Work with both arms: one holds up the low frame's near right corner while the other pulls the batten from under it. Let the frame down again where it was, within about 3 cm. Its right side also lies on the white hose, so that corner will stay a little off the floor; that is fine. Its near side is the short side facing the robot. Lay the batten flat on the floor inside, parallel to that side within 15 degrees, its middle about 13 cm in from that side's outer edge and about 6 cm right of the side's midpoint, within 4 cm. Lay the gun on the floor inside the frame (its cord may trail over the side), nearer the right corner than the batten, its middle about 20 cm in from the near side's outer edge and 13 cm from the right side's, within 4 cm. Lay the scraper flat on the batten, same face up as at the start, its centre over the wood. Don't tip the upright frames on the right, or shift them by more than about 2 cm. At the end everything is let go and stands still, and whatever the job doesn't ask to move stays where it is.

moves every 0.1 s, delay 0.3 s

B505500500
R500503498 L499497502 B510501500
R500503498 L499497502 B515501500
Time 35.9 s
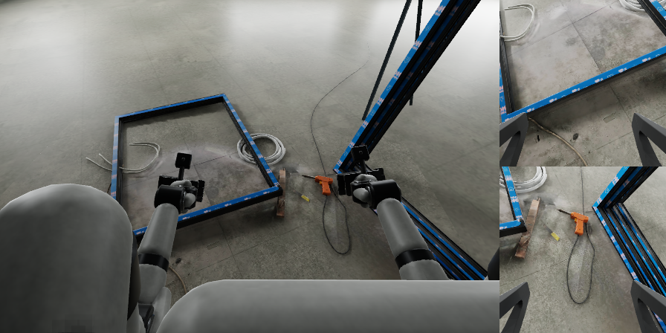C546 R589655385514564576598478500089e577604267 L448661381488568573598518500089e458605265

L499498501 B518501500
B519502500
L499498501 B519502500
L499498501 B519503500
B519503500
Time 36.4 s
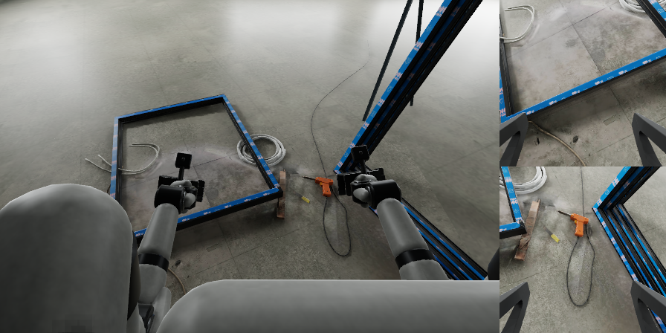C546 R591654385515564576598478499089e579603267 L450660382488568573598518499090e459604266

B520503499
B520503499
B520502500
B519502500
B519502500
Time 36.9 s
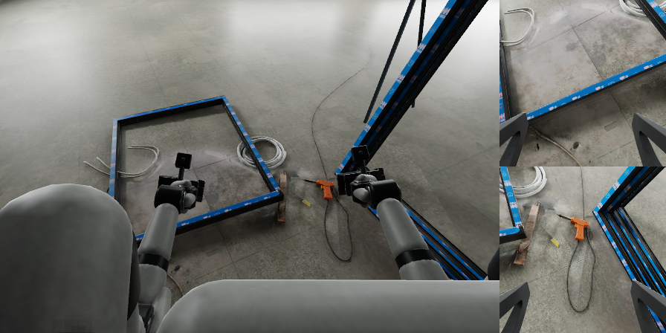C545 R585651389515564576598478499089e572600271 L443657387488568573598518499090e453601271

B519503500
B519503500
B519503499
B519503499
B519503500
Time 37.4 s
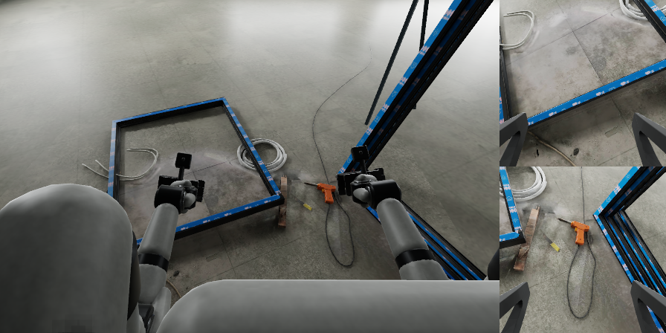C547 R590657383515564576598478499089e577606264 L448663379488568573598518499090e458607263

B519503500
B519503500
B519503500
B519503500
B519503500
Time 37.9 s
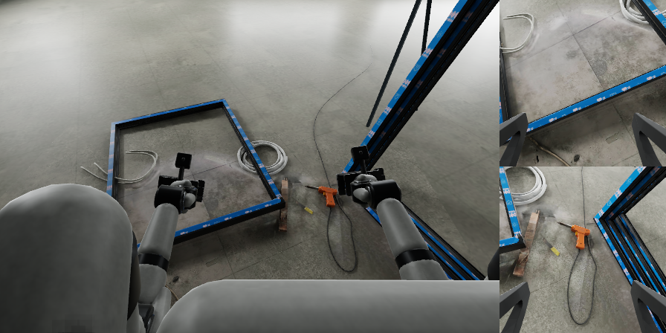C546 R591655387514564576598478500089e579603269 L449660383488568573598518500090e460604268

B519503500
B519502499
B520502499
B520502500
B520503500
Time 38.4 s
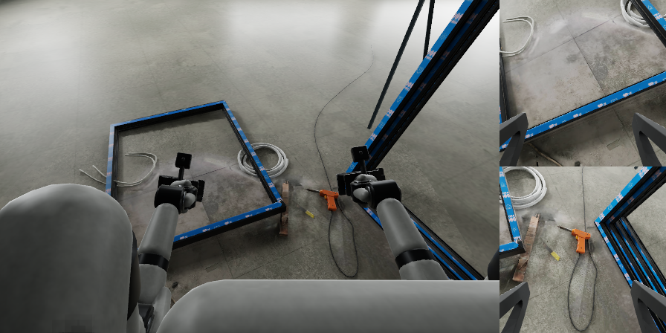C545 R587652389515564575598478499089e574601271 L446658386489568573598518499090e455602270

B519503500
B519503500
B519503500
B519503499
B519503499
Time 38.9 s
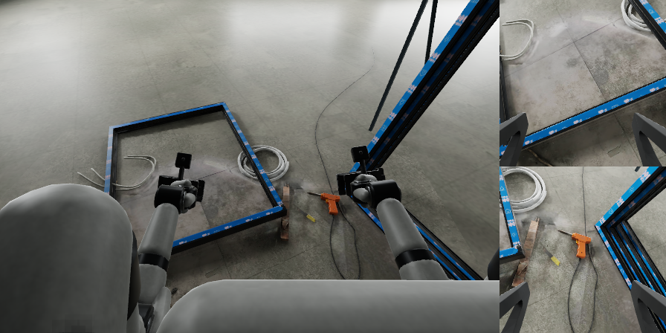C546 R590656392515564576598478499089e578605274 L448662389488568573598518499090e458606273

B519503500
B519503500
B519503500
B519503499
B519502500
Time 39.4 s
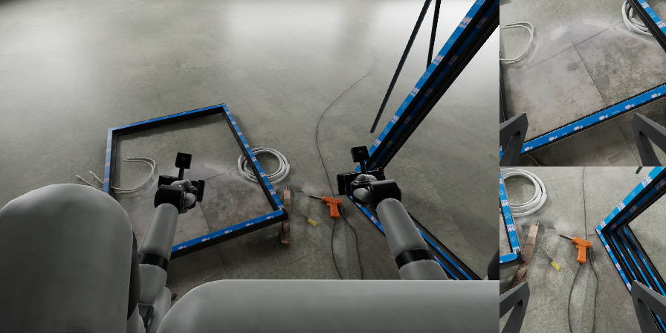C546 R588656385515564576598478499089e575604267 L446661382488568573598518499090e456605266

B519502500
B519502500
B519503499
B519503499
B519503500
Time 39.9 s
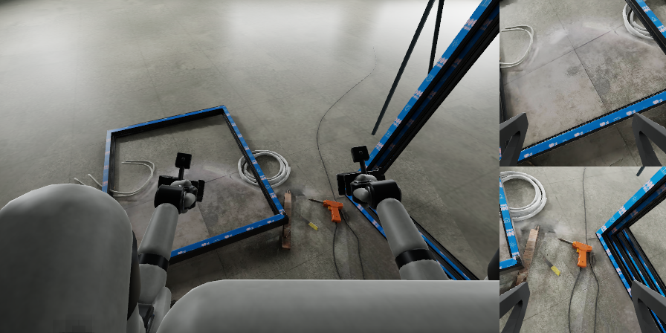C545 R583652386515564576598478500089e571601267 L442658382488568573598518499090e452602266

B520503500
B520503499
B520503500
B519503500
B519503499
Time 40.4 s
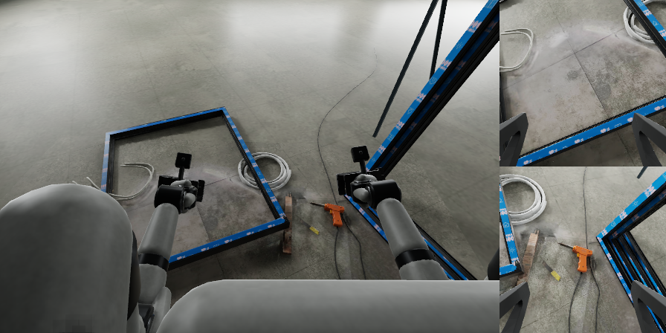C547 R588654388514564576598478500089e576603269 L447660384488568573598518500090e457604268

B519503499
B519502499
B519502500
B519502500
B519503499
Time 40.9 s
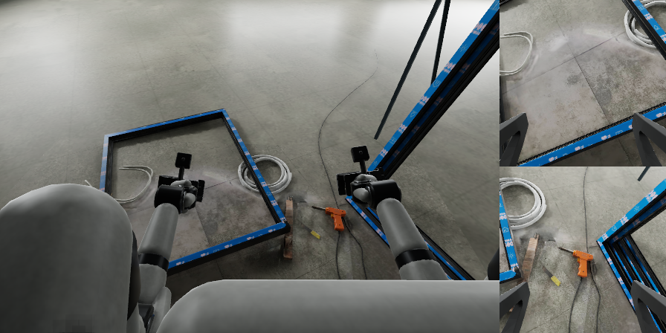C546 R587654386514564576598478500089e575603267 L445660381487568573598518500090e456604265

B519503499
B519503500
B519503500
B519503499
B519503500
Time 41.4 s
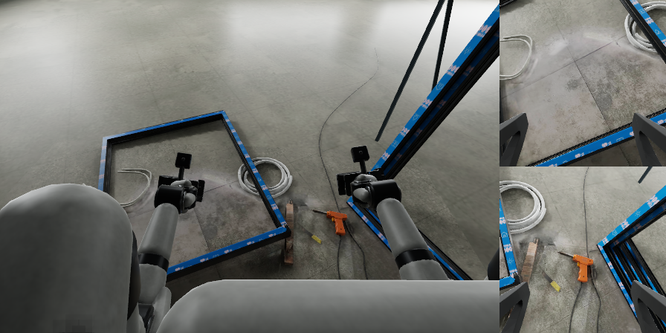C546 R583658387515564576598478499089e571607269 L442663384488568573598518499090e452608268

B519503500
B519503499
B519503499
B519503500
B520502500
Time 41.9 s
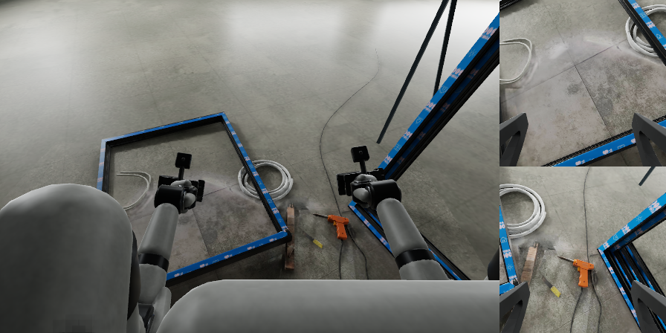C546 R587655385515564575598478499089e573604267 L445660383489568573598518498090e454605267

B520502499
B520502499
B519503500
B519503500
B519503499
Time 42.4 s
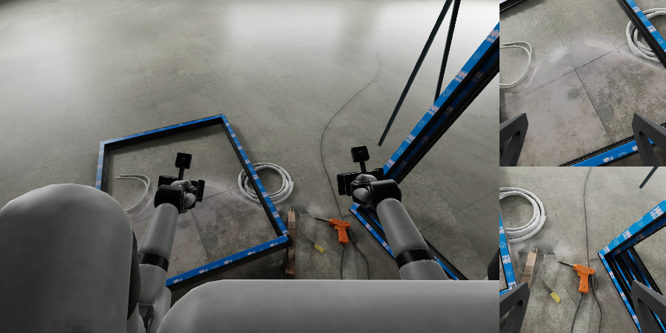C546 R587655386515564576598478499089e574604268 L445660383488568573598518499090e455605267

B519503499
B519503500
B519503500
B519503500
B519503500
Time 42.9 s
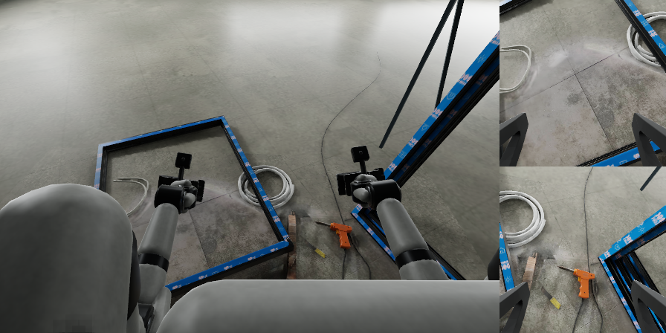C545 R591649387515564575598478499089e578598269 L450655384489568573598518499090e459599268

B519503499
B519503499
B519502499
B519502500
B519502500
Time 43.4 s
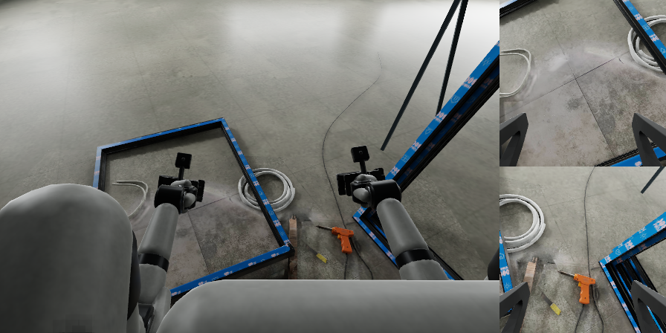C546 R588656385514564576598478500089e576605267 L446662382488568573598518499090e456606266

B519503499
B520503499
B520503500
B520503500
B519503499
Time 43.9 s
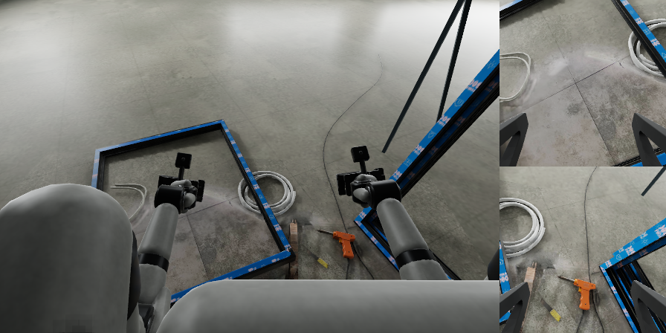C546 R591657385515564576598478499089e579606267 L450663382488568573598518499090e460607266

B519503499
B519503500
B519503500
B519503500
B519503499
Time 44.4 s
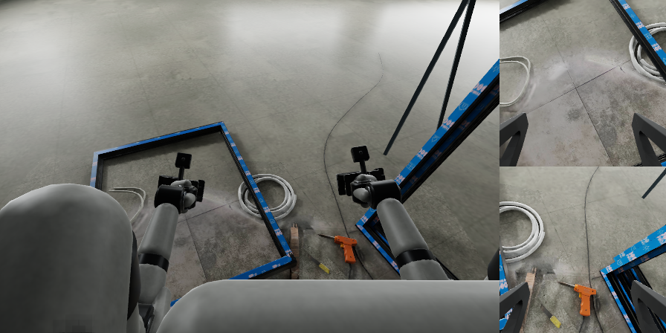C546 R591649387514564576598478500089e579598269 L449655383488568573598518500090e460599268

B519502499
B519502500
B519502500
B519503499
B519503499
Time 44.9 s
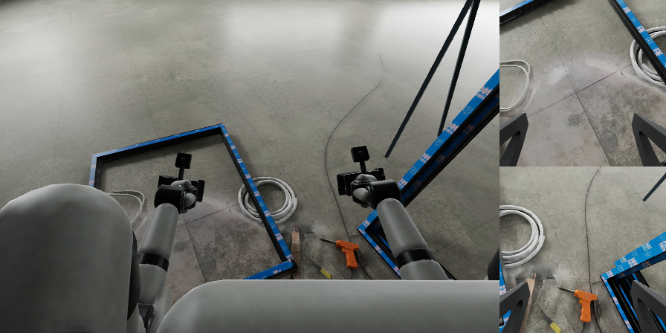C546 R587655386515564576598478499089e574604268 L445661383488568573598518499090e455605267

B519503500
B519503500
B514502499
B510502499
B505502500
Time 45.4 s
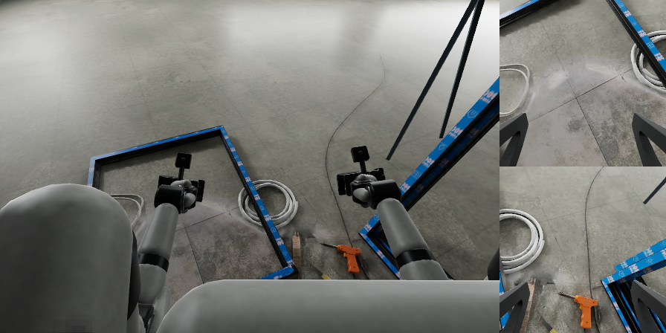C546 R585656384515564576598478499089e572605265 L443662381488568573598518499090e453606265

hold
hold
hold
R496510495499500500500 L506510495499503500500
R493521490498501501500 L512519491497506500500
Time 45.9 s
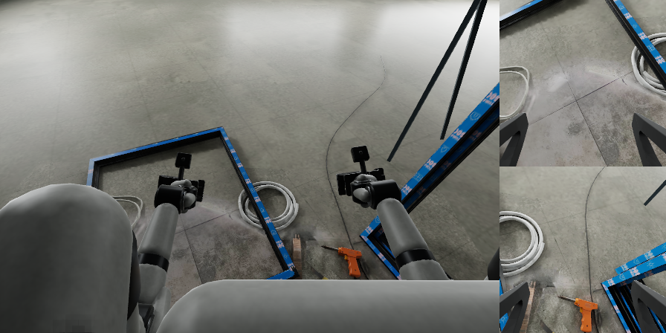C546 R590656387514564576598478500089e578605269 L449662383488568573598518500090e459606267

R490533485497501501500 L518529487496509499500
R487538481497501501500 L519534484495511499500
R487537482497501501500 L518535482495511500500
R493522489e486505496 L510523488496506501500
R493521490498501501500e485505497 L511522488496506500500
R490526488498501502500 L515526487496509500500
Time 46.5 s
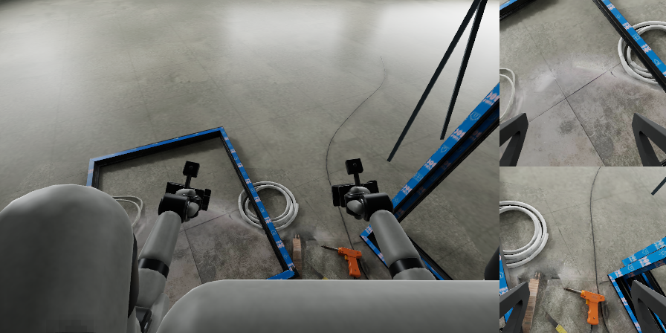C546 R587668382514567573598480500089e575607267 L455670380497570571598517488090e458606266

R486533485498501502500 L521533484495511500500
R491526486497501501500 L512521490497507500500
R492525487497501501500 L511518493498507500500
R492526488498501501500 L516522492498509500500
R489531486498501501500 L520531486495510500500
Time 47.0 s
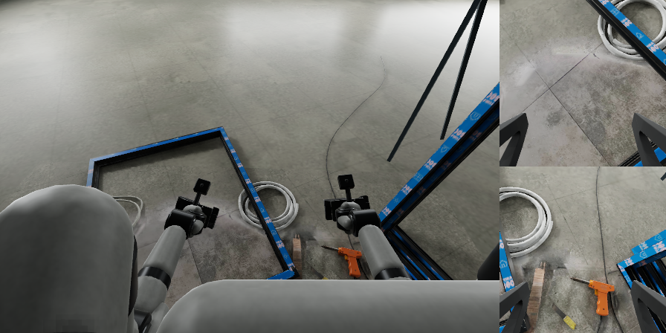C546 R583680376513570571598482499089e570608266 L462684373506575565595515474090e458606266

R495520490e486501503 L516521489496507500500
R495520491499502500500e486500505 L516519491497507500500
R490524491499502502500 L517520493498509500500
R484533486497501503500 L522529488496510500500
R492521490 L517520491497507500500
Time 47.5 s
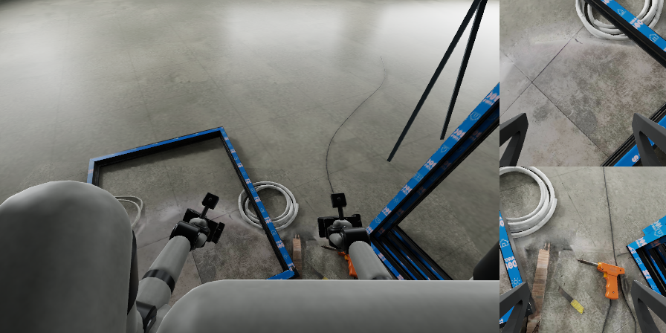C546 R580694369514573567598483498089e565609267 L467695368513579560591514462090e459605269

R494518492499501501500 L517519491497507500500
R493519496500501501500 L518520494498509500500
R488529490 L522527489496510500500
R491523492499501501500 L514521492497507500500
R491529487498501501500 L513526489497507501500
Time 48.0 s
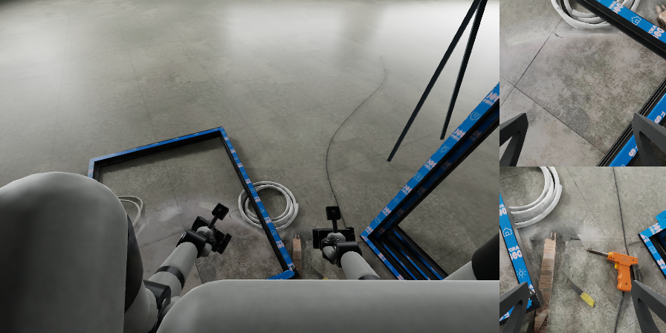C546 R575706364512575565599487497089e562607273 L475706363520582554585513449090e463604275

R490533484497501501500 L514529488496508501500
R489538483497502501500 L520535484495510501500
R491529486e490520498 L512527488496507501500
R490529486498501502500e489520497 L512526489497507501500
R489531487498501502500 L515528488496508501500
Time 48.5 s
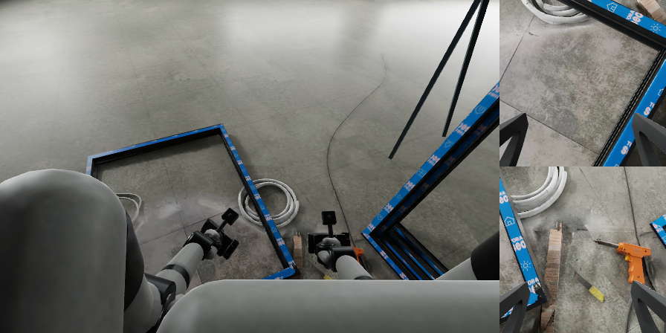C545 R567707361512577563599489495089e555604275 L478706360527584547577510437090e460601278

R485537485498501503500 L521532488496510501500
R488530486498501502500 L516525490497507501500
R491530485498501502500 L513526489497507501500
R491531487498501502500 L516528488496509502500
R489536487498501502500 L521534485496510502500
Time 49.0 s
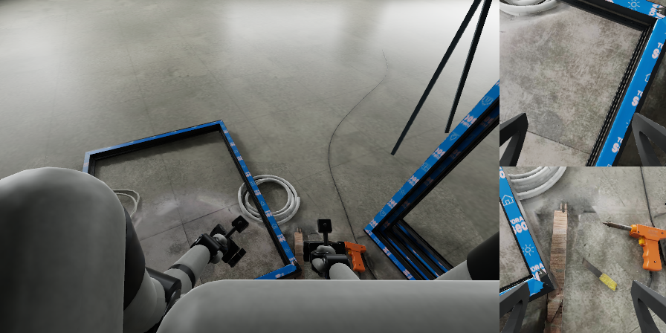C546 R565718351511579560599491493089e554611271 L487715352530587538568508427090e464606276

R491528489e493523496 L516525490497507500500
R491528488499501502500e492524494 L512527489496506501500
R487531487499501503500 L514529487496508502500
R483539483498501504500 L519532488497510502500
R488529488498501503500 L516525490497507501500
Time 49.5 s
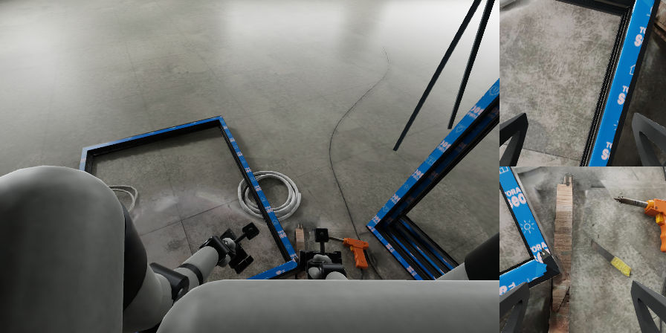C545 R556713348511581557599492492089e546602273 L488709349532590529558505419090e460597281

R490526490499501502500 L512526489497506502500
R490525490499501502500 L512524491497506502500
R491525491499501502500 L513523493497506501500
R492525489499502502500 L512521492497505501500
R492520492 L507517494498504501500
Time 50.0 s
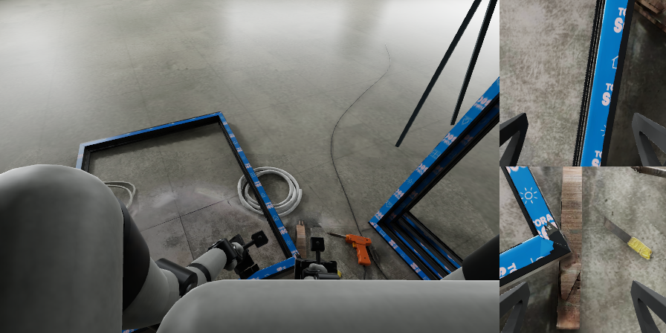C546 R555719338509583555599496491089e548605267 L499714340532592521547503412090e468598278

R494515495499501502500 L506514495499504501500
R496512495 L505512495499503501500
R496509497e497505505 L508508496e504507501
R497505504 L508507496499503500500
R496506502 L506509495498503500500
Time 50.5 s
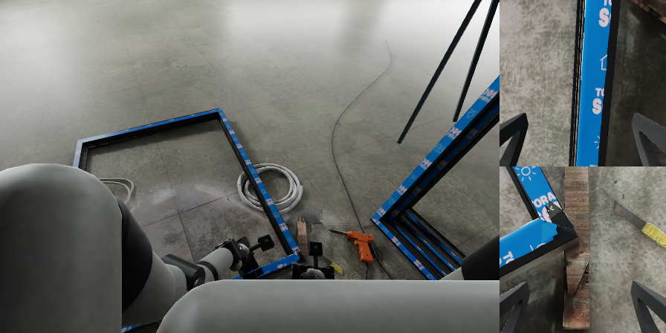C546 R551722335507585553599499489089e547605268 L501715339531594516541502409090e470597281

R496508499500500501500 L504509495
R496509497 L505507497499502500500
R495506498 L503506497
R497503500 L501503498
R497502498 L499502498
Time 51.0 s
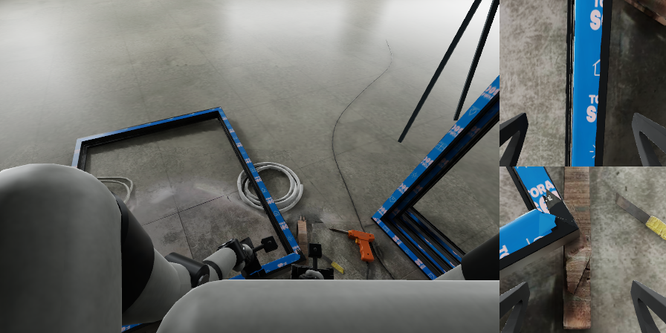C546 R554727338508585553599498489089e549610272 L507721341532594514538501407090e475603285

R497501500
R497502499e499499504 L498502500
R498502500
L499502499
R499498505 L501501498
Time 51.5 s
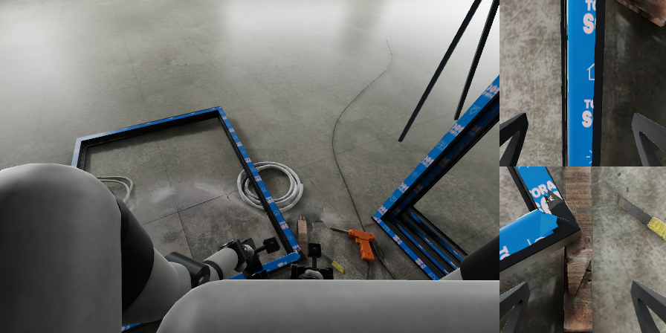C546 R554727337508584553599498489089e549611271 L508720340532594513537500407090e475603285

R500499503 L501501498
hold
R499505493
R499504495
R501502498
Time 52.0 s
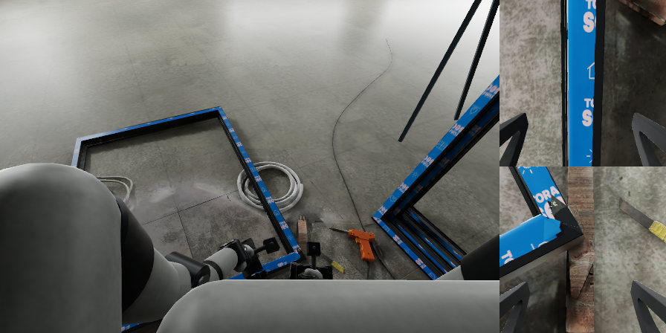C546 R553726339507583555599498489089e549610272 L508720340532594513537500407090e475603285

R502498504
R501499502
Re500499504
R498504496e500498505
R501503497e499498505
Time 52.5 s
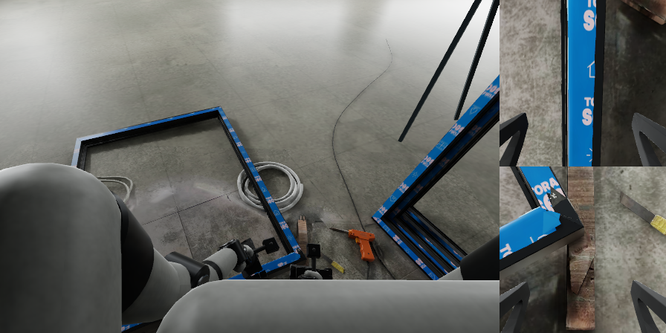C546 R553727339507584554599498489089e548611271 L508721340532594513537500407090e475603285

R503498505
R498497508
hold
R499503496
R500501498
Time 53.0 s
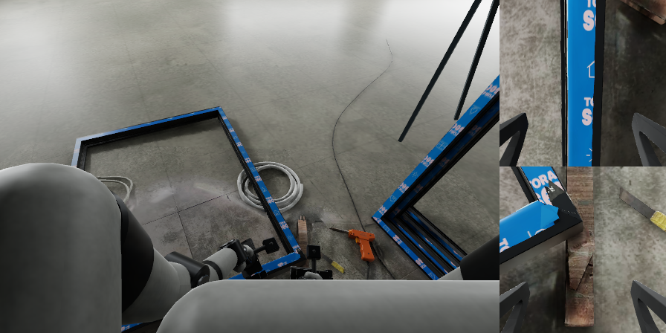C546 R553727337507584553599498489089e548611271 L508721340532594513537500407090e475603285

hold
R498503497e501498505
R499502498e501498507
R502501500
R506498505e500499504
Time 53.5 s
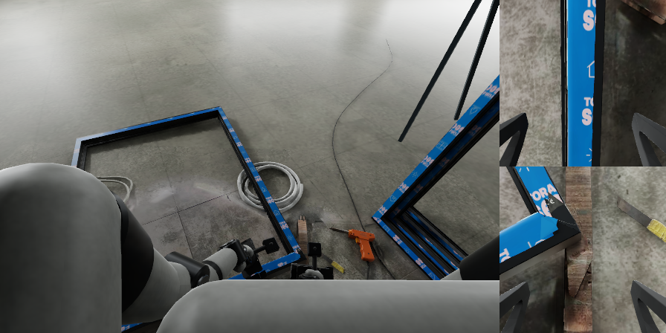C546 R553727338507584554599499489089e548611270 L508721340532594513537500407090e475603285

R505499502
R499501499
R497503497e500498505
R498503497e500498506
R502500501
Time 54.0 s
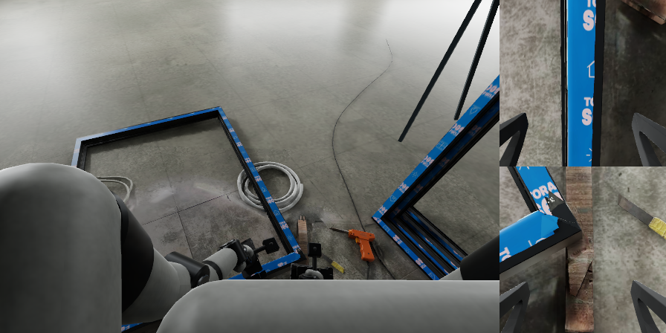C546 R554727339507584554599499489089e548611271 L508721340532594513537500407090e475603285

R502499504
hold
hold
hold
hold
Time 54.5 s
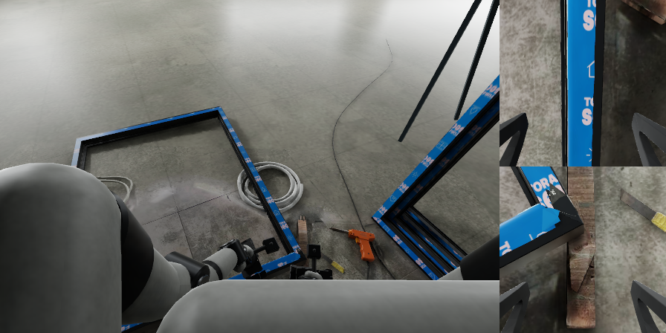C546 R553728337507585553599499489089e549611271 L508721340532594513537500407090e475602285

hold
hold
hold
hold
hold
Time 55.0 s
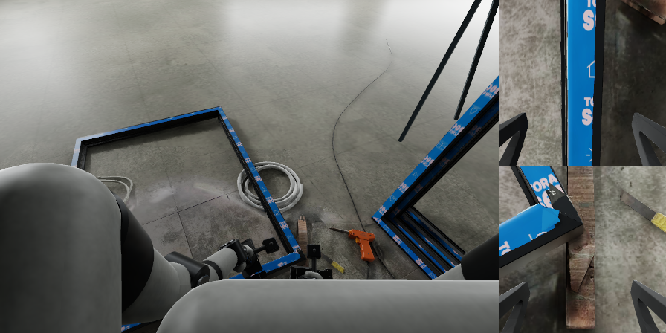C546 R553728337507585553599499489089e549610272 L508721340532594513537500407090e475603285

hold
R500511502500501501467 L504509500500500500491
R500520505499500501467 L507518500500500500491
R499519505500500501480 L506517500
R498522505 L505519502
R498519503 L502513504
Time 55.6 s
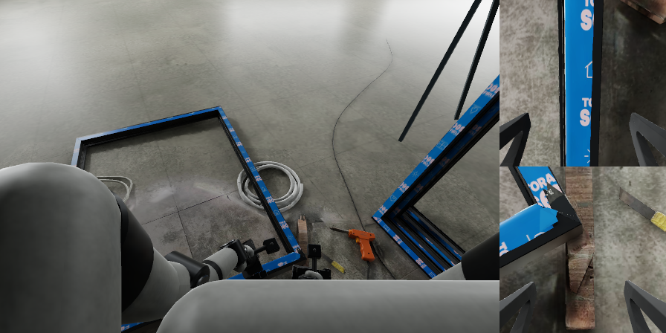C546 R554728338507585553599499488067e549611273 L509721339532594512536499407083e474603285

R498524505 L503515505
R498524506 L503516504
R497525507 L502520504
R497523504 L502521503
R498519503 L502519503
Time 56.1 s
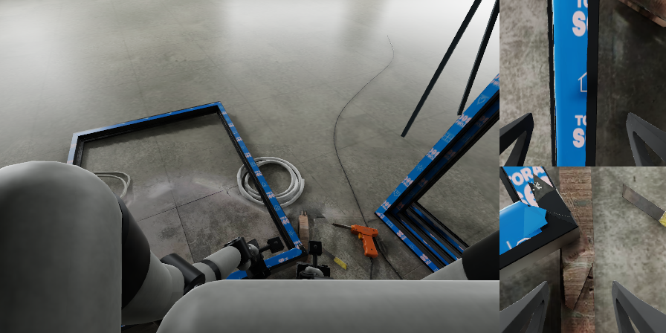C546 R554722338508584553599499488055e549604272 L511713337532594511537499407080e472598281

R498514502 L503512504
R498511503 L504509504
R498510502 L502508504
R498510502 L502508503
R498511502 L503508503
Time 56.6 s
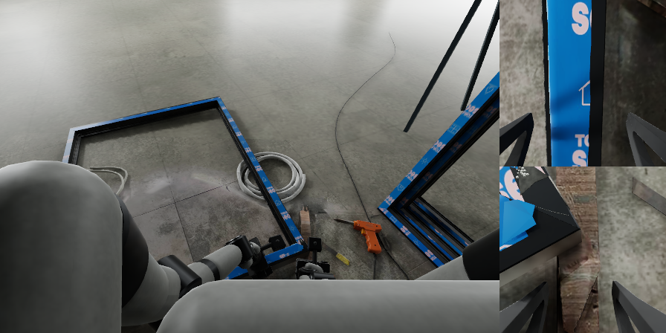C546 R553721336508584554599499487055e547605270 L511713334532594511536499407080e469599278

R498511502 L504509503
R498509502 L503506504
R498506500 L501504503
R498503500 L500502501
R498502499499500502460 L501500501500500500460
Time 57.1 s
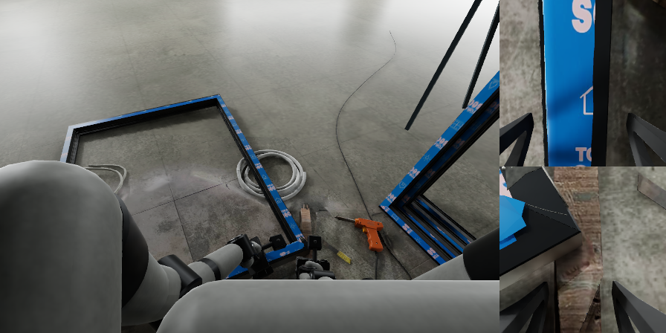C546 R552722344508584554599499487055e546605277 L510713341532594511536499407080e468599284

R497502499499500502460 L501500501500500500460
R497502499499500501460 L500500501500500500460
R499501499500500501461 L501499502500500500460
R499501500500500501461 L500501500500500500461
R499501499500500501461 L500500501500500500461
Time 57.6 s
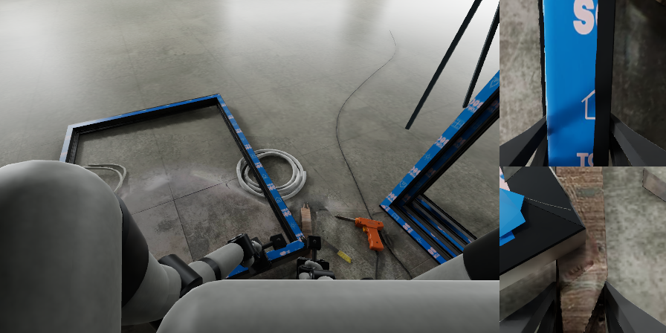C546 R551723340508584553599499487040e545606273 L510714337532594512536499407043e468601280

L502500501500500499461
L502500501
hold
hold
hold
L501497503
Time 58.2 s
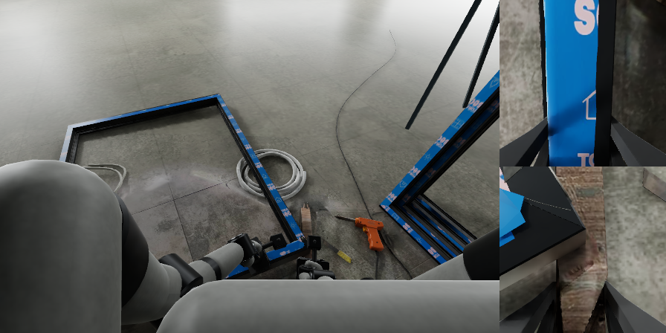C546 R551723340507584553599499487040e545606273 L510714337531594512536499407041e468601280

L501495505
L500493505
L501489507
L500488508
L500487509
L501486509
L502486511
L502489511
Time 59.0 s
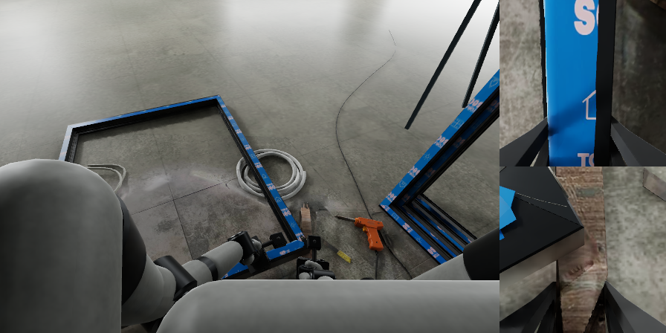C546 R551723340507584553599500487040e545606273 L510712337531595510536498407041e465601279

L502491511
L502492510
L502493510
L502493510
L502493510
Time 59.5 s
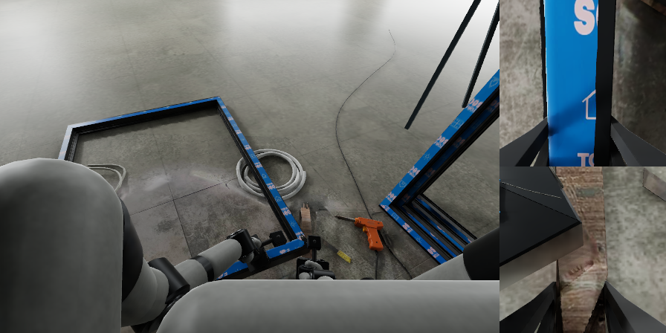C546 R551723340507584553599500487040e545606273 L509709337531595509536497407041e463600279

L503494510
L503495509
L502495508
L501496507
L501497507
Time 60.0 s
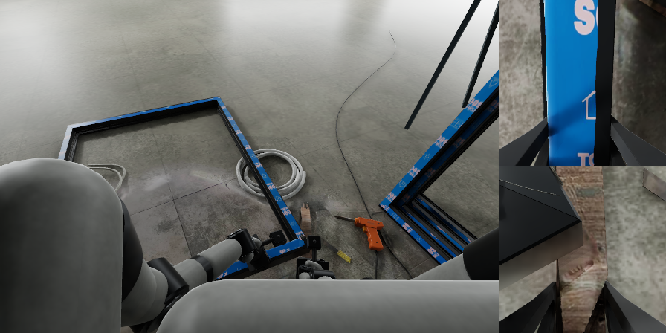C546 R551723340507584553599500487040e545606273 L509709337531595509536497407041e463600279

L500497506
L500498505
L499499503
L499499502
L499499502
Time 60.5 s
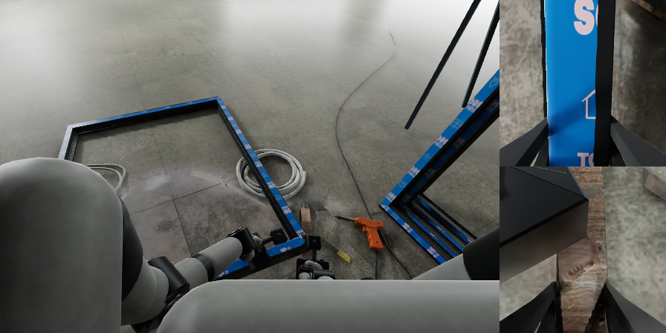C546 R551723340507584553599500487040e546606273 L510708338532594510536497407041e463600279

L499499502
L499500502
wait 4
R506498499
R512494498
R500500500 L500500500 B500500500
R500500500500500500490 L500500500 B500500500
R497500499
R493502495
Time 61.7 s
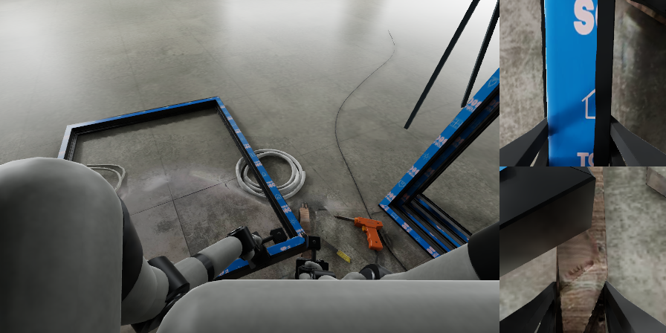C546 R550723339506585553599501488040e548604277 L510708338532594511537498407041e463600279

hold
hold
R500499499
R501497499
R502496500
R506494502
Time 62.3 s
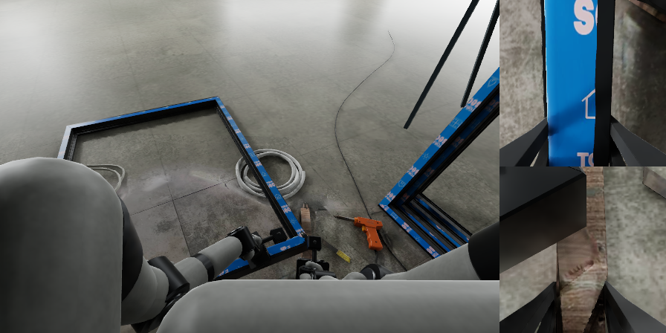C546 R550723339505585553599501488040e549604278 L510708339532594511537498407041e463600279

R514493504
R519493505
R527494507
R531494507
R534492509
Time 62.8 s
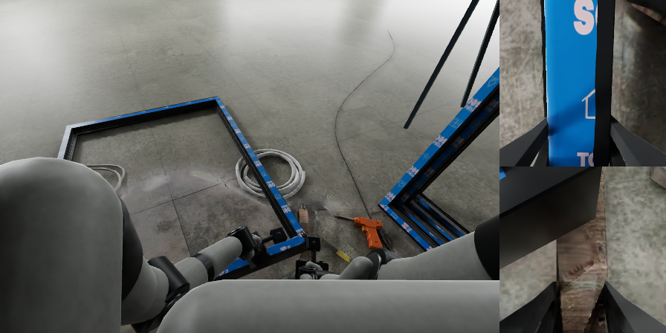C546 R549722338503585552599503489040e552600283 L510708339532594511537498407041e463600279

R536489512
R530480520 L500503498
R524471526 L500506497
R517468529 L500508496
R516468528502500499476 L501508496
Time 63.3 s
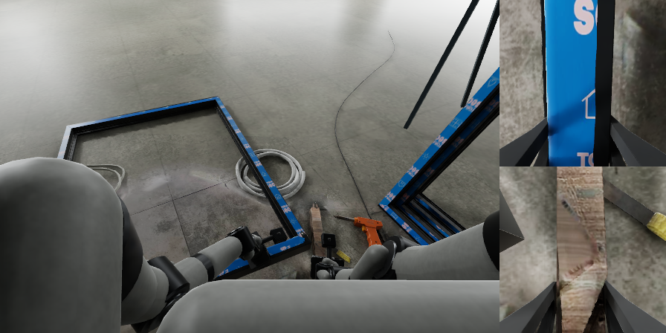C546 R563719339505586551599501488040e558596287 L510708339532594511537498407041e463600279

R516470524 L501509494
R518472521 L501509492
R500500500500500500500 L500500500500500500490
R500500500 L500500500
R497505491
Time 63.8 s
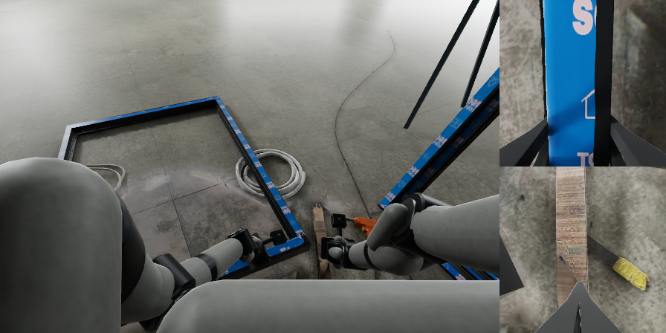C546 R570705351505585553599501489000e564584297 L510710339531594512536499407042e465600280

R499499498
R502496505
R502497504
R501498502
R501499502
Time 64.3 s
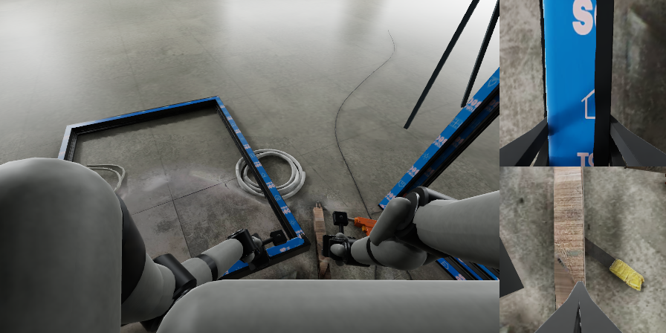C546 R570705351505585552599501489000e565582298 L510711339531594512536500407042e465600280

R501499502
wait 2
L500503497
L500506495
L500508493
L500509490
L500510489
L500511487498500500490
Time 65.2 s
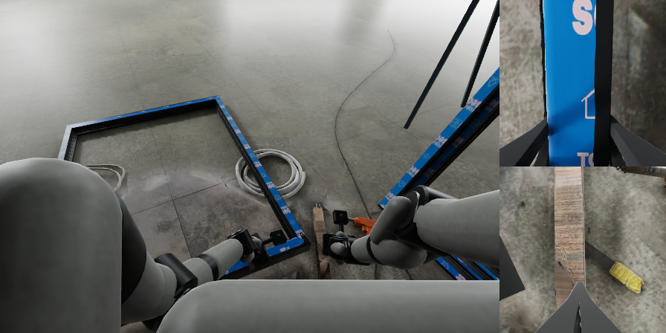C546 R570704351505585552599501489000e565582298 L510711339531594512536500407042e466600280

L500509487
L500508488
L500507488497500499530
L500507488497500500530
L500507488497500500527
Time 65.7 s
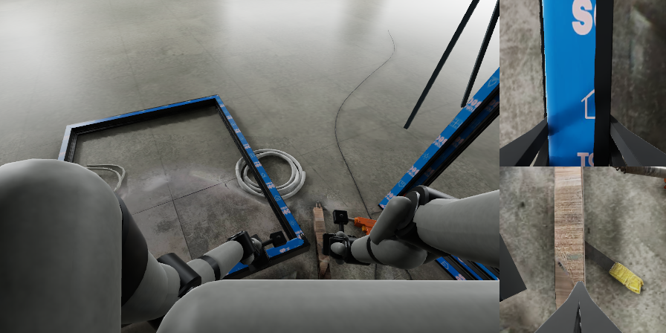C546 R570704351505585552599501489000e565582298 L510712339531594513536501407042e467600280

L500511480495499499508
L499512479495499499500
L500509483496499499500
L499505490
L496492494
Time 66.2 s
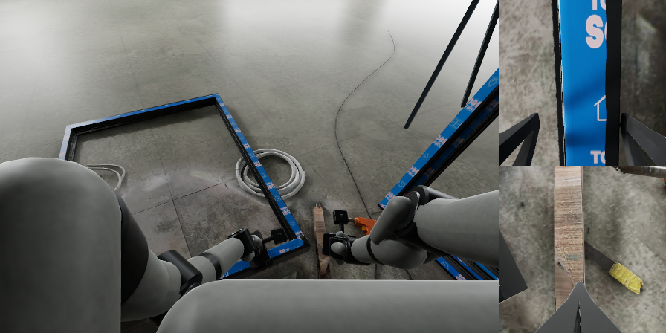C546 R570704351505585552599501489000e565582298 L511711341532594514535503406070e467600281

L496479496
L490468497
L483464495
L474461493
L469459492
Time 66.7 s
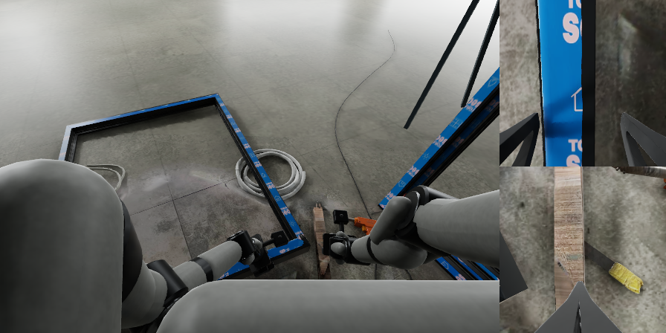C546 R570704351505585552599501489000e565582298 L511707337533593512536499407070e460600277

L471468492
L477477492
L489488495
L498495497
hold
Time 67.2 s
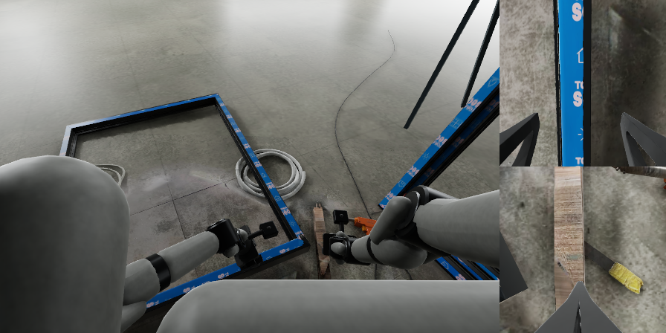C546 R570704351505585552599501489000e565582298 L500689333533594512536500407070e441595272

L501499500
L502499500
L502499500
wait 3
R502501499e500501499
R507503499500501498500e500504497
R514506499500501496500e500508494
R521510497499502495500e500512491
R525515489497502495500e500517488
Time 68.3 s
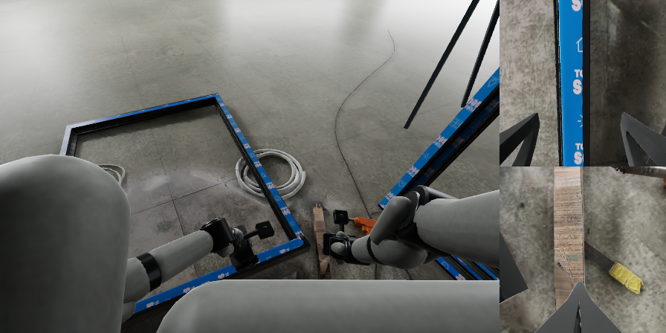C546 R571704352505585553599501489000e565582298 L498688332532594512536499407070e438593272

R529516488497503494500e500519485
R530515491497503493500e499522482
R527514491497503493500e498523479
R522513490498502494500e498524477
R517512489498502496500e498525474
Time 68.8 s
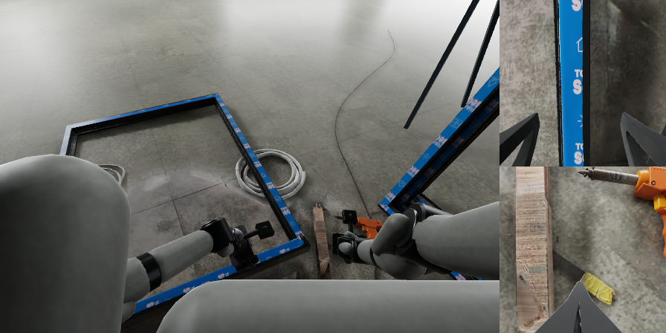C546 R582707354513584553599494486000e565588293 L498688333532594512536499407070e438593272

R514511488498502496500e498525471
R508508488499502496500e497524469
R497507487e496522469
R489506487498500500500e495520468
R484503486499499501500e495519466
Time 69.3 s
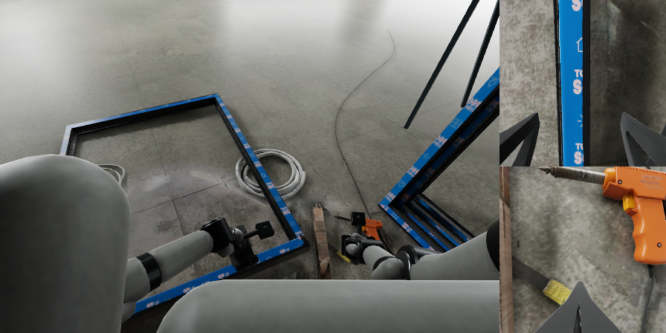C546 R591710354520583552598487483000e564598283 L498688332532594512536499407070e438593272

R477500487499499503500e496517466
R473500484499499503500e495515467
R472499483499499503500e494512470
R471498483499498504500e494510471
R472497483499498504500e495508474
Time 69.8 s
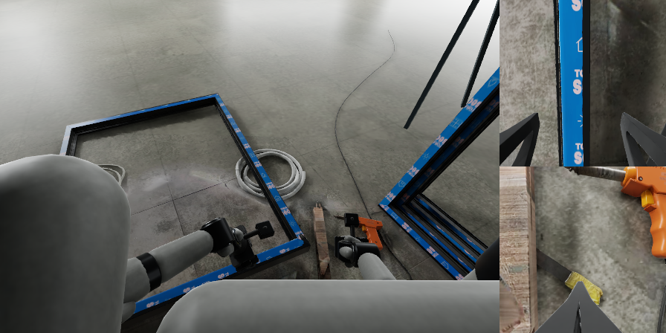C546 R583709352516583553598490485000e562608267 L498688332532594512536499407070e438593272

R474497485499499504500e496506477
R478498486498499503500e496505482
R484498488498499502500e497503486
R491499491e498502490
R497502492e499501494
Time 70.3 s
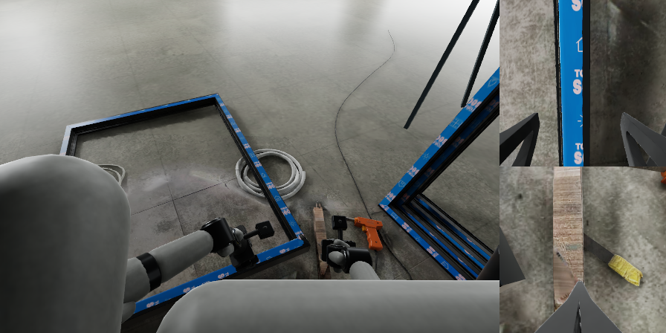C546 R568706348507584554599499489000e560612255 L498688332532594512536499407070e438593272

R500504493
R501504494
R501503495
R501503495
R501503495
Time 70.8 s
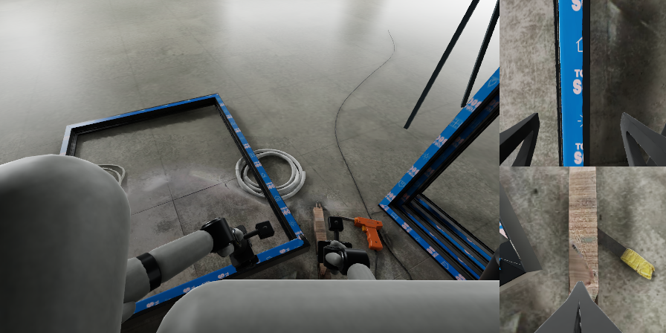C546 R565704346505584554600501490000e559613252 L498688332532594512536499407070e438593272

R500503496
R499502497
hold
hold
hold
hold
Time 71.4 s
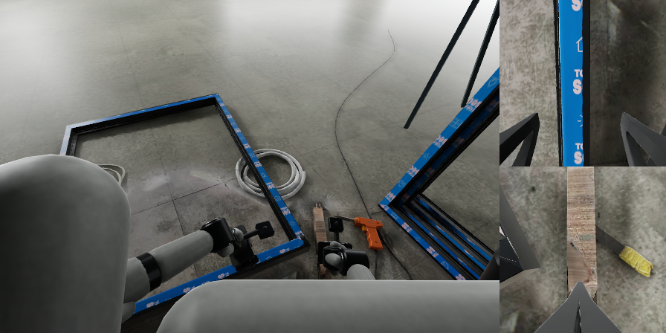C546 R565705345506584553599500490000e559613252 L498688332532594512536499407070e438593272

hold
Re485502498
Re500500500
R497500500e491501499
R502498502e506499501
R506500501e492501500
Re506499501
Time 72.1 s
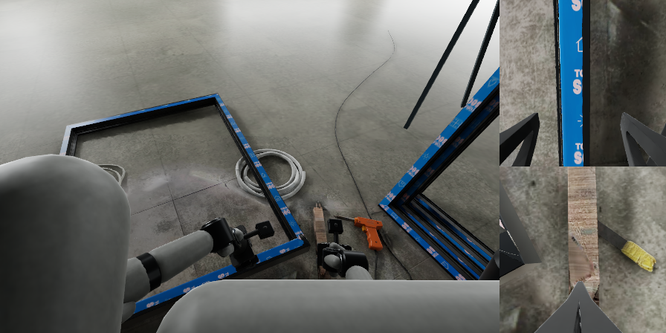C546 R564706344505585552599500490000e557613251 L498688332532594512536499407070e438593272

Re492501500
Re506499500
R503500500e493501499
Re507499500
Re493501499
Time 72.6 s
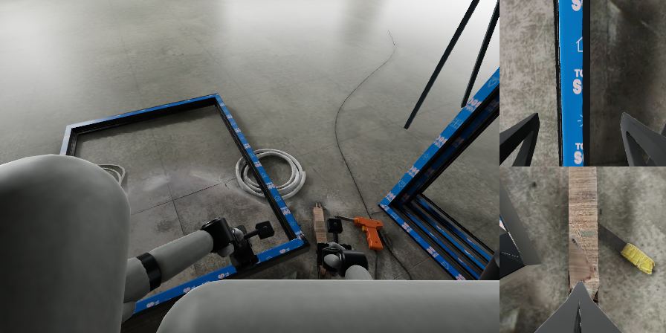C546 R565705345506585553599499490000e557613251 L498688332532594512536499407070e438593272

Re507499500
Re493501500
Re507499500
Re493501499
Re507499501
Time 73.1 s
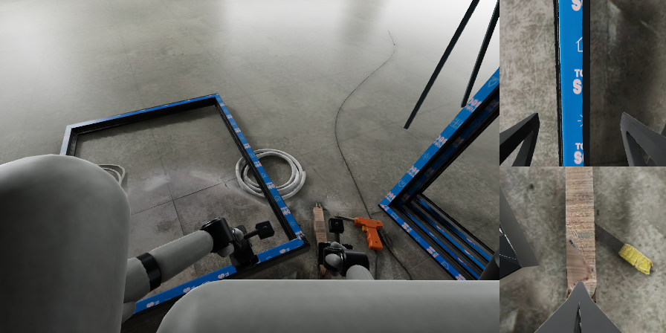C546 R565705345506585553599499490000e557613251 L498688332532594512536499407070e438593272

Re493501500
Re507499501
Re493501500
Re507499501
Re493501499
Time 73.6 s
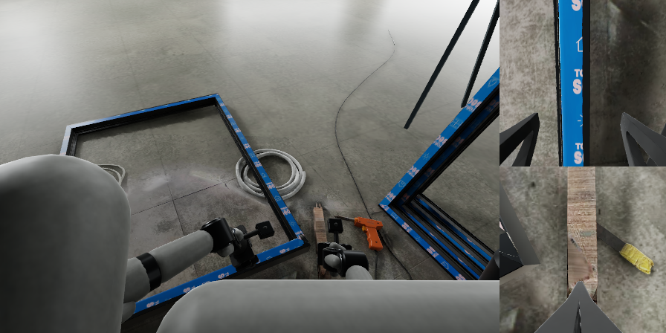C546 R565705345506585553599499490000e557613251 L498688332532594512536499407070e438593272

Re507499500
Re493501500
Re507499500
Re493501500
Re507499501
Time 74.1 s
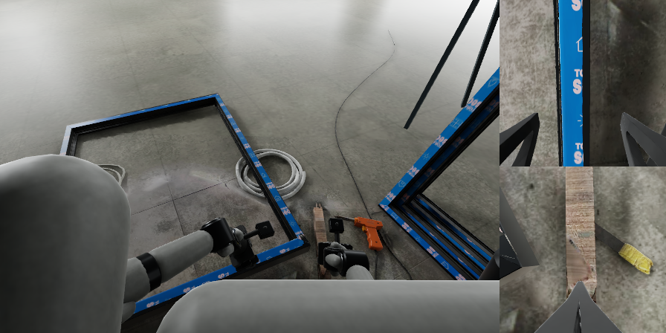C546 R565705345506585553599499490000e557613251 L498688332532594512536499407070e438593272

Re493501500
Re507499500
Re493501499
Re507499501
Re493501500
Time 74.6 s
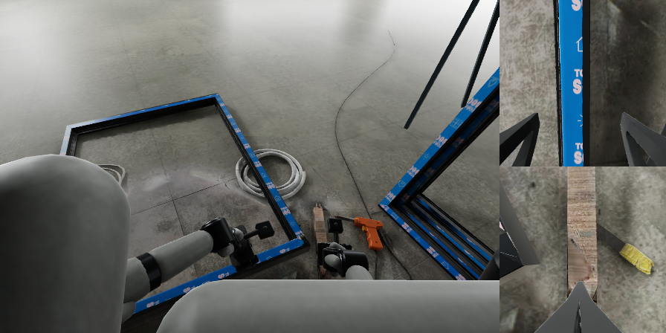C546 R565705345506585553599499490000e557613251 L498688332532594512536499407070e438593272

Re507499500
Re493501499
Re507499501
Re493501500
Re507499500
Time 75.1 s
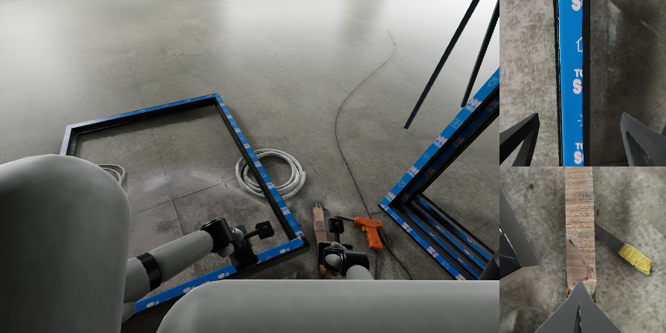C546 R565705345506585553599499490000e557613251 L498688332532594512536499407070e438593272

Re493501500
Re507499500
Re493501500
Re507499501
Re493501500
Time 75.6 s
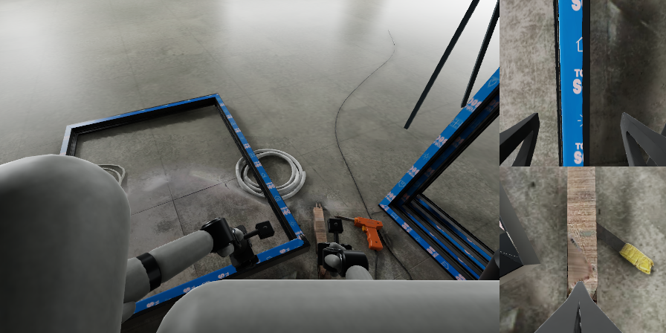C546 R565705345506585553599499490000e557613251 L498688332532594512536499407070e438593272

R498501499e507499500
Re493501500
Re507499500
R502500500e493501499
Re507499500
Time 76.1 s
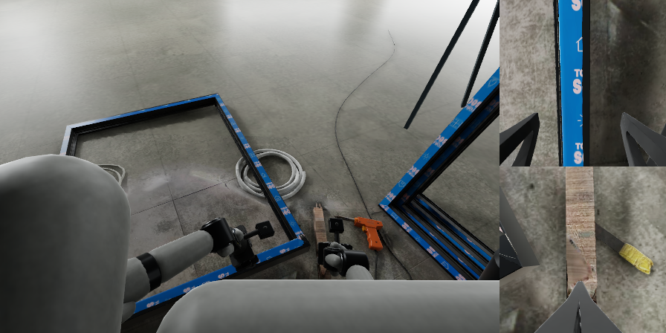C546 R565705345506585553599499490000e557613251 L498688332532594512536499407070e438593272

Re493501499
Re507499500
Re493501499
Re507499500
Re493501499
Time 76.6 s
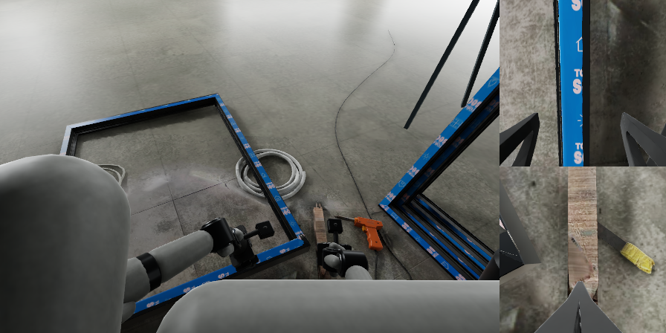C546 R565705344506585553599499490000e557613251 L498688332532594512536499407070e438593272

Re507499500
Re493501499
Re507499500
Re493501499
Re507499500
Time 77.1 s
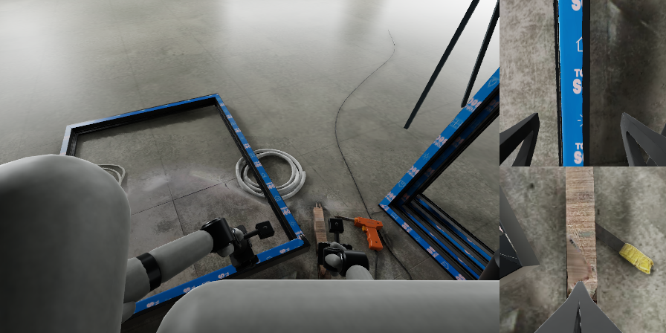C546 R565705344506585553599499490000e557613251 L498688332532594512536499407070e438593272

Re493501499
Re507499500
Re493501499
Re507499500
hold
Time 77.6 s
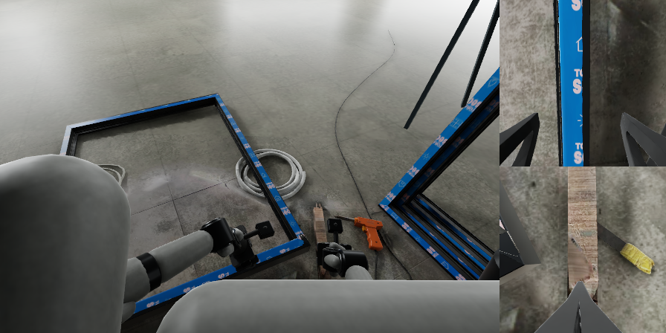C546 R565705344506585553599499490000e557613251 L498688332532594512536499407070e438593272

hold
R506499501
R503499501
hold
hold
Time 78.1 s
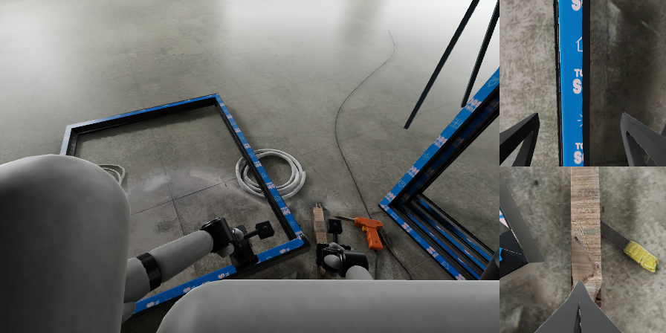C546 R564706344505585552599500490000e558613251 L498688332532594512536499407070e438593272

hold
hold
hold
hold
hold
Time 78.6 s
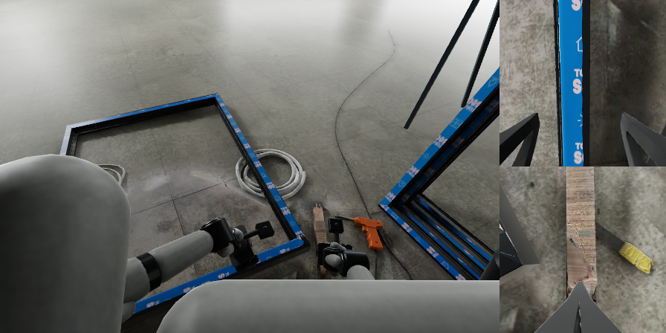C546 R565705344506585553599499490000e559613252 L498688332532594512536499407070e438593272

hold
R500507501497500501540
R500513503494500501540
R500515505492500502540
R499513509493500502526
R499513509492500502513
R498515506491500502505
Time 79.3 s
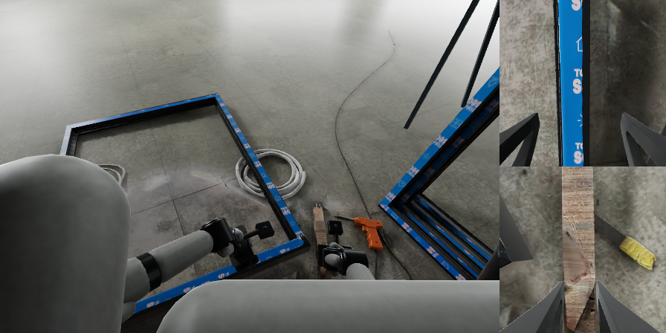C546 R566709344506588548599499489035e559612257 L498688332532594512536499407070e438593272

R496514507491499502500
R495511510493499503500e491480551
R500500500500500500500
R500500500500500500500 L499503501
R498496505 L496507499
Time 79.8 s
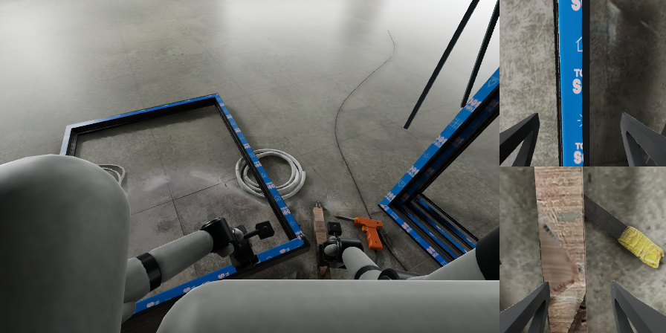C546 R568716346506593535599498488053e558604276 L498687332532594512536499407070e437593272

R497493511 L499502499
R499499502 L499502499
R499501498 L499502500
R499501498 L498502500
R495502498499500501513 L499502499
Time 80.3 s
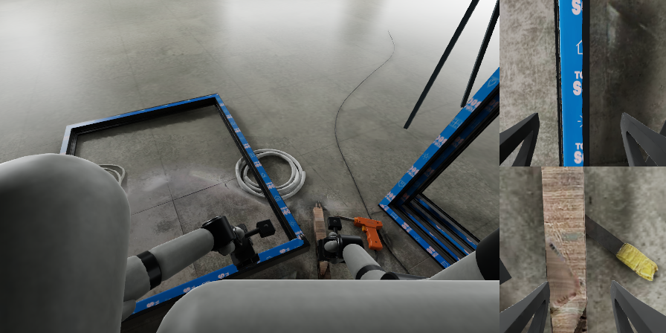C546 R569715348507593537599497489053e558605275 L499686333533594512536499407070e437593272

R492501499499499502513 L499502499
R490500501498499502508 L499502499
R490502500497499502500
R492503502498499502500
R496503504499499501500
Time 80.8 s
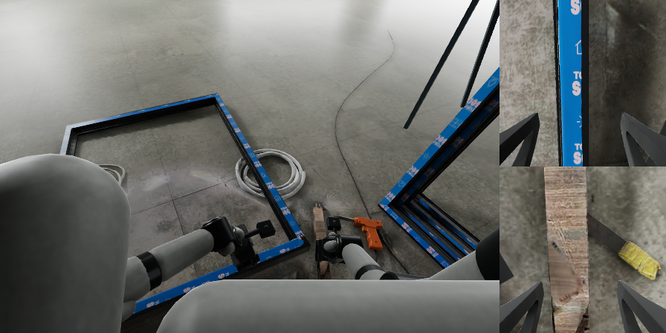C546 R568715347506593536599498489065e558604276 L499687333533594512536499407070e437593272

R496504505498499502500
R496507504497499502500
R498508504497499502500
R497511500496500502500
R497511498496500501500
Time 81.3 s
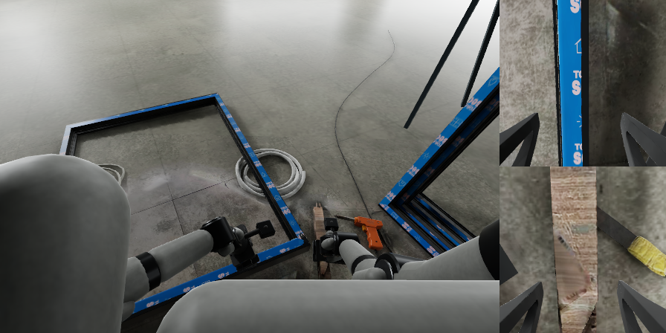C546 R566716347505595532599498489065e557601282 L499687332533594512535500406070e437593272

R497510501496499501500
R498508501
R499506502
R496504500
R493503500502500502500 L501497500
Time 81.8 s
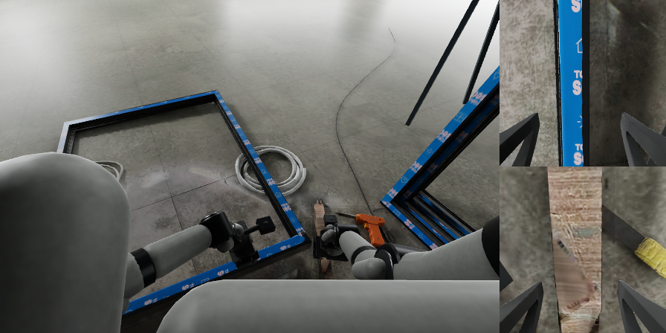C546 R568712348504597526600498490065e560596285 L500679333532594512537499407070e437588271

R494503501505500501500e504520475 L501497501
R497504500507499501500e505525466
R501509490508500500500
R500500500500500500500
R500500500500500500500
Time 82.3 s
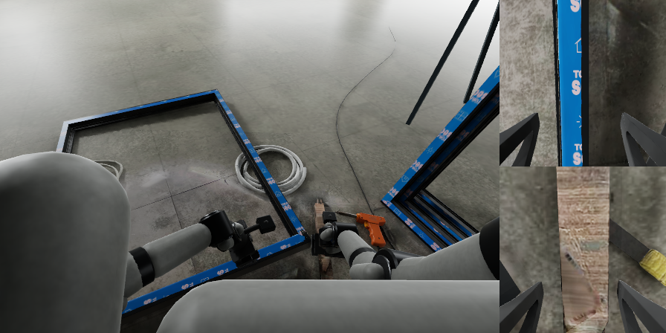C546 R567711350504596529600498490065e559598283 L500677333532594512537499407070e437588271

R501495509
R496490519506499501500
hold
R499502498
R499504497
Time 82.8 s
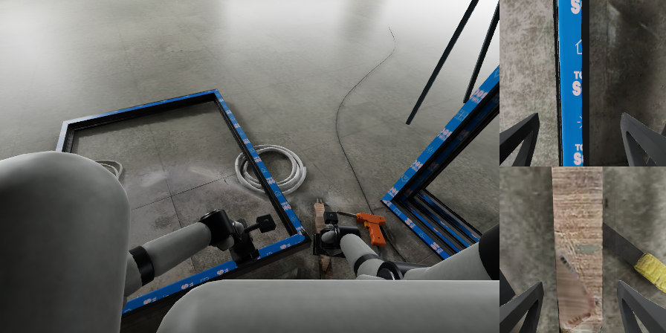C545 R567713355504594534600499491065e560603282 L500681335532594512537499407070e436591274

R499503493500500501489
R500502491500500501489
R501502489501500500493
R503503486
R500505485502500499500
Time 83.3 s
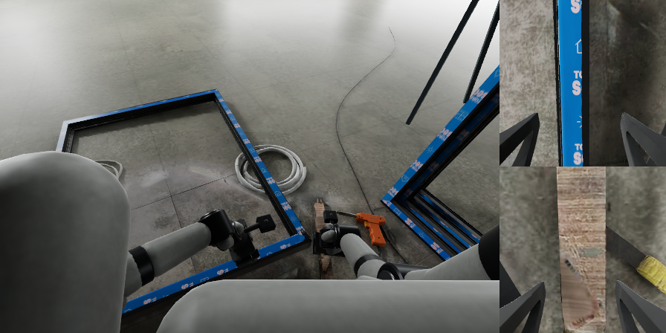C545 R566712355503594535600500491057e560604281 L500681335532594512537499407070e436591274

R500506487503500499500
R500505491
R501505495504500500500e493507487
R501503500507499499500e492507486
R499505499508499500500
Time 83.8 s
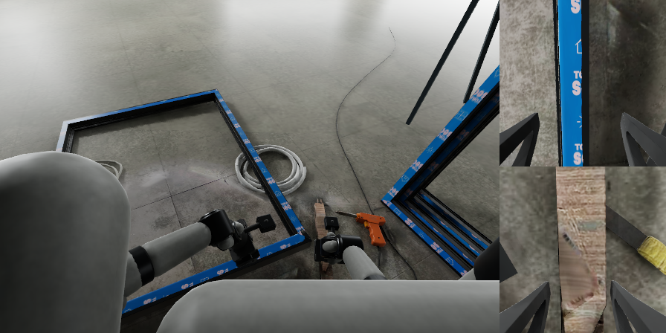C545 R566714348504593537600500491053e561609271 L500681335532594512537499407070e436591274

R494507497507499501500
R495506500507499501500
R496505500507499500500
R497505499505500500500
R498505498503500500500
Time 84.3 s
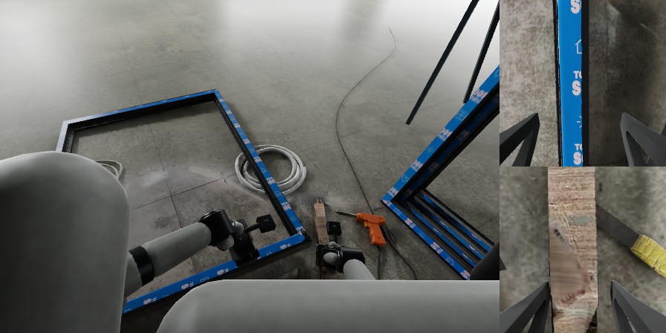C545 R567715349506588548600499490053e559611266 L500681335532594512537499407070e436591274

R498504499
R499502501
R499501501501499501460
R499500502501499501460
R499500502501499501460
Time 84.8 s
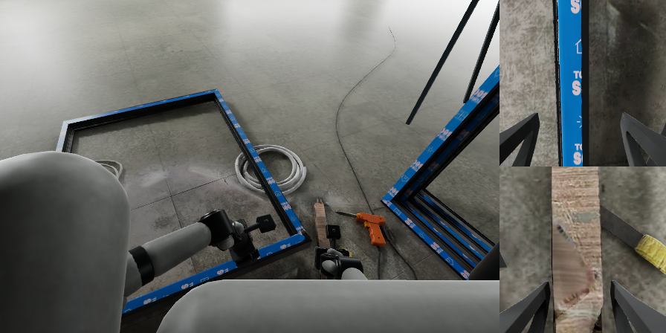C545 R567716348506585553600499490053e559612265 L500681335532594512537499407070e436591274

R500501501500499500460
R500500501500500500460
hold
hold
hold
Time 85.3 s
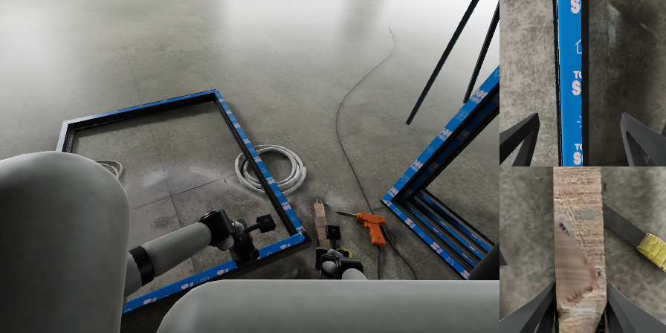C545 R567716348505585553600499491041e559612265 L500681335532594512537499407070e436591274

hold
R500498501
R500494501
R504487505
R506481509
R509478512
R508475517
R506474524
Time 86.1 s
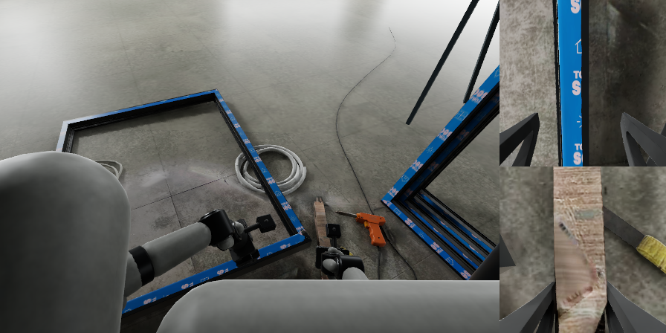C545 R566714348505585553600500490041e559613262 L500681335532594512537499407070e436591274

R505473531e498497513
R506469538e497495520
R505465543503500500490
R502468539503499500490
R504473533
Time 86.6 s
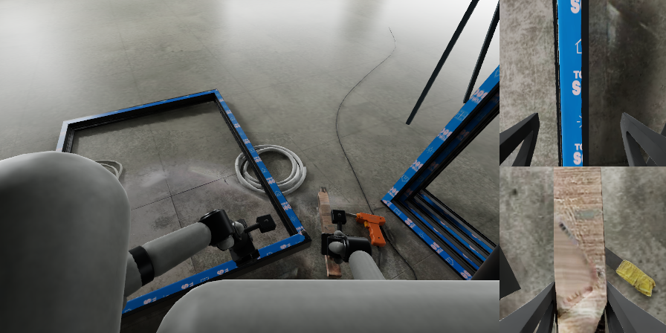C545 R570704356505586551600500490041e560612263 L500681335532594512537499407070e436591274

R503485519
R501493509
R500499502
hold
hold
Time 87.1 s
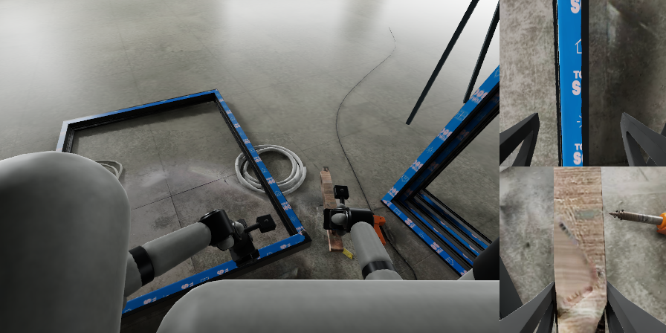C545 R572692370505584554600500491041e561609271 L500681335532594512537499407070e436591274

B501500506
B502500511
B503499516
B504499518
B504499519
B504499519
B504499519
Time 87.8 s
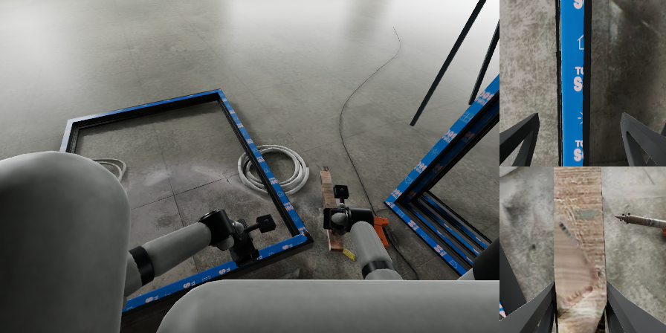C545 R571692371505584554600500491041e560609272 L499681335532594512537499407070e435591274

B504499519
B504498519
B504498519
B504498519
B504498519
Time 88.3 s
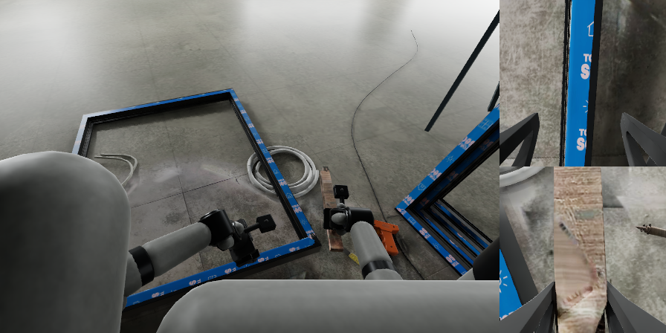C545 R571692371505584554600500491041e561609272 L499681335532594512537499407070e436591274

B504498519
B504498519
B504498519
B505498520
B505498519
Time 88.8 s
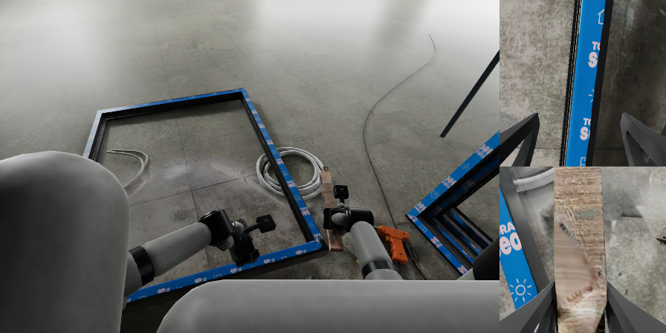C545 R571692371505584554600500491041e561609272 L499681335532594512537499407070e436591274

B504498519
B504498519
B504498519
B504498519
B504498519
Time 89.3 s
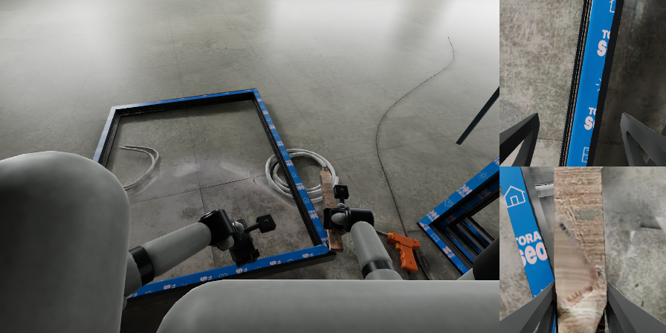C545 R572692370505584554600500491041e561609271 L500681335532594512537499407070e436591274

B504498520
B504498520
B504498519
B504498519
B504498519
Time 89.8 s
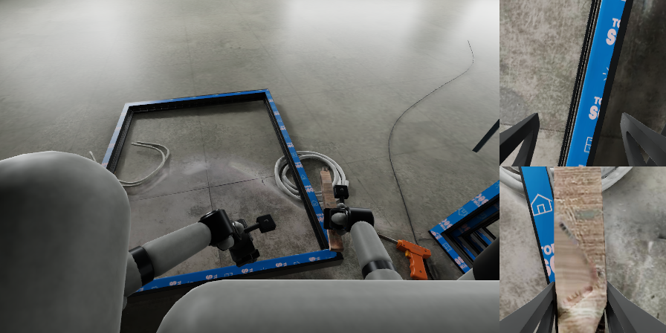C546 R572688369505584554600500492041e562605270 L500677334532594512537499407070e437587272

B504498519
B504498519
B504498519
B504498519
B504498519
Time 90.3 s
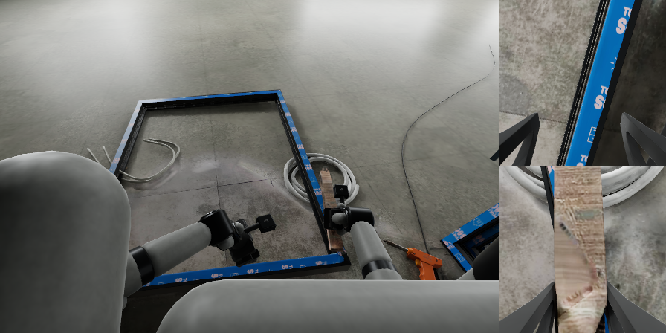C546 R572688369505584554600500492041e562605270 L500677334532594512537499407070e437587272

B504498519
B504498519
B504499519
B503499514
B502499508
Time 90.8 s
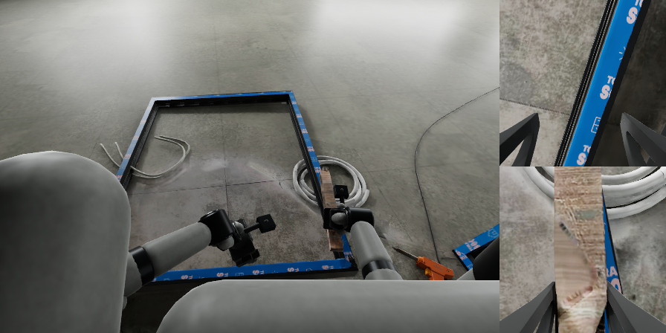C546 R572688369505584554600500492041e562605270 L500677334532594512537499407070e437587272

hold
hold
hold
hold
R493501499500496500490 L493499503500496499521
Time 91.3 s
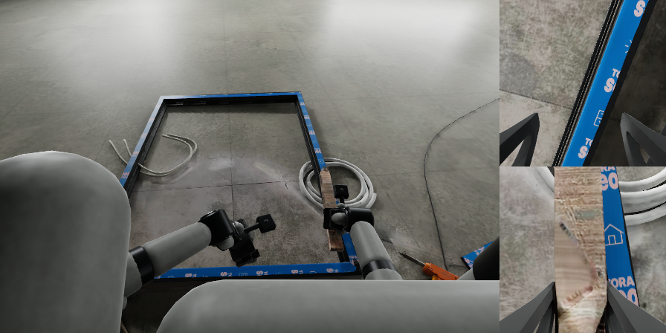C546 R573688369505584554600500491041e562605270 L501677334532594512537499407070e437587272

R487501497500491500490 L487498507501492498521
R478503494500485500490 L475495515503487497512
R478502493500482500490 L469495516503484496500
R476503491499480500490 L467495516503483495500
R476503491500480499490 L469495516503482495500
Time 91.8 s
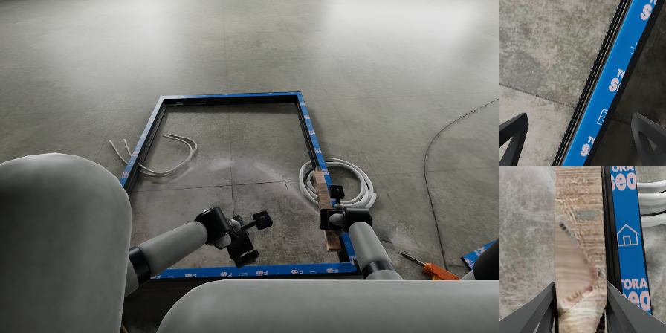C546 R568688369500584554600500500041e564605269 L498675336534593515543499410089e436587270

R476503492500480499490 L470495517504482495500
R475502493500480500490 L470494517505483495500
R475499496501480500490 L469494516505483496500
R476497498502480499490 L469494516505482496500
R475499497501480499490 L470494517505482496500
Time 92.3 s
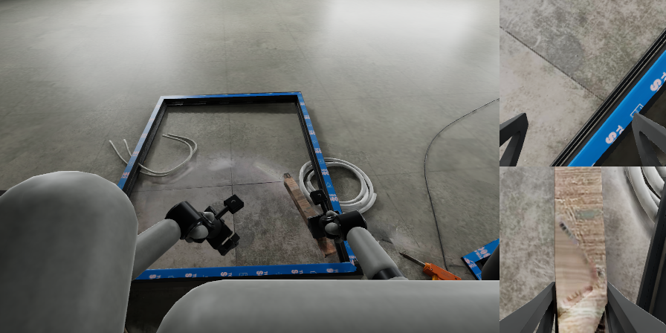C546 R555690364481585549594501534041e570605267 L482671345534589531568500427090e432589263

R474500496500480500490 L470494517505482496500
R475500496501480500490 L471493518506483496500
R475500496501480500490 L471493518507482497500
R475500495500480500490 L470494518506482497500
R474499496500480500490 L470495517506482497500
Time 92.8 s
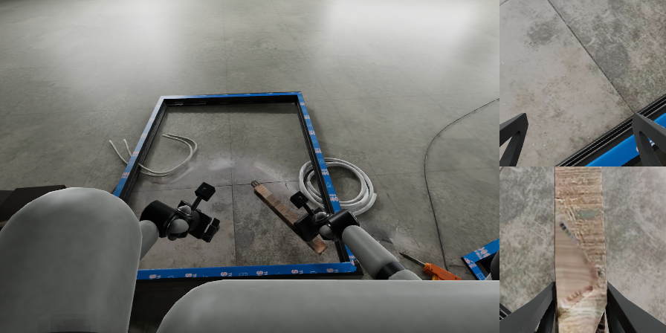C546 R541689362465585540576501565041e575601270 L466668354526584547587500451090e432592257

R474499497501480500490 L468494519507482498500
R473499497501480500490 L466495517506481498500
R470499496501480501490 L469496516506482498500
R466497496501480502490 L469495517506482499500
R467497497501480501490 L476497513505486499500
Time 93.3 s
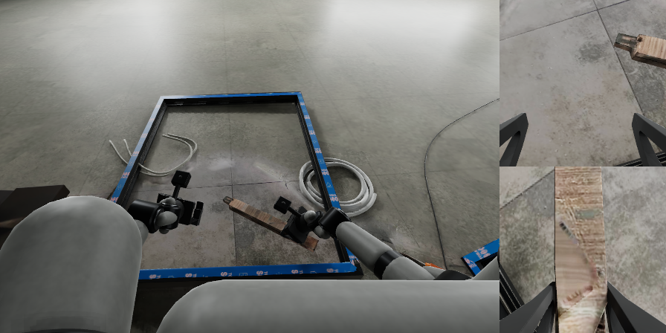C546 R529689358454585525549500587041e576598276 L451662363513577563598501479090e437597255

R468498497501480501490 L481497510504489499500
R468499496500480501490 L489498506502494500500
R467500496500480501490 L493499504501497500500e511507501
R473513498500485502490 L496499503e511507500
R479525501501491502490 L497501501
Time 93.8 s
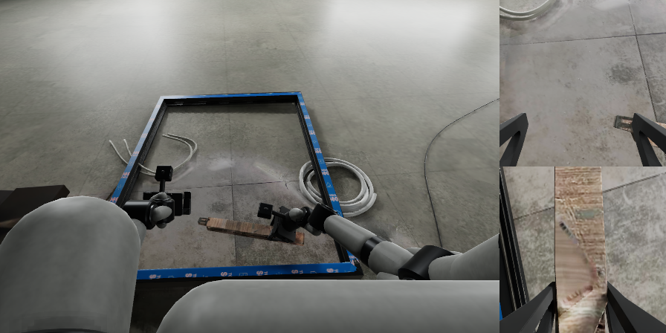C546 R516690355449586508515500599041e569594284 L440661369499572569600500501090e443601256

R479518495499496503490 L499503498
R476521492499498504490 L497504499
R485525495499499503490 L497503498
R496527499 Le505530497
R495523499 L499503500e507529498
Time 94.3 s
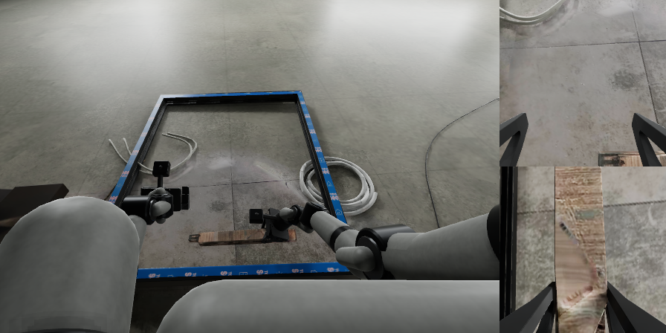C546 R510696354449586498497500600041e554592292 L439658371498571570600500503090e445603256

R493519498 L502503499
R498513501 L503499498
R501511502 L500494500
R498510500 L497494500
R492508499 L499496500
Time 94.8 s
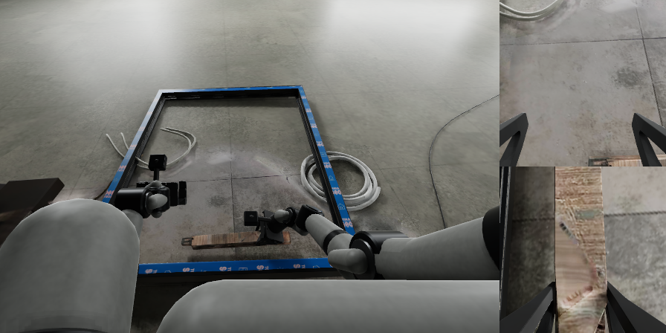C546 R506697352448585497496501600041e550594289 L438653370498571570600500503090e444604255

R493509499 Le507514500
R494509499 L500498500e508514501
R495509499
R497508499
R496505498e498506498
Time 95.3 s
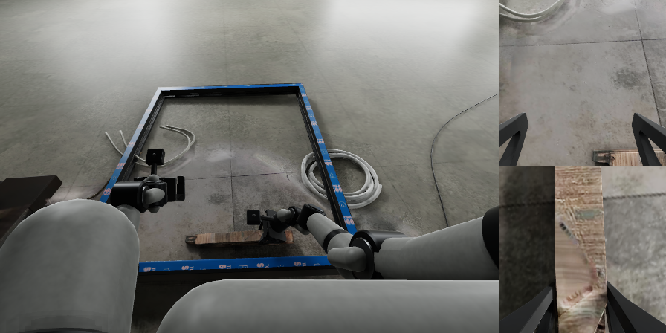C546 R507697352449586498497500600041e549594289 L436647369498571570600500503090e444604254

R495502498 L499498500
R495501498500500501522
R497502498500501501522
R500503498500501501521
R501503499500501500505
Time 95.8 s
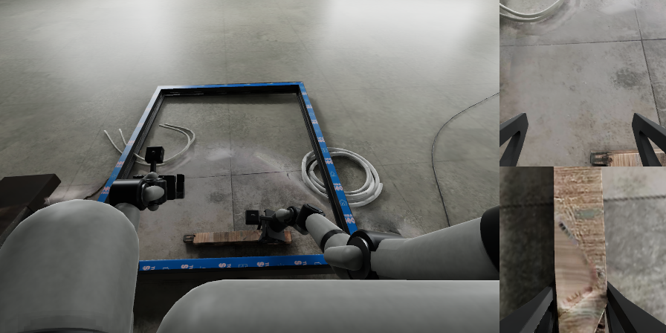C547 R506698353448585498496500600041e548595289 L437646370498571570600500503090e445606255

R500502499
hold
hold
R502501501
hold
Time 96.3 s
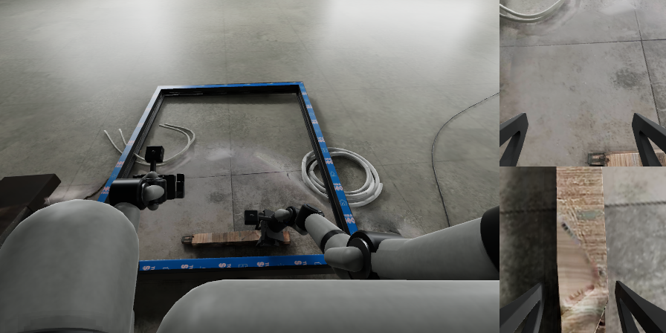C547 R505697353447585498496500600061e549595289 L437646370498571570600500503090e446606255

hold
hold
hold
R500498501500500501505
R501496502500500500505
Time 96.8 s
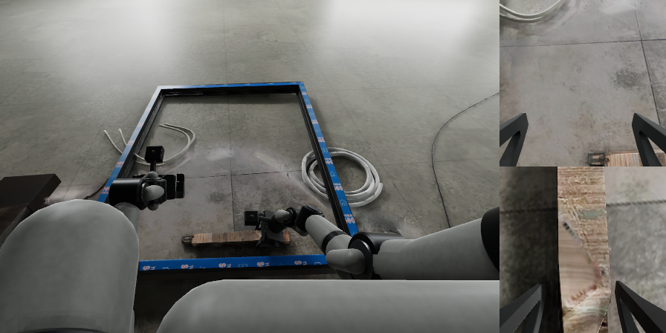C547 R505698353447585498496500600061e549595289 L437646370498571570600500503090e446606255

R504494503
R507493503
R512486504
R513479505
R518475504500503499500
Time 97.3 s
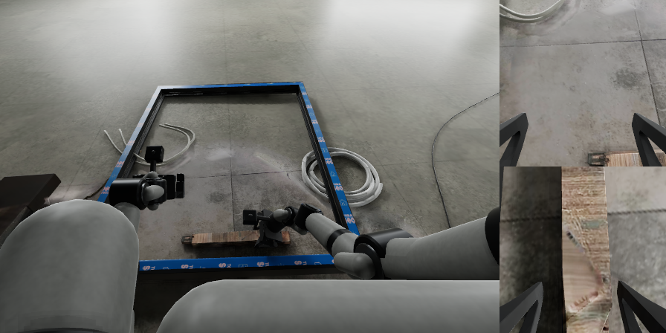C547 R504696352446584497496501600065e554594289 L437646370498571570600500503090e446606255

R523475501499505498500
R531469498498510497500
R537466494497514496500
R541476493497513495483
R540489492497510495483e531492488
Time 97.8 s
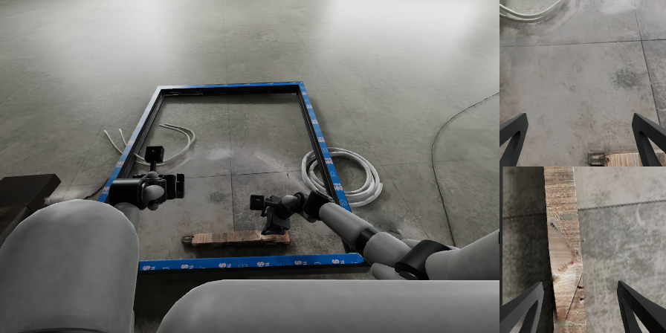C547 R511681357448585504504497600065e570595283 L437646370498571570600500503090e446606255

R537496491497509496490e525492490
R527498495498506496500
R526498498499505497500
R529499498499506497500
R539501498499508496500
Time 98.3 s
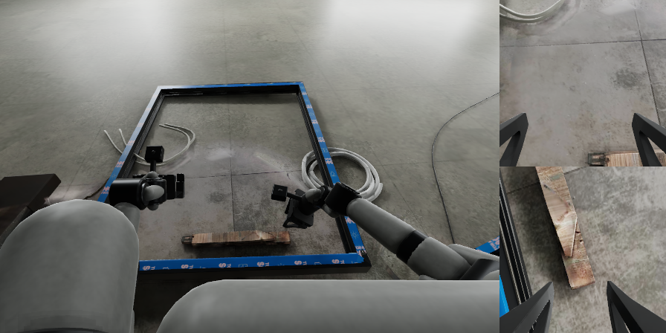C547 R529672355456589510523500597047e586593275 L437646370498571570600500503090e446606255

R530505495498506497500
R526504494498506498500
R529503495498507497500
R537502497499508496500
R529503497499506497500
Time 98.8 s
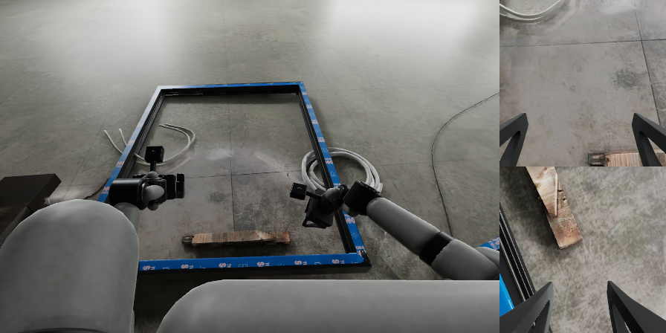C547 R543671355462592513533500594047e592591272 L437646370498571570600500503090e446606255

R526503495498506498500
R530503494497507498500
R537502496498508496500
R529503496498506496500
R524503493498506498500
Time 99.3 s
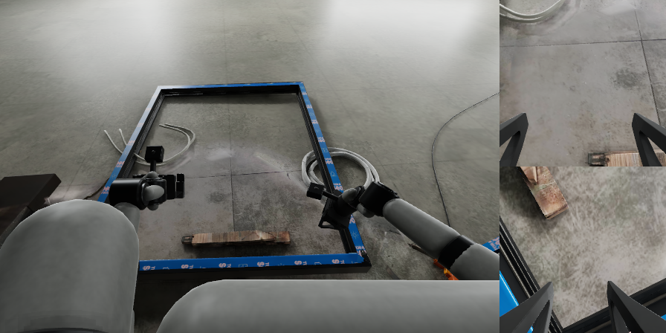C547 R557671354468594516543500590047e597589269 L437646370498571570600500503090e446606255

R528504491498507498500
R538505490497509496500
R528505492497506497500
R524505489498506498500
R527506485497508498500
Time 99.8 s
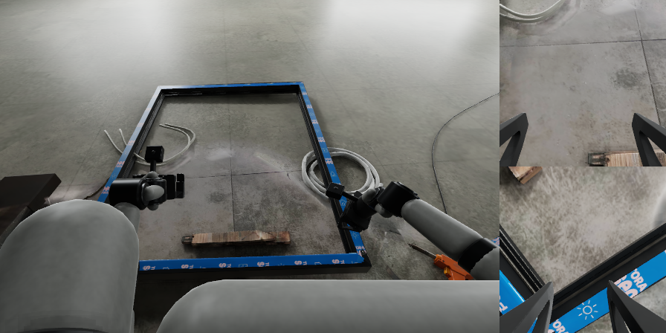C547 R573671352476596516554499584047e601587266 L437646370498571570600500503090e446606255

R536508480496510496500
R524506486497507498500
R521506484498507498500
R523507480497509498500
R530510474496510497500
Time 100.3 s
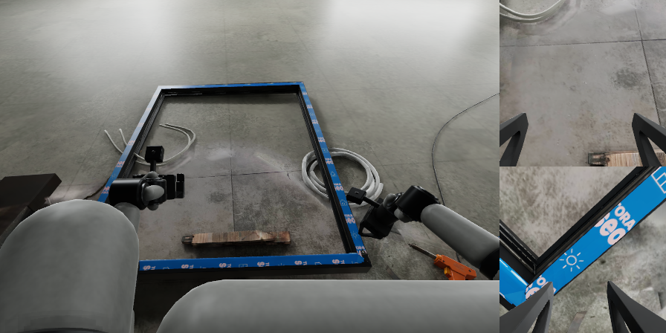C547 R588673347483597515565499576047e604586262 L437646370498571570600500503090e446606255

R521508480497507498500
R517508479497507498500
R518508475497508499500
R525511469496510498500
R517510475496507498500
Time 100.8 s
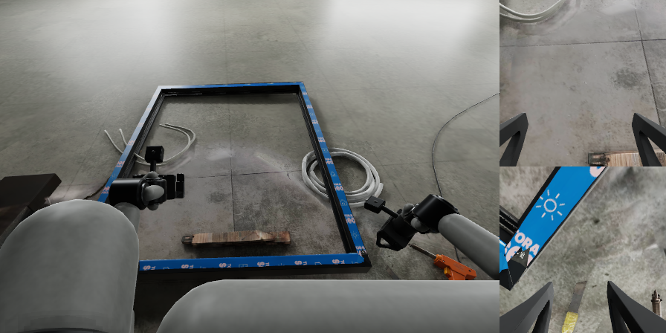C547 R600675339489599513575499566047e607585257 L437646370498571570600500503090e446606255

R512510476496506499500
R511508477498507499500
R515509474497507498500
R510510475497506499500
R506507482498504500500
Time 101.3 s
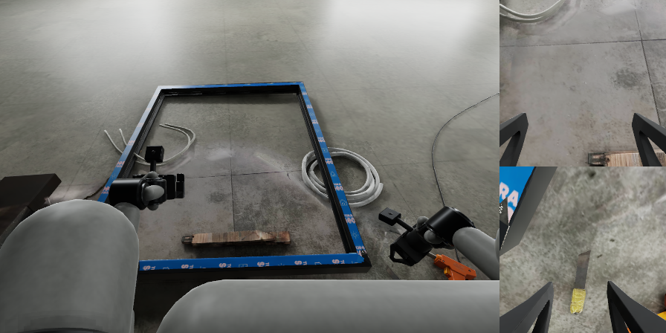C547 R609678329494599510583500555047e608586251 L437646370498571570600500503090e446606255

R506505487499503500500
R505504489498503500500
R504505490498503500500
R503504491
R504504491499502500500
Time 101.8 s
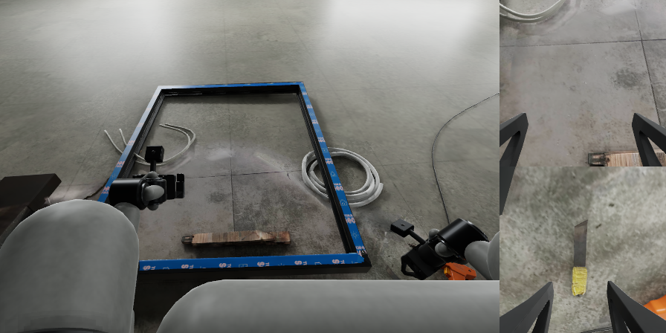C547 R614680320497600507588499548047e608587245 L437646370498571570600500503090e446606255

R504504490499502500500
R503504491499503500500
R502503494
R499503496
R499502498
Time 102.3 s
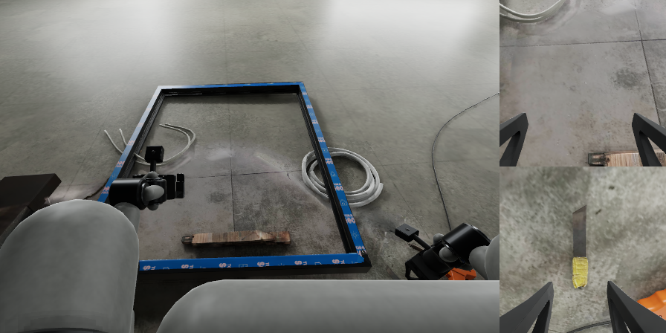C547 R616681317497600506589500545047e608587243 L437646370498571570600500503090e446606255

R499502498
R498502499
R498502499
R499501499
hold
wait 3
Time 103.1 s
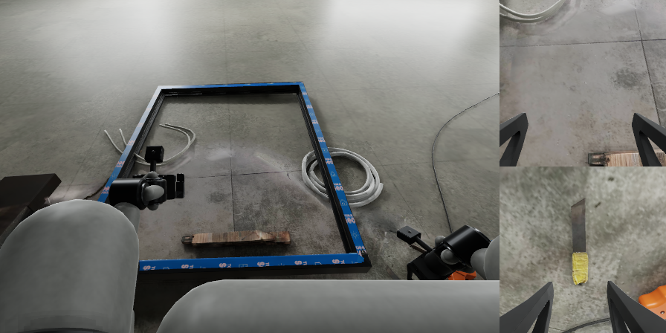C547 R617682315498600505590500544047e608588243 L437646370498571570600500503090e446606255

R501511497500500500495
R502522494500500500495
R502529492
R501526493
R501519498
R503509503
R501509502
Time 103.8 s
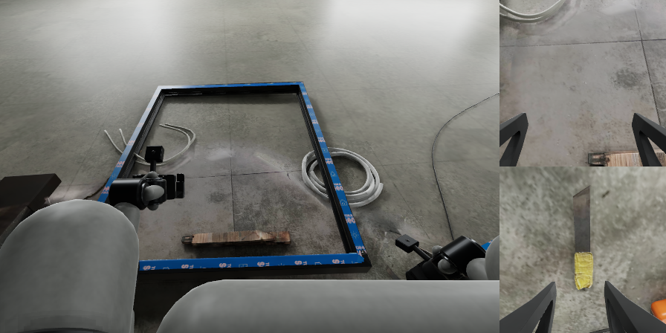C547 R617690311497600504590501543042e606590243 L437646370498571570600500503090e446606255

R501511502
R500512501
R500507502
R501506503
R501507503
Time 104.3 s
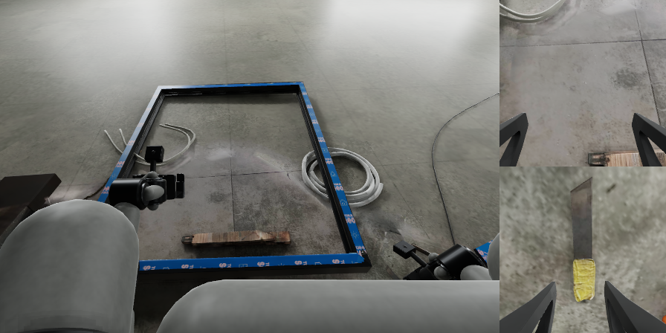C547 R617695311497600505590501543042e604592244 L437646370498571570600500503090e446606255

R500509502
R499509502
R501506503
R501503503
R501501503
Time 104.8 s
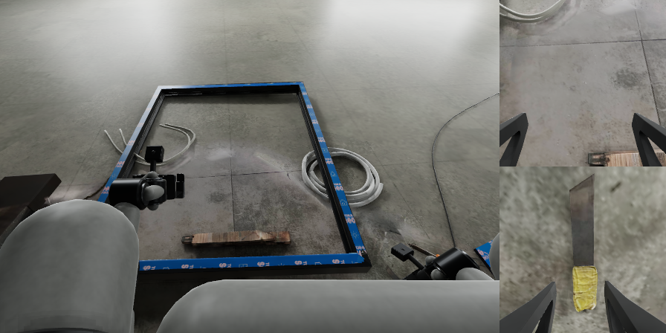C547 R617699311497600505590501543042e602594245 L437646370498571570600500503090e446606255

R500501502
R500501502
hold
hold
hold
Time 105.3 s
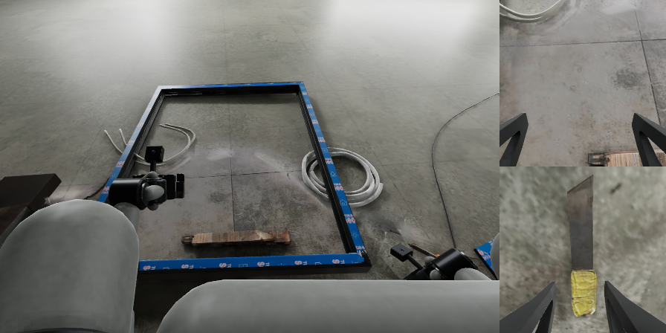C547 R618700311497600505590500543042e601594246 L437646370498571570600500503090e446606255

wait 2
R501503501
R503505501
R502504501
R500502501
R499501501500501500460
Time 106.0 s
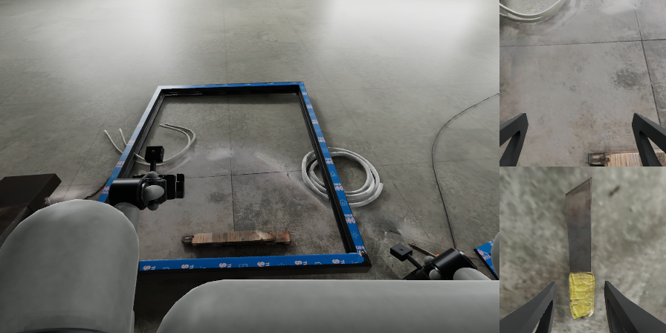C547 R618700311498600505590500543042e601594246 L437646370498571570600500503090e446606255

R499501500500501500460
R500501499500501500472
R500501499499500501480
R500501500500500501480
R500502498499501500480
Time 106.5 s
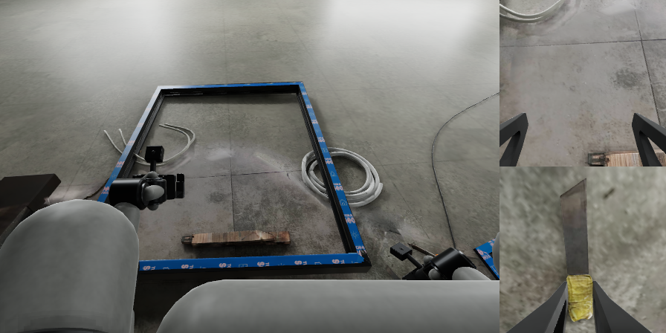C547 R618701312498600505590499543021e601594247 L437646370498571570600500503090e446606255

R500498499
R501494500
R502486501
R503479503
R504470502
R504465501
R503470500
R503477499
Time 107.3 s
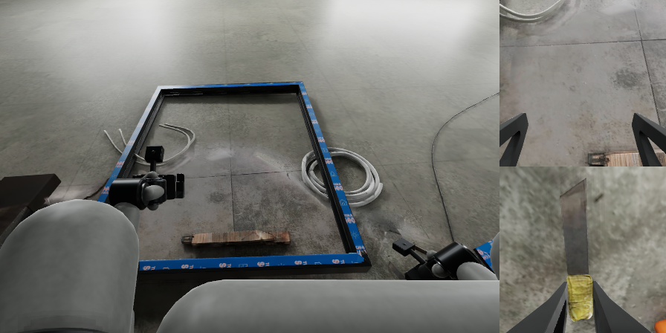C547 R619694314499600506591499543021e603592246 L437646370498571570600500503090e446606255

R499490496
R497498496
R498501497
R498500498
R498500499
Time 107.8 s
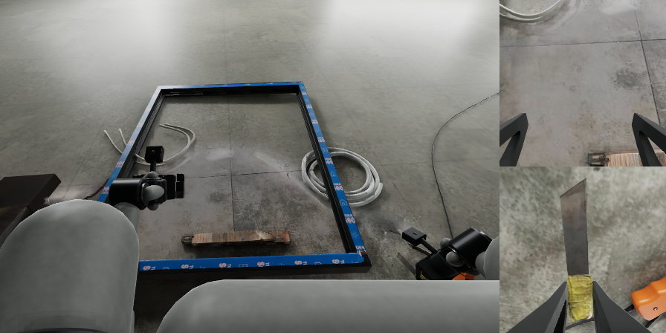C547 R621683315499600506590498543021e608587243 L437646370498571570600500503090e446606255

hold
hold
hold
R494496511500496501490
R489492521500493501490
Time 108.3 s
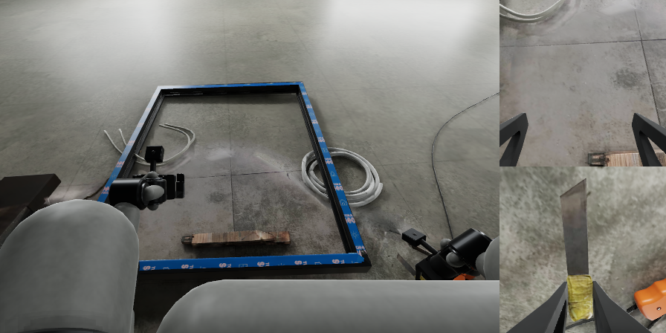C547 R620683314498600505590499543021e608587243 L437646370498571570600500503090e446606255

R485488532501491500490
R487485538502491498490
R485486537502491499490
R479490531501491500490
R476491529501491499490
R472492529501491500490
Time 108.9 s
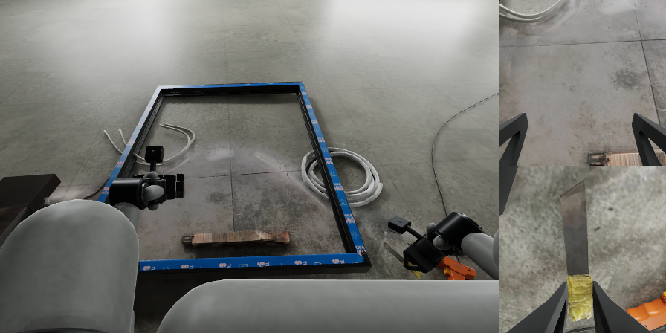C547 R613679324496600504584501554021e609585251 L437646370498571570600500503090e446606255

R484495520502495500490
R483496518502496499490
R475498517501494499490
R464498520501492500490
R477497516501495500490
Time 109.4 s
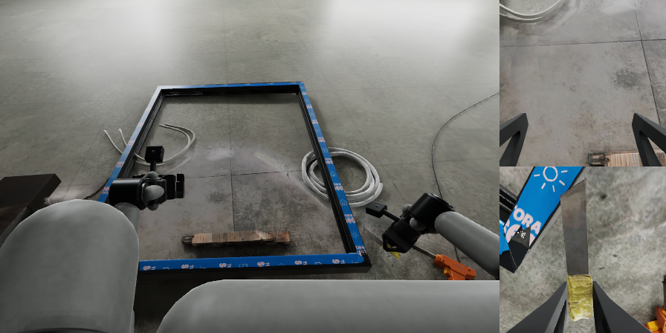C547 R602676334494600504577502564021e607584259 L437646370498571570600500503090e446606255

R480498514501497499490
R475500513501495499490
R463501515501493500490
R474500512501496500490
R478499513501497499490
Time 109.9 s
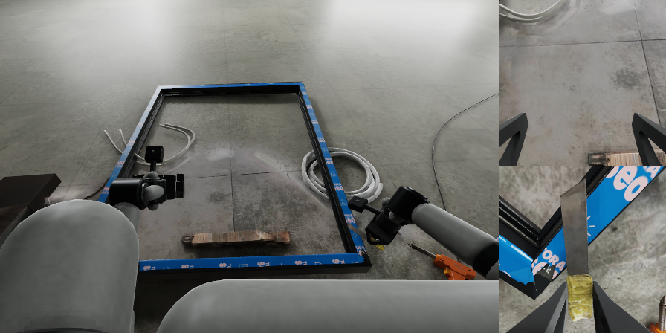C547 R590675340496600503571501571021e603585265 L437646370498571570600500503090e446606255

R474499513501495499490
R463500515501493500490
R474499512501495500490
R477499512501496500490
R474500511500495499490
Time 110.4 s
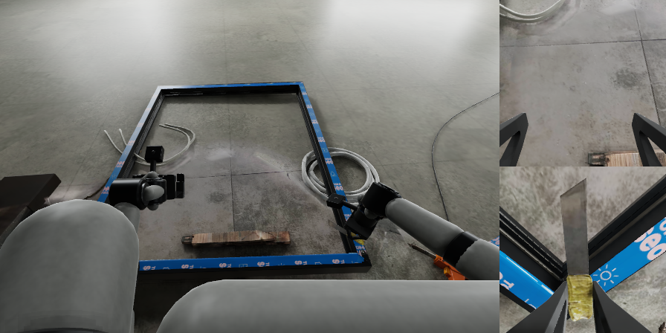C547 R578676344496600503565501576021e598587271 L437646370498571570600500503090e446606255

R463500513500493499490
R471498511501495500490
R475497511502496500490
R473499510501495499490
R462501510501493499490
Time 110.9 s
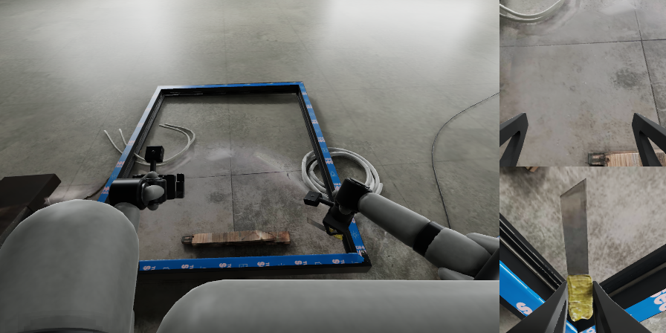C547 R560676348494600502557502582021e590588278 L437646370498571570600500503090e446606255

R470499508501495501490
R474498508501495500490
R473500507501494499490
R461500507501492500490
R469498506501495501490
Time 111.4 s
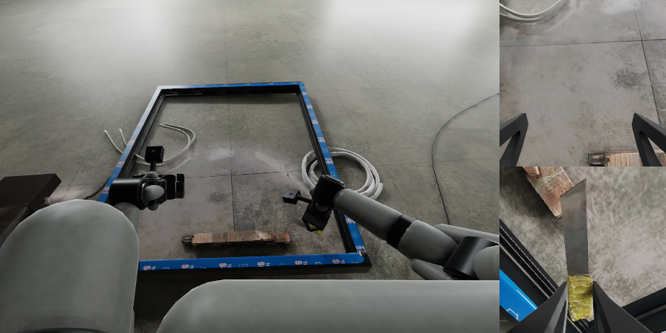C547 R547676351494600502551502586021e582589283 L437646370498571570600500503090e446606255

R473498507502495500490
R471500505502494499490
R462501503501492499490
R470498504501494500490
R472497506502495500490
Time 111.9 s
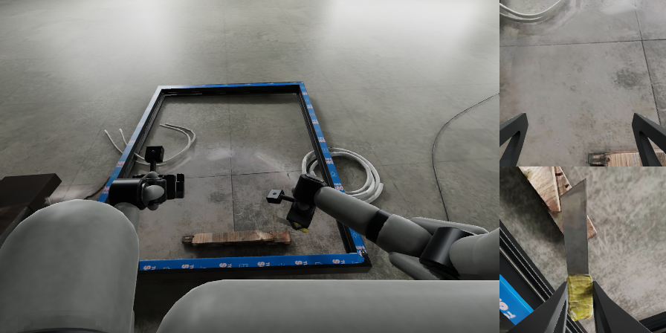C547 R535677352495600501544501590021e575589287 L437646370498571570600500503090e446606255

R470499505502494499490
R461502501501492500490
R468498503501494501490
R472497505502495500490
R470499504502493499490
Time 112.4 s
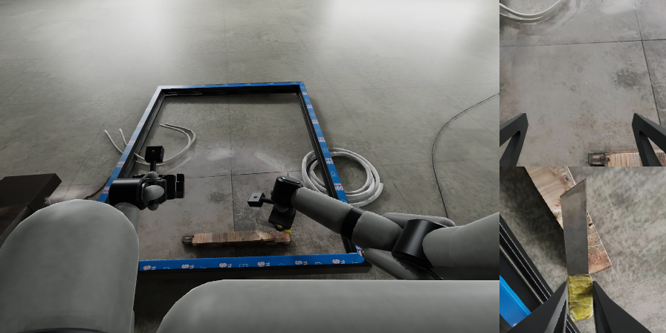C547 R521678351495600500536502593021e565589290 L437646370498571570600500503090e446606255

R461501500501492500490
R468497502501494501490
R473503504502494500490
R477511503502494499490
R477513502501495500490
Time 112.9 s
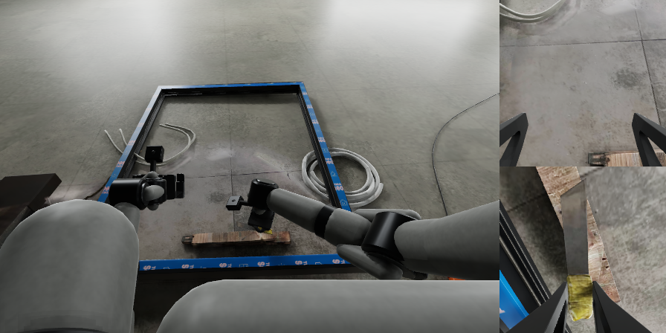C547 R505678351494600500528502596021e554588293 L437646370498571570600500503090e446606255

R475507503502495501490
R481504503502496500490
R487506503502497500490
R490507503502497500490
R492507502502497500490
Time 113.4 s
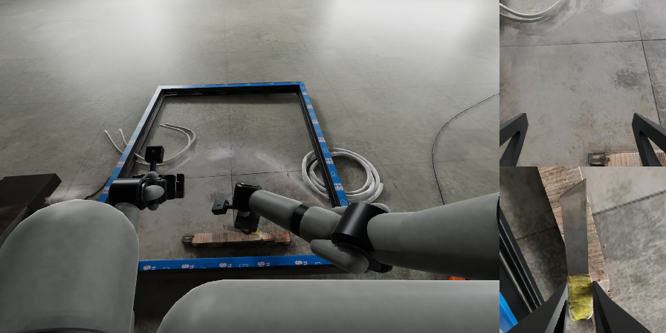C547 R496682351495600499520502598021e542585295 L437646370498571570600500503090e446606255

R491506502502497500490
R492505503502498500490
R491505502502498500490
R490505501502497501490
R491504500502498501490
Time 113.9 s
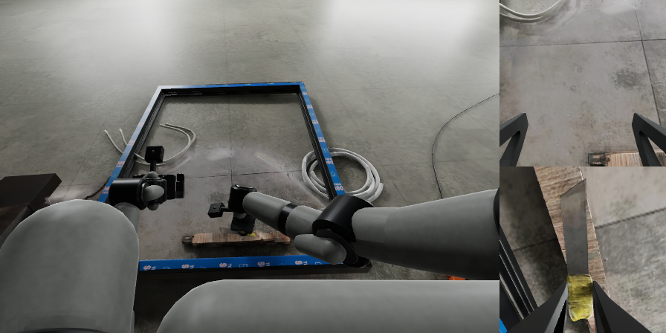C547 R494686352495600499517502598021e535583296 L437646370498571570600500503090e446606255

R495502499
R497500501
R497499503
R499500503
R499499503
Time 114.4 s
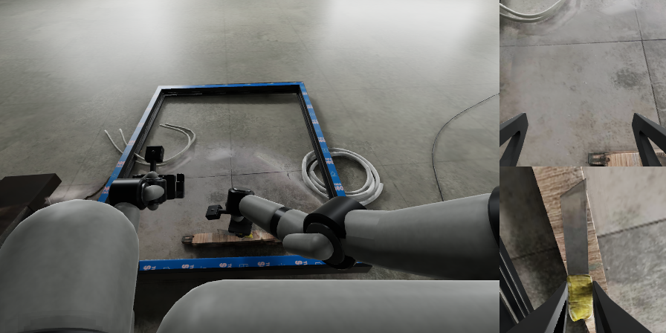C547 R492688351494600500516501599021e532583295 L437646370498571570600500503090e446606255

R498499502
hold
hold
hold
hold
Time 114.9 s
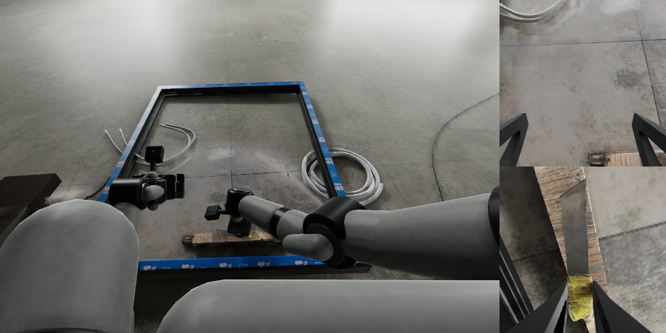C547 R491688351494600500516501599021e532583295 L437646370498571570600500503090e446606255

hold
hold
hold
R500504500
R500507500
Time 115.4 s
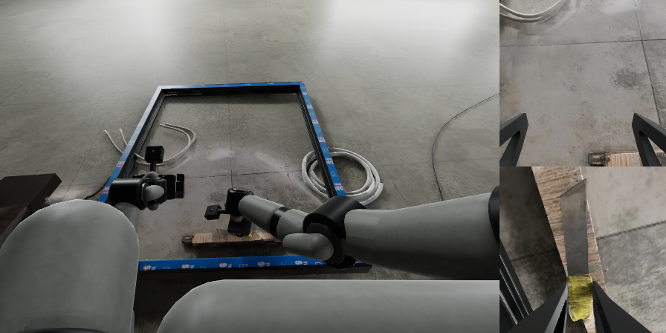C547 R491687352495600501516500599021e532583295 L437646370498571570600500503090e446606255

R498509498
R494511491497499501490
R494509495
R493508496
R493508495
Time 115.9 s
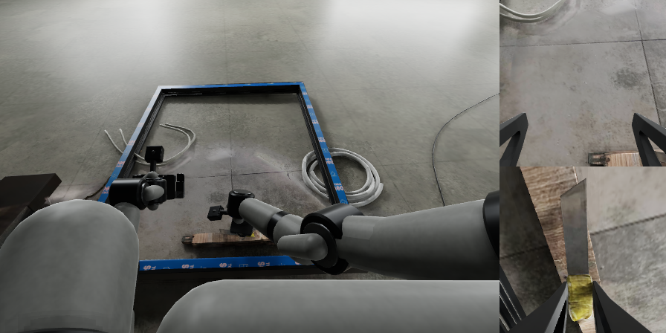C547 R494690353497600502515498599021e530585293 L437646370498571570600500503090e446606255

R494508494
R497506497
R498504497
R498502496
R498502496
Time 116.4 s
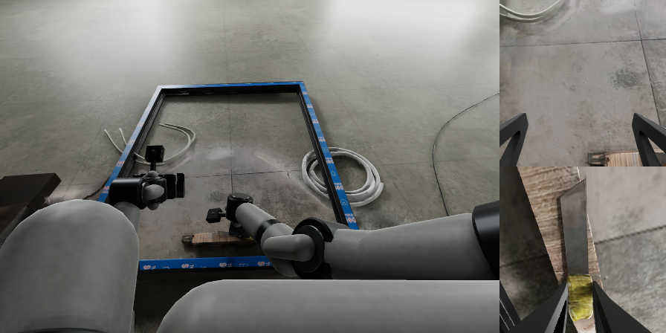C546 R495689353496600502514498599021e530585291 L440642370497571570600500504090e449603255

R499502496
R499503496
R500502497
R501502498
R501502498
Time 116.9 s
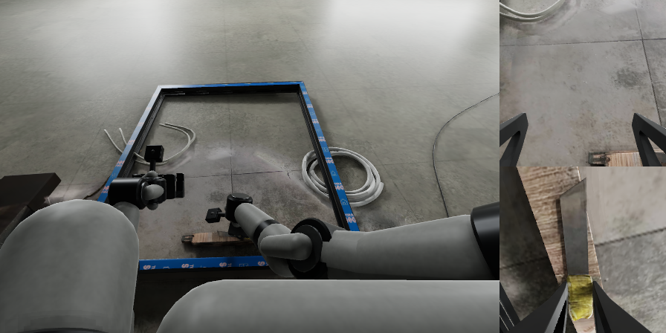C546 R495689353496600502514499599021e528585290 L440642369497571570600500504090e449603255

hold
hold
hold
hold
hold
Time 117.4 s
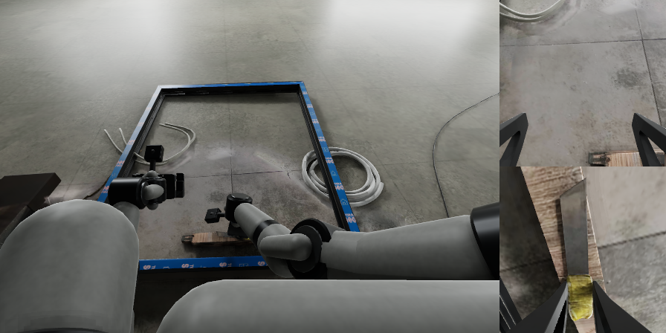C546 R494689352495600501514500599021e528585290 L440642369497571570600500504090e449603255

R500501500500500500540
R500501500500500500540
R500501500500500500540
R500501501500500500520
R500501501500500500506
hold
R496499500
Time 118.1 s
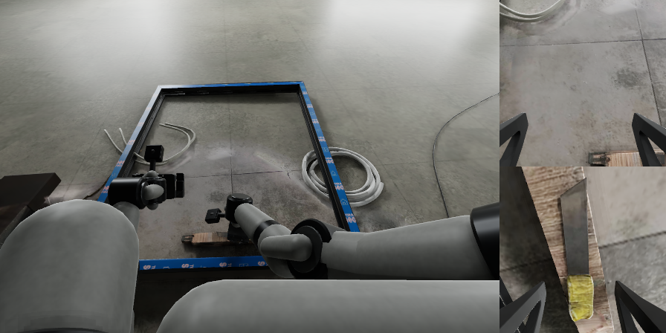C546 R494690352495600501514500599062e528585290 L440642369497571570600500504090e449603255

R498499501
R500498501
R501497501
R503495502
R506497501
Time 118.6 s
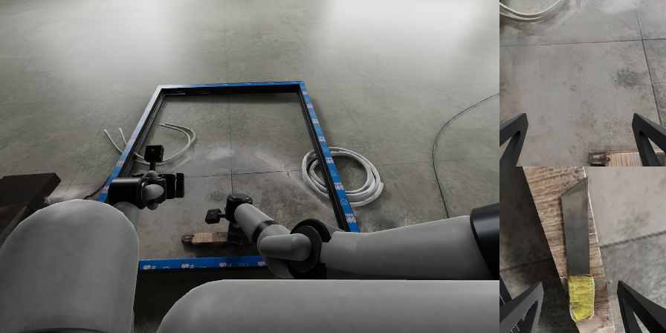C546 R494689352494600501513500599065e529585290 L440642369497571570600500504090e449603255

R509494504e510518486
R509488509502501497500e510526478
R507486504500504499500
R510485504499505499500
R520479514500512499500
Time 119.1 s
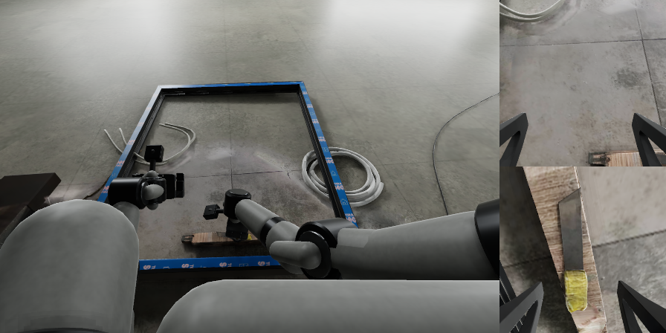C546 R493684355494600502513499599065e532586291 L440642369497571570600500504090e449603255

R525474522500517500500
R531478520500517500500
R535484518501515500500
R536491512500513500500
R539497506500512500500e521508499
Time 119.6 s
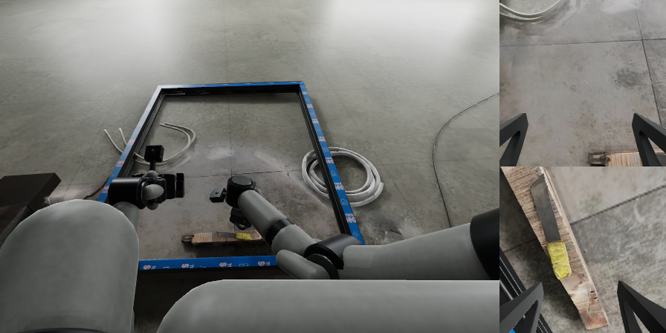C546 R499674360495600502530500596065e536591286 L440642369497571570600500504090e449603255

R541499505500512500500e523510496
R544500505501511500500
R530501502500507500500
R529503501500507500500
R533505499500509501500
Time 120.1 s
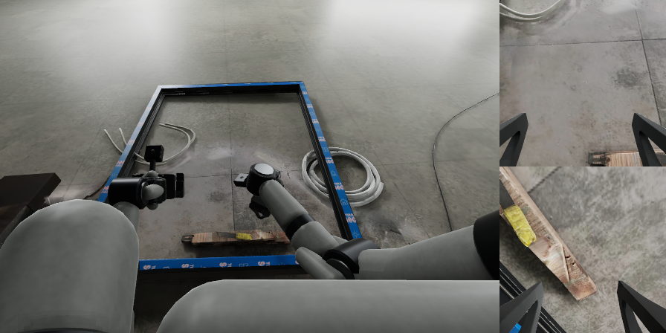C546 R516669365494600504549500587065e543593286 L440642369497571570600500504090e449603255

R543503501500512501500
R531504499500508500500
R527503499500507500500
R531503500500509501500
R541501502501512501500
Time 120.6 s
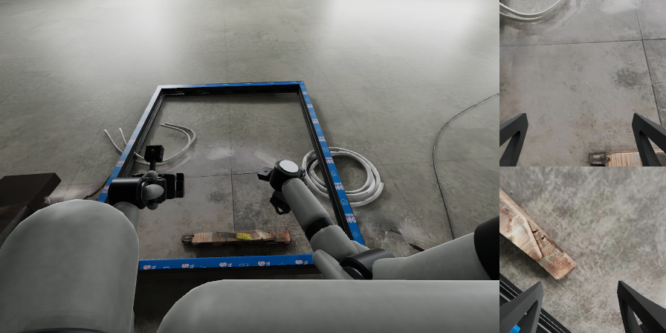C546 R532668368493600506561499579065e550596283 L440642369497571570600500504090e449603255

R532503500500508500500
R528503500500507500500e512501500
R532502501500509500500
R544500503501512499500
R534497506502508498500
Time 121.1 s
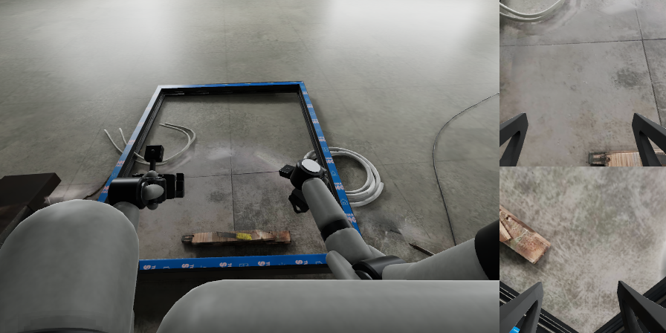C546 R545668368492599508571500571065e554598282 L440642369497571570600500504090e449603255

R529498505502507499500
R534499504502509500500
R543498505503512499500
R532497505503508498500
R529498503502507498500
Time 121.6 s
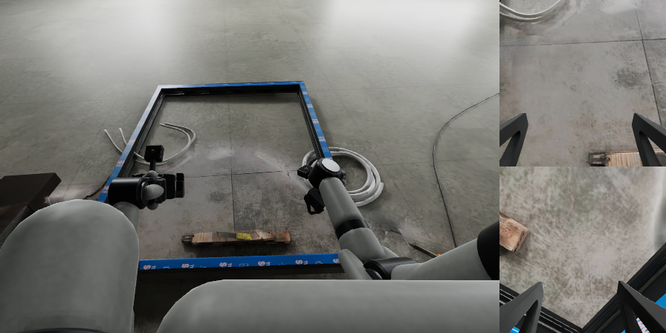C546 R559669368491599508580502560065e558598282 L440642369497571570600500504090e449603255

R534498501502509499500
R543498500502511499500
R532499499502507498500
R530499498502507498500
R533500495502509499500
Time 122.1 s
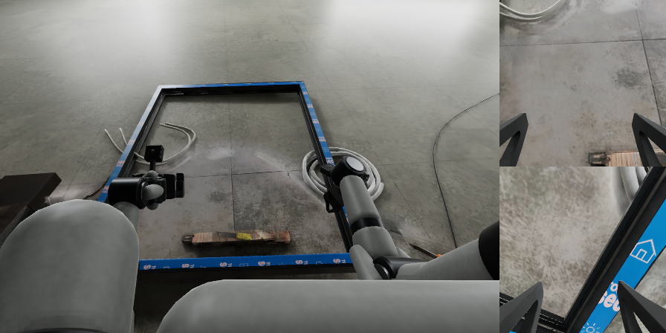C546 R575669368492599512589502546065e561598282 L440642369497571570600500504090e449603255

R541501492501512499500
R531500494501508498500e512500498
R529501492501507498500e512502495
R533500489501509498500
R542500486501511498500
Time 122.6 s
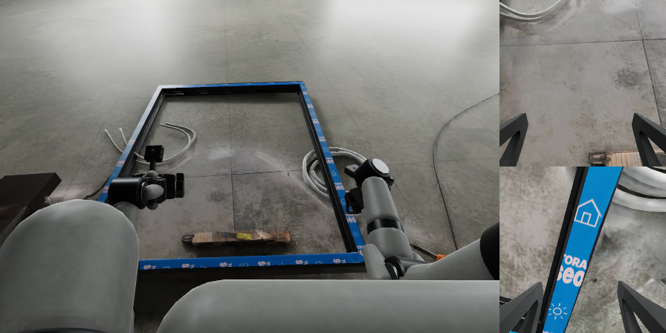C546 R589669366493599514594501534065e564598282 L440642369497571570600500504090e449603255

R531502488501508498500
R526504485500507499500
R529503482501509499500
R536503479501511499500
R528503483500508498500
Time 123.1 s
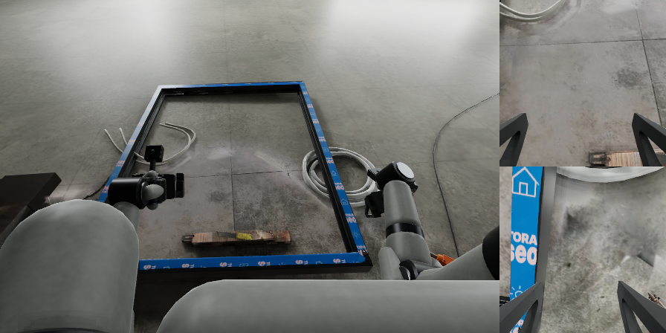C546 R604668361496598517598500521065e569599280 L440642369497571570600500504090e449603255

R525504482500507498500
R527503479500508499500
R534504473500510498500
R524504479499507498500
R522503479500507499500
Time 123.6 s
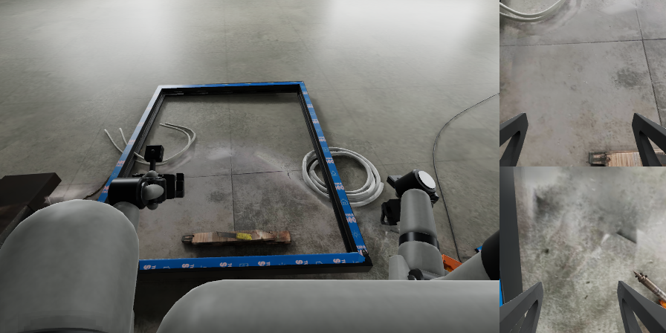C546 R615669354498598519600501508065e571600277 L440642369497571570600500504090e449603255

R526502477500508499500
R532504470500510499500
R522505477499507499500
R521503479500506499500
R525502477500507499500
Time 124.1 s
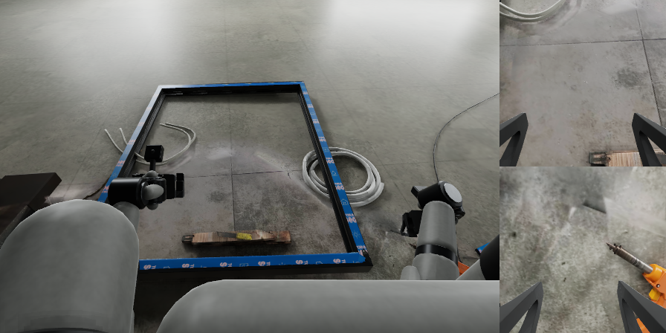C546 R626669345500598520600500497065e573601273 L440642369497571570600500504090e449603255

R533503470500510498500
R523504478499507498500
R520503481500506498500e508501492
R521504480500506499500e509501492
R526503474499507498500
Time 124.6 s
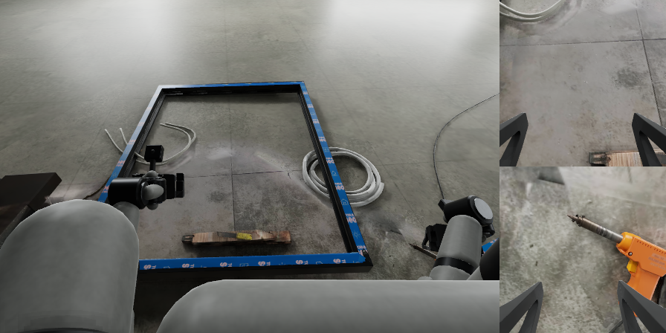C546 R639670333503598520598500482065e575602269 L440642369497571570600500504090e449603255

R523503477498506498500
R514503485499504499500
R513503488499504499500
R514501489500504498500
R512502490500503498500
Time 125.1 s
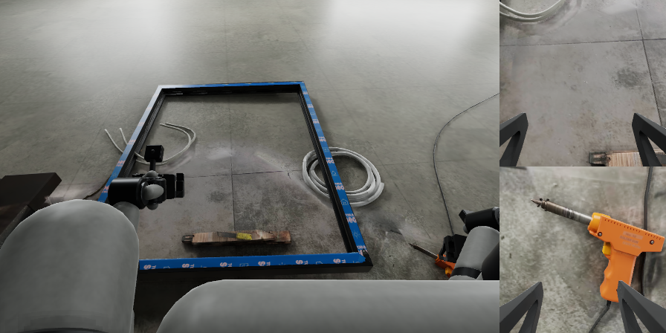C546 R647671325505598520596501473065e578602267 L440642369497571570600500504090e449603255

R510501493
R509501493499502498500
R511501491499503498500
R511501491499503499500
R509501493
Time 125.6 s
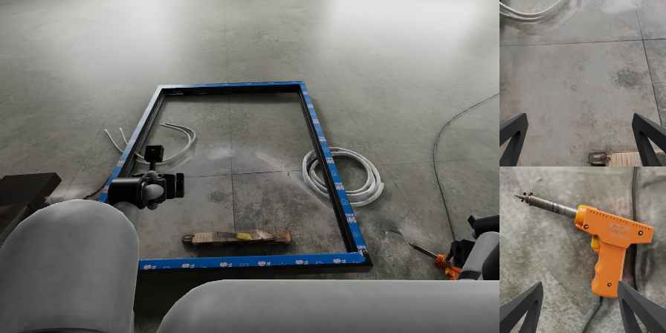C546 R650672322506598520595501470065e579602266 L440642369497571570600500504090e449603255

R506500496
R504499499
R504499499
R504499499
R504499499
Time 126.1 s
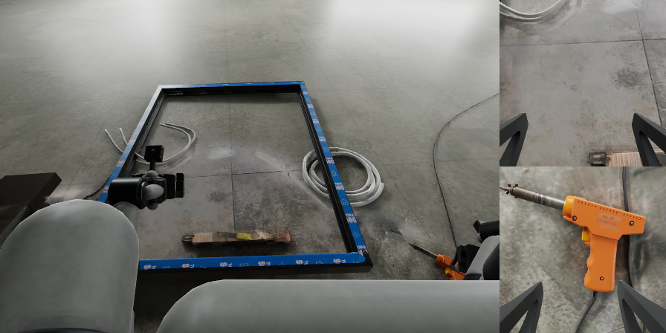C546 R652673319506598519595501468065e580602266 L440642369497571570600500504090e449603255

R504499499
R503499500
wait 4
R507511498500501500505
R514520496501502499505
R516525495
R513523497
R508517501
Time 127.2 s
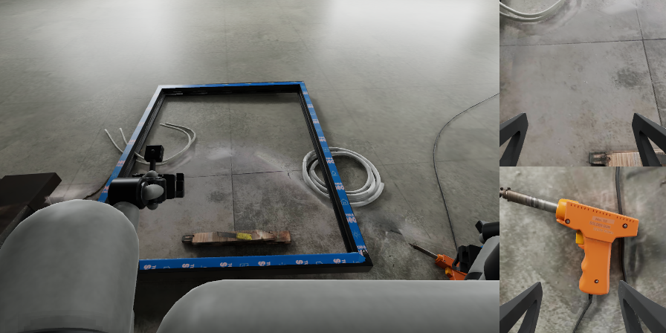C546 R655675319508598519594499466068e581601268 L440642369497571570600500504090e449603255

R506512502
R503512502
R501513501
R500514501
R500514502
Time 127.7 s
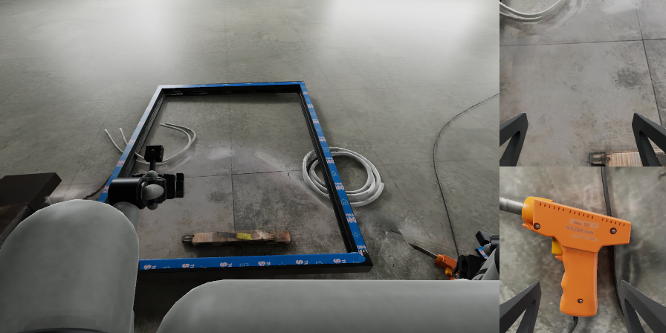C546 R660684317508598520594499465069e587595273 L440642369497571570600500504090e449603255

R501512503
R504507502
R503508501
R501505500
R501507498
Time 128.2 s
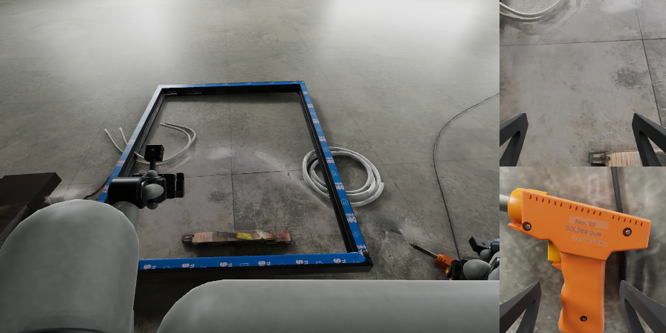C546 R659691317508598520594500465069e593588278 L440642369497571570600500504090e449603255

R501509498
R499511499
R498511499
R498508499
R500504498 L499498501
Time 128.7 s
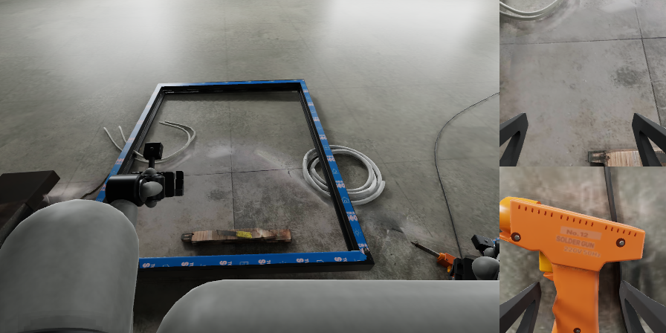C546 R660690315509598520593499464069e594585276 L440639369499572570600499502090e447603255

R502503494498501500460 L499498501
R500503495498501500460
R500503497499500500460
R499503497500500501460
R499502498500500501460
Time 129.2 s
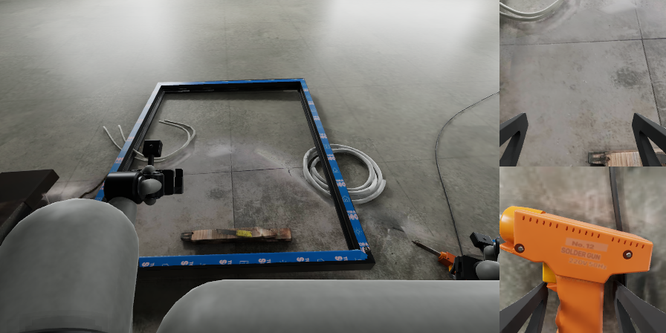C546 R658691318509597521593499464051e594586278 L438639371498571570600500503090e446604257

R499502499500500500460
hold
hold
R498501501
R498501501
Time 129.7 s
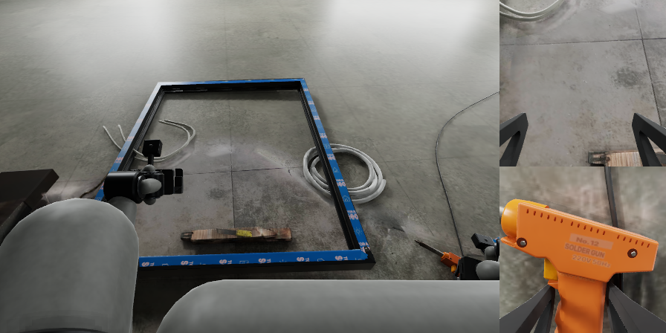C546 R659691317510598520593498464044e594586278 L438639371498571570600500503090e446604257

R498501500
R498502500
R498502501
R499502501
hold
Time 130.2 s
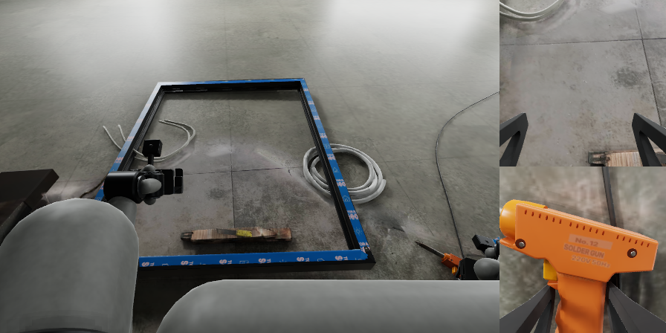C546 R659691316510598519593498464044e594587278 L438639371498571570600500503090e446604257

hold
hold
hold
R501499499
hold
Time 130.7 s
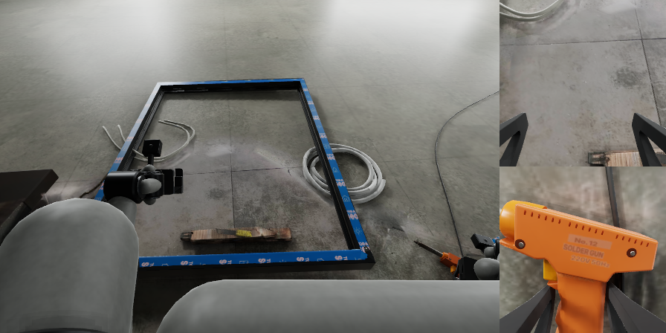C546 R658691317509598520593499464044e594587278 L438639371498571570600500503090e446604257

R500498498
R499497501
R498495503e505482515
R497494505e511474517
R498486507
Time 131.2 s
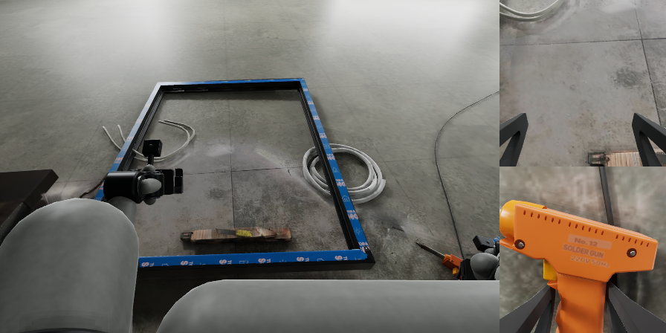C546 R659691315510598519593498463044e593586279 L438639371498571570600500503090e446604257

R504479506
R508465508
R512454510
R513445513502500497490
R508446514
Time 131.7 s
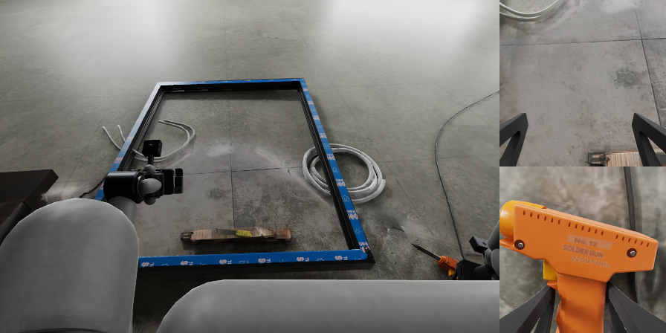C546 R654689314506598518593501464044e598572286 L438639371498571570600500503090e446604257

R492457519501497498490
R479468523501495499490 L503500498
R472478524502495500490 L502500498
R465486526502494501490 L502502498
R466489525502493499490 L502503499
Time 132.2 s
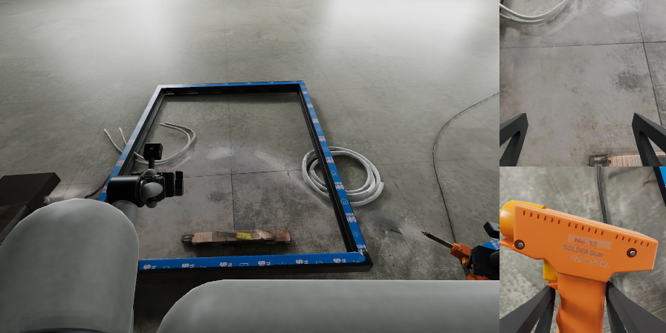C546 R659673318509598518594498465044e607554289 L439641370497571571600500505090e449603255

R466493524501493499490 L501504499
R476494518501495500490e488492511 L501504499
R477495518501496500490e488493511 L501504500
R473496522501495500490 L501507500
R467495527501494500490 L501505499
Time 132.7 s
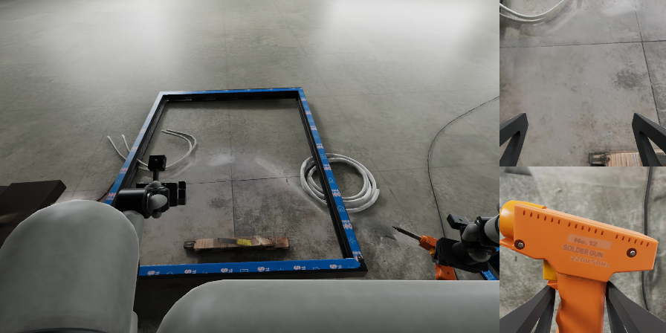C545 R642679324507598520596498473044e599557289 L437650366497571570600500504090e447603251

R474494523502495501490
R476493522502495500490
R475493523501495499490
R469493528501494499490
R474494524502494500490
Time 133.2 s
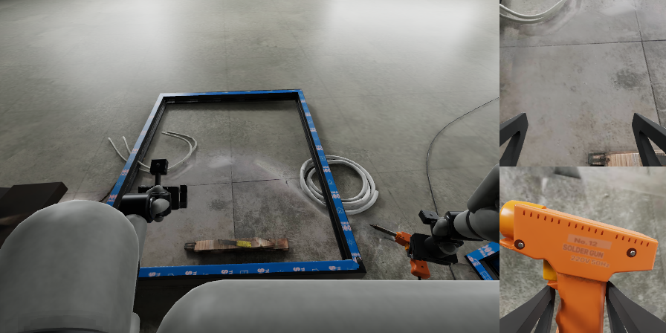C546 R627685332504598519598500479044e592560296 L437656370498571570600500503090e447605255

R475494521501494500490
R474495521500494499490
R469494527501493499490 L499498501
R475494524502495500490
R477493522501495499490
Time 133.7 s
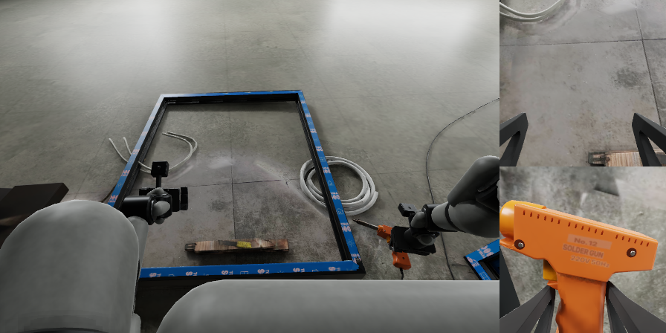C546 R616686339503598519599500486044e587561299 L437658370498571570600500503090e447605255

R476493523501494498490
R470492528501492499490
R474493524502494500490
R475494522501493500490
R474494522501492499490
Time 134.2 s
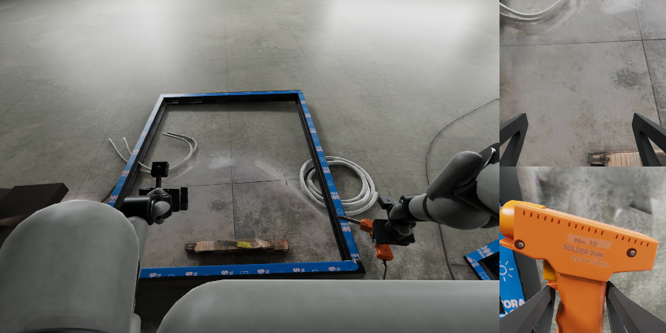C546 R604686347502598519600500494044e581562302 L437658370498571570600500503090e447605255

R468494525501491499490
R472496518501493501490
R473497516500492500490
R472497516499491499490
R465496520499489500490
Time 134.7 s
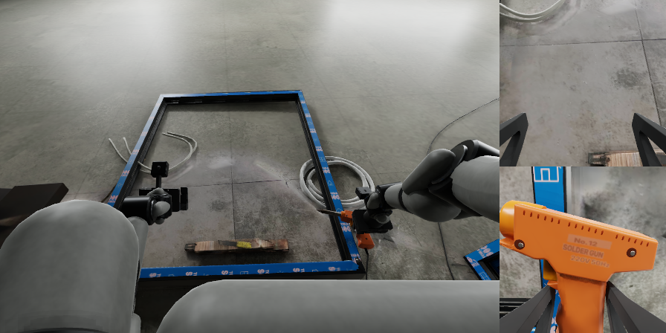C546 R590685355499598519600500505044e574563305 L437658370498571570600500503090e447605255

R468497516500492502490
R470498514500492501490
R470497515499490500490
R465497518499488500490
R469498512500492502490
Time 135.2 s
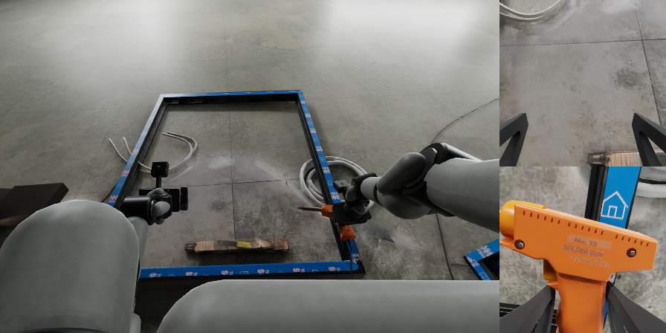C546 R577685362497598518598499518044e566566306 L437658370498571570600500503090e447605255

R474501511500493501490
R480504510499493500490
R481505510499493500490
R477506505499495501490
R485504501499497501490
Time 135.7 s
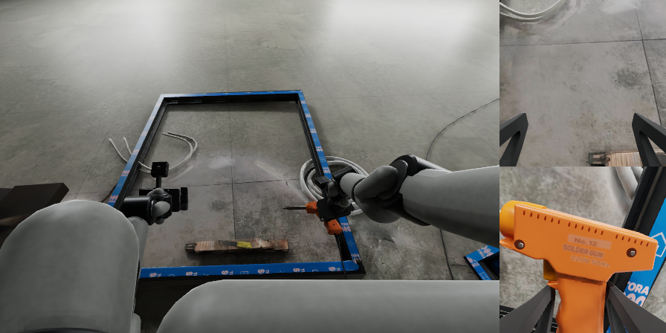C546 R567686368496599516595498532044e558571305 L437658370498571570600500503090e447605255

R495506500
R501506501
R503506505500500499490
R503505505
R503505506500499499490
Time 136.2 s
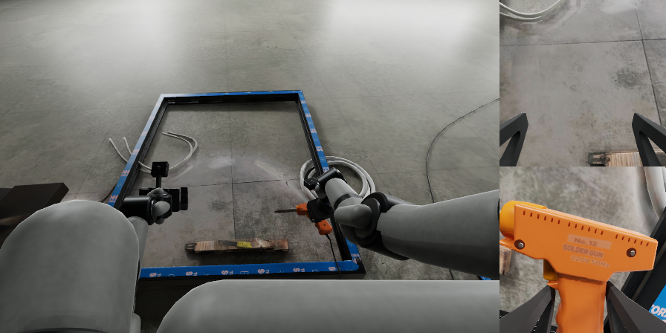C546 R559690368494599514593500538044e551583298 L438658370498571570600500502090e447605255

R502504506
R502504506
R503501505
R503498505
R503496506
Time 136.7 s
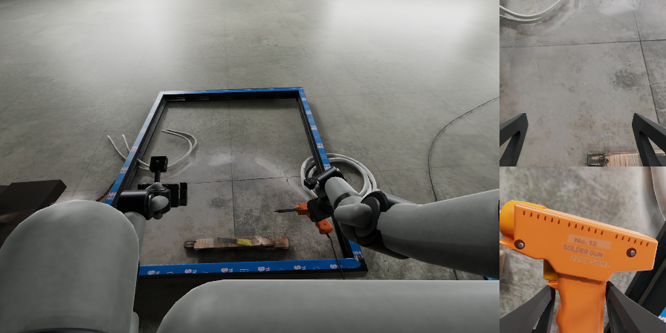C545 R559687366494599513592500539044e552581296 L438652366498571570600499503090e448603251

R503495506
R503496504
R502497503
R501497504
R500498503
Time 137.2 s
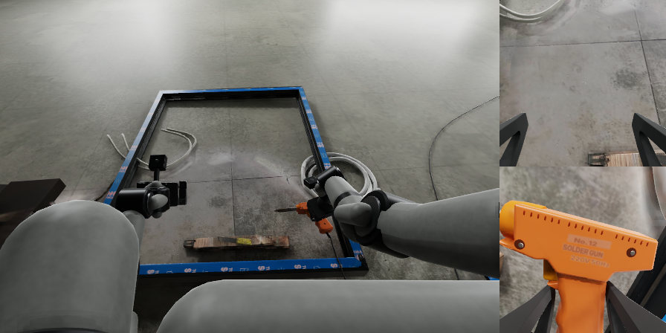C545 R559686366495599513592500540044e552580296 L437650366498571570600500504090e448603251

hold
hold
hold
hold
hold
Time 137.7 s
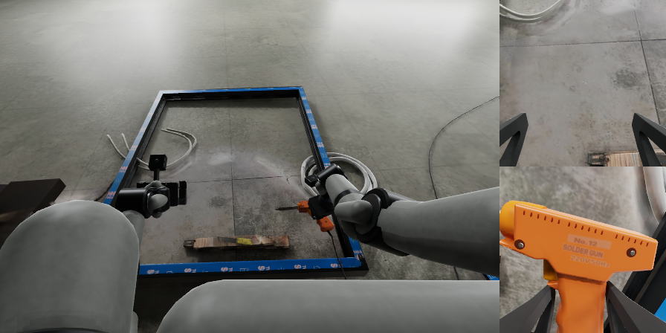C545 R560685367495599513592499540044e552580297 L437650366498571570600500504090e447604251

hold
R501510499499501499490
R502518499498501499490
R500527497497501499490 L500503501
R502529498 L501506501
R501522498 L501502501
R500520498498500500490 L500498501
R501517499 L500493501
R501513501 L500493502
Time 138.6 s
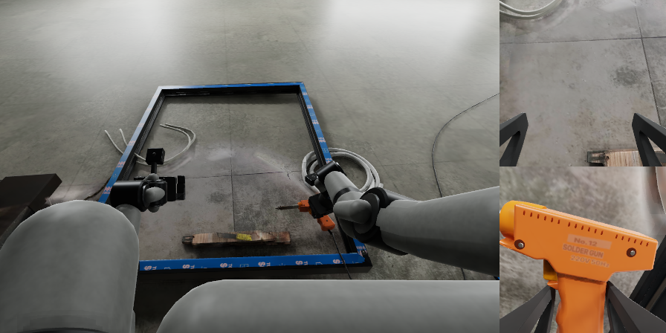C547 R560688370496599511593499538044e551584300 L437648369498572570600499503090e446607254

R501512500
R502510500 L501499498
R502510500 L500496500
R502510499 L499497500
R503510499 L500498500
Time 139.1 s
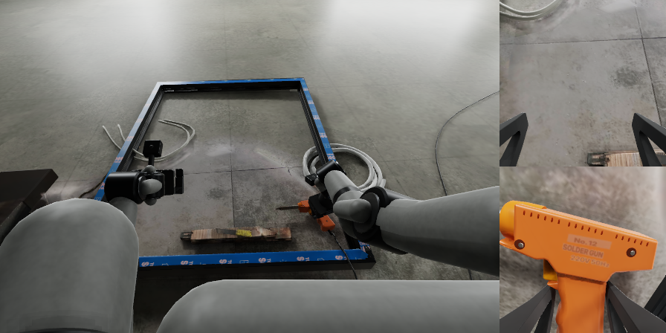C546 R561686370496599509593500537044e552582301 L438639371498571570600499503090e446605257

R503510499 L500498500
R503509499
R502506499
R502504499
R502503498
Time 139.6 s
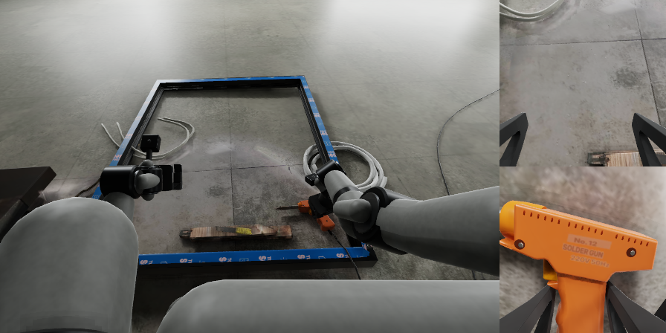C546 R561687371496599509593501537044e552583302 L438637372498571570600500503090e446606258

R502503498
R502503498500500499522
R502502499500500499522
R502502499500500499520
R501503498
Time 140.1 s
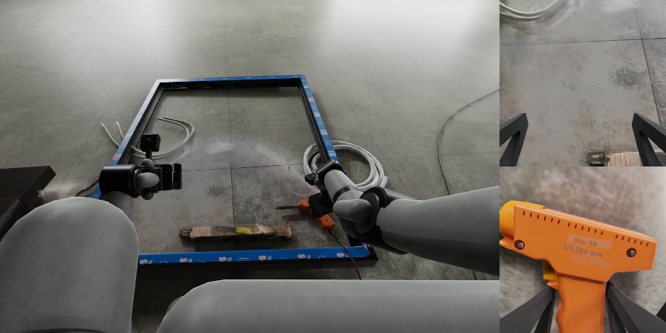C546 R561686370496599510593500538044e552582301 L438635371498571570600499503090e446605257

R500503498
R500502499
hold
hold
hold
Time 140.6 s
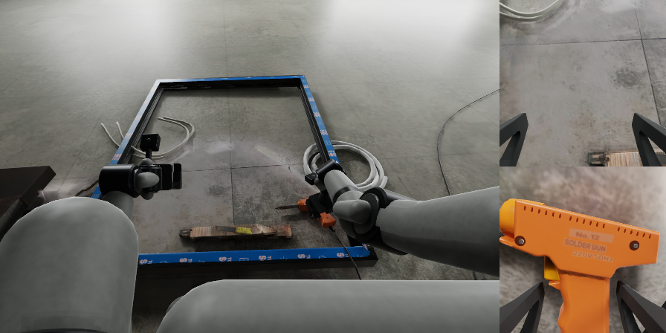C546 R561686370496599510593500538063e552582301 L438635371498571570600500503090e446605257

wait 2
R501500500
R501499500
R500497500
R500496500
R499493501
R499491502
R500483503
R500478504 L501502499
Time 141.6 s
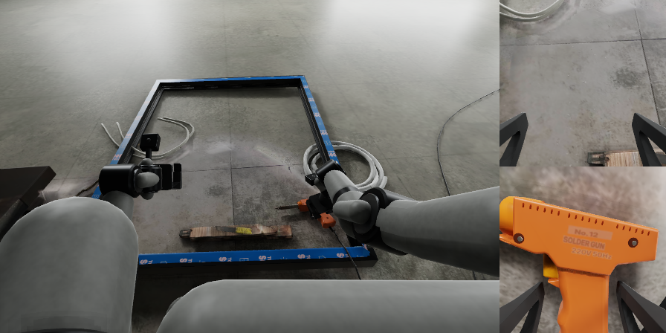C546 R562686370497599510593499537063e552581301 L438635371498571570600500503090e446604257

R501467511e496489491 L501502500e503476496
R503463517503501500500e490502480 L501502500e503469495
R499465507e501477497 L500500498e504472495
R484477497498499505500e516469505 L501496499e505479497
R496473492497500503500e525452515 L502497500
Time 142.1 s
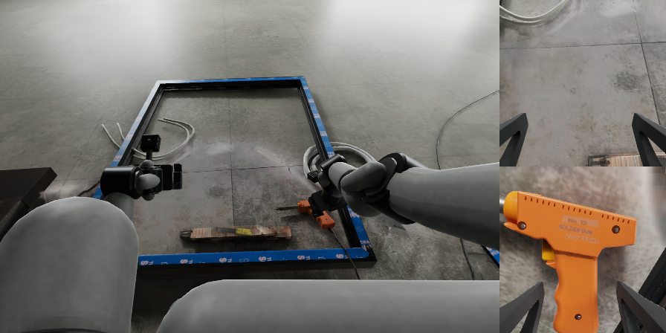C546 R565680373500599510593497536063e555570309 L438638373498571571600500503090e446605258

R518469497498502499500 L502502500
R518462512502502498500 L501505500
R505474513 L501505500
R497490504 L500504499
R495501498
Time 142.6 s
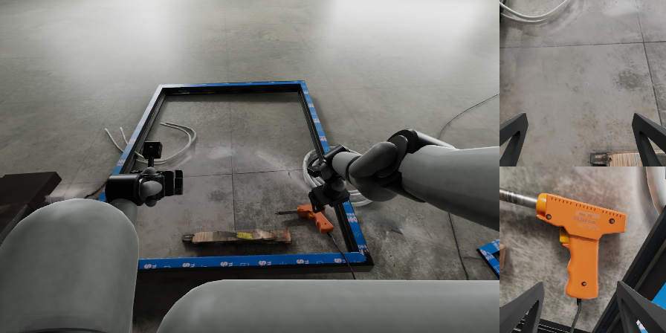C546 R565671371497600508592500539063e559560310 L439640370497571570600500505090e449603255

R495502498
R496501499
R497501498
R498500500
R498499500
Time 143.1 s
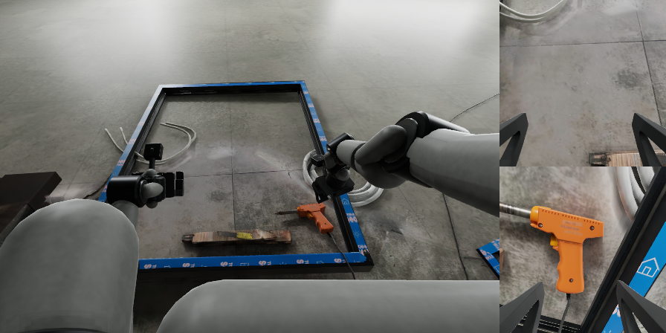C546 R566666375498599510592498538063e560554312 L439641370497571570600500504090e449603255

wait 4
B500504500
B500508500
B500512500
B500516500
B499517500
B499518500
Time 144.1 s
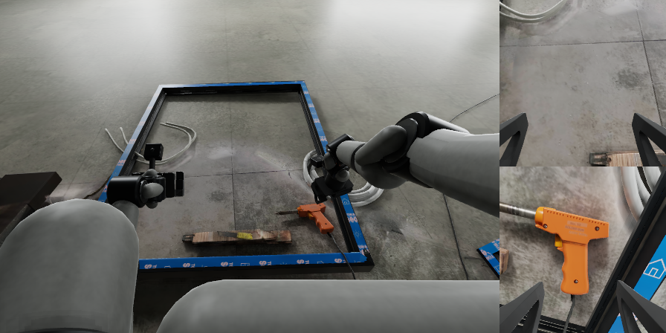C546 R564667374497599510593500538063e560555312 L439641370497571570600500504090e448603255

B499518500
B499518500
B499513500
B499509500
hold
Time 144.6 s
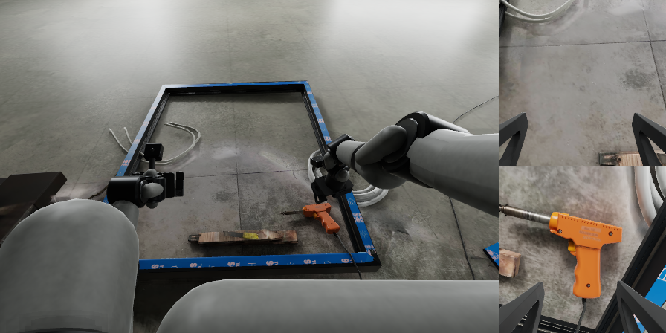C545 R561665377497599510593500537063e556553315 L436640374498571570600500503090e444602259

hold
hold
hold
hold
hold
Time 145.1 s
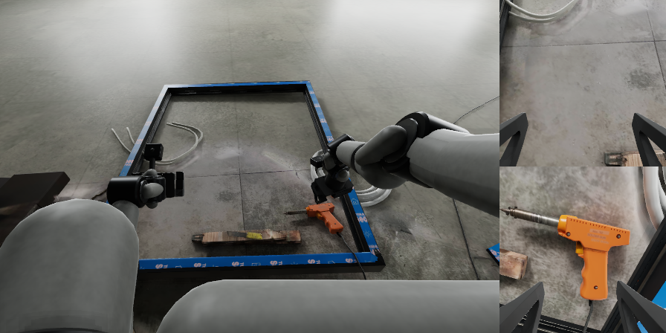C546 R563667373497599510593500536063e558555311 L438641371498571570600500502090e446603256

hold
hold
hold
hold
hold
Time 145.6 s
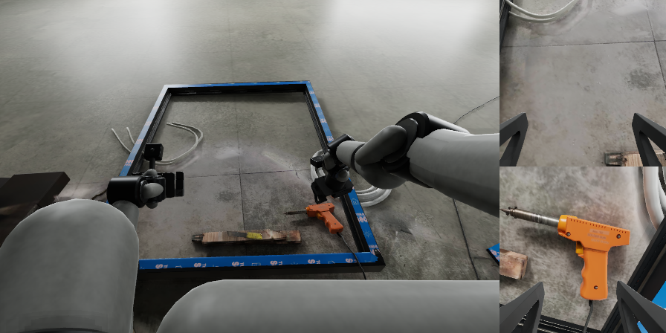C546 R563667373497599510593500536063e558555311 L438641371498571570600500502090e446603256

hold
hold
hold
hold
hold
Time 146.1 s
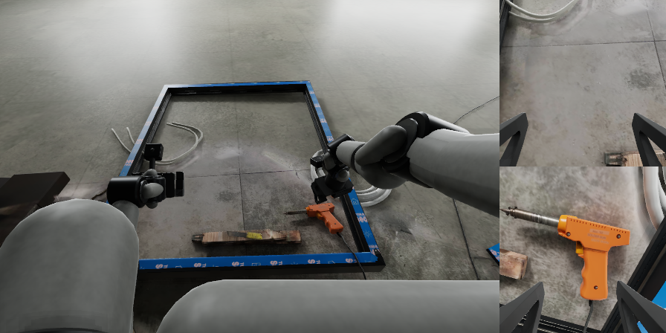C546 R563667373497599510593500536063e558555311 L438641371498571570600500502090e446603256

done
